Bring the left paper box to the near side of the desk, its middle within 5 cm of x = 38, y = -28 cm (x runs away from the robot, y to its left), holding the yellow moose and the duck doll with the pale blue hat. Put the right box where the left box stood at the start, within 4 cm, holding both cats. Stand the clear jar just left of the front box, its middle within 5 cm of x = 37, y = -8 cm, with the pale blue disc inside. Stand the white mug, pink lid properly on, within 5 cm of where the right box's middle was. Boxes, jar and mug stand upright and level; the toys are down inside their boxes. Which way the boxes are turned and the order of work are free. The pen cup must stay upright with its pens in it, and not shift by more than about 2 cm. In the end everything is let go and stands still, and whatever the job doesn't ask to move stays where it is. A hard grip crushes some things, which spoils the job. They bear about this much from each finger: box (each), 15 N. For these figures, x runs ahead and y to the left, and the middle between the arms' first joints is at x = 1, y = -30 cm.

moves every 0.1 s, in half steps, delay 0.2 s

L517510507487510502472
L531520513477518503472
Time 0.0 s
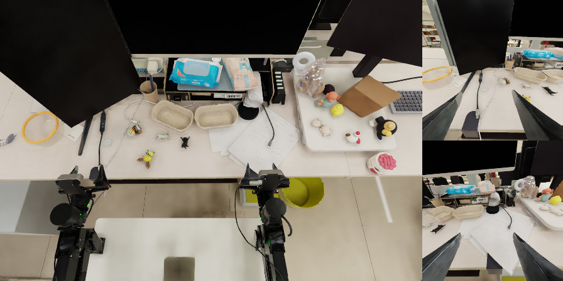C566 R542701316496514599600507503090 L391697315497508600600491503090

L542518517472524503485
L542516517471524505500
L542516517472524507500
L542520517471526510500
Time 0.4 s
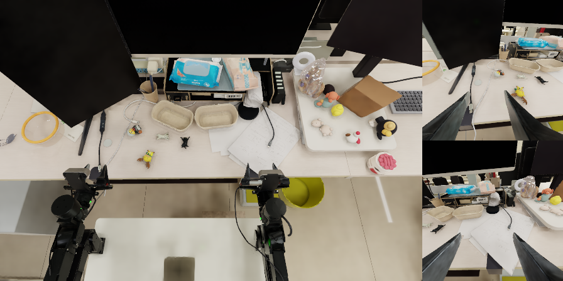C566 R542701316496514599600507503090 L398703318510527596599492492062

L541522515471526510500
L543522514471524510500
L543522514472524512500
L541522515471524514500
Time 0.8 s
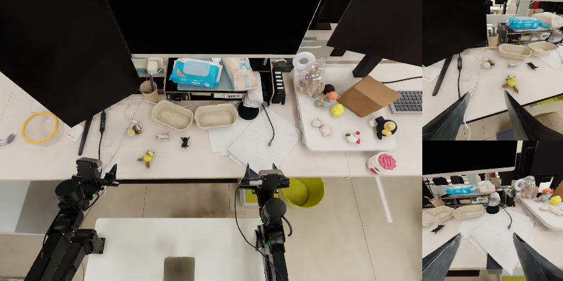C566 R542701316496514599600507503090 L406707321523546586597494478062

L539522516471524514500
L541522515471524514500
L540524513472524516500
L540526513473526518500
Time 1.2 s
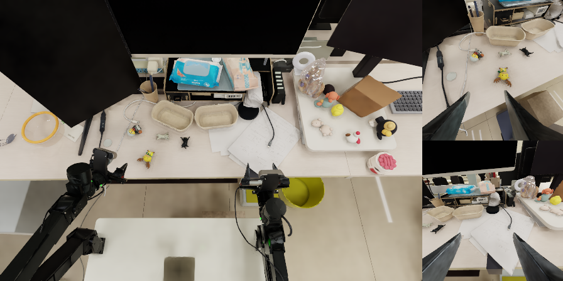C566 R542701316496514599600507503090 L414712324530565570593496464062

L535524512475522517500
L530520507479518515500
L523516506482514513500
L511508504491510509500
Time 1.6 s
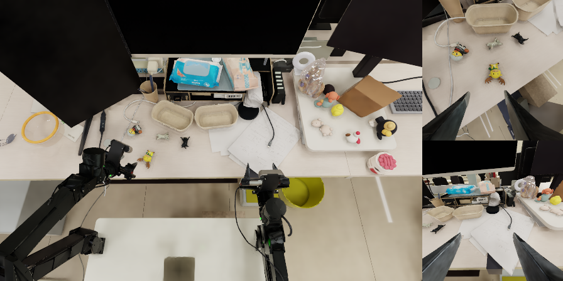C566 R542701316496514599600507503090 L422717326532578553587497451062

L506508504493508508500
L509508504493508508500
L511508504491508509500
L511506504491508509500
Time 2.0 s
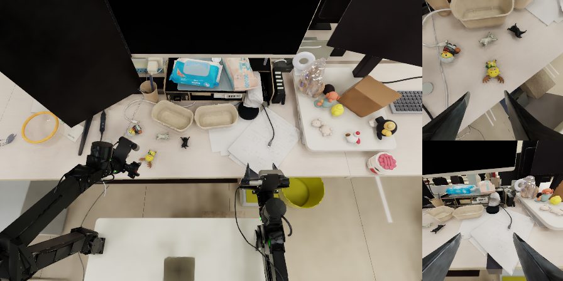C566 R542701316496514599600507503090 L424719327531583547584498446062

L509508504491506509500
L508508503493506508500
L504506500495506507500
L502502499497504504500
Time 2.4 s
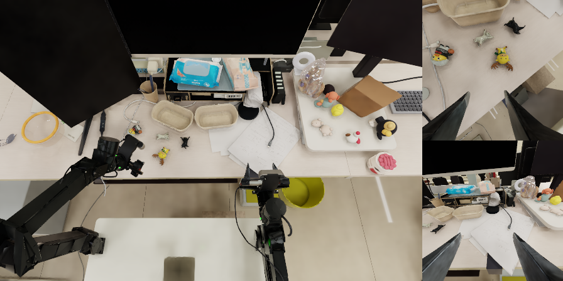C566 R542701316496514599600507503090 L426720328529586541582499443062

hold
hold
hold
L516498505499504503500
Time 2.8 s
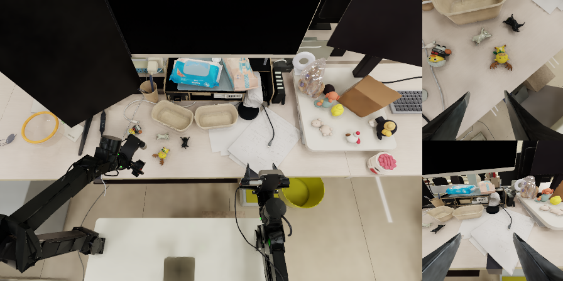C566 R542701316496514599600507503090 L427721328529587539581499441062

L533498512499508503500
L541498515501510502500
L535500512500508500500
L528500511500508500500
L516498510
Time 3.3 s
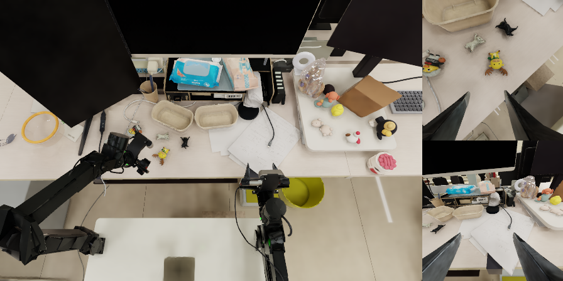C566 R542701316496514599600507503090 L434721330531588537577500436062

L515498508
L516498505502504499500
L516498505
L515496508502504499500
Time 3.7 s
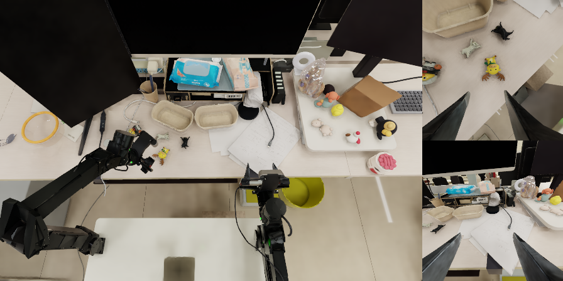C566 R542701316496514599600507503090 L437721331532588536575500434062

L516496510
L515498508500504500500
L512498505
L507498501
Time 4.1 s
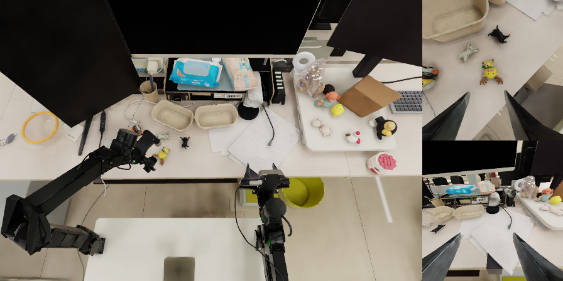C566 R542701316496514599600507503090 L440721333532588535574500433062

hold
hold
hold
hold
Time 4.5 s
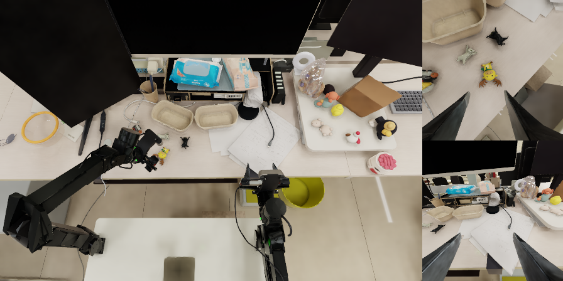C566 R542701316496514599600507503090 L441720333533588535573500432062

L502504504
L505510506
L508510507
L509508509
L508506512
L505506511504496498500
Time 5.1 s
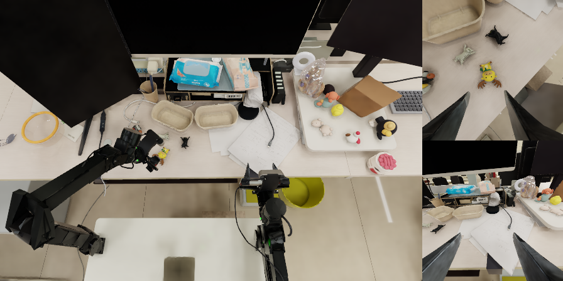C566 R542701316496514599600507503090 L442723333532588534573500431062

L507506510
L509510509
L505512506
L506510508
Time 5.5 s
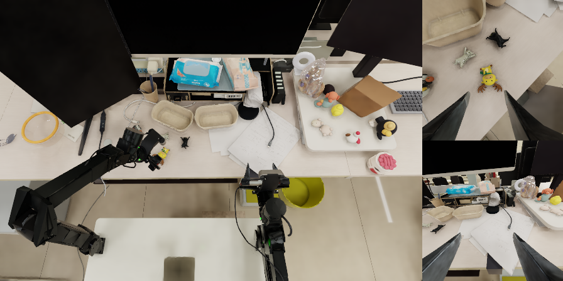C566 R542701316496514599600507503090 L443724335533588535573500432062

L506510508
L506508508
L507508510502496499500
L508508512
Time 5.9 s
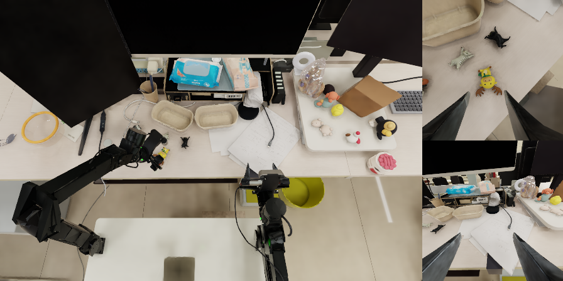C566 R542701316496514599600507503090 L444726335533588535573499432062

L507508510
L506508508
L506510508
L506510508
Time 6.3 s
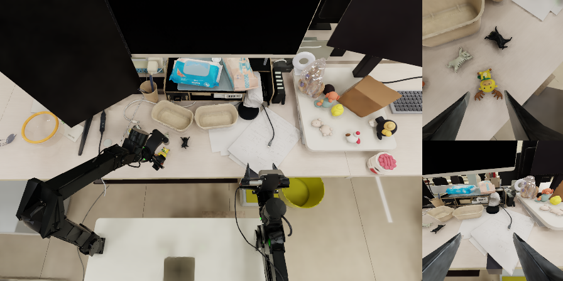C566 R542701316496514599600507503090 L445728337532588535574499433062

L504510507
L504512507
L504510507
L503512505
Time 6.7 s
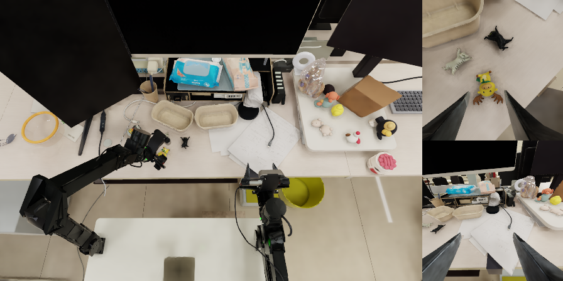C566 R542701316496514599600507503090 L446731338532588535574500433062

L502514504
L502514504
L502514504
L502514504
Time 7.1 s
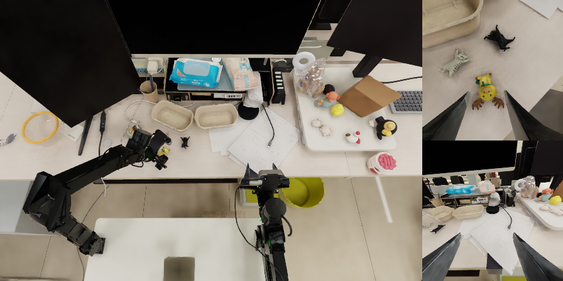C566 R542701316496514599600507503090 L447733338532588535574500433062

L501514502
L500512500
L498510501
L498510501
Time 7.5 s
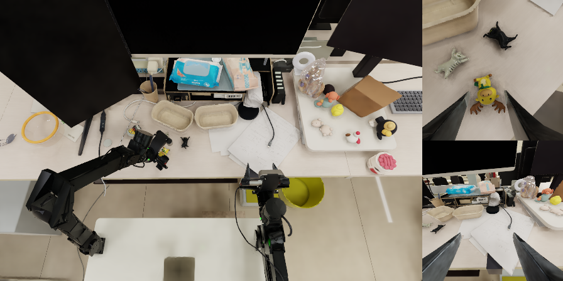C566 R542701316496514599600507503090 L447735339532588535574500433062

L498512501
L498512501
L498512501
L498512501
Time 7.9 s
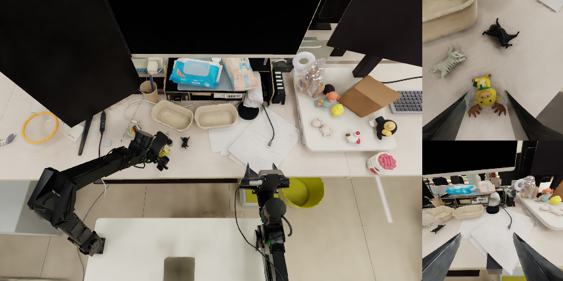C566 R542701316496514599600507503090 L447737338532588535574500433062

L498512501
L497514499
L496518496
L493522495
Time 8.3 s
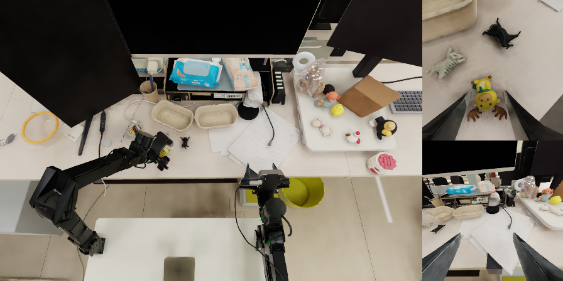C566 R542701316496514599600507503090 L448738339534587537574500433062

L500500500500500500500
L500500500
L499504498
hold
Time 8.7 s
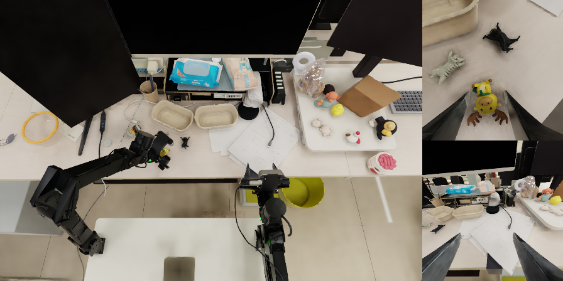C566 R542701316496514599600507503090 L448738340535586538574500433062

L498500496
L498496496
L498498496500500500460
L496498497500500500460
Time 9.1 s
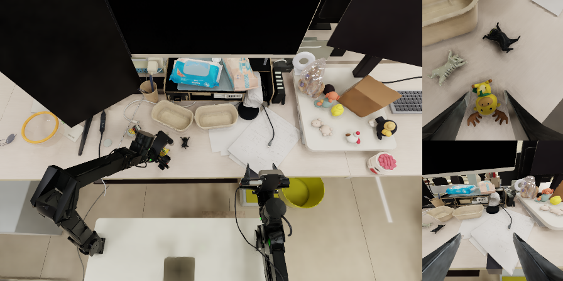C566 R542701316496514599600507503090 L448738340534586537574500433062

L497498499500500500460
L497500499500500500467
L497498499500498500467
L496498500502498499467
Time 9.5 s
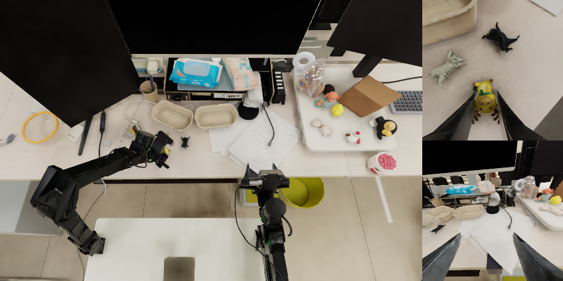C566 R542701316496514599600507503090 L449738340535586537574499433033

hold
hold
hold
hold
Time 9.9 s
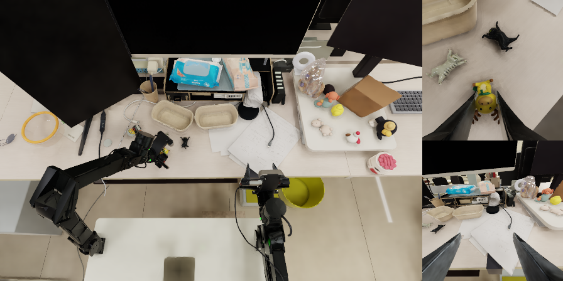C566 R542701316496514599600507503090 L448738340535586537574499433033

L501468502
L501436502
L502416517
L503420528500496500490
L500450545498492501490
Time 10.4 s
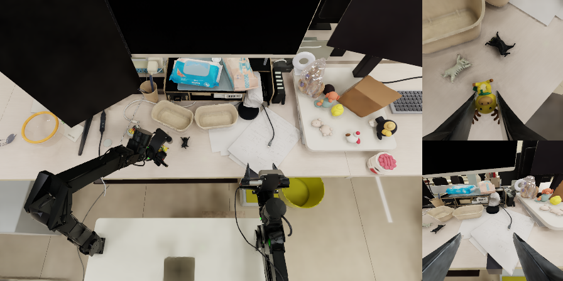C566 R542701316496514599600507503090 L449727342535585539574500433033

L500476558498488501490
L499496565498488501490
L500502567498488501490
L502498571499488498490
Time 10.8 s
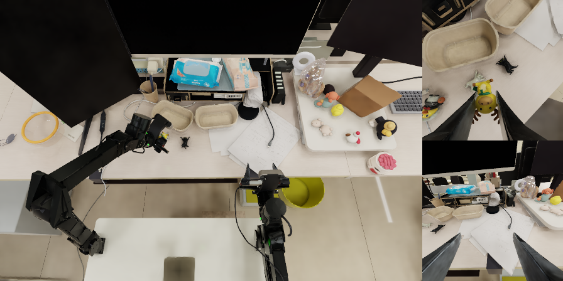C566 R542701316496514599600507503090 L449720353533585542578500438033

L503498572501486497490
L503498572502486499490
L505500572502488499490
L504500570502488499490
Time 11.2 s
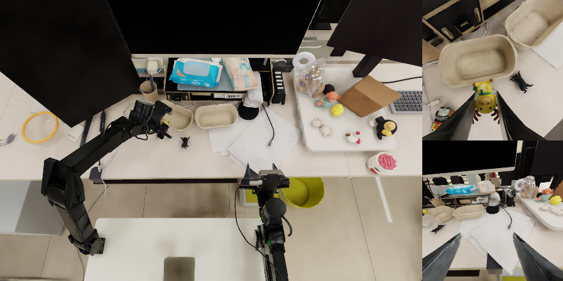C566 R542701316496514599600507503090 L450719368530583546583500445033

L502500571500488500490
L500510567500488500490
L499522561500488500490
L500522536498492501490
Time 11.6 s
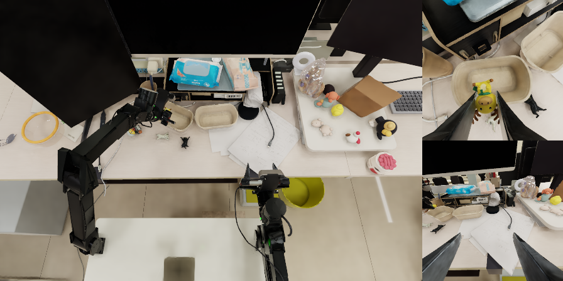C566 R542701316496514599600507503090 L451718382528582550587501451033

L499530516
L502534508
L503538510
L501536506
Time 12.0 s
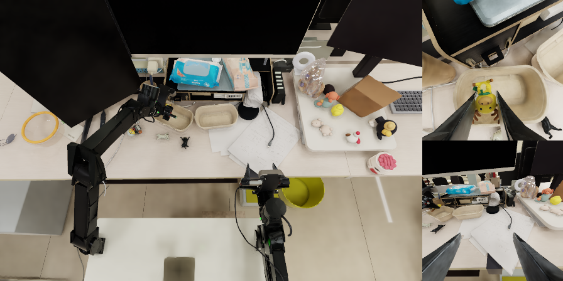C566 R542701316496514599600507503090 L451724387526583550589501454033

L501528506
L501522506
L503520505
L502520504
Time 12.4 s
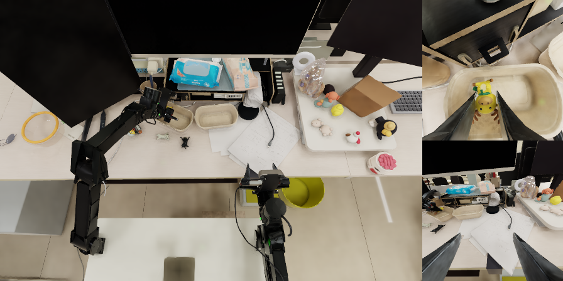C566 R542701316496514599600507503090 L451729388525583550589501454033

L502518504
L502520504
L501514502
L503508501501500497514
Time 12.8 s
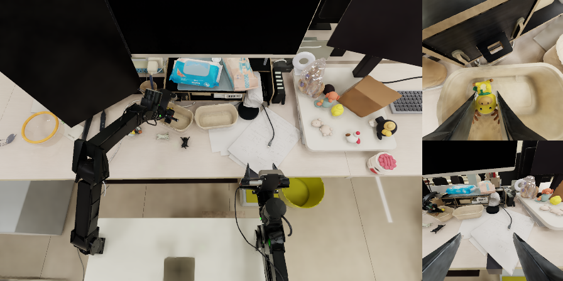C566 R542701316496514599600507503090 L451732388525583550589501454033

L503502501501500497513
L502500504502500499511
hold
hold
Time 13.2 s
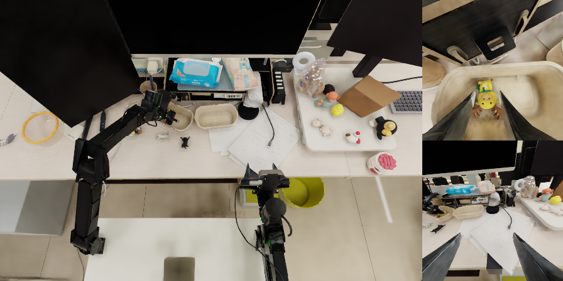C566 R542701316496514599600507503090 L451733388525582551589501454045

hold
hold
L502472495
L501442488
L494416479500502500500
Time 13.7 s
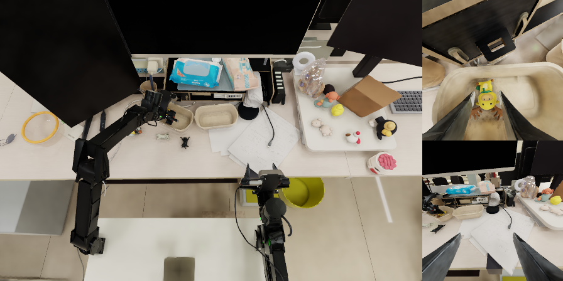C566 R542701316496514599600507503090 L451733388525582551589501454045

L490402476499506498500
L469436469496512502500
L450470463495518503500
L434498462494522505519
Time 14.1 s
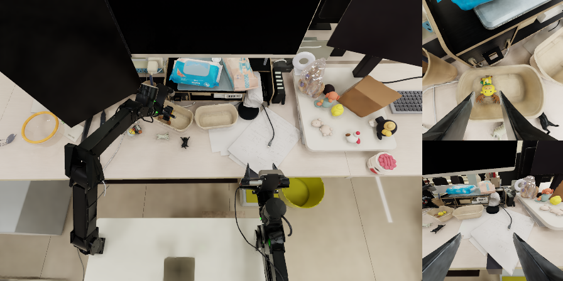C566 R542701316496514599600507503090 L449717384528582550587500451045

L435508464495524503519
L440506465496526502510
L444504465497526504500
L444504463497526504500
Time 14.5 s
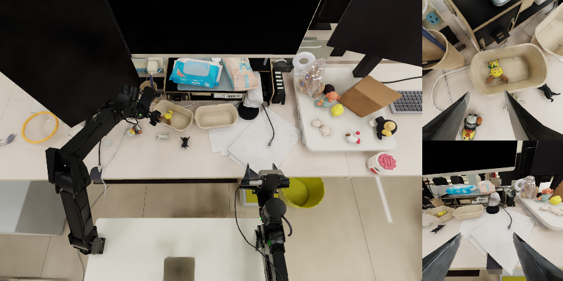C566 R542701316496514599600507503090 L435718378532584543581499441063

L443506462496526502500
L443508462496526502500
L441508463496526502500
L467504474498518501500
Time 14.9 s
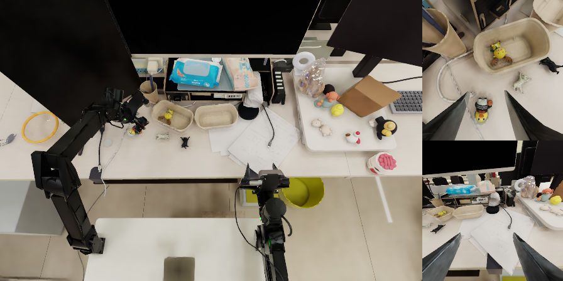C566 R542701316496514599600507503090 L423720372536586537572500430063

L474502475498518501500
L474502475498518501500
L466502472496516500500
L478502479496510500500
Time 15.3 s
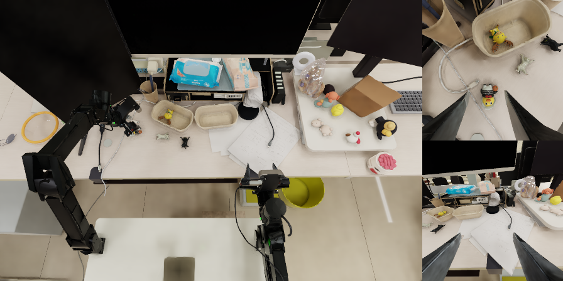C566 R542701316496514599600507503090 L416721369539586532564500423063

L488500481497510499500
L491500482499512498500
L487500482497510499500
L485500483497508499500
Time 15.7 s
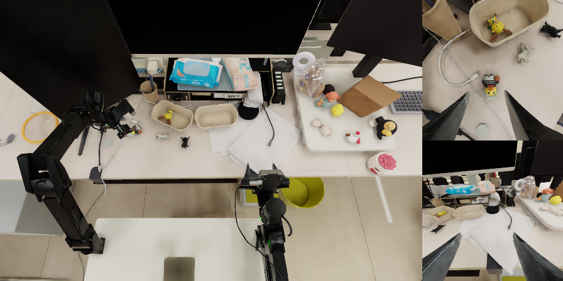C566 R542701316496514599600507503090 L411722366539587529560500420063

L490498485497508499500
L493498486496508497500
L493498486496508497500
L494498487499506498500
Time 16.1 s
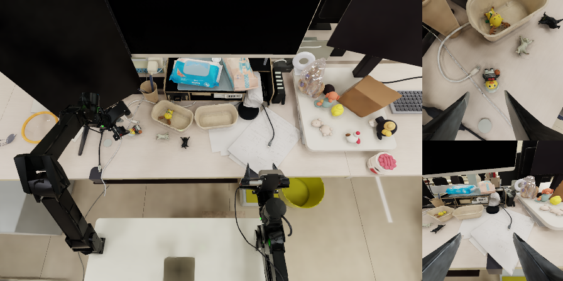C566 R542701316496514599600507503090 L408722365540588527557500418063

L499500489
L503500492
L504496494
L505496493
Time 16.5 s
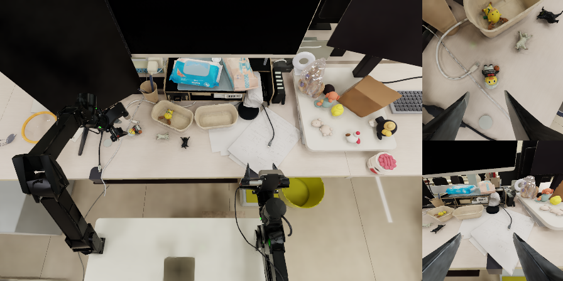C566 R542701316496514599600507503090 L406722364540588526555500417063

L506496495
L504496496
L503498496
L503498496
L503498496
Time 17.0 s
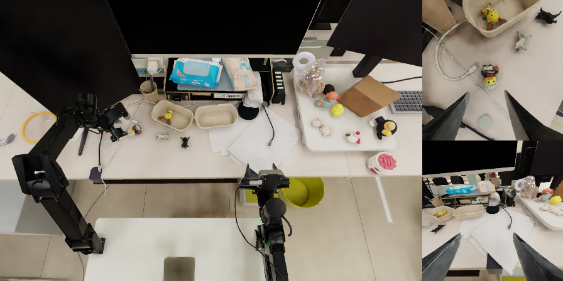C566 R542701316496514599600507503090 L407722364541588526555500416063

hold
hold
hold
hold
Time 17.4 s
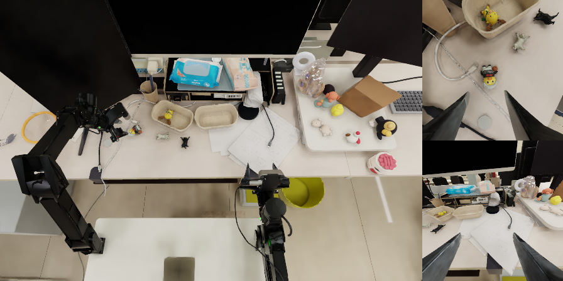C566 R542701316496514599600507503090 L407722363541588526555499416063

L508526507499502498500
L515546512499504498500
L513544513
L514538511
L514532515
L515536512
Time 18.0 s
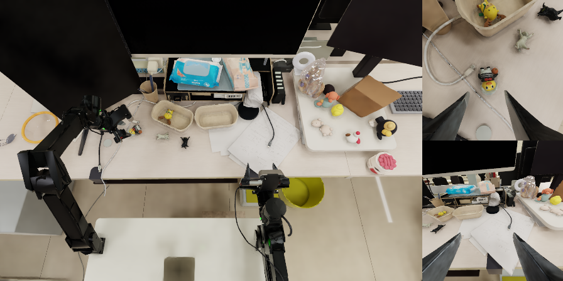C566 R542701316496514599600507503090 L409728365542587525553499415063

L512532510
L507526510
L504520507
L504518504
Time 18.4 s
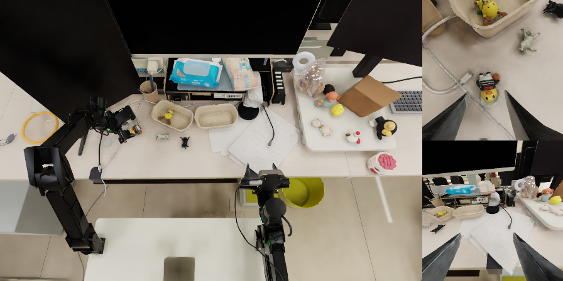C566 R542701316496514599600507503090 L411733366543587525553499415063

L504520504
L504522504
L505524506
L503520505
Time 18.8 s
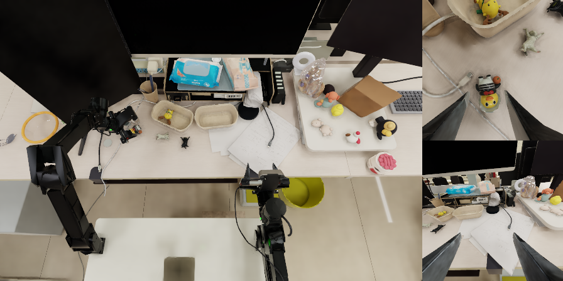C566 R542701316496514599600507503090 L413735367543587525553498415063

L500514504
L497510504
L497510504
L499510503
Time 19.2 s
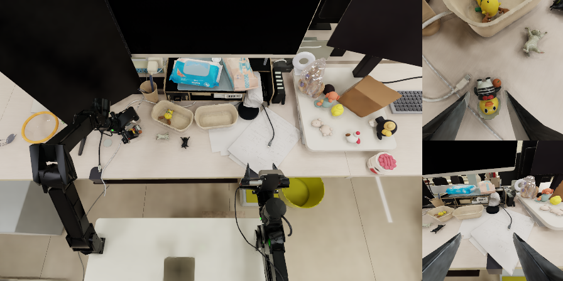C566 R542701316496514599600507503090 L413736367543587525552498415063

L497508504499500503460
L498506501499500503460
L498504501499500503460
L500502500500500500463
L500500500500500500464
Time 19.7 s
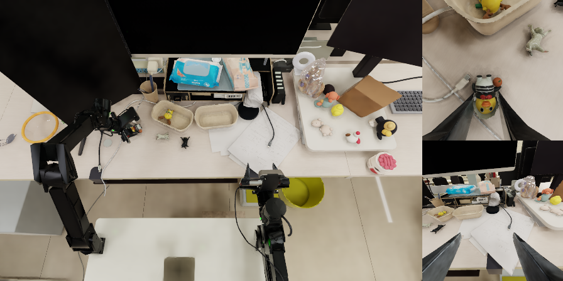C566 R542701316496514599600507503090 L413737368542587525553499415037

L500502500500500500464
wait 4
L500470500
L500438500
L514414502500496500490
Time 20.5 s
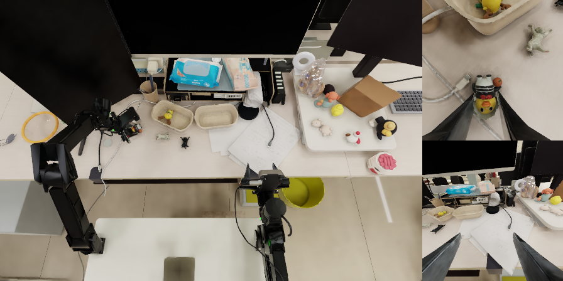C566 R542701316496514599600507503090 L413737368542587524553498415037

L528406506502492499490
L550436506500486500490
L560464508497480499490
L567480513498476501490
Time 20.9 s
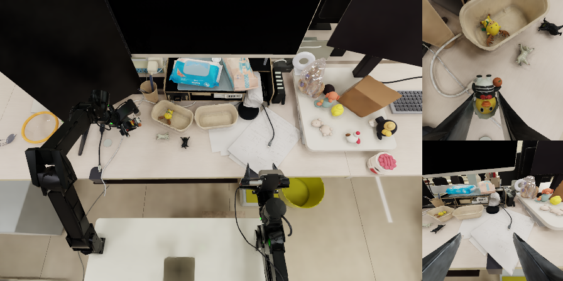C566 R542701316496514599600507503090 L418723369541587527556499417037

L568482519502474499490
L567486522502472499490
L565490523502472499490
L565490523502472499490
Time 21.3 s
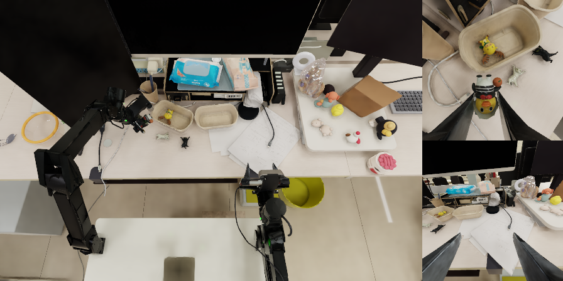C566 R542701316496514599600507503090 L432721371536588531567499426037

L567490522502472499490
L567490522502472499490
L566490520502474499490
L564488520502474499490
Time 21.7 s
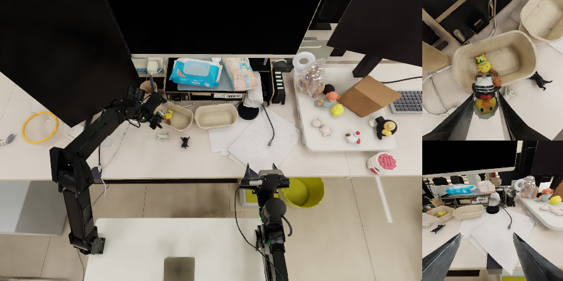C566 R542701316496514599600507503090 L446720375530588536578499437037

L563490518500472500490
L560504517500474500490
L553518516500476500490
L528514511499484503490
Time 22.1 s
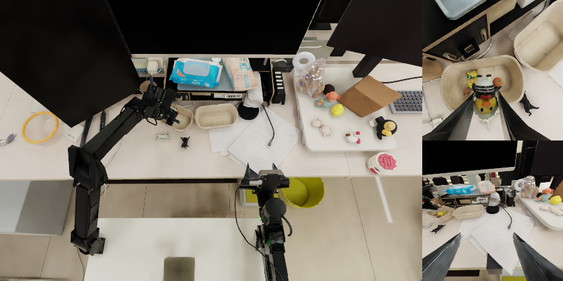C566 R542701316496514599600507503090 L460720378525588541586499449037

L506520508501490502490
L496524509503494501490
L495528512
L496524511
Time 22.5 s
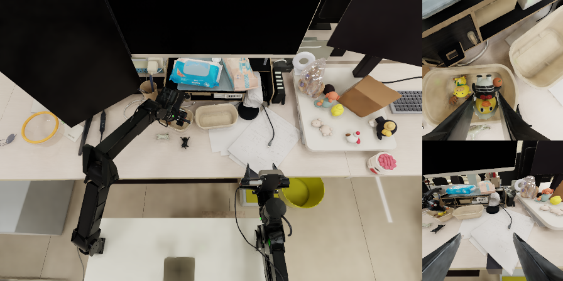C566 R542701316496514599600507503090 L464726379522588541589500454037

L496516511
L498512510
L498510510
L497510508
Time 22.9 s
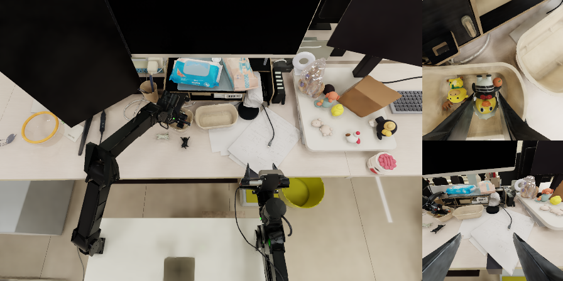C566 R542701316496514599600507503090 L464731380522588542589500454037

L496510506
L497510508
L497504508
L495498507503498501514
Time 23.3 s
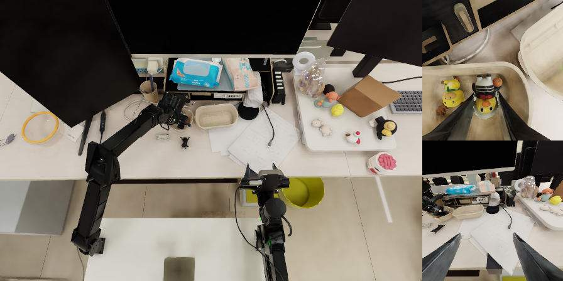C566 R542701316496514599600507503090 L464734380522588542589500454037

L495494507503498501513
L495492507503498501511
L496492506
L496494506
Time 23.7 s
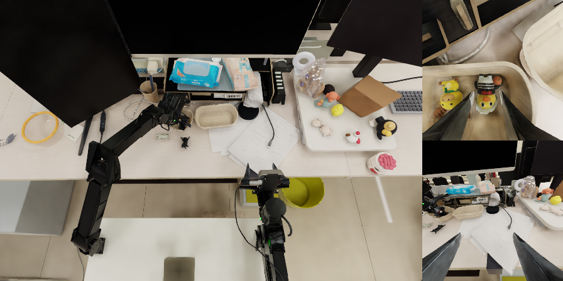C566 R542701316496514599600507503090 L464734380522588542589500454048

L497494504
L497496504
L499496503
hold
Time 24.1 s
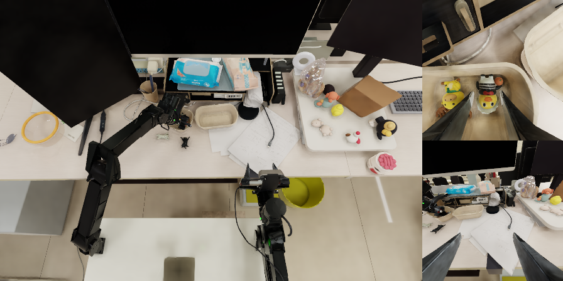C566 R542701316496514599600507503090 L463734381521588542589501455049

hold
hold
L501470493
L501440488
L492414479502496499500
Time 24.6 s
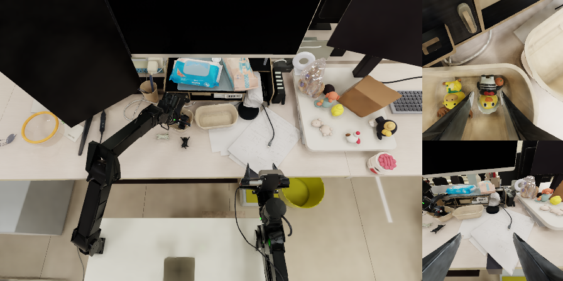C566 R542701316496514599600507503090 L463733381521588542589501455049

L486404476501490497500
L463438471501480497500
L444476468500472500500
L434500471500466500500
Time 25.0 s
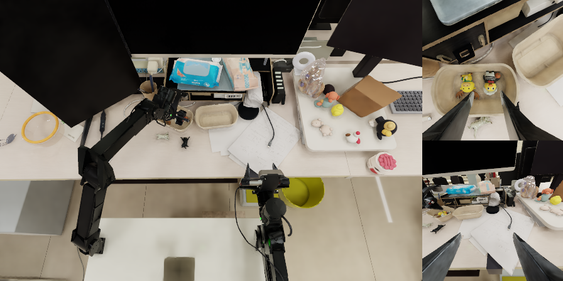C566 R542701316496514599600507503090 L460718377519587545592500460049

L431504479504462498500
L433504482505462497500
L433504482506462499500
L433504482504462500500
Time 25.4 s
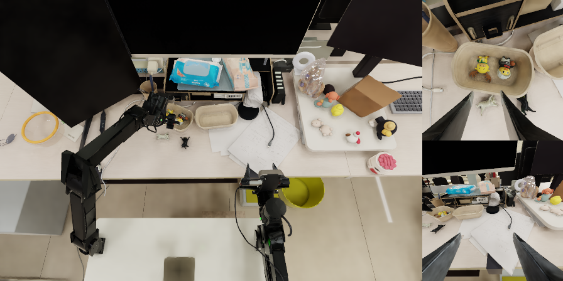C566 R542701316496514599600507503090 L447719371508588547598501482049

L432504481504462500500
L431506479504462498500
L431506479504462500500
L431508479504462500500
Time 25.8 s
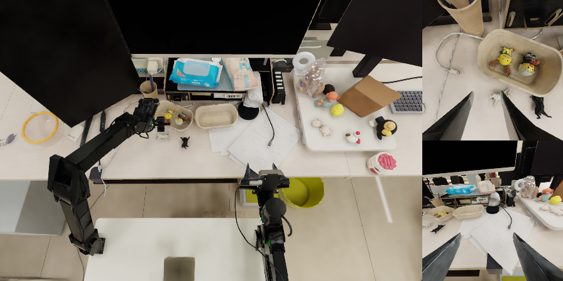C566 R542701316496514599600507503090 L434721367496587549600502505049

L428508478504462500500
L430508477504464500500
L430508477504464500500
L430508477505462502500
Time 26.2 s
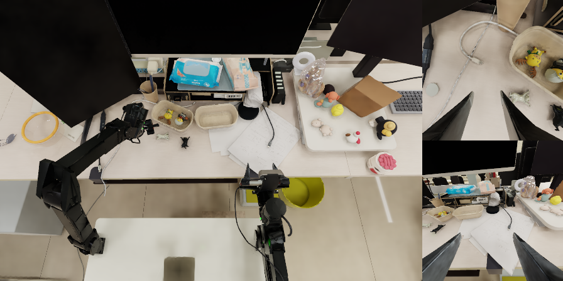C566 R542701316496514599600507503090 L421723362484586548596502528049

L429508475505462502500
L427508476504462503500
L429508475504462503500
L453506483501476502500
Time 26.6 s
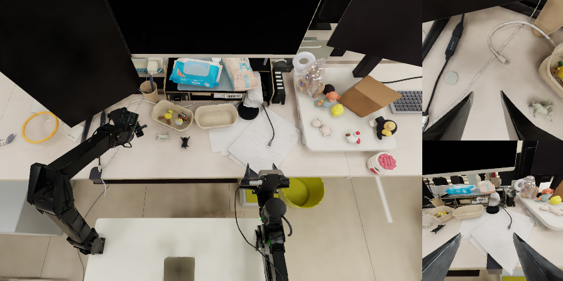C566 R542701316496514599600507503090 L408725358473585545587501550049

L460506482501480502500
L459506480501478502500
L454506480502476504500
L469504487502484504500
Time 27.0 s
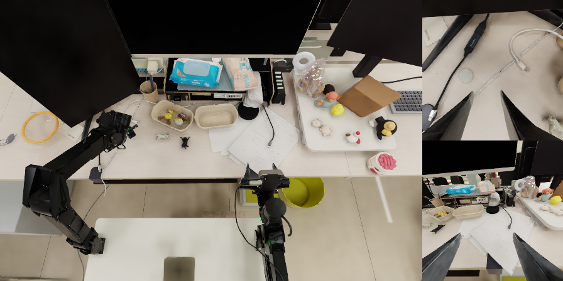C566 R542701316496514599600507503090 L399726355466585541578501562049

L475504486499488503500
L476502488499488503500
L473502487499488503500
L475504486499490503500
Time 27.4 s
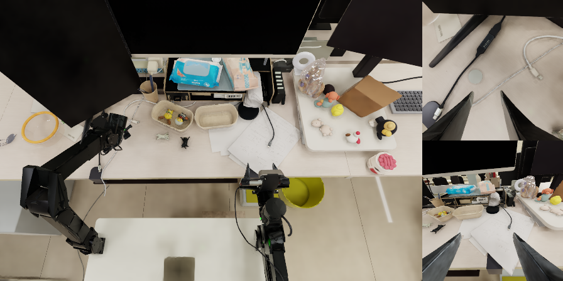C566 R542701316496514599600507503090 L394727353462584539572501569049

L480504488499490503500
L481502489499490503500
L480502488499490503500
L480504488497492504500
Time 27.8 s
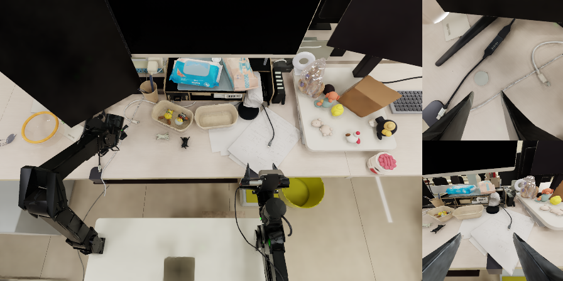C566 R542701316496514599600507503090 L391727352460584537568500573049

L486502489497494504500
L491502491
L495502494
L495502494
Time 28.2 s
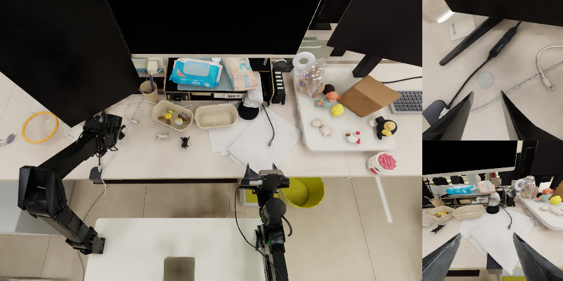C566 R542701316496514599600507503090 L389727351459584535565501576049

L495502494
L495502494
L497502495
L498502496
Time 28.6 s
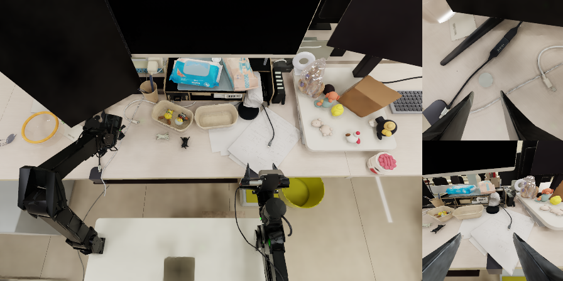C566 R542701316496514599600507503090 L389727351458584535565501576049

L498502496
hold
hold
hold
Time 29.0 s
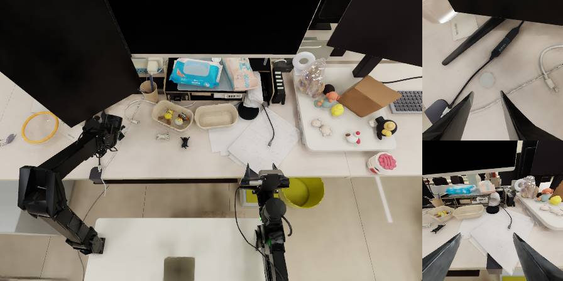C566 R542701316496514599600507503090 L388728351457584534565502576049

hold
L496504502
L491508504
L492508506
L493510508
L495512507
L495512507
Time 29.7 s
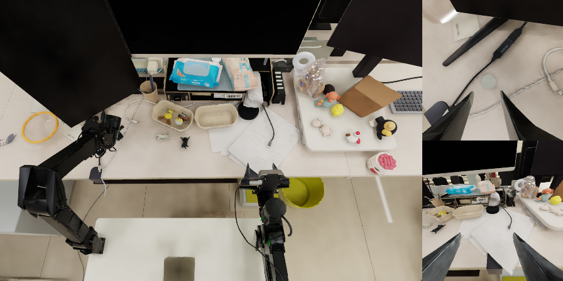C566 R542701316496514599600507503090 L387728351457583534564502577049

L495512507
L496514509
L497514508
L499514507
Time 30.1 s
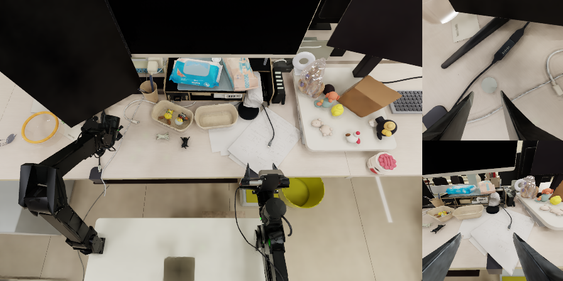C566 R542701316496514599600507503090 L385730352456583534564502577049

L499514507
L501514506
L501516506
L502518508
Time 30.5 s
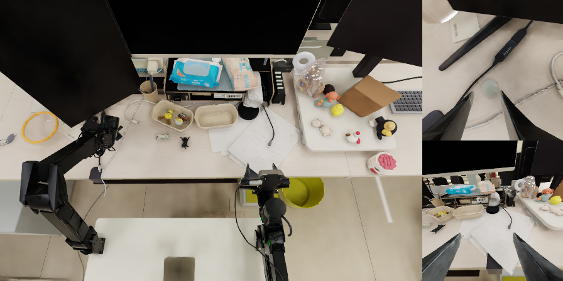C566 R542701316496514599600507503090 L384732353456583534564503577049

L504516507
L504516507
L503518505
L503516505
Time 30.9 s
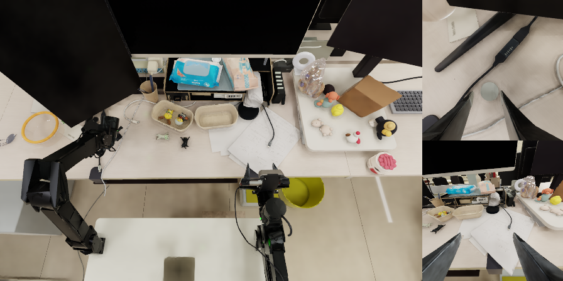C566 R542701316496514599600507503090 L383735353456583534564503577049

L503514505
L505514506
L506514504
L506512504
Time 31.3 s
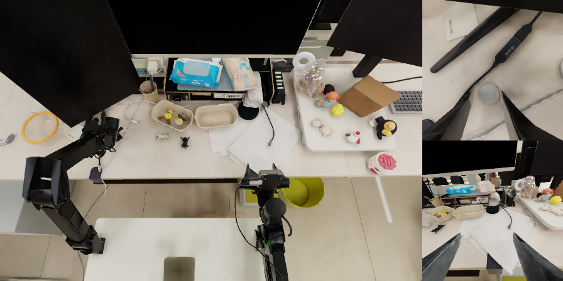C566 R542701316496514599600507503090 L382737354456583534564503577049

L506510504
L506510504
L505512502
L506514499
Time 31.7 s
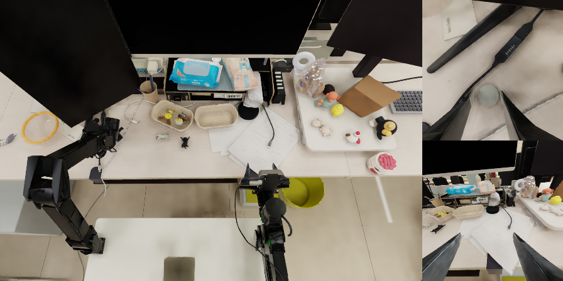C566 R542701316496514599600507503090 L382738354456583535564502577049

L500500500500500500500
hold
hold
hold
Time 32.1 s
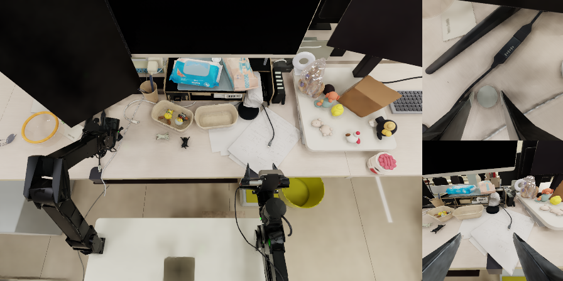C566 R542701316496514599600507503090 L382738355455582535564502577049

L500502500
hold
L500502500500500500460
L501502502500500500460
L501502502500500500465
L501502502500500500465
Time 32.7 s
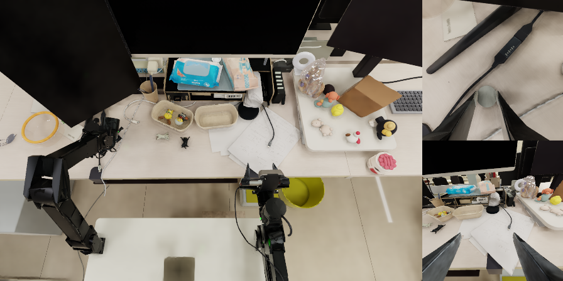C566 R542701316496514599600507503090 L382738354455582535564502577035

L502502499500500500465
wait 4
L511476490
L522452482
L518428473502502499490
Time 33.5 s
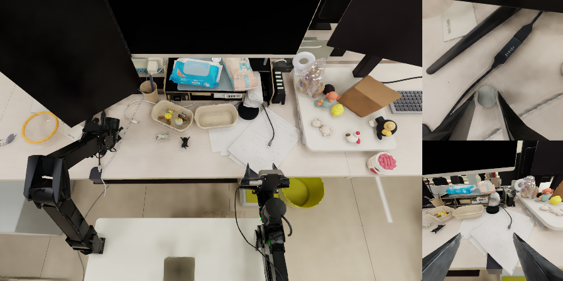C566 R542701316496514599600507503090 L383737354455583534564503577035

L504416471504502498490
L473438469501502497490
L451464469496506497490
L439482472496508496490
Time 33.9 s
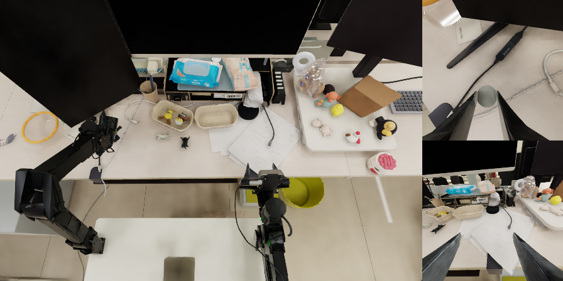C566 R542701316496514599600507503090 L383724349456583536565501576035

L442482478497510495490
L443484484499512494490
L440482488499512494490
L438482493500512496490
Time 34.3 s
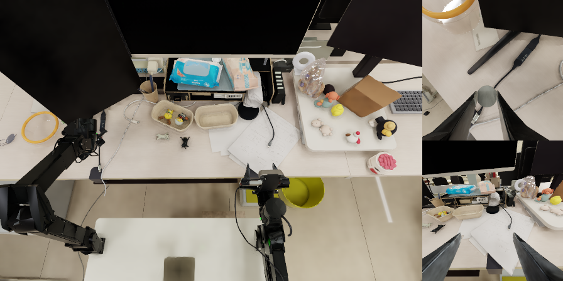C566 R542701316496514599600507503090 L370722343460585533567503574035

L439482495500512496490
L438480502500514496490
L437476509500514496490
L437478516499514494490
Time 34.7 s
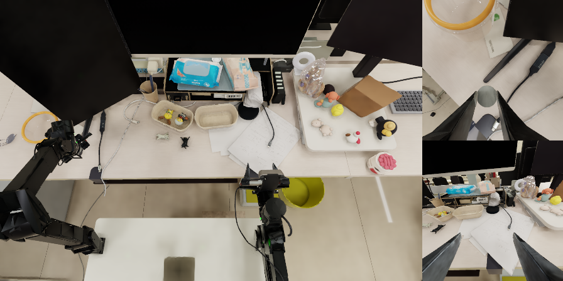C566 R542701316496514599600507503090 L357721340464588532570502571035

L439484517497514495490
L439484522497512495490
L442482527497512495490
L444482531497512495490
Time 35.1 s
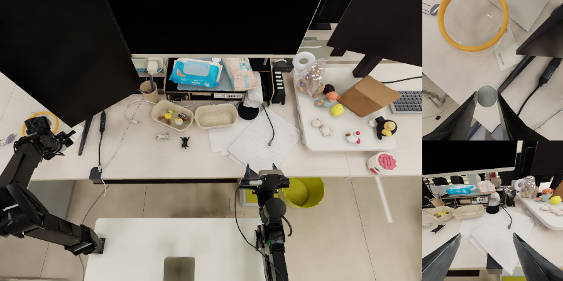C566 R542701316496514599600507503090 L344718343469589532574502567035

L445482532497514495490
L445482532497514495490
L444482531497512495490
L446482536497512495490
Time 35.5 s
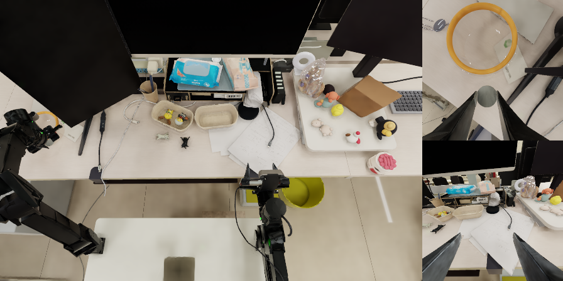C566 R542701316496514599600507503090 L331716348473591531578502563035

L448482539497512495490
L459482548497510495490
L467484555499510494490
L479492560499508494490
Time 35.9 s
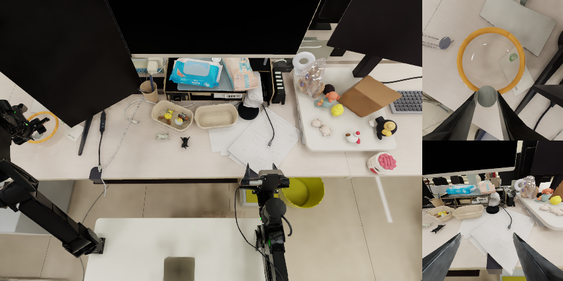C566 R542701316496514599600507503090 L320714356477593530581501559035

L487502563498508496490
L494526546498506496490
L501544529
L501530515
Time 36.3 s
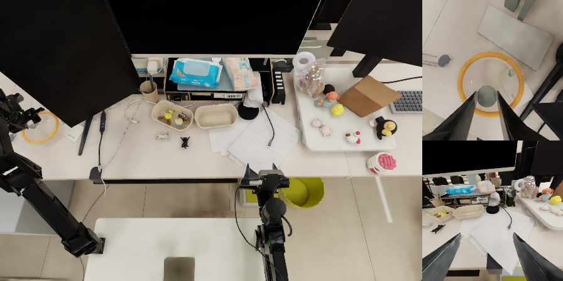C566 R542701316496514599600507503090 L315717367480594529583501556035

L498522514
L498522514505502502490
L500522513
L498516514505500502490
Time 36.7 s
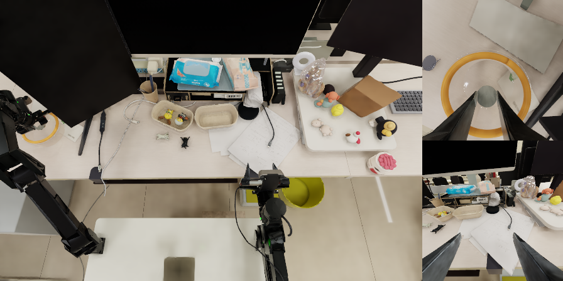C566 R542701316496514599600507503090 L315725368481594527583501555035

L499512512
L498510510
L498506510
L498506510
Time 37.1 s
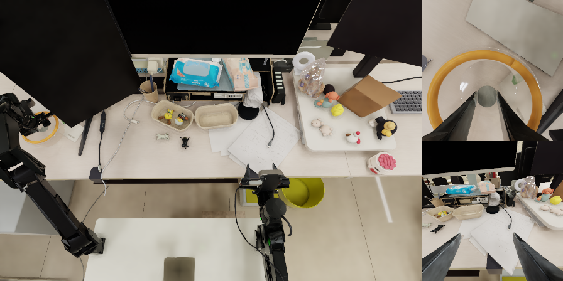C566 R542701316496514599600507503090 L315730368481594527583501555035

L498506510
L500506509
L500500509504502500514
L500492509504502500512
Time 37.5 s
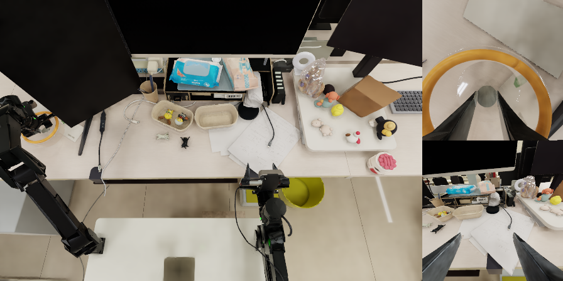C566 R542701316496514599600507503090 L314733369481594527583501555035

L500488509505502502510
L503488510
L503488510
L501484511
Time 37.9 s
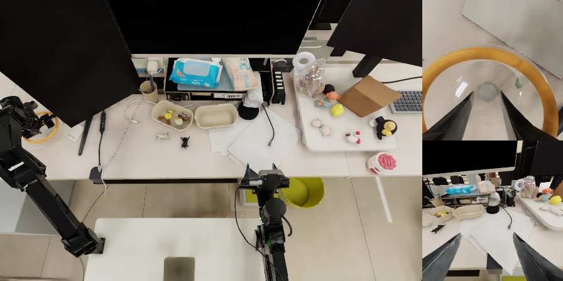C566 R542701316496514599600507503090 L315734368481594527583501555046

L500484509
L501486506
L500490504
L501496502
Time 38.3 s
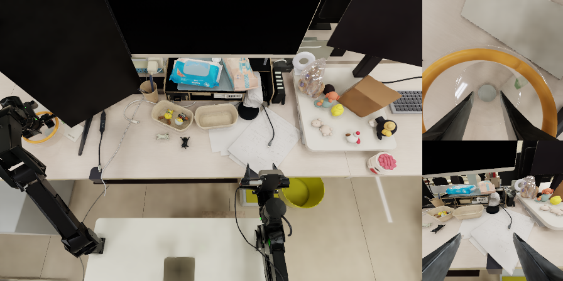C566 R542701316496514599600507503090 L314733369481594529584500555046

hold
hold
R478506509493500499460 L503472496
R454514519484500499460 L504442494
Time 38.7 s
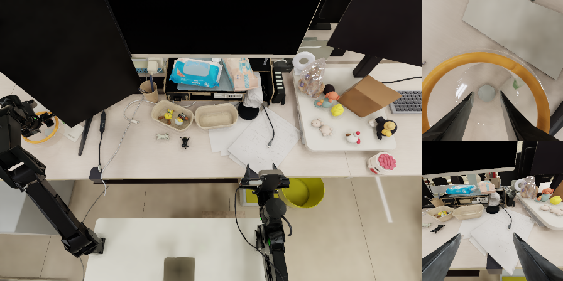C566 R542701316496514599600507503090 L314732370481594530584500555046

R454506523484506499463 L500422487500504500500
R461496524488510499482 L499420480500510500500
R472494521494510501494 L497446477497510499500
R466498522490508503500 L487464466497520499500
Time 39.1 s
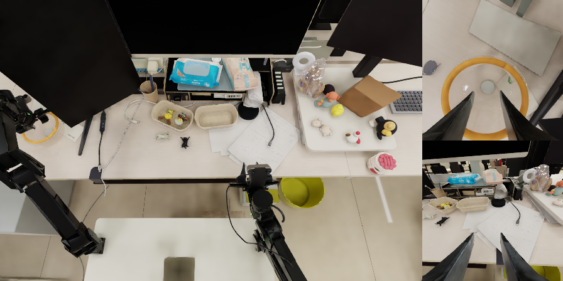C566 R532706320495528596600505504039 L315719369481593532585500552046

R453502526485506501500 L481474458499532498500
R443506529483506502500 L472476454502540499500
R445508528483508502500 L472482454501542502500
R445510528480508501500 L476488456500544500500
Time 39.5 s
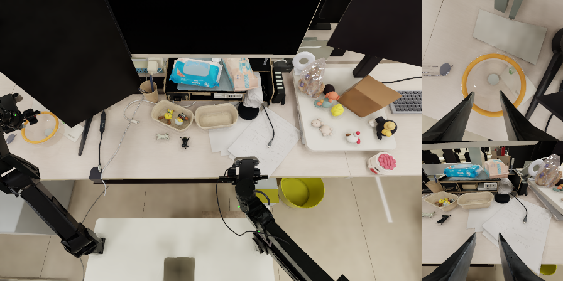C566 R522708324497539592600503502039 L311712363486592536593500537046

R446512527479508499500 L479488459502544499500
R447516524478506500500 L477488458504544498500
R446518523478506500500 L478498457501544497500
R445518523477506498500 L490506471498528496500
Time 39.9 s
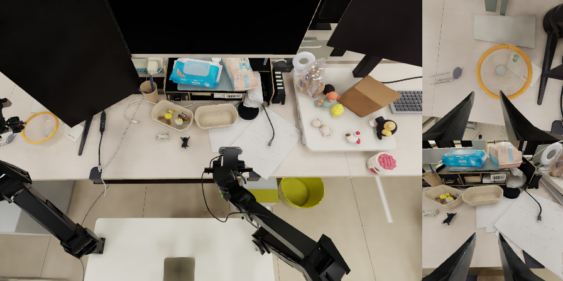C566 R510710330499551586600504499039 L305707355495591541599501512046

R444520522477506498500 L505512488497514495500
R445520521477506498500 L509512500497506495500
R445522519477504498500 L508512503499502494500
R445520519477504498500 L506512499
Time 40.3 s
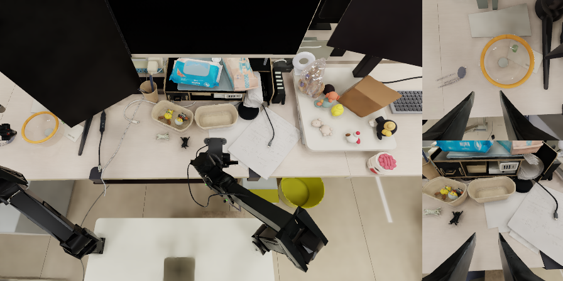C566 R498713335501563577600503496039 L303706351499591541600501500046

R445520519474504497500 L504512498
R445520519474504497500 L502508499
R444522517474504497500 L502506499
R470514506483504497500
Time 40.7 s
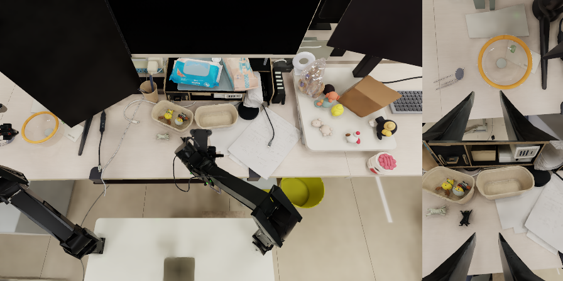C566 R486717340503574567600502494039 L304707351502591541600499499046

R475512504486504498500
R471510510486504498500
R467512510484502499500
R485508501489502496500
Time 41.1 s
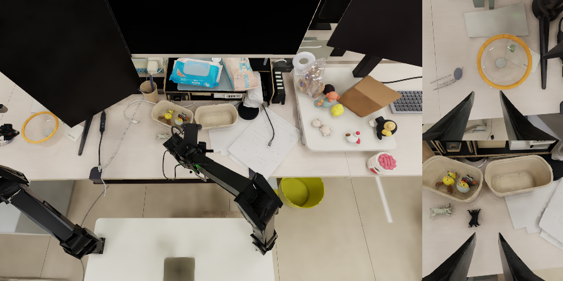C566 R477719344504581559600501492039 L304707351502591541600498499046

R489506501492502497500
R487504502492502497500
R486504503490502498500
R489504501492502497500
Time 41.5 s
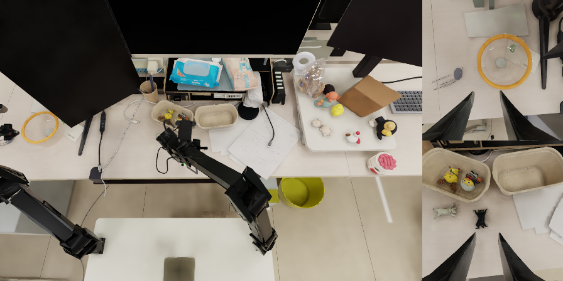C566 R473721345504584554600500492039 L304707351502591541600498499046

R491504500492500497500
R491504500494500496500
R491504500495502498500
R494504501495502498500
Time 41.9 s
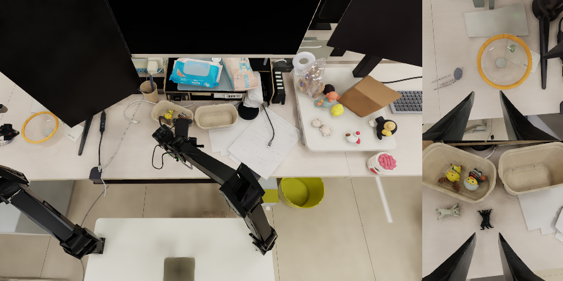C566 R470722346504586551600500492039 L304707351502591541600498499046

hold
R503500496
R504498496
R505498497
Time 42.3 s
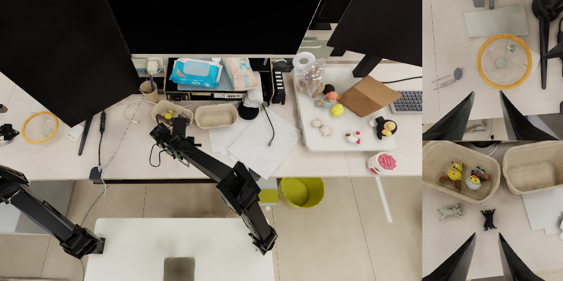C566 R469722347504587549600500491039 L304707351502591541600498499046

R505498497
R505498497
R504498498
hold
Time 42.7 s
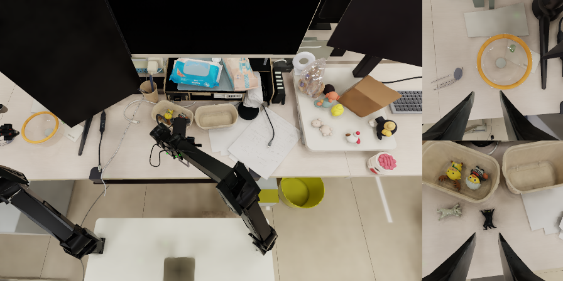C566 R469722346505587549600499491039 L304707351502591541600498499046

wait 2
R500504504
R499508507
R500510509500498500500
R498512510
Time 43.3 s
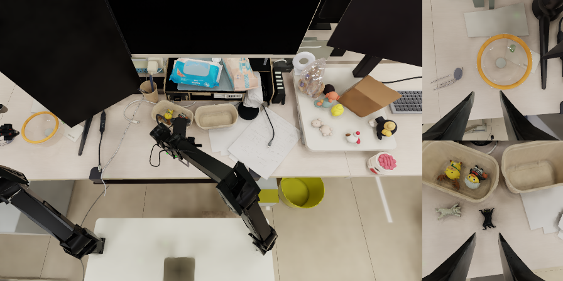C566 R469723346505587548600499491039 L304707351502591541600498499046

R496514511
R497516508500496500500
R497514508
R497516508
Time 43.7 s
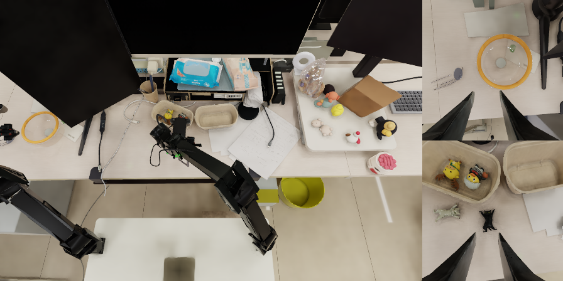C566 R469725348505587549600499491039 L304707351502591541600498499046

R496518506
R498518505497496499500
R497518508
R496514509500494500500
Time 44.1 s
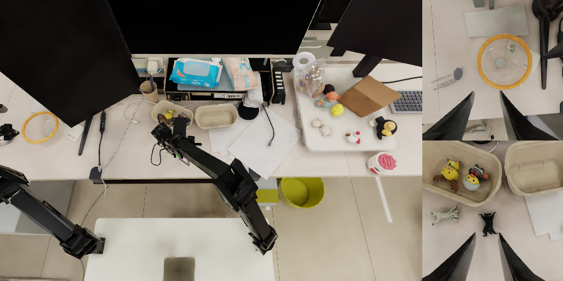C566 R469727349505587549600499492039 L304707351502591541600498499046

R496514509
R496514509
R498518505
R500518504
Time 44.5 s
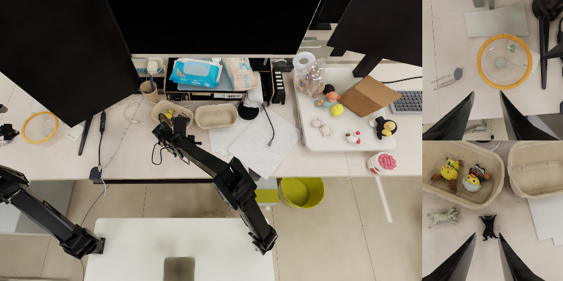C566 R469729351504587549600499493039 L304707351502591541600498499046

R498518505
R497518504498496501500
R499520503
R499520503
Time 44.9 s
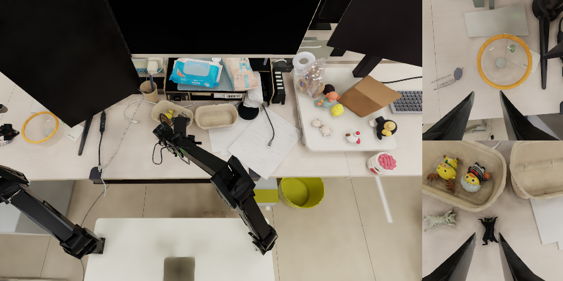C566 R469731352504587549600499494039 L304707351502591541600498499046

R499520503
R499518503
R500518504
R500518504
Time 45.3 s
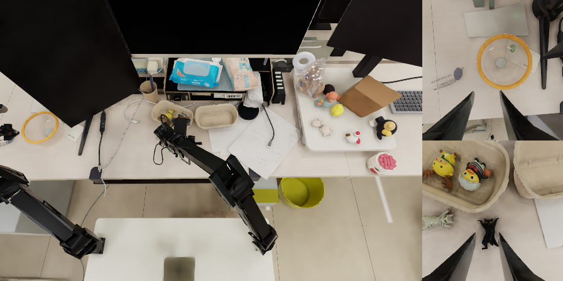C566 R468734352504587549600499494039 L304707351502591541600498499046

R499520503
R498518501
R500516500
R500514500
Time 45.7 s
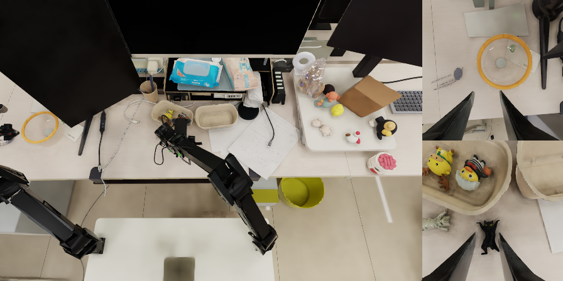C566 R468736353504587549600499494039 L304707351502591541600498499046

R499514498
R499516498
R499516498
R499514498
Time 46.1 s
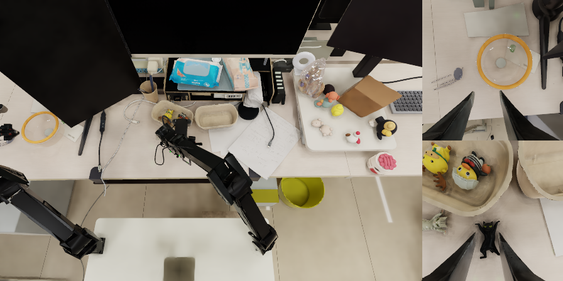C566 R469737353504587549600499494039 L304707351502591541600498499046

R499514498
R501516497
R501520497
R500500500500500500500
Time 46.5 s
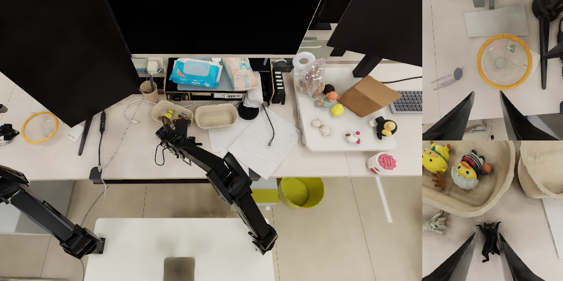C566 R468738354503587550600500494039 L304707351502591541600498499046

R500500500
hold
hold
hold
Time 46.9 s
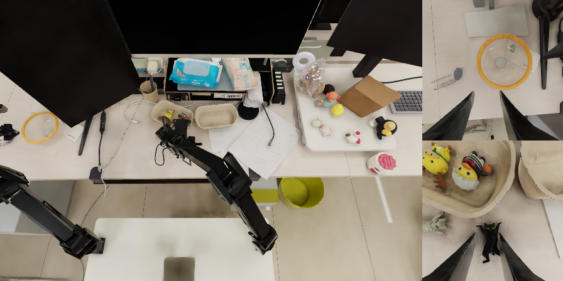C566 R468738354503587550600500494039 L304707351502591541600498499046

R500502500
R500500500500500500462
R500500500500500500462
R502502499500500500477
R502502499500500500479
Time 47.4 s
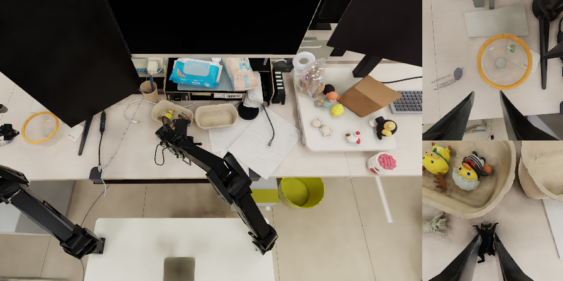C566 R468738354503587550600500494022 L304708351502591541600498499046

R500500500500500500479
R500500500500500500479
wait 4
R501472497
R501444493
R507416501
R512404510504498503490
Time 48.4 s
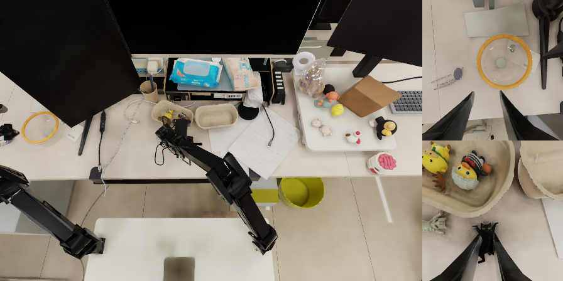C566 R469735353504587548600498494022 L304708351502591541600498499046

R530432525501494502490
R545460536499492498490
R551480544499492498490
R547482544500490500490
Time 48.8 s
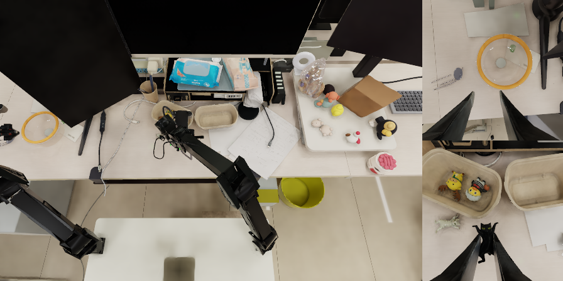C566 R473723357502587549600500496022 L304708351502591541600498499046

R541480546501488502490
R540482549502488504490
R539482552504488503490
R539482550504488503490
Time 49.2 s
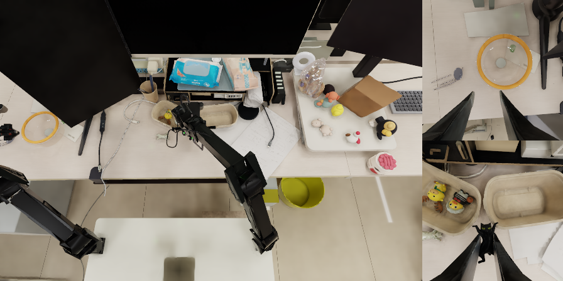C566 R484722365501588548600499501022 L304708351502591541600498499046

R541484551503488501490
R540490549500488500490
R536510545500490500490
R531524536500490500490
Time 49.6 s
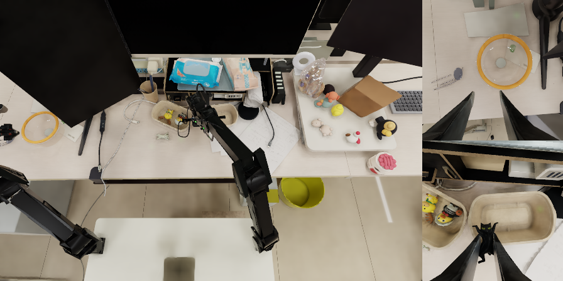C566 R493720375498587549600499506022 L304708351502591541600498499046

R514518524501492502490
R498522514502494504490
R491528509
R494534505
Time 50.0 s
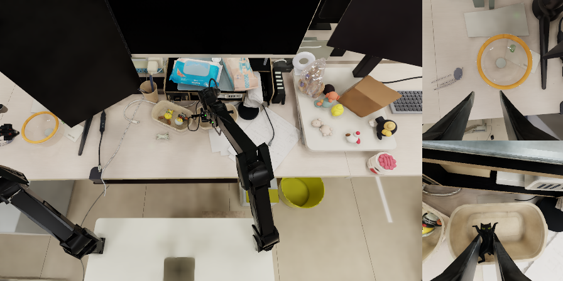C566 R498724380497588548600499508022 L304708351502591541600498499046

R496526506
R495508507
R495506507
R494510505
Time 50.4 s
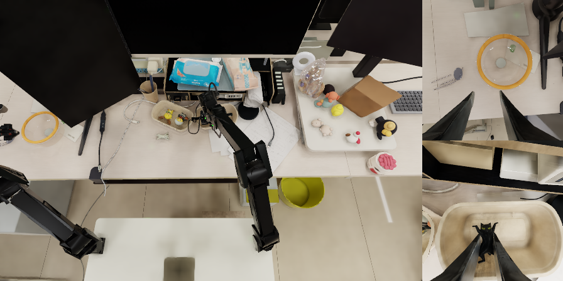C566 R498730380496588547600499509022 L304708351502591541600498499046

R496514504
R496514504
R496512506
R496512504
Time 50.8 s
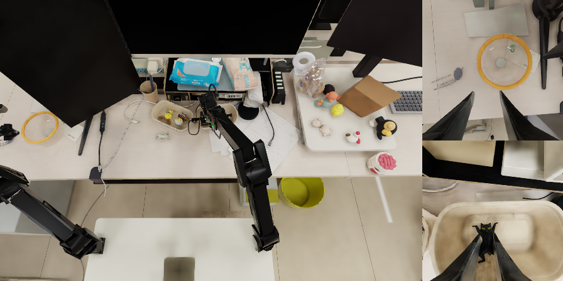C566 R498733380496588548600499509022 L304708351502591541600498499046

R495506503501498502514
R496498504501498502513
R496496504503498501510
R495496503
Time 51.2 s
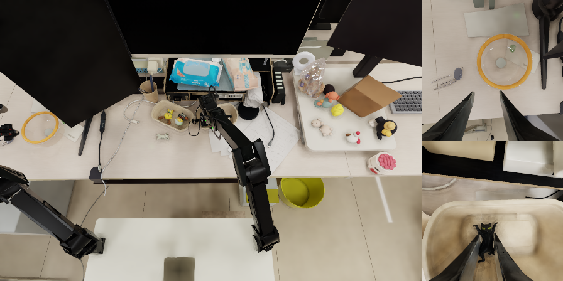C566 R498735380496588547600499509033 L304708351502591541600498499046

R496496504
R497496504
hold
hold
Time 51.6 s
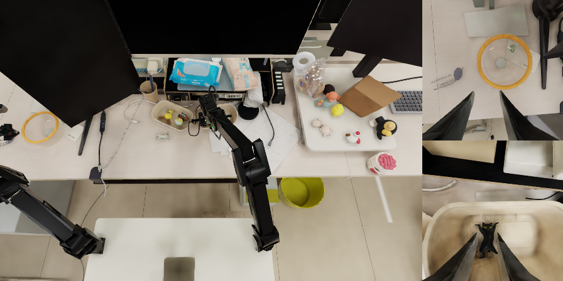C566 R498734381496588548600500510033 L304708351502591541600498499046

hold
R500468496
R499438489
R492412479499494498500
R483402475499490498500
R465438466495476494500
R455472464492464493500
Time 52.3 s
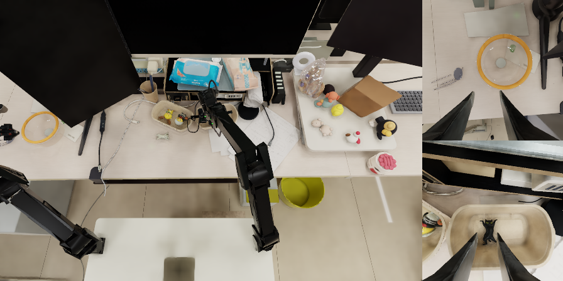C566 R496721379494587549599499513033 L304708351502591541600498499046

R449496465490458489500
R449502470493458490500
R447508471493458490500
R447512471492456488500
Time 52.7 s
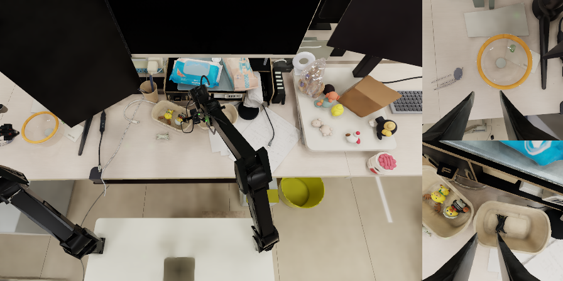C566 R487716374487589544593496536033 L304708351502591541600498499046

R447510471494456487500
R447508471495456487500
R447508471496458488500
R447508471496458488500
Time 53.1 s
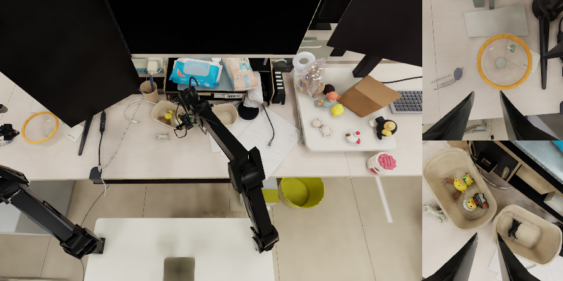C566 R477718370483591537579491560033 L304708351502591541600498499046

R449510470496458488500
R449510470498456487500
R449508470498456487500
R448508468498458487500
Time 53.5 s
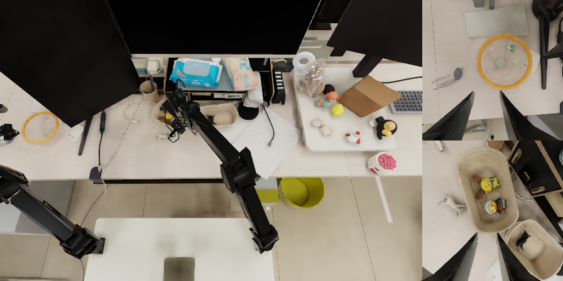C566 R466719366479593532560486579033 L304708351502591541600498499046

R453508470499460489500
R461508472499466489500
R470506480500472491500
R484506486499484494500
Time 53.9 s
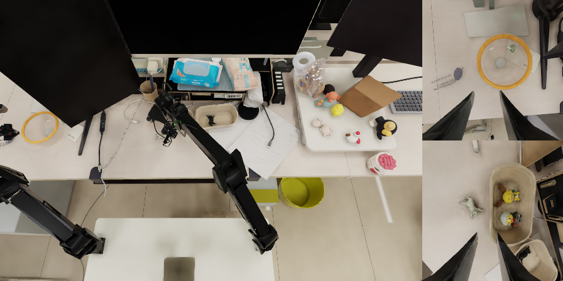C566 R456720361478594527537482591033 L304708351502591541600498499046

R489506488497486495500
R487504488498486496500
R486504485498486496500
R483504484498488496500
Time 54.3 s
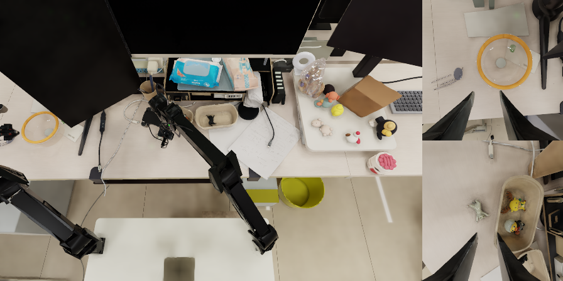C566 R453720360478594526527481594033 L304708351502591541600498499046

R484504486498488496500
R488506486498488496500
R489506488498488496500
R493504490498492496500
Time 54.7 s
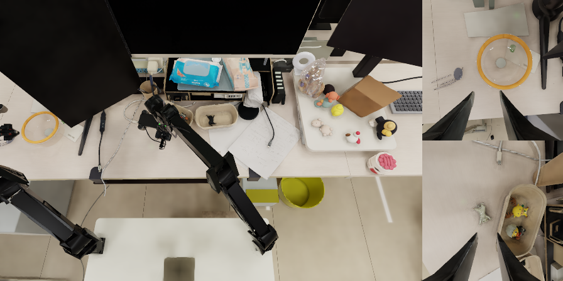C566 R450720359477594525520480596033 L304708351502591541600498499046

R497504490
R502504490
R502502495
R502502495
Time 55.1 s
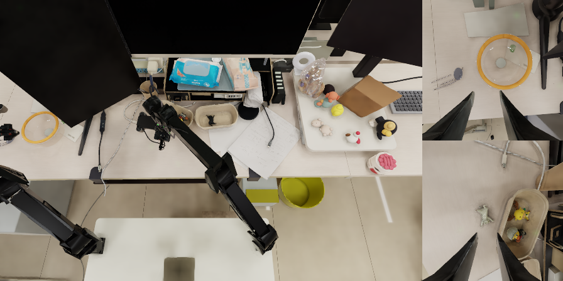C566 R449721358477594524517479596033 L304708351502591541600498499046

R502502495
R502502495
R500502496
R500502496
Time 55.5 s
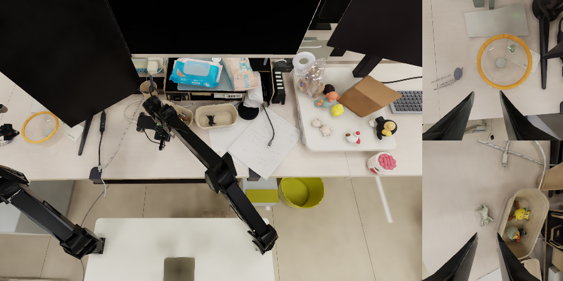C566 R449721358477595524516480597033 L304708351502591541600498499046

hold
hold
hold
hold
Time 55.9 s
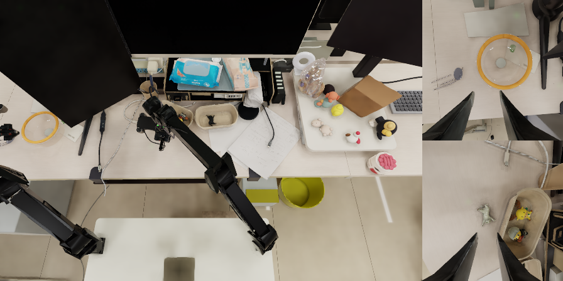C566 R449721357478595523516480597033 L304708351502591541600498499046

R491524500500496500500
R482544500500490500500
R482538500501490502500
R485536505
R488532511
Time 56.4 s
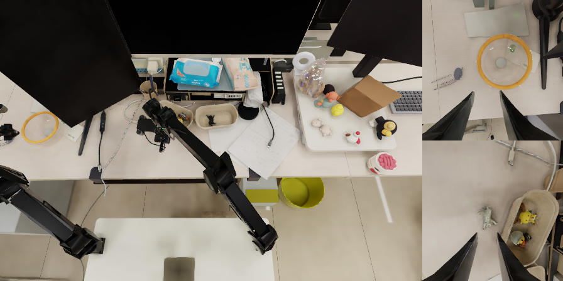C566 R448727357477595521512481597033 L304708351502591541600498499046

R488534513
R491530509
R492524506
R494514505
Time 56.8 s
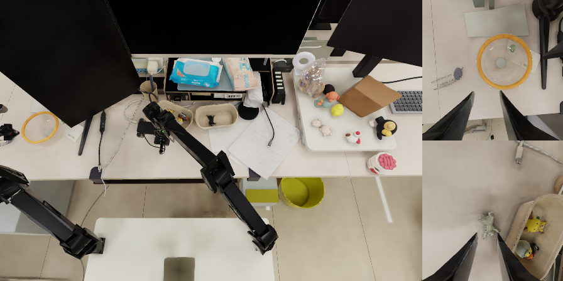C566 R446732358477595521512481597033 L304708351502591541600498499046

R494514505
R494516505
R492518506
R493516508
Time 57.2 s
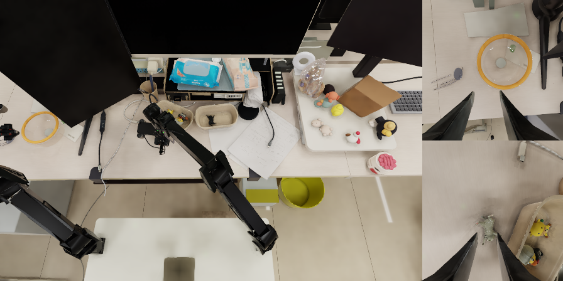C566 R445735358477595521512481598033 L304708351502591541600498499046

R493512508
R494506505
R496502504
R496500504
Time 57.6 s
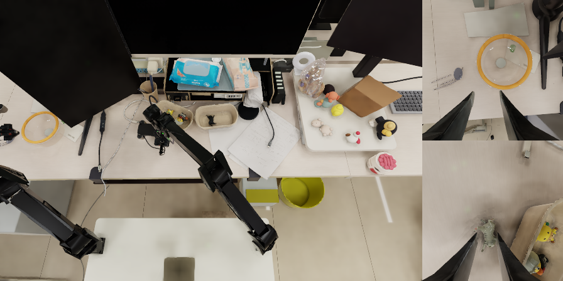C566 R445737359477595521511481598033 L304708351502591541600498499046

R496500504
R497500504
hold
R498502501500500500467
R500502500500500500467
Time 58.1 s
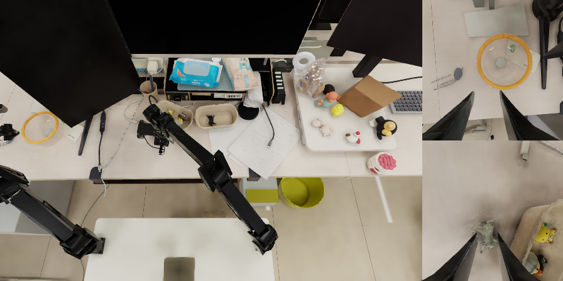C566 R444737359476595522512480597033 L304708351502591541600498499046

R500500500500500500482
R502502499500500500485
R502502499500500500485
R502502499499500498485
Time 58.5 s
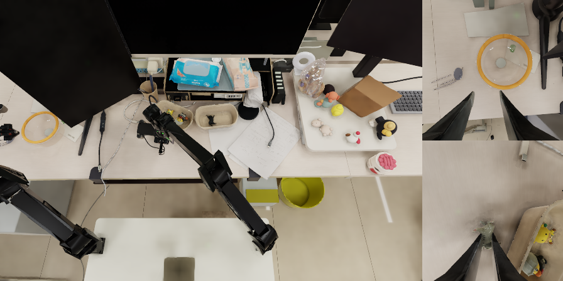C566 R444737359476595522512480597016 L304708351502591541600498499046

hold
hold
hold
hold
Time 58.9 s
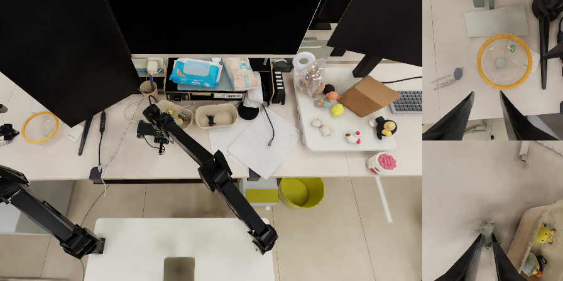C566 R444737359476595522512480597016 L304708351502591541600498499046

R502470499
R502438499
R513416504501508502490
R530416507499516503490
R551448512495530503490
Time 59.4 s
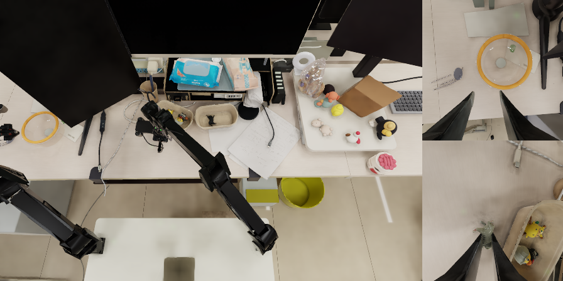C566 R444728360476594522512480597016 L304708351502591541600498499046

R566472520495542503490
R571486529496546506490
R562480534503546510490
R557478534504546512490
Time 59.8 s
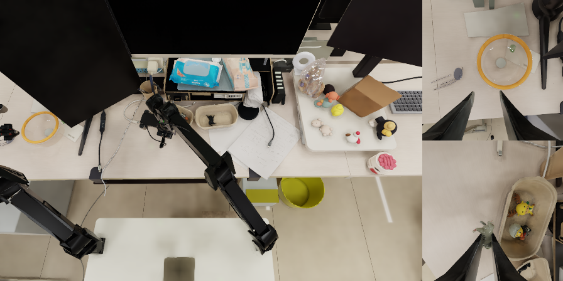C566 R456723361481596521532486594016 L304708351502591541600498499046

R558480531504546512490
R559482528504546512490
R560482530505546511490
R561482532505546511490
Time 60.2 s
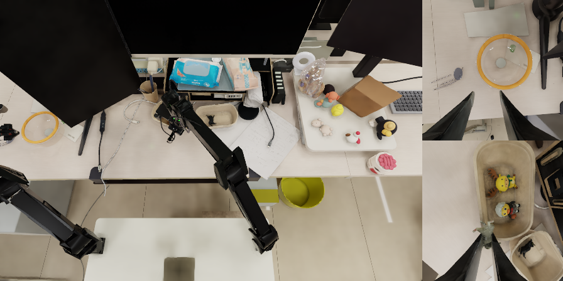C566 R468723365483596524557489581016 L304708351502591541600498499046

R563482531504548509490
R563482531504548509490
R564484530504546509490
R564484528507546510490
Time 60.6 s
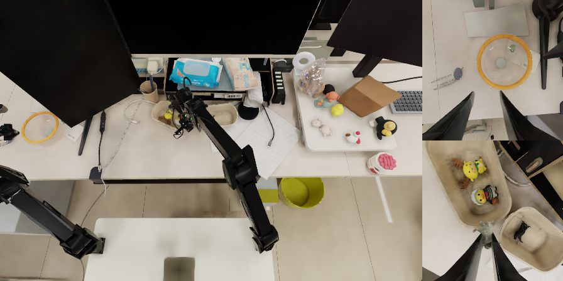C566 R479722368487595528578492562016 L304708351502591541600498499046

R564484530507546510490
R564482530509546509490
R564484530509546509490
R564484530508546507490
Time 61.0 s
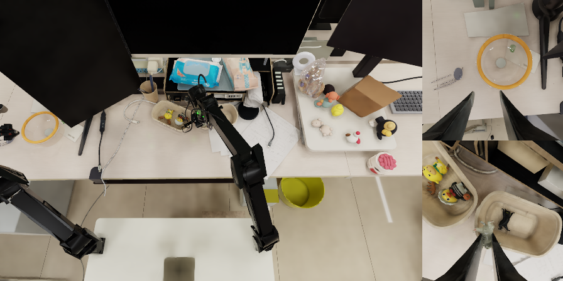C566 R492722372492594532592495538016 L304708351502591541600498499046

R564484528508546507490
R563496527508544507490
R561506528510542506490
R539502523509528504490
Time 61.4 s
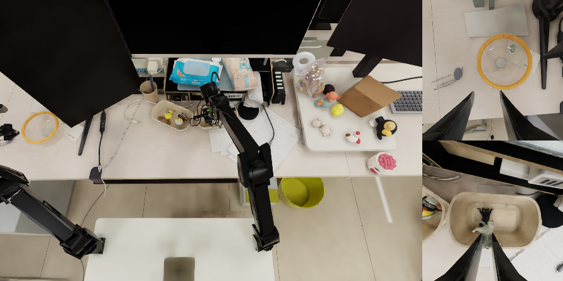C566 R504722376498594535599498512016 L304708351502591541600498499046

R516510519508514503490
R504522516507506501490
R501530511505504502490
R504526512504504500490
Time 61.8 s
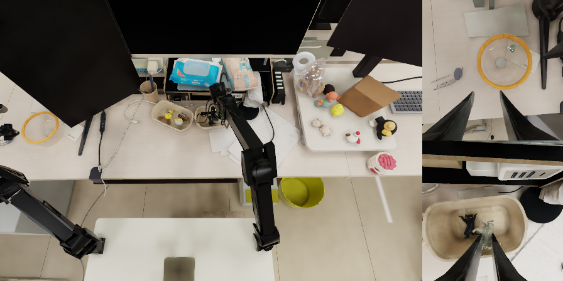C566 R509726378500593537600500500016 L304708351502591541600498499046

R504518512504504500490
R504514512504504500490
R504514512504504500490
R504512512504504500490
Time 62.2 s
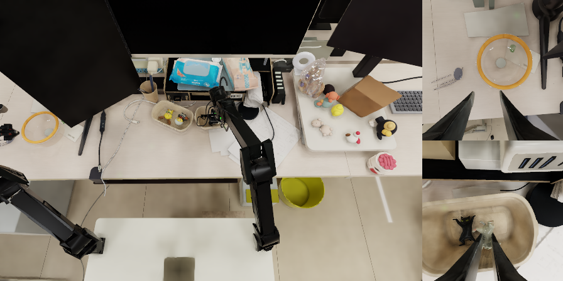C566 R509731379500593537600500500016 L304708351502591541600498499046

R503512510504504500490
R504512509
R504508509
R504500509504502500514
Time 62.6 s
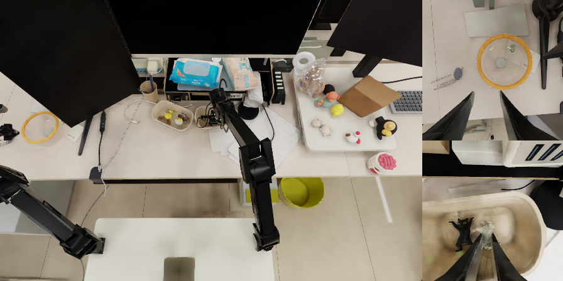C566 R509734379500593537600500499016 L304708351502591541600498499046

R504496509504502500513
R504496507504502500510
R502494508
R504494507
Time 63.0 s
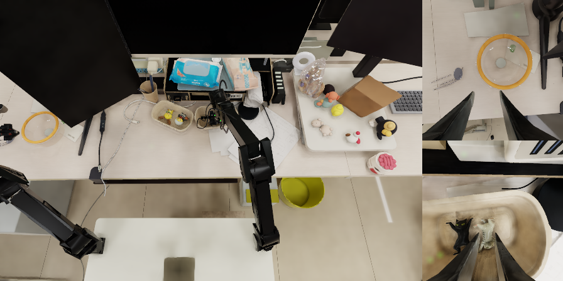C566 R509735379500593537600500499027 L304708351502591541600498499046

R504494507
R503494505
R502496504
R501496502
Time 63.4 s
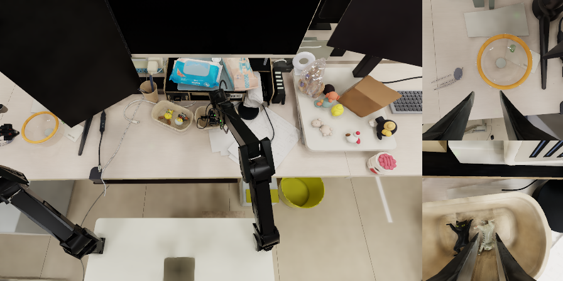C566 R509735380500592538600500499028 L304708351502591541600498499046

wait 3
R500468496 L498506501498488501495
R499438489 L496512504498474501495
R500446491 L491504504499478503500
R501452488 L491496509502480504500
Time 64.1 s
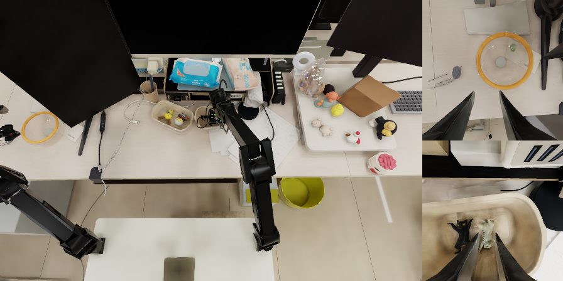C566 R509730379500592539600500499028 L304710351501592539600497506042

R503460483 L494498505499480503500
R501454484 L493500504499480503500
R499458489 L493498504500484504500
R499474489 L496496504502488504500
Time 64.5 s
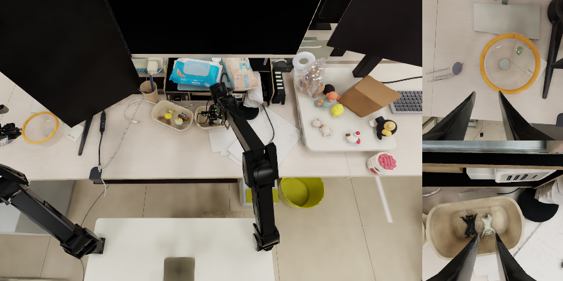C566 R510720378501592540600500498028 L303712352495593538598497518042

R500490491 L494500505499480503500
R499498494 L492506506499470503500
R498498496 L492502506499476503500
R498498496 L492500506499476503500
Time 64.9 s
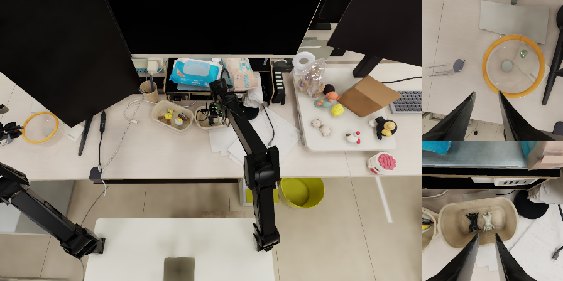C566 R510717377501592539600500498028 L302713352491593535595498530042

L492502506499474503500
L491506504499476503500
L491506504498474501500
L492506506498470501500
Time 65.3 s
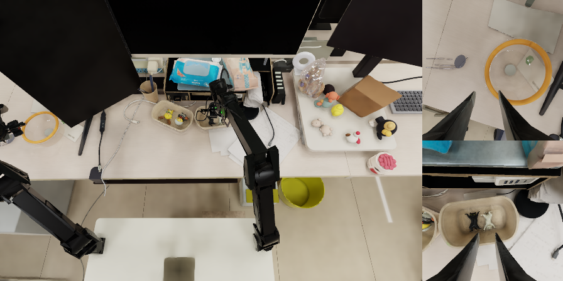C566 R509716377501592539600500498028 L302715353486593533590499543042

L494508505498474501500
L495508503499486503500
L494504501499494503500
L493500499
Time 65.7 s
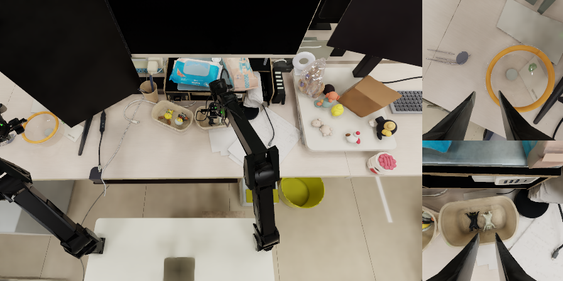C566 R509716377501592539600500498028 L302716354482594530584499554042

L494498501
L495500498
hold
hold
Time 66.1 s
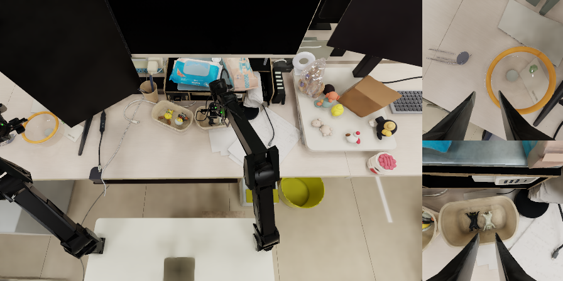C566 R509716377501592539600500498028 L301716354481594530583500555042

hold
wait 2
L495522507
L492540511
L492536511
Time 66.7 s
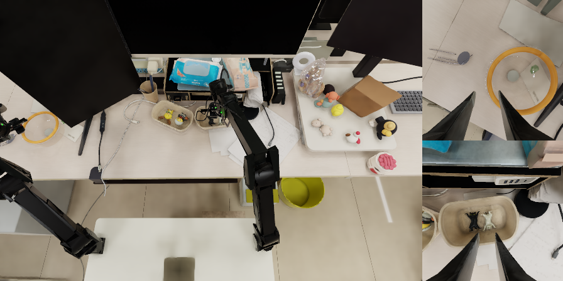C566 R509716377501592539600500498028 L301717355480594529583500555042

L494530510
L495524512
L496526513
L496524511
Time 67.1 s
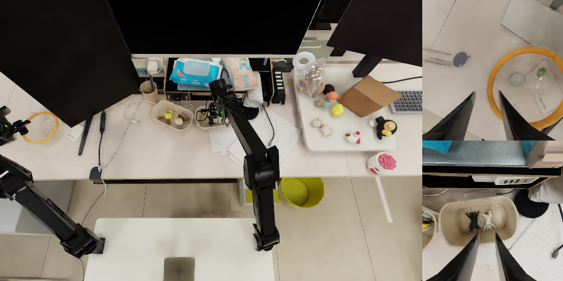C566 R509716377501592539600500498028 L299723356480594529583500556042

L497520508
L497510508
L497508508
L499512507
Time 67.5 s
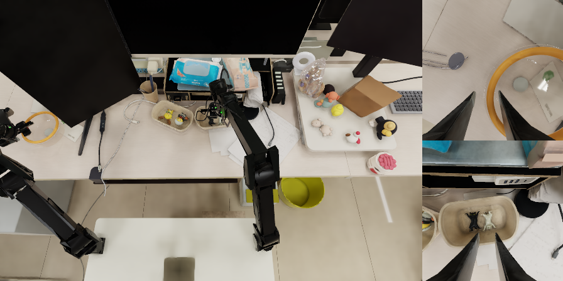C566 R509716377501592539600500498028 L298727357480594529583500556042

L497514508
L497510508
L498506505
L500500504
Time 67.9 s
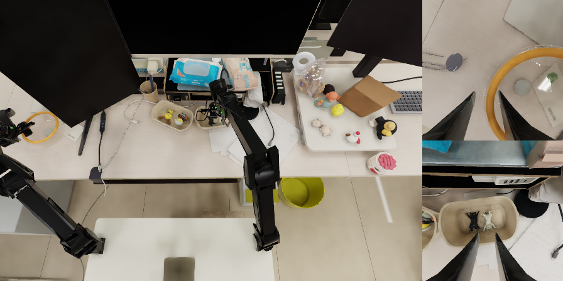C566 R509716377501592539600500498028 L298730358481594529583500556042

L500498504503500501460
L502500504502500499460
L502498504500500500474
L498498501500500500484
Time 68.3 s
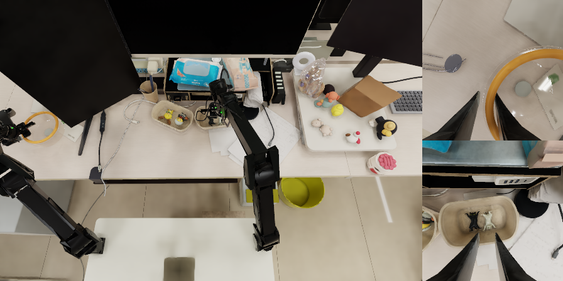C566 R509716377501592539600500498028 L298730358481594529583500556016

L500498500500500500484
L500498500501500502484
hold
hold
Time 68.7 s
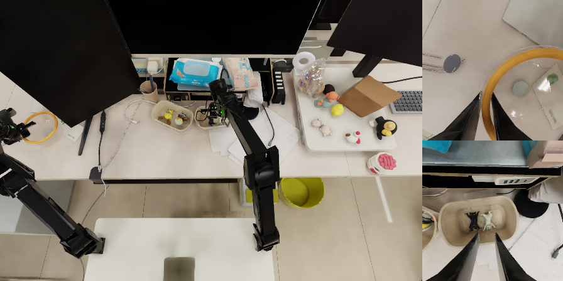C566 R509716377501592539600500498028 L298730358481594529583500556016

hold
hold
L500470491
L502440481
L516426465502504499490
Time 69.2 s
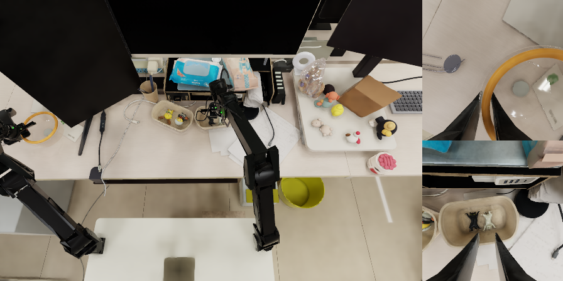C566 R509716377501592539600500498028 L298730358481594529583500556016

L526418462507508501490
L541436466512514501490
L554462469511518499490
L559478470513518498490
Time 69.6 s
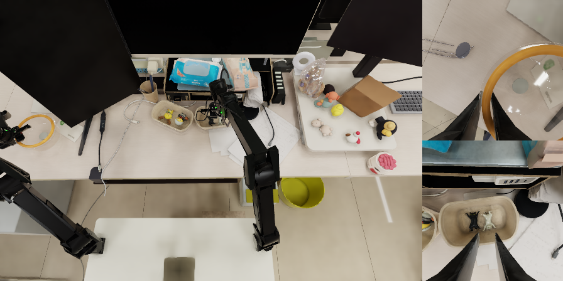C566 R509716377501592539600500498028 L302721347480595525584503554016

L555480472513518498490
L556476478513518500490
L559476484514520502490
L567478491515520499490
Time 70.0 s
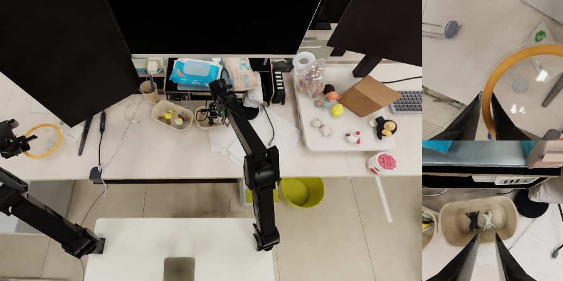C566 R509716377501592539600500498028 L313721337484595525588503547016

L573482499514522497490
L580482511514522497490
L582484517513522498490
L580484525512522496490
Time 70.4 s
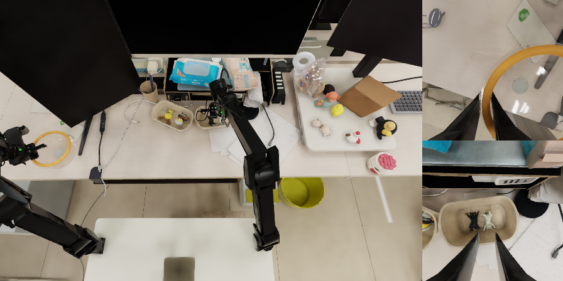C566 R509716377501592539600500498028 L326721332486595528593503537016

L579484528512522496490
L580486529512520496490
L582486530511520495490
L581488531511518495490
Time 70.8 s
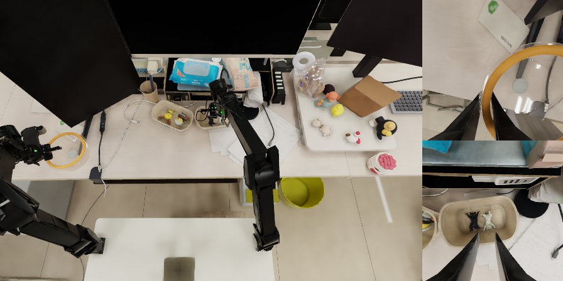C566 R509716377501592539600500498028 L340721333489595530597503525016

L580488529511518495490
L579488528509516496490
L579488528509516496490
L579488528509516496490
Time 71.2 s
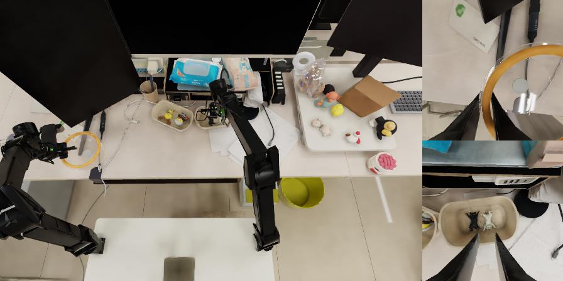C566 R509716377501592539600500498028 L355721336493595531599502514016

L579488528509516496490
L581488527508516494490
L580488525508516494490
L580490525506516495490
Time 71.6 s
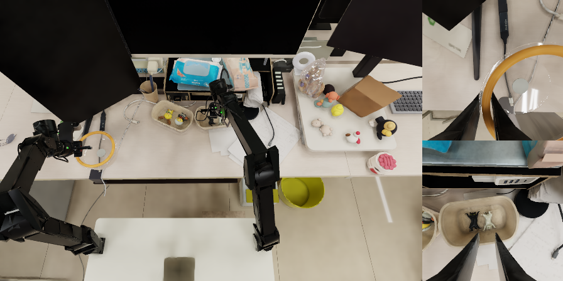C566 R509716377501592539600500498028 L369721339497595532600502503016

L580490525506516495490
L582490526508516494490
L582490526508516494490
L580494525506516495490
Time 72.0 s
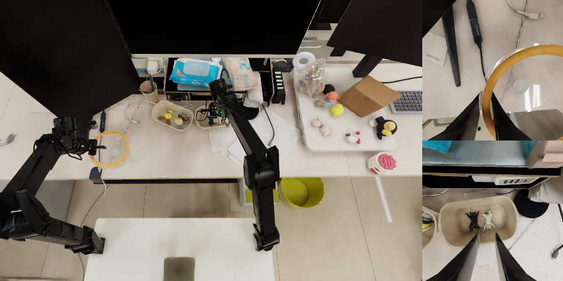C566 R509716377501592539600500498028 L383721341500595533600503492016

L572496522505514493490
L553496520505510493490
L530506520505504493490
L516514519506502495490
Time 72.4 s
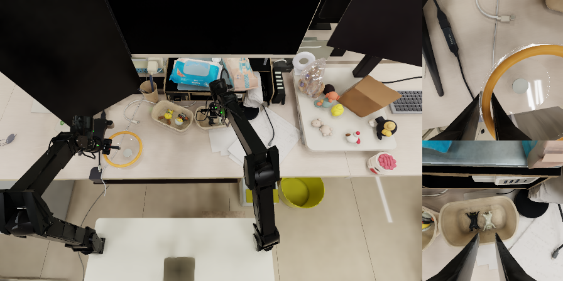C566 R509716377501592539600500498028 L395723342503595532599502483016

L513518516506502495490
L514516511505502493490
L518510513505502493490
L516504514505502493490
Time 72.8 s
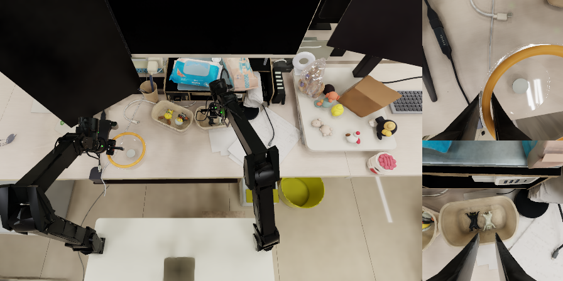C566 R509716377501592539600500498028 L395727343503595533599503483016

L515504512505502493490
L513506512505502493490
L513508512505502493490
L512508510504502494490
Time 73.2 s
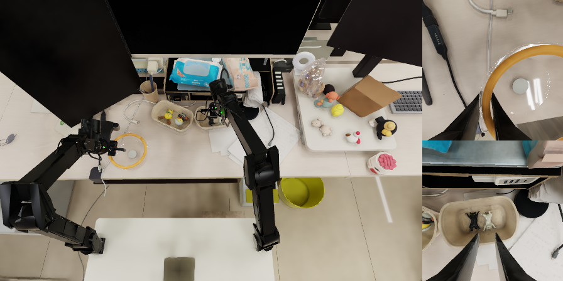C566 R509716377501592539600500498028 L396729344503594533598503483016

L511504508502502495490
L510500506
L510500506502502495524
L510498506502502495524
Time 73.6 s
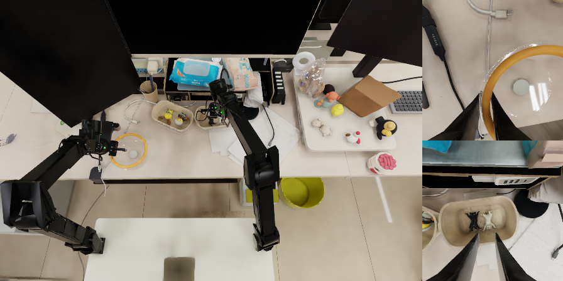C566 R509716377501592539600500498028 L396730344504594534599502483016

L509500504501502497519
hold
hold
hold
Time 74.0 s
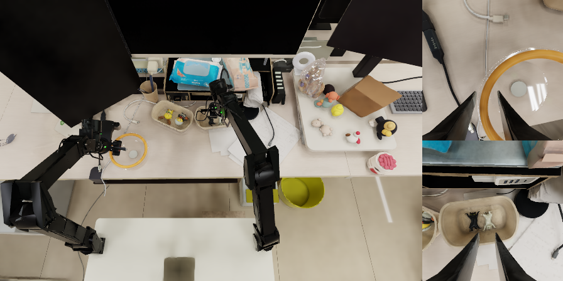C566 R509716377501592539600500498028 L398730345506593535598500482039

hold
R477502494500488496500 L496474488
R453504488500474491500 L495448476
R434506484498462487500 L486432464502498499500
R434510484499460485500 L481436458502494499500
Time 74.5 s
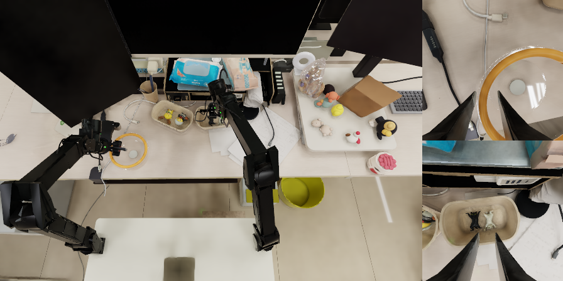C566 R506716376500592539600498505028 L398726343506593535598500482039

R440516483498462483500 L472454449500492500500
R442518482498462483500 L469466444500490500500
R440516483501460484500 L463476440500486500500
R438516484502460486500 L461480441502486499500
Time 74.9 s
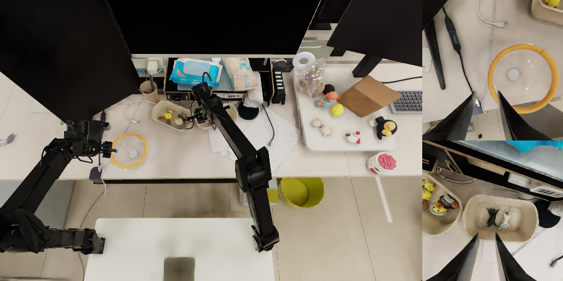C566 R492716373497592540595490530028 L393715335504592538599501488039

R437514487504460485500 L461482441504486498500
R438514489504460487500 L463480440504486498500
R438512489506460486500 L479488463502492499500
R436512488506462486500 L495500485
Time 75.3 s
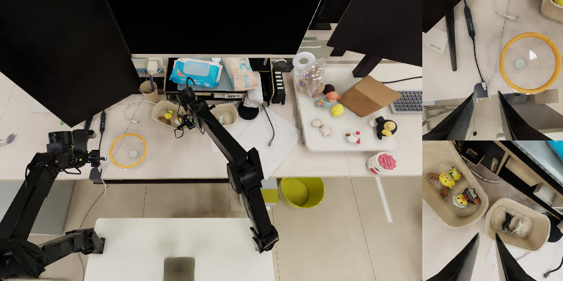C566 R480717369495591540583482553028 L385710325500591541600500499039

R434514489507462487500 L502506495
R435514486507460487500 L501502497
R441514489508462489500
R449512492508468489500
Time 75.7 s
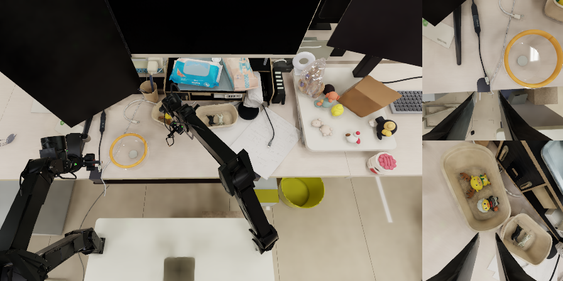C566 R467718366491590543566474570028 L384709323500591541600500500039

R460512496507474492500
R479510497504486496500
R482510500503488496500
R481510498503488496500
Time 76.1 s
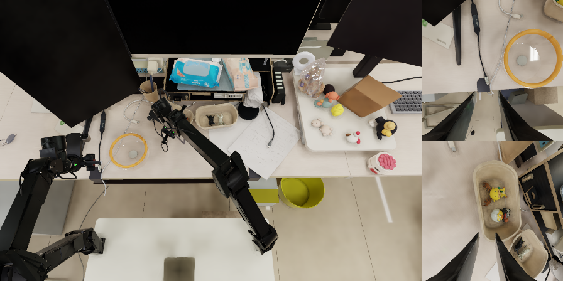C566 R459719365487589545552468579028 L384710323500591541600500500039

R479512497503488496500
R479510497503488496500
R481510498503490496500
R484510499503490496500
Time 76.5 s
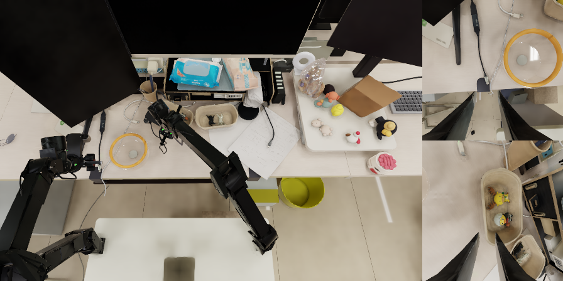C566 R456719364485588545546466582028 L384710323500591541600500499039

R483510497503490496500
R486510498501492497500
R491510500
R496510502
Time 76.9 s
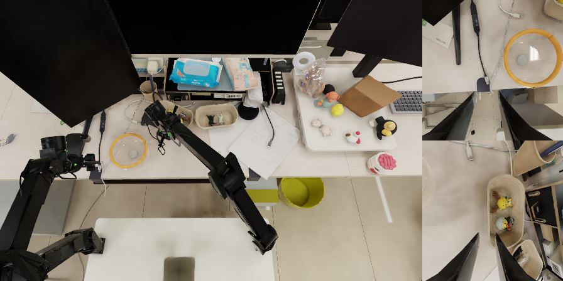C566 R453719363484588546541464584028 L384710323500591541600500499039

R498510501
R500510500
R500512500
R500512500
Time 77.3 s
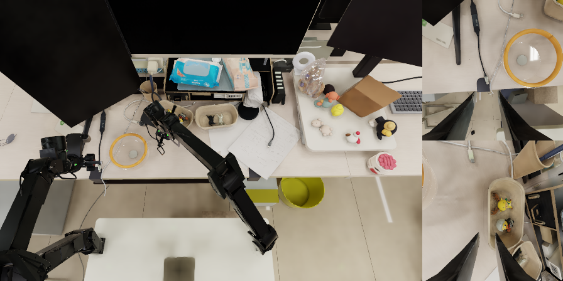C566 R453719364484587546540464584028 L384710323500591541600500499039

R500510500
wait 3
R494522514501502502500
R489538523501504502500
R492532520
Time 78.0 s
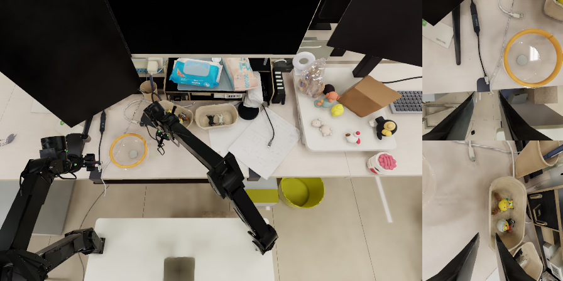C566 R452721364484588546540464584028 L384710323500591541600500499039

R495522516
R492514520
R493518517
R495518512
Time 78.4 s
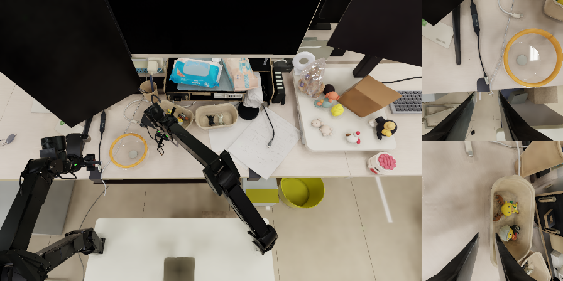C566 R451728367484588546541464584028 L384710323500591541600500499039

R495512512501502502500
R496504509
R496504506
R496506509
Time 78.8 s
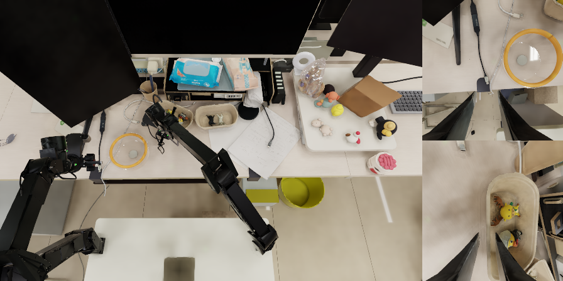C566 R451732370485588546542464583028 L384710323500591541600500499039

R496510509
R497510508
R496504506
R497498504
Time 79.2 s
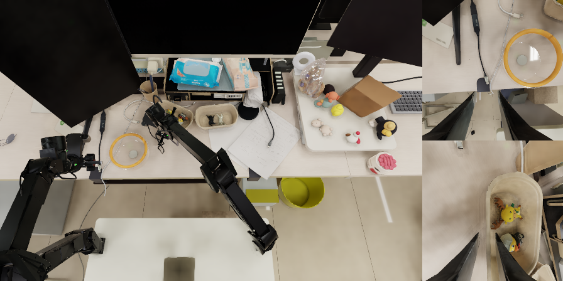C566 R451734371485588546542464583028 L384710323500591541600500499039

R496496502500500500479
R498496501500500500479
R499496498500500500490
hold
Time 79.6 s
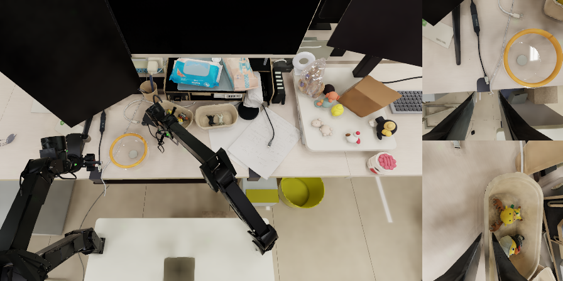C566 R450734372485587546542463583005 L384710323500591541600500499039

hold
hold
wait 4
R501492475
R502484450
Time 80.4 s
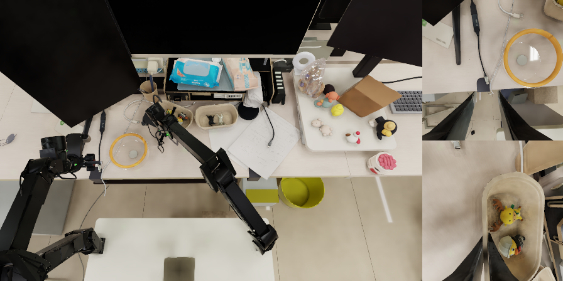C566 R450734371485587546542463583004 L384710323500591541600500499039

R504480437501494502500
R509476442504490504500
R515478450507486505500
R516480452507482505500
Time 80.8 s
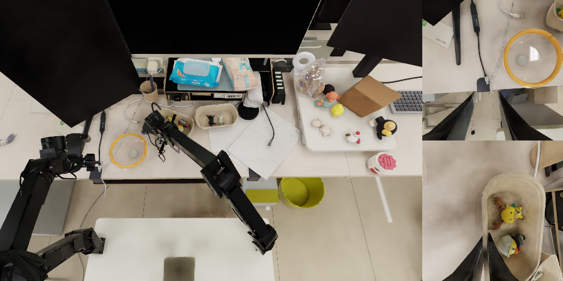C566 R453733358485589543537465586004 L384710323500591541600500499039

R518484451505480506500
R516484447505480506500
R512484445505480506500
R513486446504480504500
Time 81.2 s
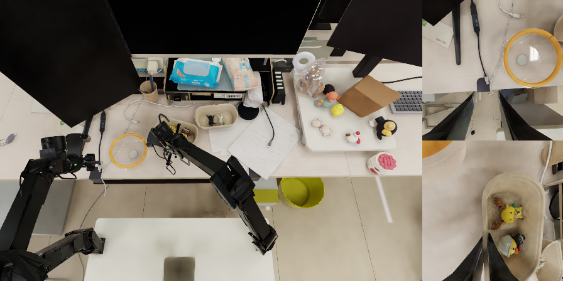C566 R459731346480589541528465589004 L384710323500591541600500499039

R514486448504480504500
R512488453504482504500
R505490470504488504500
R503498479504490504500
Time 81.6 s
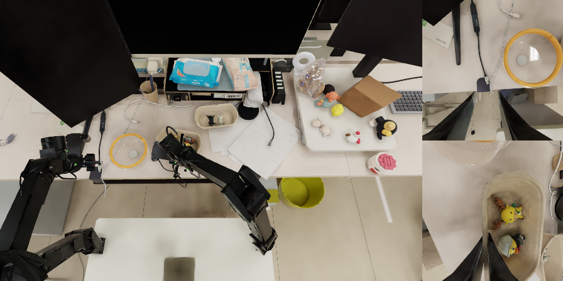C566 R464730333474589539517465592004 L384710323500591541600500499039

R503504483504490504500
R502504486503490505500
R499502489503492505500
R496502500504496504500
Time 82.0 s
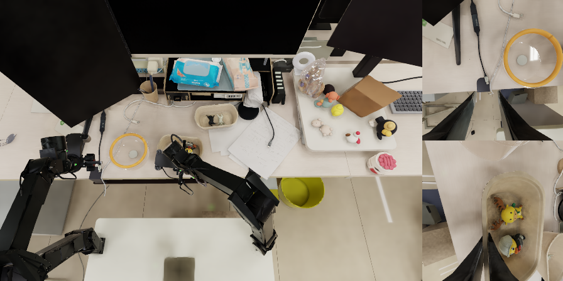C566 R466731328472588537511464593004 L384710323500591541600500499039

R492506511
R491510513
R493514513
R496516513
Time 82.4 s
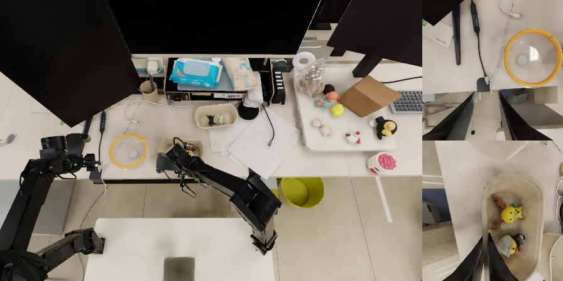C566 R466732328470588538510463593004 L384710323500591541600500499039

R495510512
R494504510
R496502509501500502521
R497502508501500502521
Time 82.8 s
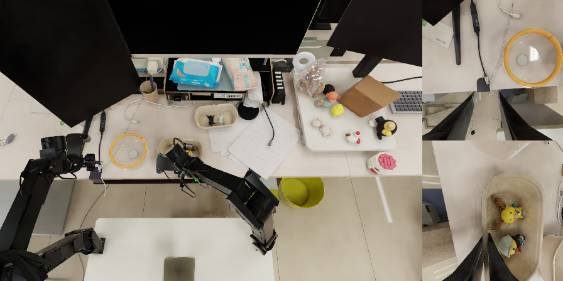C566 R465734328470588538510463593004 L384710323500591541600500499039

R496502506501500502511
R496502504
R496502504
R497500504
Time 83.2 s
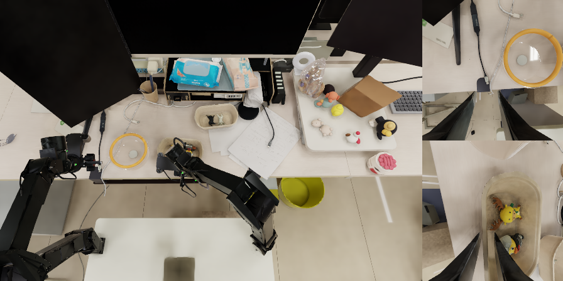C566 R465734329470587538510463592024 L384710323500591541600500499039

hold
hold
hold
hold
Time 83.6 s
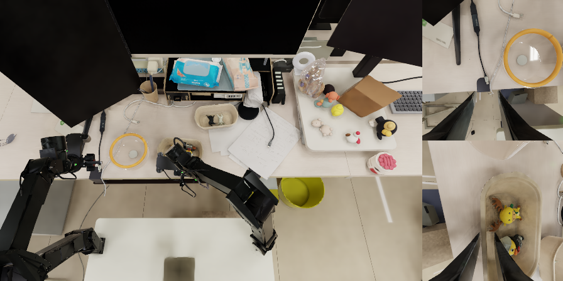C566 R465734329469587538510463592024 L384710323500591541600500499039

R510474488
R520448477
R536436482499500498500
R550442493497498495500
R559468515496496491500
R560482535497494490500
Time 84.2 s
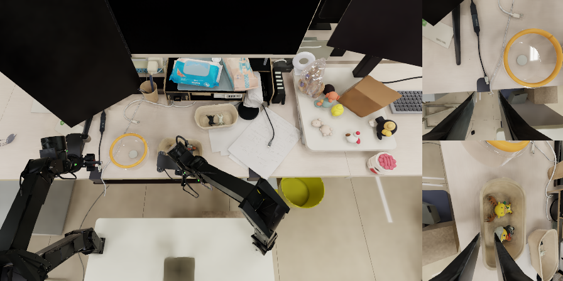C566 R470723327469587538510463592024 L384710323500591541600500499039

R558496545498494487500
R554498545499492489500
R553500547497490490500
R552502545497490490500
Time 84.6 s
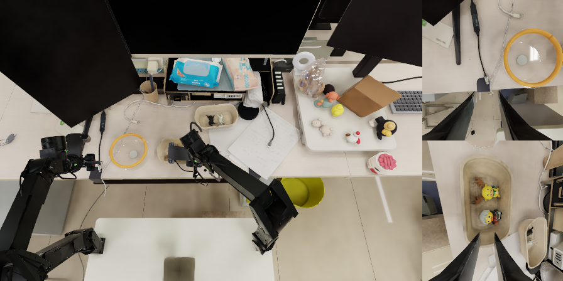C566 R481720336473588538506462592024 L384710323500591541600500499039

R553502547497492490500
R552502545496492488500
R551502544496490488500
R553502543497490490500
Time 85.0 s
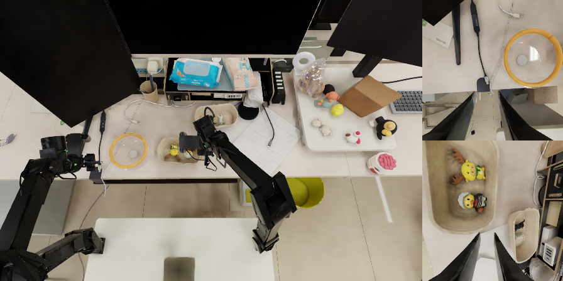C566 R491720347476590536500463593024 L384710323500591541600500499039

R534504523497494495500
R528502520497494495500
R525502523497494495500
R530502525497494495500
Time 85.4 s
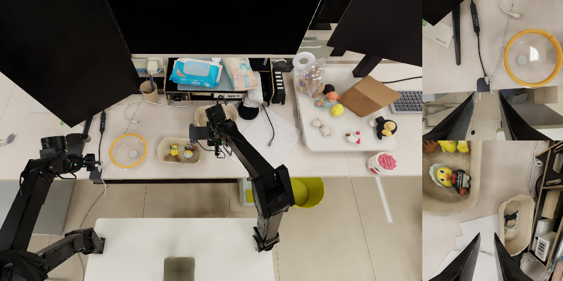C566 R499720354479591536495463593024 L384710323500591541600500499039

R524504512497496495500
R514502506497496495500
R513502507
R516502510
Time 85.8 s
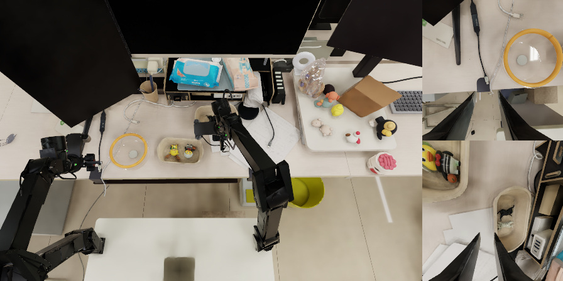C566 R503719359481592535492463592024 L384710323500591541600500499039

R517504507
R513502507496498497500
R510502506
R511502504
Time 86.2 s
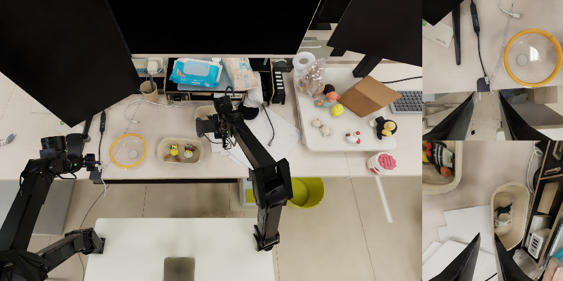C566 R506719362482592535491463592024 L384710323500591541600500499039

R510504502496498497500
R507504501
R503502496
R504502494
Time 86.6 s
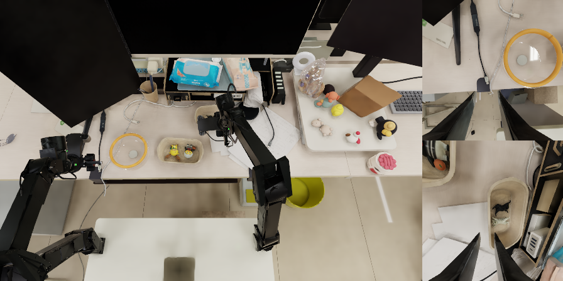C566 R507719364482592535490463592024 L384710323500591541600500499039

R504502494
R502502495
R502502495
R502502495
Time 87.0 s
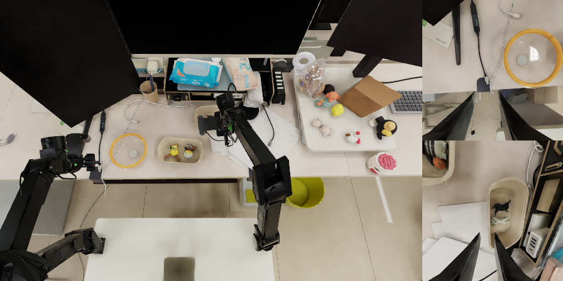C566 R507719364482592535490463592024 L384710323500591541600500499039

hold
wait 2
R498522510
R495538521500498500500
R495534521
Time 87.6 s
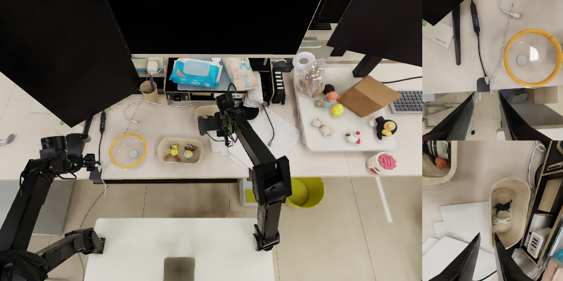C566 R507720364483592534490464593024 L384710323500591541600500499039

R494526519
R492520520
R491524518
R493522513
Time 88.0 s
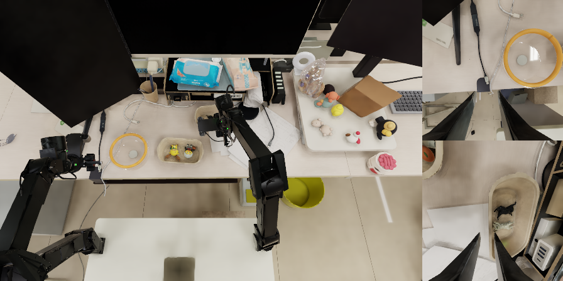C566 R507727366483593533489465593024 L384710323500591541600500499039

R493516513
R494510510
R496510509
R494510510
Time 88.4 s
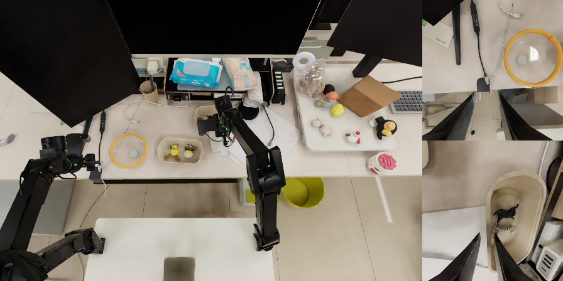C566 R506731368483593533489465593024 L384710323500591541600500499039

R494514510
R494512510
R496506509
R496502506
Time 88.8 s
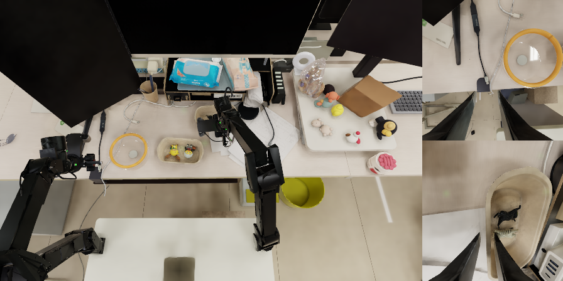C566 R506733369483593533489465593024 L384710323500591541600500499039

R496498504503500501482
R497498504503500501482
R500500504501500502493
hold
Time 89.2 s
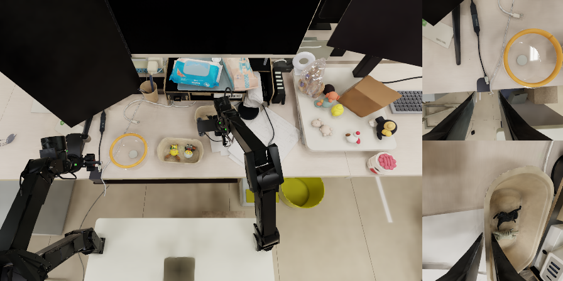C566 R506733369483593533489464593004 L384710323500591541600500499039

hold
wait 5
R489478492
R478456484
R455462482500502500500
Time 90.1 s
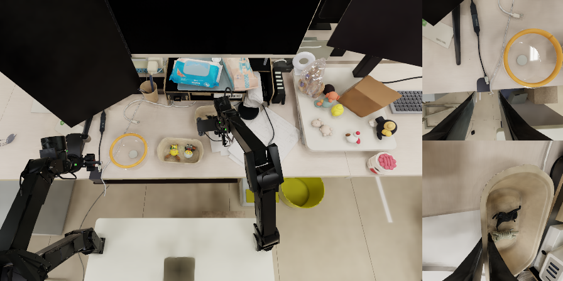C566 R505733369482593533489464593004 L384710323500591541600500499039

R436478489502506499500
R430498490501508497500
R435508490498508496500
R436508494498510496500
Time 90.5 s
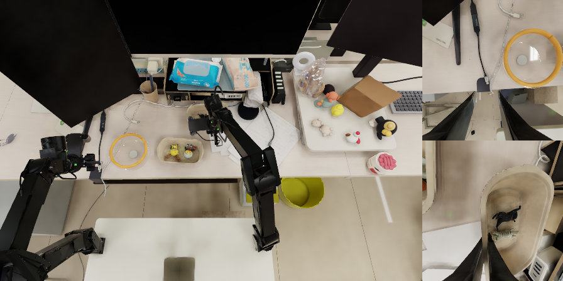C566 R493728367481592535489463592004 L384710323500591541600500499039

R437506496499510498500
R436506494499510498500
R436506494498508496500
R435506495500508496500
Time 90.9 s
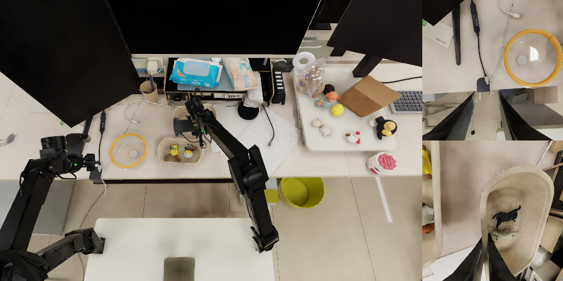C566 R479729366482592534492464593004 L384710323500591541600500499039

R436506492500508496500
R438504493501510497500
R445504494501510497500
R467502497500508496500
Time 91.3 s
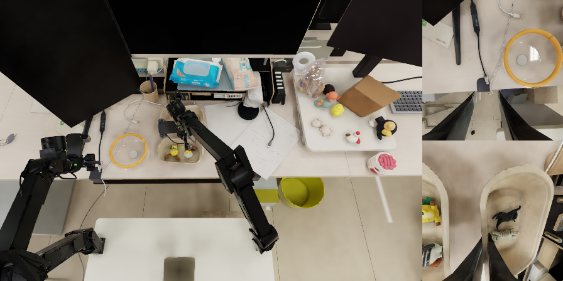C566 R464731365483592535494464593004 L384710323500591541600500499039

R477504503500506496500
R479506508500506496500
R480508510501506497500
R486506507500506496500
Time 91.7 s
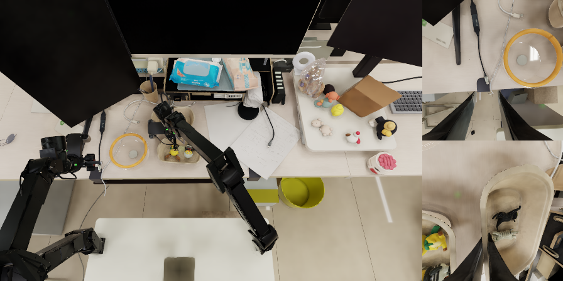C566 R456732366484592535496464593004 L384710323500591541600500499039

R492502502
R503502505
R508502512
R508504516
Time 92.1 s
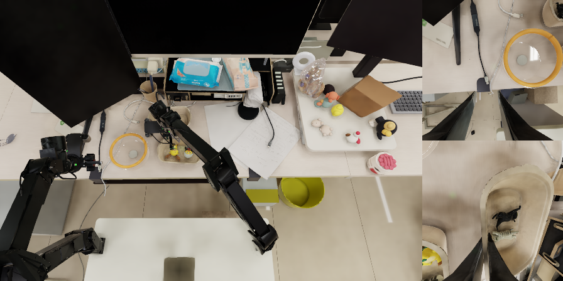C566 R453733367484593535496464593004 L384710323500591541600500499039

R508506516
R507506514
R509502509
R509502504
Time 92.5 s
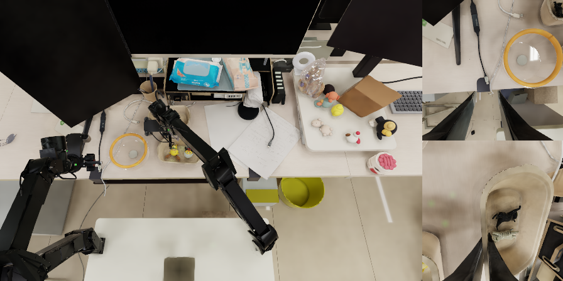C566 R453734369484592535497464593004 L384710323500591541600500499039

R509502500
R509502500501500497521
R509500500501500497521
R507494501501500497511
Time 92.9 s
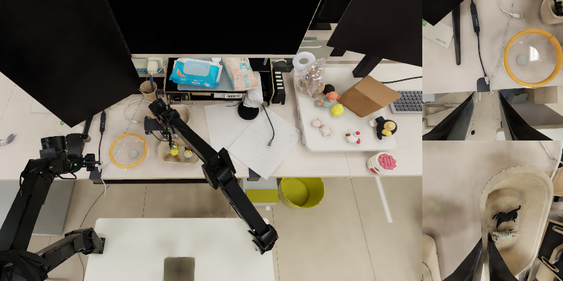C566 R453735370485593535497464593013 L384710323500591541600500499039

R504488503
R504490503
R503494501
hold
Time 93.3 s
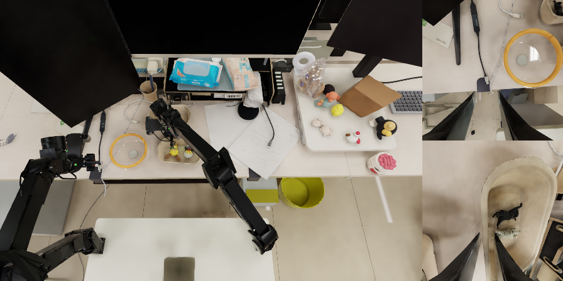C566 R454735370486593535497464593024 L384710323500591541600500499039

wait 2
R504470489
R508440480
R516422474501504502500
R527426469498506501500
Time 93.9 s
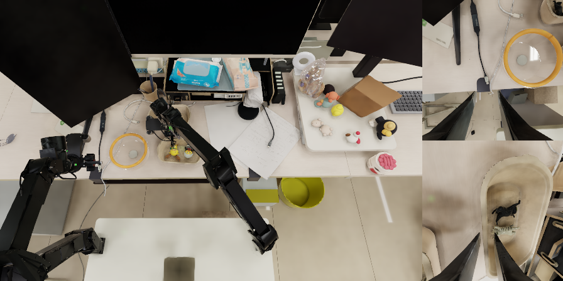C566 R455729369486592535497464593024 L384710323500591541600500499039

R547456469495512503540
R563480473495518503540
R569498481496522506540
R570502487497524508532
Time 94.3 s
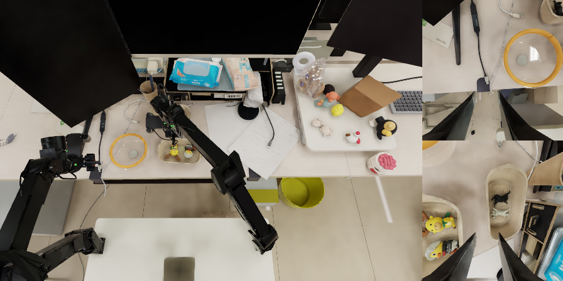C566 R463717362487593535502465594057 L384710323500591541600500499039

R566502489498524510520
R565502487496524511507
R565504487496522511500
R564504486496522511500
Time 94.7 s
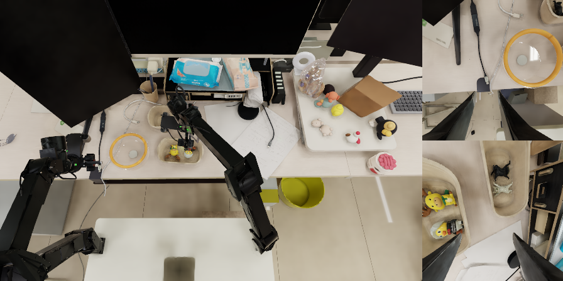C566 R478717359490593535517467593089 L384710323500591541600500499039

R564506486498522510500
R564506486498524510500
R564504486498524510500
R566504485498522510500
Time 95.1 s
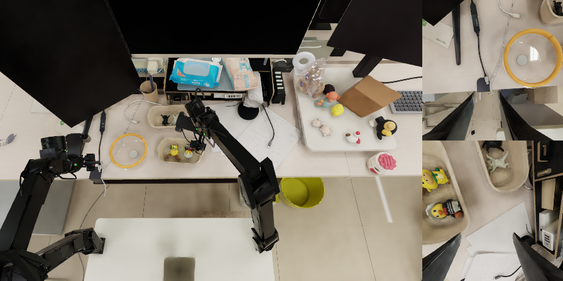C566 R492716356491593536532469590089 L384710323500591541600500499039

R566506485499522512500
R567506486499522512500
R564506486499522512500
R564506486498522510500
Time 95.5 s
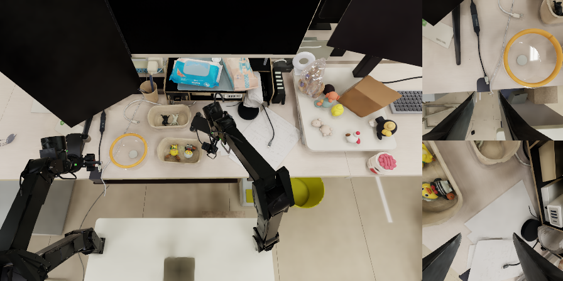C566 R506716352491593537546471584089 L384710323500591541600500499039

R566506485498522510500
R566506485498522510500
R566506485501522511500
R565508483501522511500
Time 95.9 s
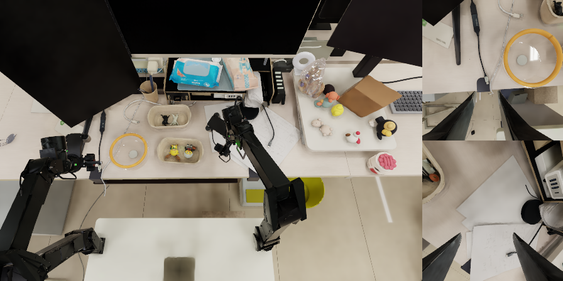C566 R520716349493592538559473576089 L384710323500591541600500499039

R565506483501522511500
R564506486501522511500
R564506486501522511500
R566508485501522511500
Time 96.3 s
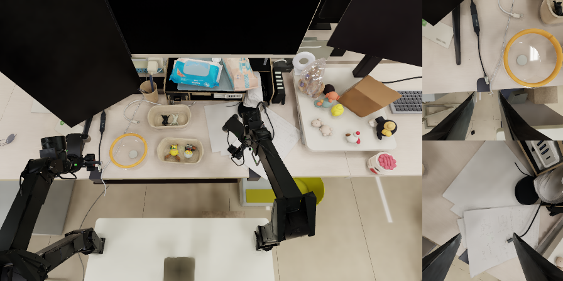C566 R534715345494591540571475566089 L384710323500591541600500499039

R566506485501522511500
R566506485501522511500
R564506486503520510500
R564508486503520510500
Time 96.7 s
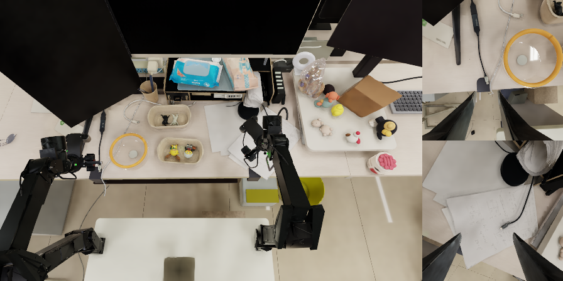C566 R548715342496590542581478554089 L384710323500591541600500499039

R564506486503520510500
R566506485503520510500
R566506485504520509500
R567506486504518509500
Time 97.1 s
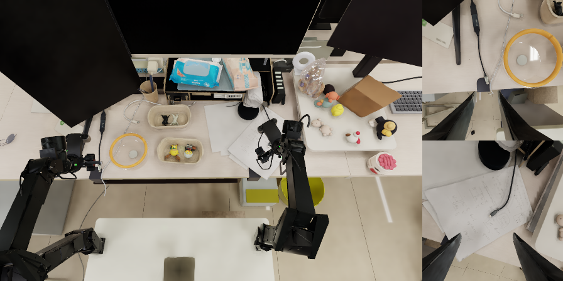C566 R562715339499589545590481540089 L384710323500591541600500499039

R565506487504518509500
R565506487504518509500
R565506487504520509500
R566506489506520508500
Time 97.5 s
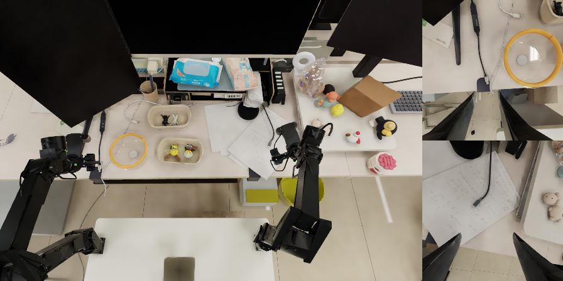C566 R576715335502588547595484526089 L384710323500591541600500499039

R567504491506520508500
R569504490506520508500
R569504490508520507500
R569504490508520507500
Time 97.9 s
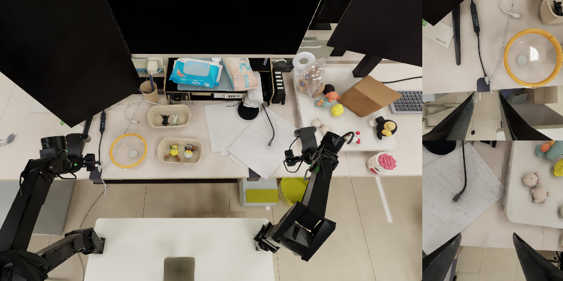C566 R590715331507587549598486511089 L384710323500591541600500499039

R570504492508520507500
R570502492508520507500
R569502490509520509500
R571504489511522508500
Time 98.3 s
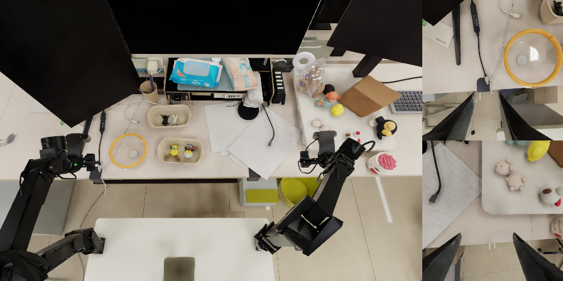C566 R604715328512585551599488496089 L384710323500591541600500499039

R571504489510522506500
R572504491510522506500
R572502491510522506500
R572504491510522506500
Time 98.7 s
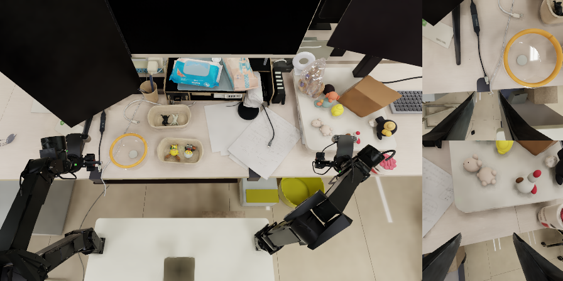C566 R618714325518583553598491481089 L384710323500591541600500499039

R572504491510522506500
R571504489510522506500
R572504488512522505500
R573504490512522505500
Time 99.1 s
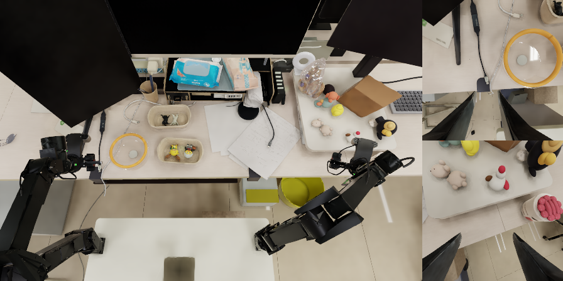C566 R633714322525581553594493466089 L384710323500591541600500499039

R573504490511524504500
R572504488511524504500
R546506495508514503500
R542508495508512503500
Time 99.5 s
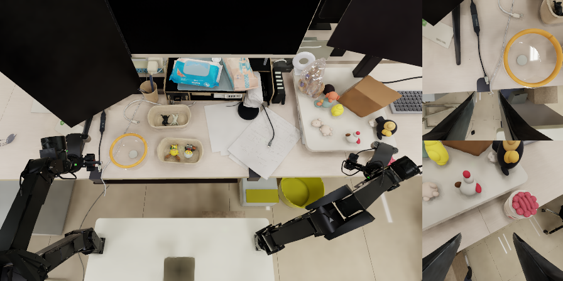C566 R646714319532579553588497452089 L384710323500591541600500499039

R545506495506514504500
R546506495508514503500
R529508495505510502500
R525508496504508503500
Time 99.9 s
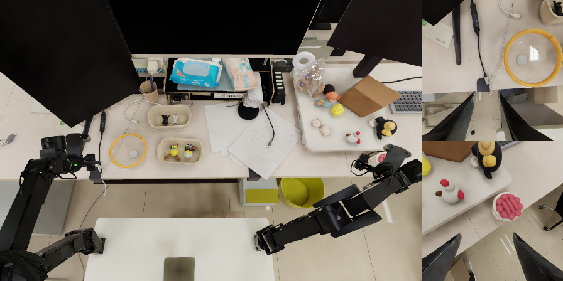C566 R654713317536577552583498445089 L384710323500591541600500499039

R526506498503508501500
R527508495504508503500
R522510495504508503500
R519510497504506503500
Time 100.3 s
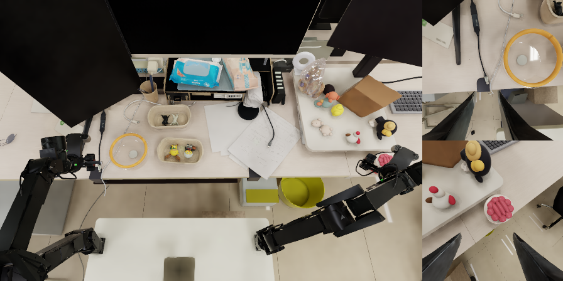C566 R658713316539576552581499441089 L384710323500591541600500499039

R520510499503506501500
R521508498503506501500
R521508496503506501500
R514508497
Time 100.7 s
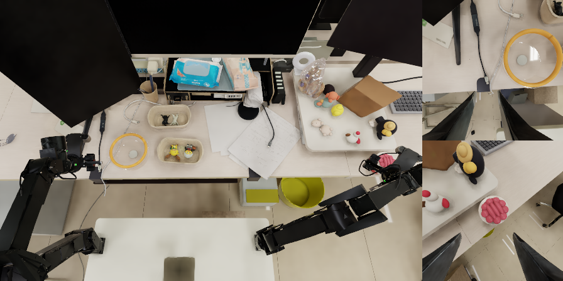C566 R661713316540576551579500439089 L384710323500591541600500499039

R509510500
R505510502
R505508502
R505508502
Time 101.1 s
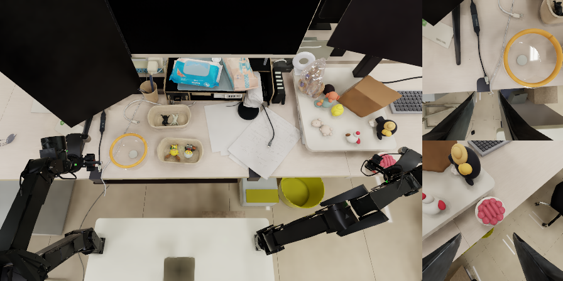C566 R662713315541576551578500438089 L384710323500591541600500499039

R505508502
R503506501
R503502501
hold
hold
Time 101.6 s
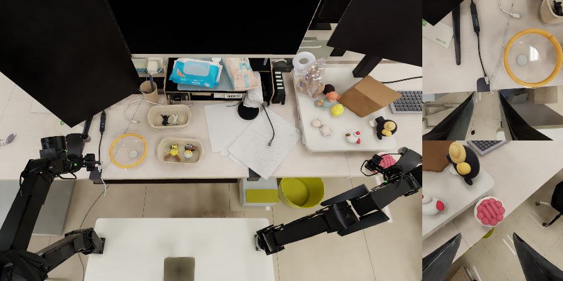C566 R663714315541576551578501437089 L384710323500591541600500499039

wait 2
R512516514
R525530528
R529544535
R525540532
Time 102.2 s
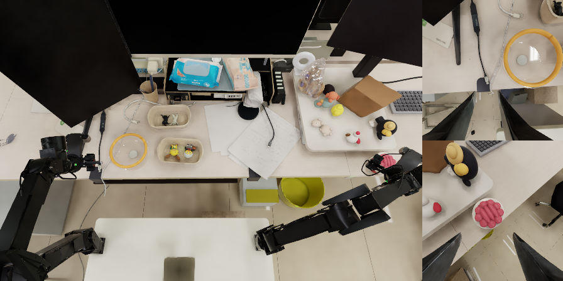C566 R666717317541575551577501437089 L384710323500591541600500499039

R518526522
R516520519
R516520514
R513522513
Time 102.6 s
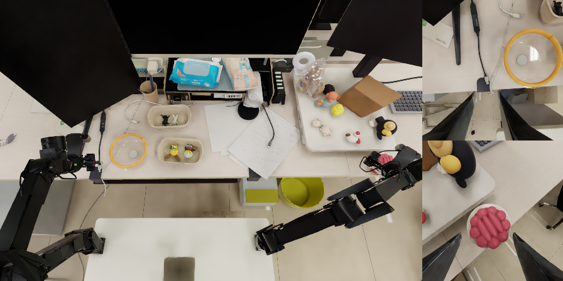C566 R669723323540575552578502438089 L384710323500591541600500499039

R510518511
R509512509
R507506505
R505508506
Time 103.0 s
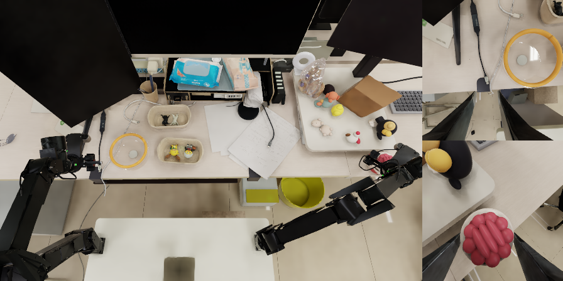C566 R672727325540576552578502438089 L384710323500591541600500499039

R506510508
R506512508
R505510506
R504506503
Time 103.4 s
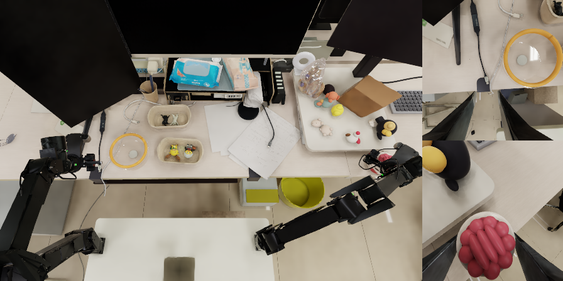C566 R673729326540576552578502438089 L384710323500591541600500499039

hold
hold
hold
R500502500500502500460
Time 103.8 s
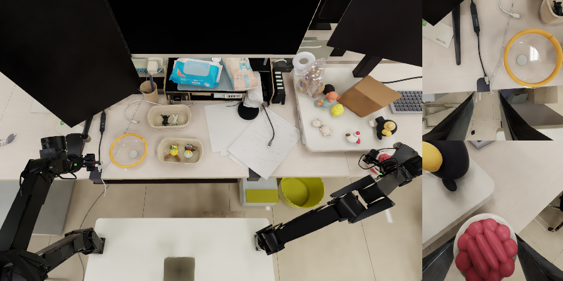C566 R673729327540575552578502437089 L384710323500591541600500499039

R500500500500502500460
R500500500500502500460
R500500500500500500460
R500502500500500500460
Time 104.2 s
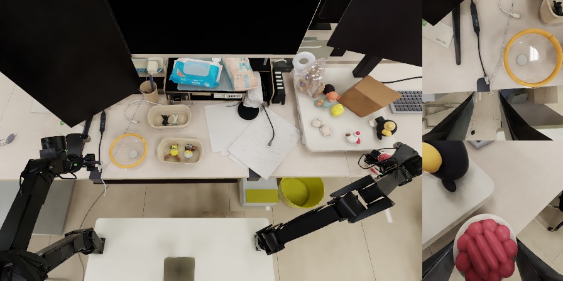C566 R673729327541575551577501437079 L384710323500591541600500499039

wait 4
R493472499
R486442498
R463432498500496500490
R451424505503492496490
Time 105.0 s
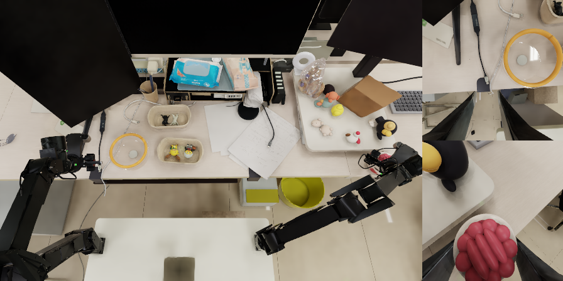C566 R671729326539577550577502436079 L384710323500591541600500499039

R438438506504490494490
R431454506504490496490
R430462513504490496490
R434458520505488493490
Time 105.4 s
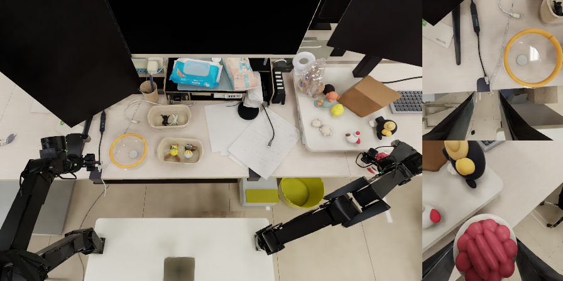C566 R660721324537578550579502439079 L384710323500591541600500499039

R437462525505488493490
R436468528505490493490
R436476528505490493490
R438478529506492495490
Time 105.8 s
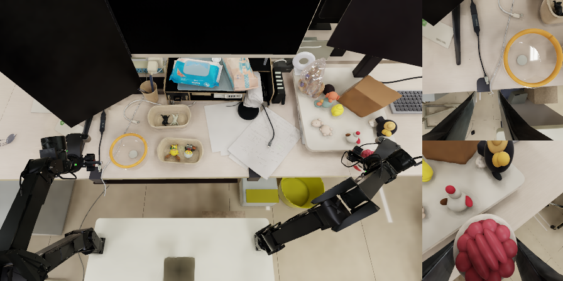C566 R645718328534578553583502444079 L384710323500591541600500499039

R439476531506492495490
R439476531506492495490
R438478529505492493490
R437480530506492495490
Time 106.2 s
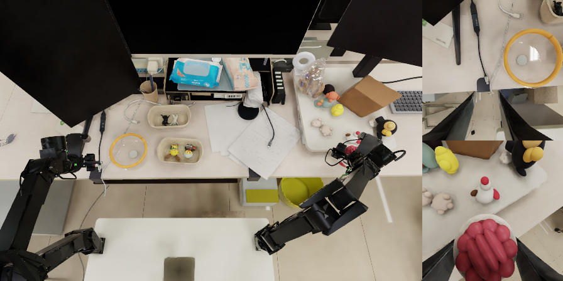C566 R632717332531578555586502449079 L384710323500591541600500499039

R429482536505488497490
R421486540507486501490
R417490540508486503490
R426490531505490502490
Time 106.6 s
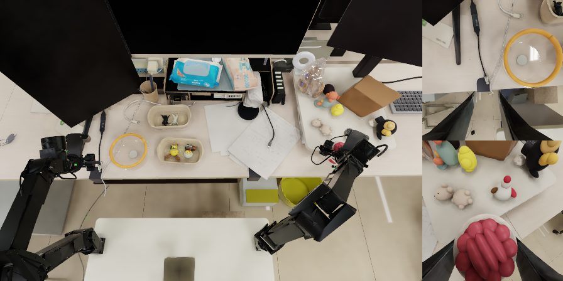C566 R619716336530577557589499454079 L384710323500591541600500499039

R433488527504492498490
R434488524504494498490
R431488528504492498490
R433488527504492498490
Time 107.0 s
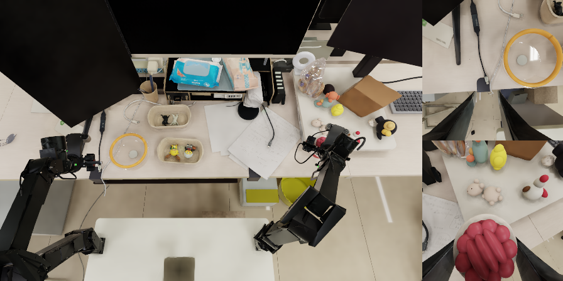C566 R604716341526576559591500460079 L384710323500591541600500499039

R433490527504494498490
R433490527504494498490
R434490529504494500490
R434490529504494500490
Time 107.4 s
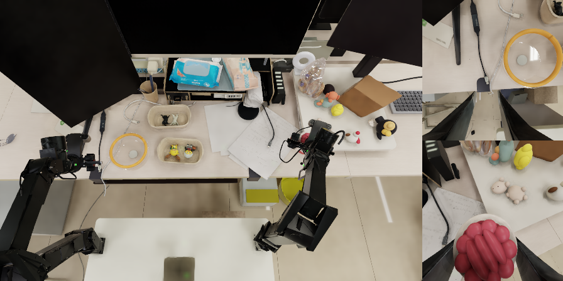C566 R590717345523577560594500465079 L384710323500591541600500499039

R437486530505494497490
R437484531507494496490
R438484533508494498490
R439486535506494499490
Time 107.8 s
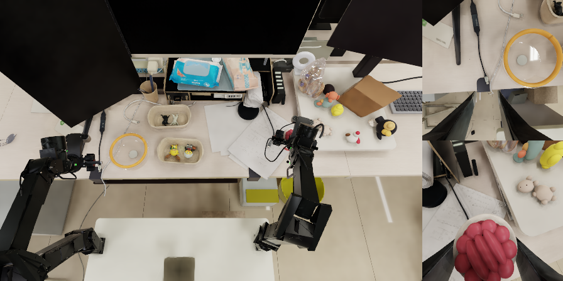C566 R576718350518577561596500471079 L384710323500591541600500499039

R437486536505494497490
R438488538505496497490
R438486538508496498490
R438486538508496498490
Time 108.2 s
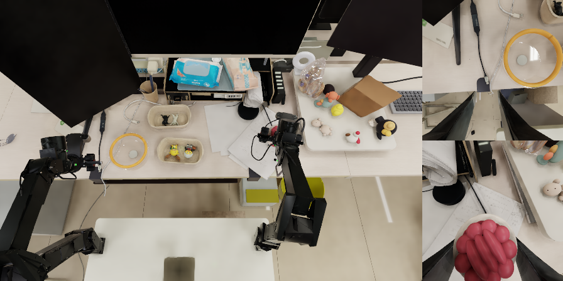C566 R562719355514578562597500477079 L384710323500591541600500499039

R439484540508496498490
R438484542508494498490
R438486542508496498490
R438486542508496498490
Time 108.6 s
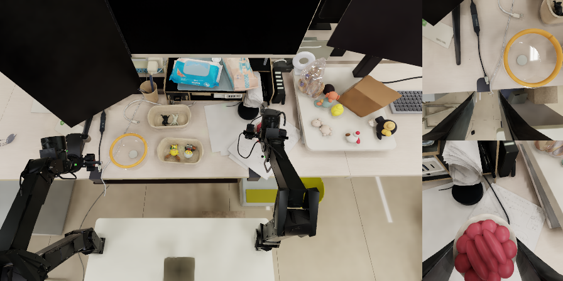C566 R549720360511577562598500483079 L384710323500591541600500499039

R438486542506496499490
R438486542506496499490
R438488538506496499490
R437490536506496499490
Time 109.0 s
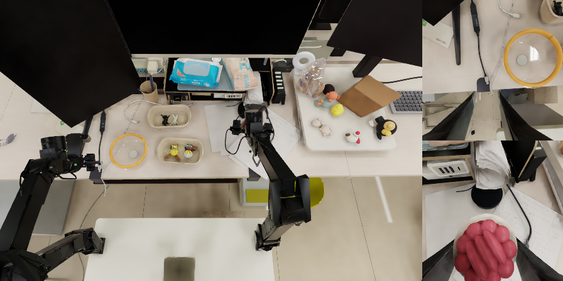C566 R536720366508577563599500488079 L384710323500591541600500499039

R438490538506496499490
R437490539505496497490
R437490539505494497490
R437490536504494500490
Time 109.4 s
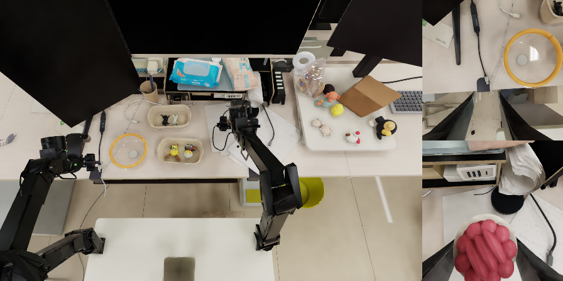C566 R523722372504577564600500493079 L384710323500591541600500499039

R442490536504496500490
R449488532506498499490
R462488526
R480498523505500497490
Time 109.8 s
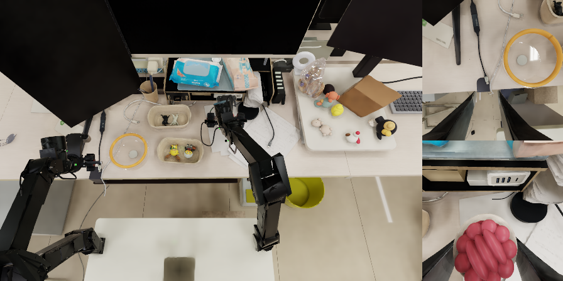C566 R510723377500577564600500499079 L384710323500591541600500499039

R494506523
R497506521506502499490
R498498523507502501490
R496492524509502500490
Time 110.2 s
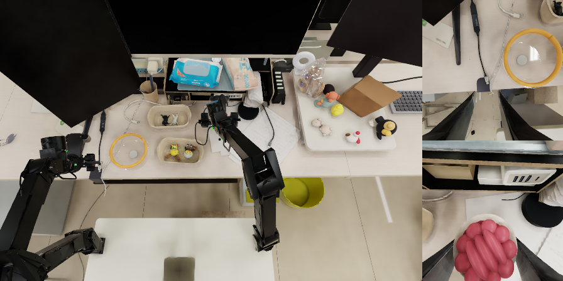C566 R506728378500578563600499500079 L384710323500591541600500499039

R497488521509502500490
R499490521509502500490
R501492520506502499490
R502498517506502499490
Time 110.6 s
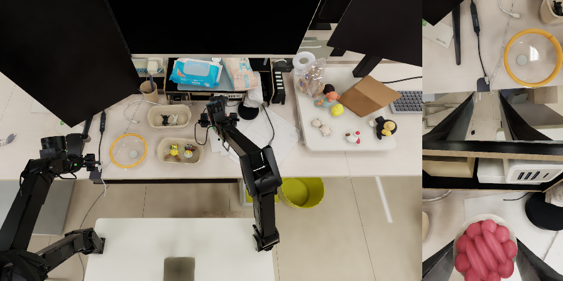C566 R506729380500577564600500500079 L384710323500591541600500499039

R504498512
R504498509
R504498504
R504498504502502499514
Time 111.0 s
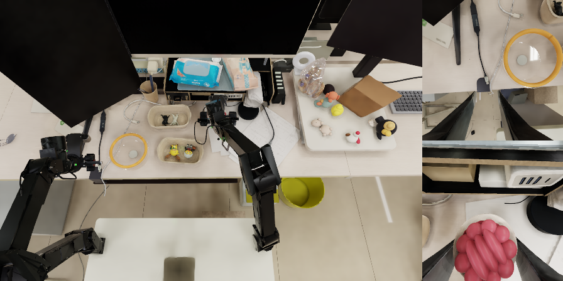C566 R505729382499576565600501500079 L384710323500591541600500499039

R504496504502502499512
R504496504501502497510
R504498503
hold
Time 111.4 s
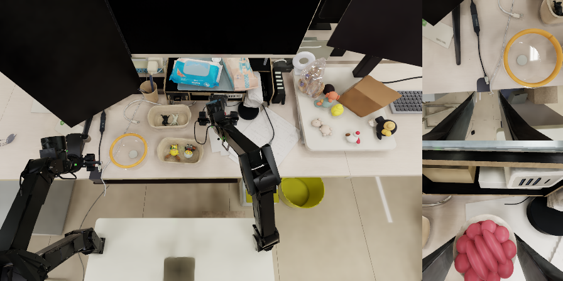C566 R505729382500575566600500500089 L384710323500591541600500499039

hold
hold
hold
hold
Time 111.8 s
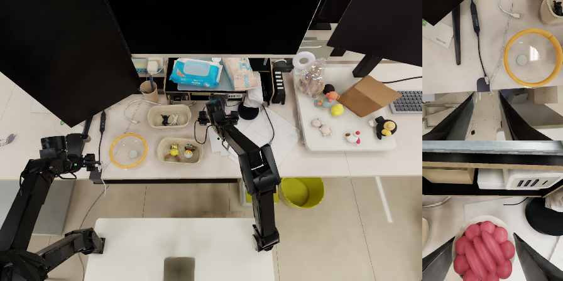C566 R506729382501575566600500499089 L384710323500591541600500499039

R500480482
R500462464
R501444453
R498440452
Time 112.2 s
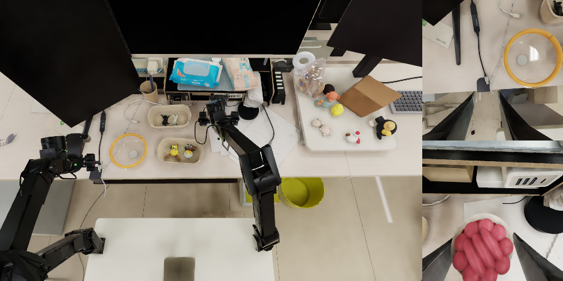C566 R507727379501576565600499499089 L384710323500591541600500499039

R499446449
R501450448
R501448448
R501448448
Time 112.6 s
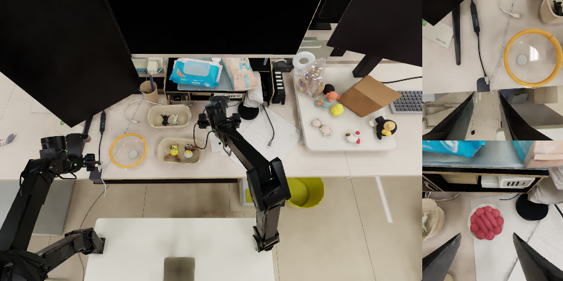C566 R506715371501575566600499499089 L384710323500591541600500499039

R501468466
R501490484
R504504494
R503502496
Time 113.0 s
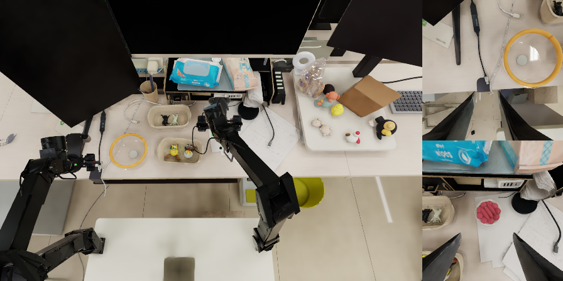C566 R506708365501575566600499499089 L384710323500591541600500499039

hold
hold
hold
hold
hold
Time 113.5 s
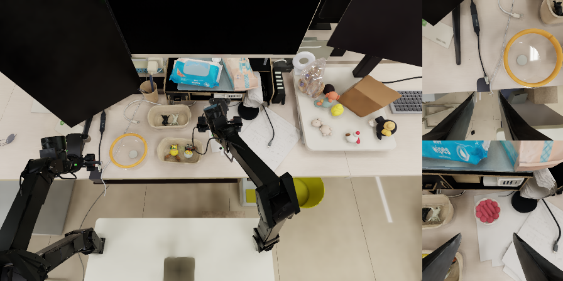C566 R506709364501576566600499499089 L384710323500591541600500499039

hold
hold
hold
hold
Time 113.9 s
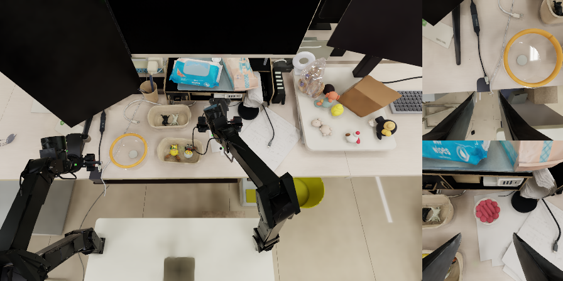C566 R506709364501575566600499499089 L384710323500591541600500499039

hold
hold
hold
hold
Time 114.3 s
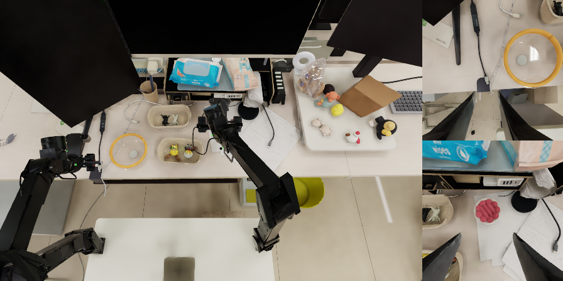C566 R506709364501575566600499499089 L384710323500591541600500499039

hold
hold
hold
hold
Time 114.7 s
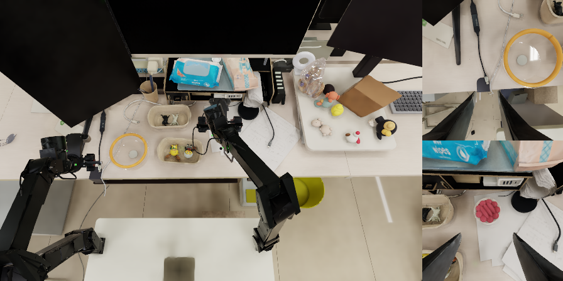C566 R506709364501575566600499499089 L384710323500591541600500499039

done
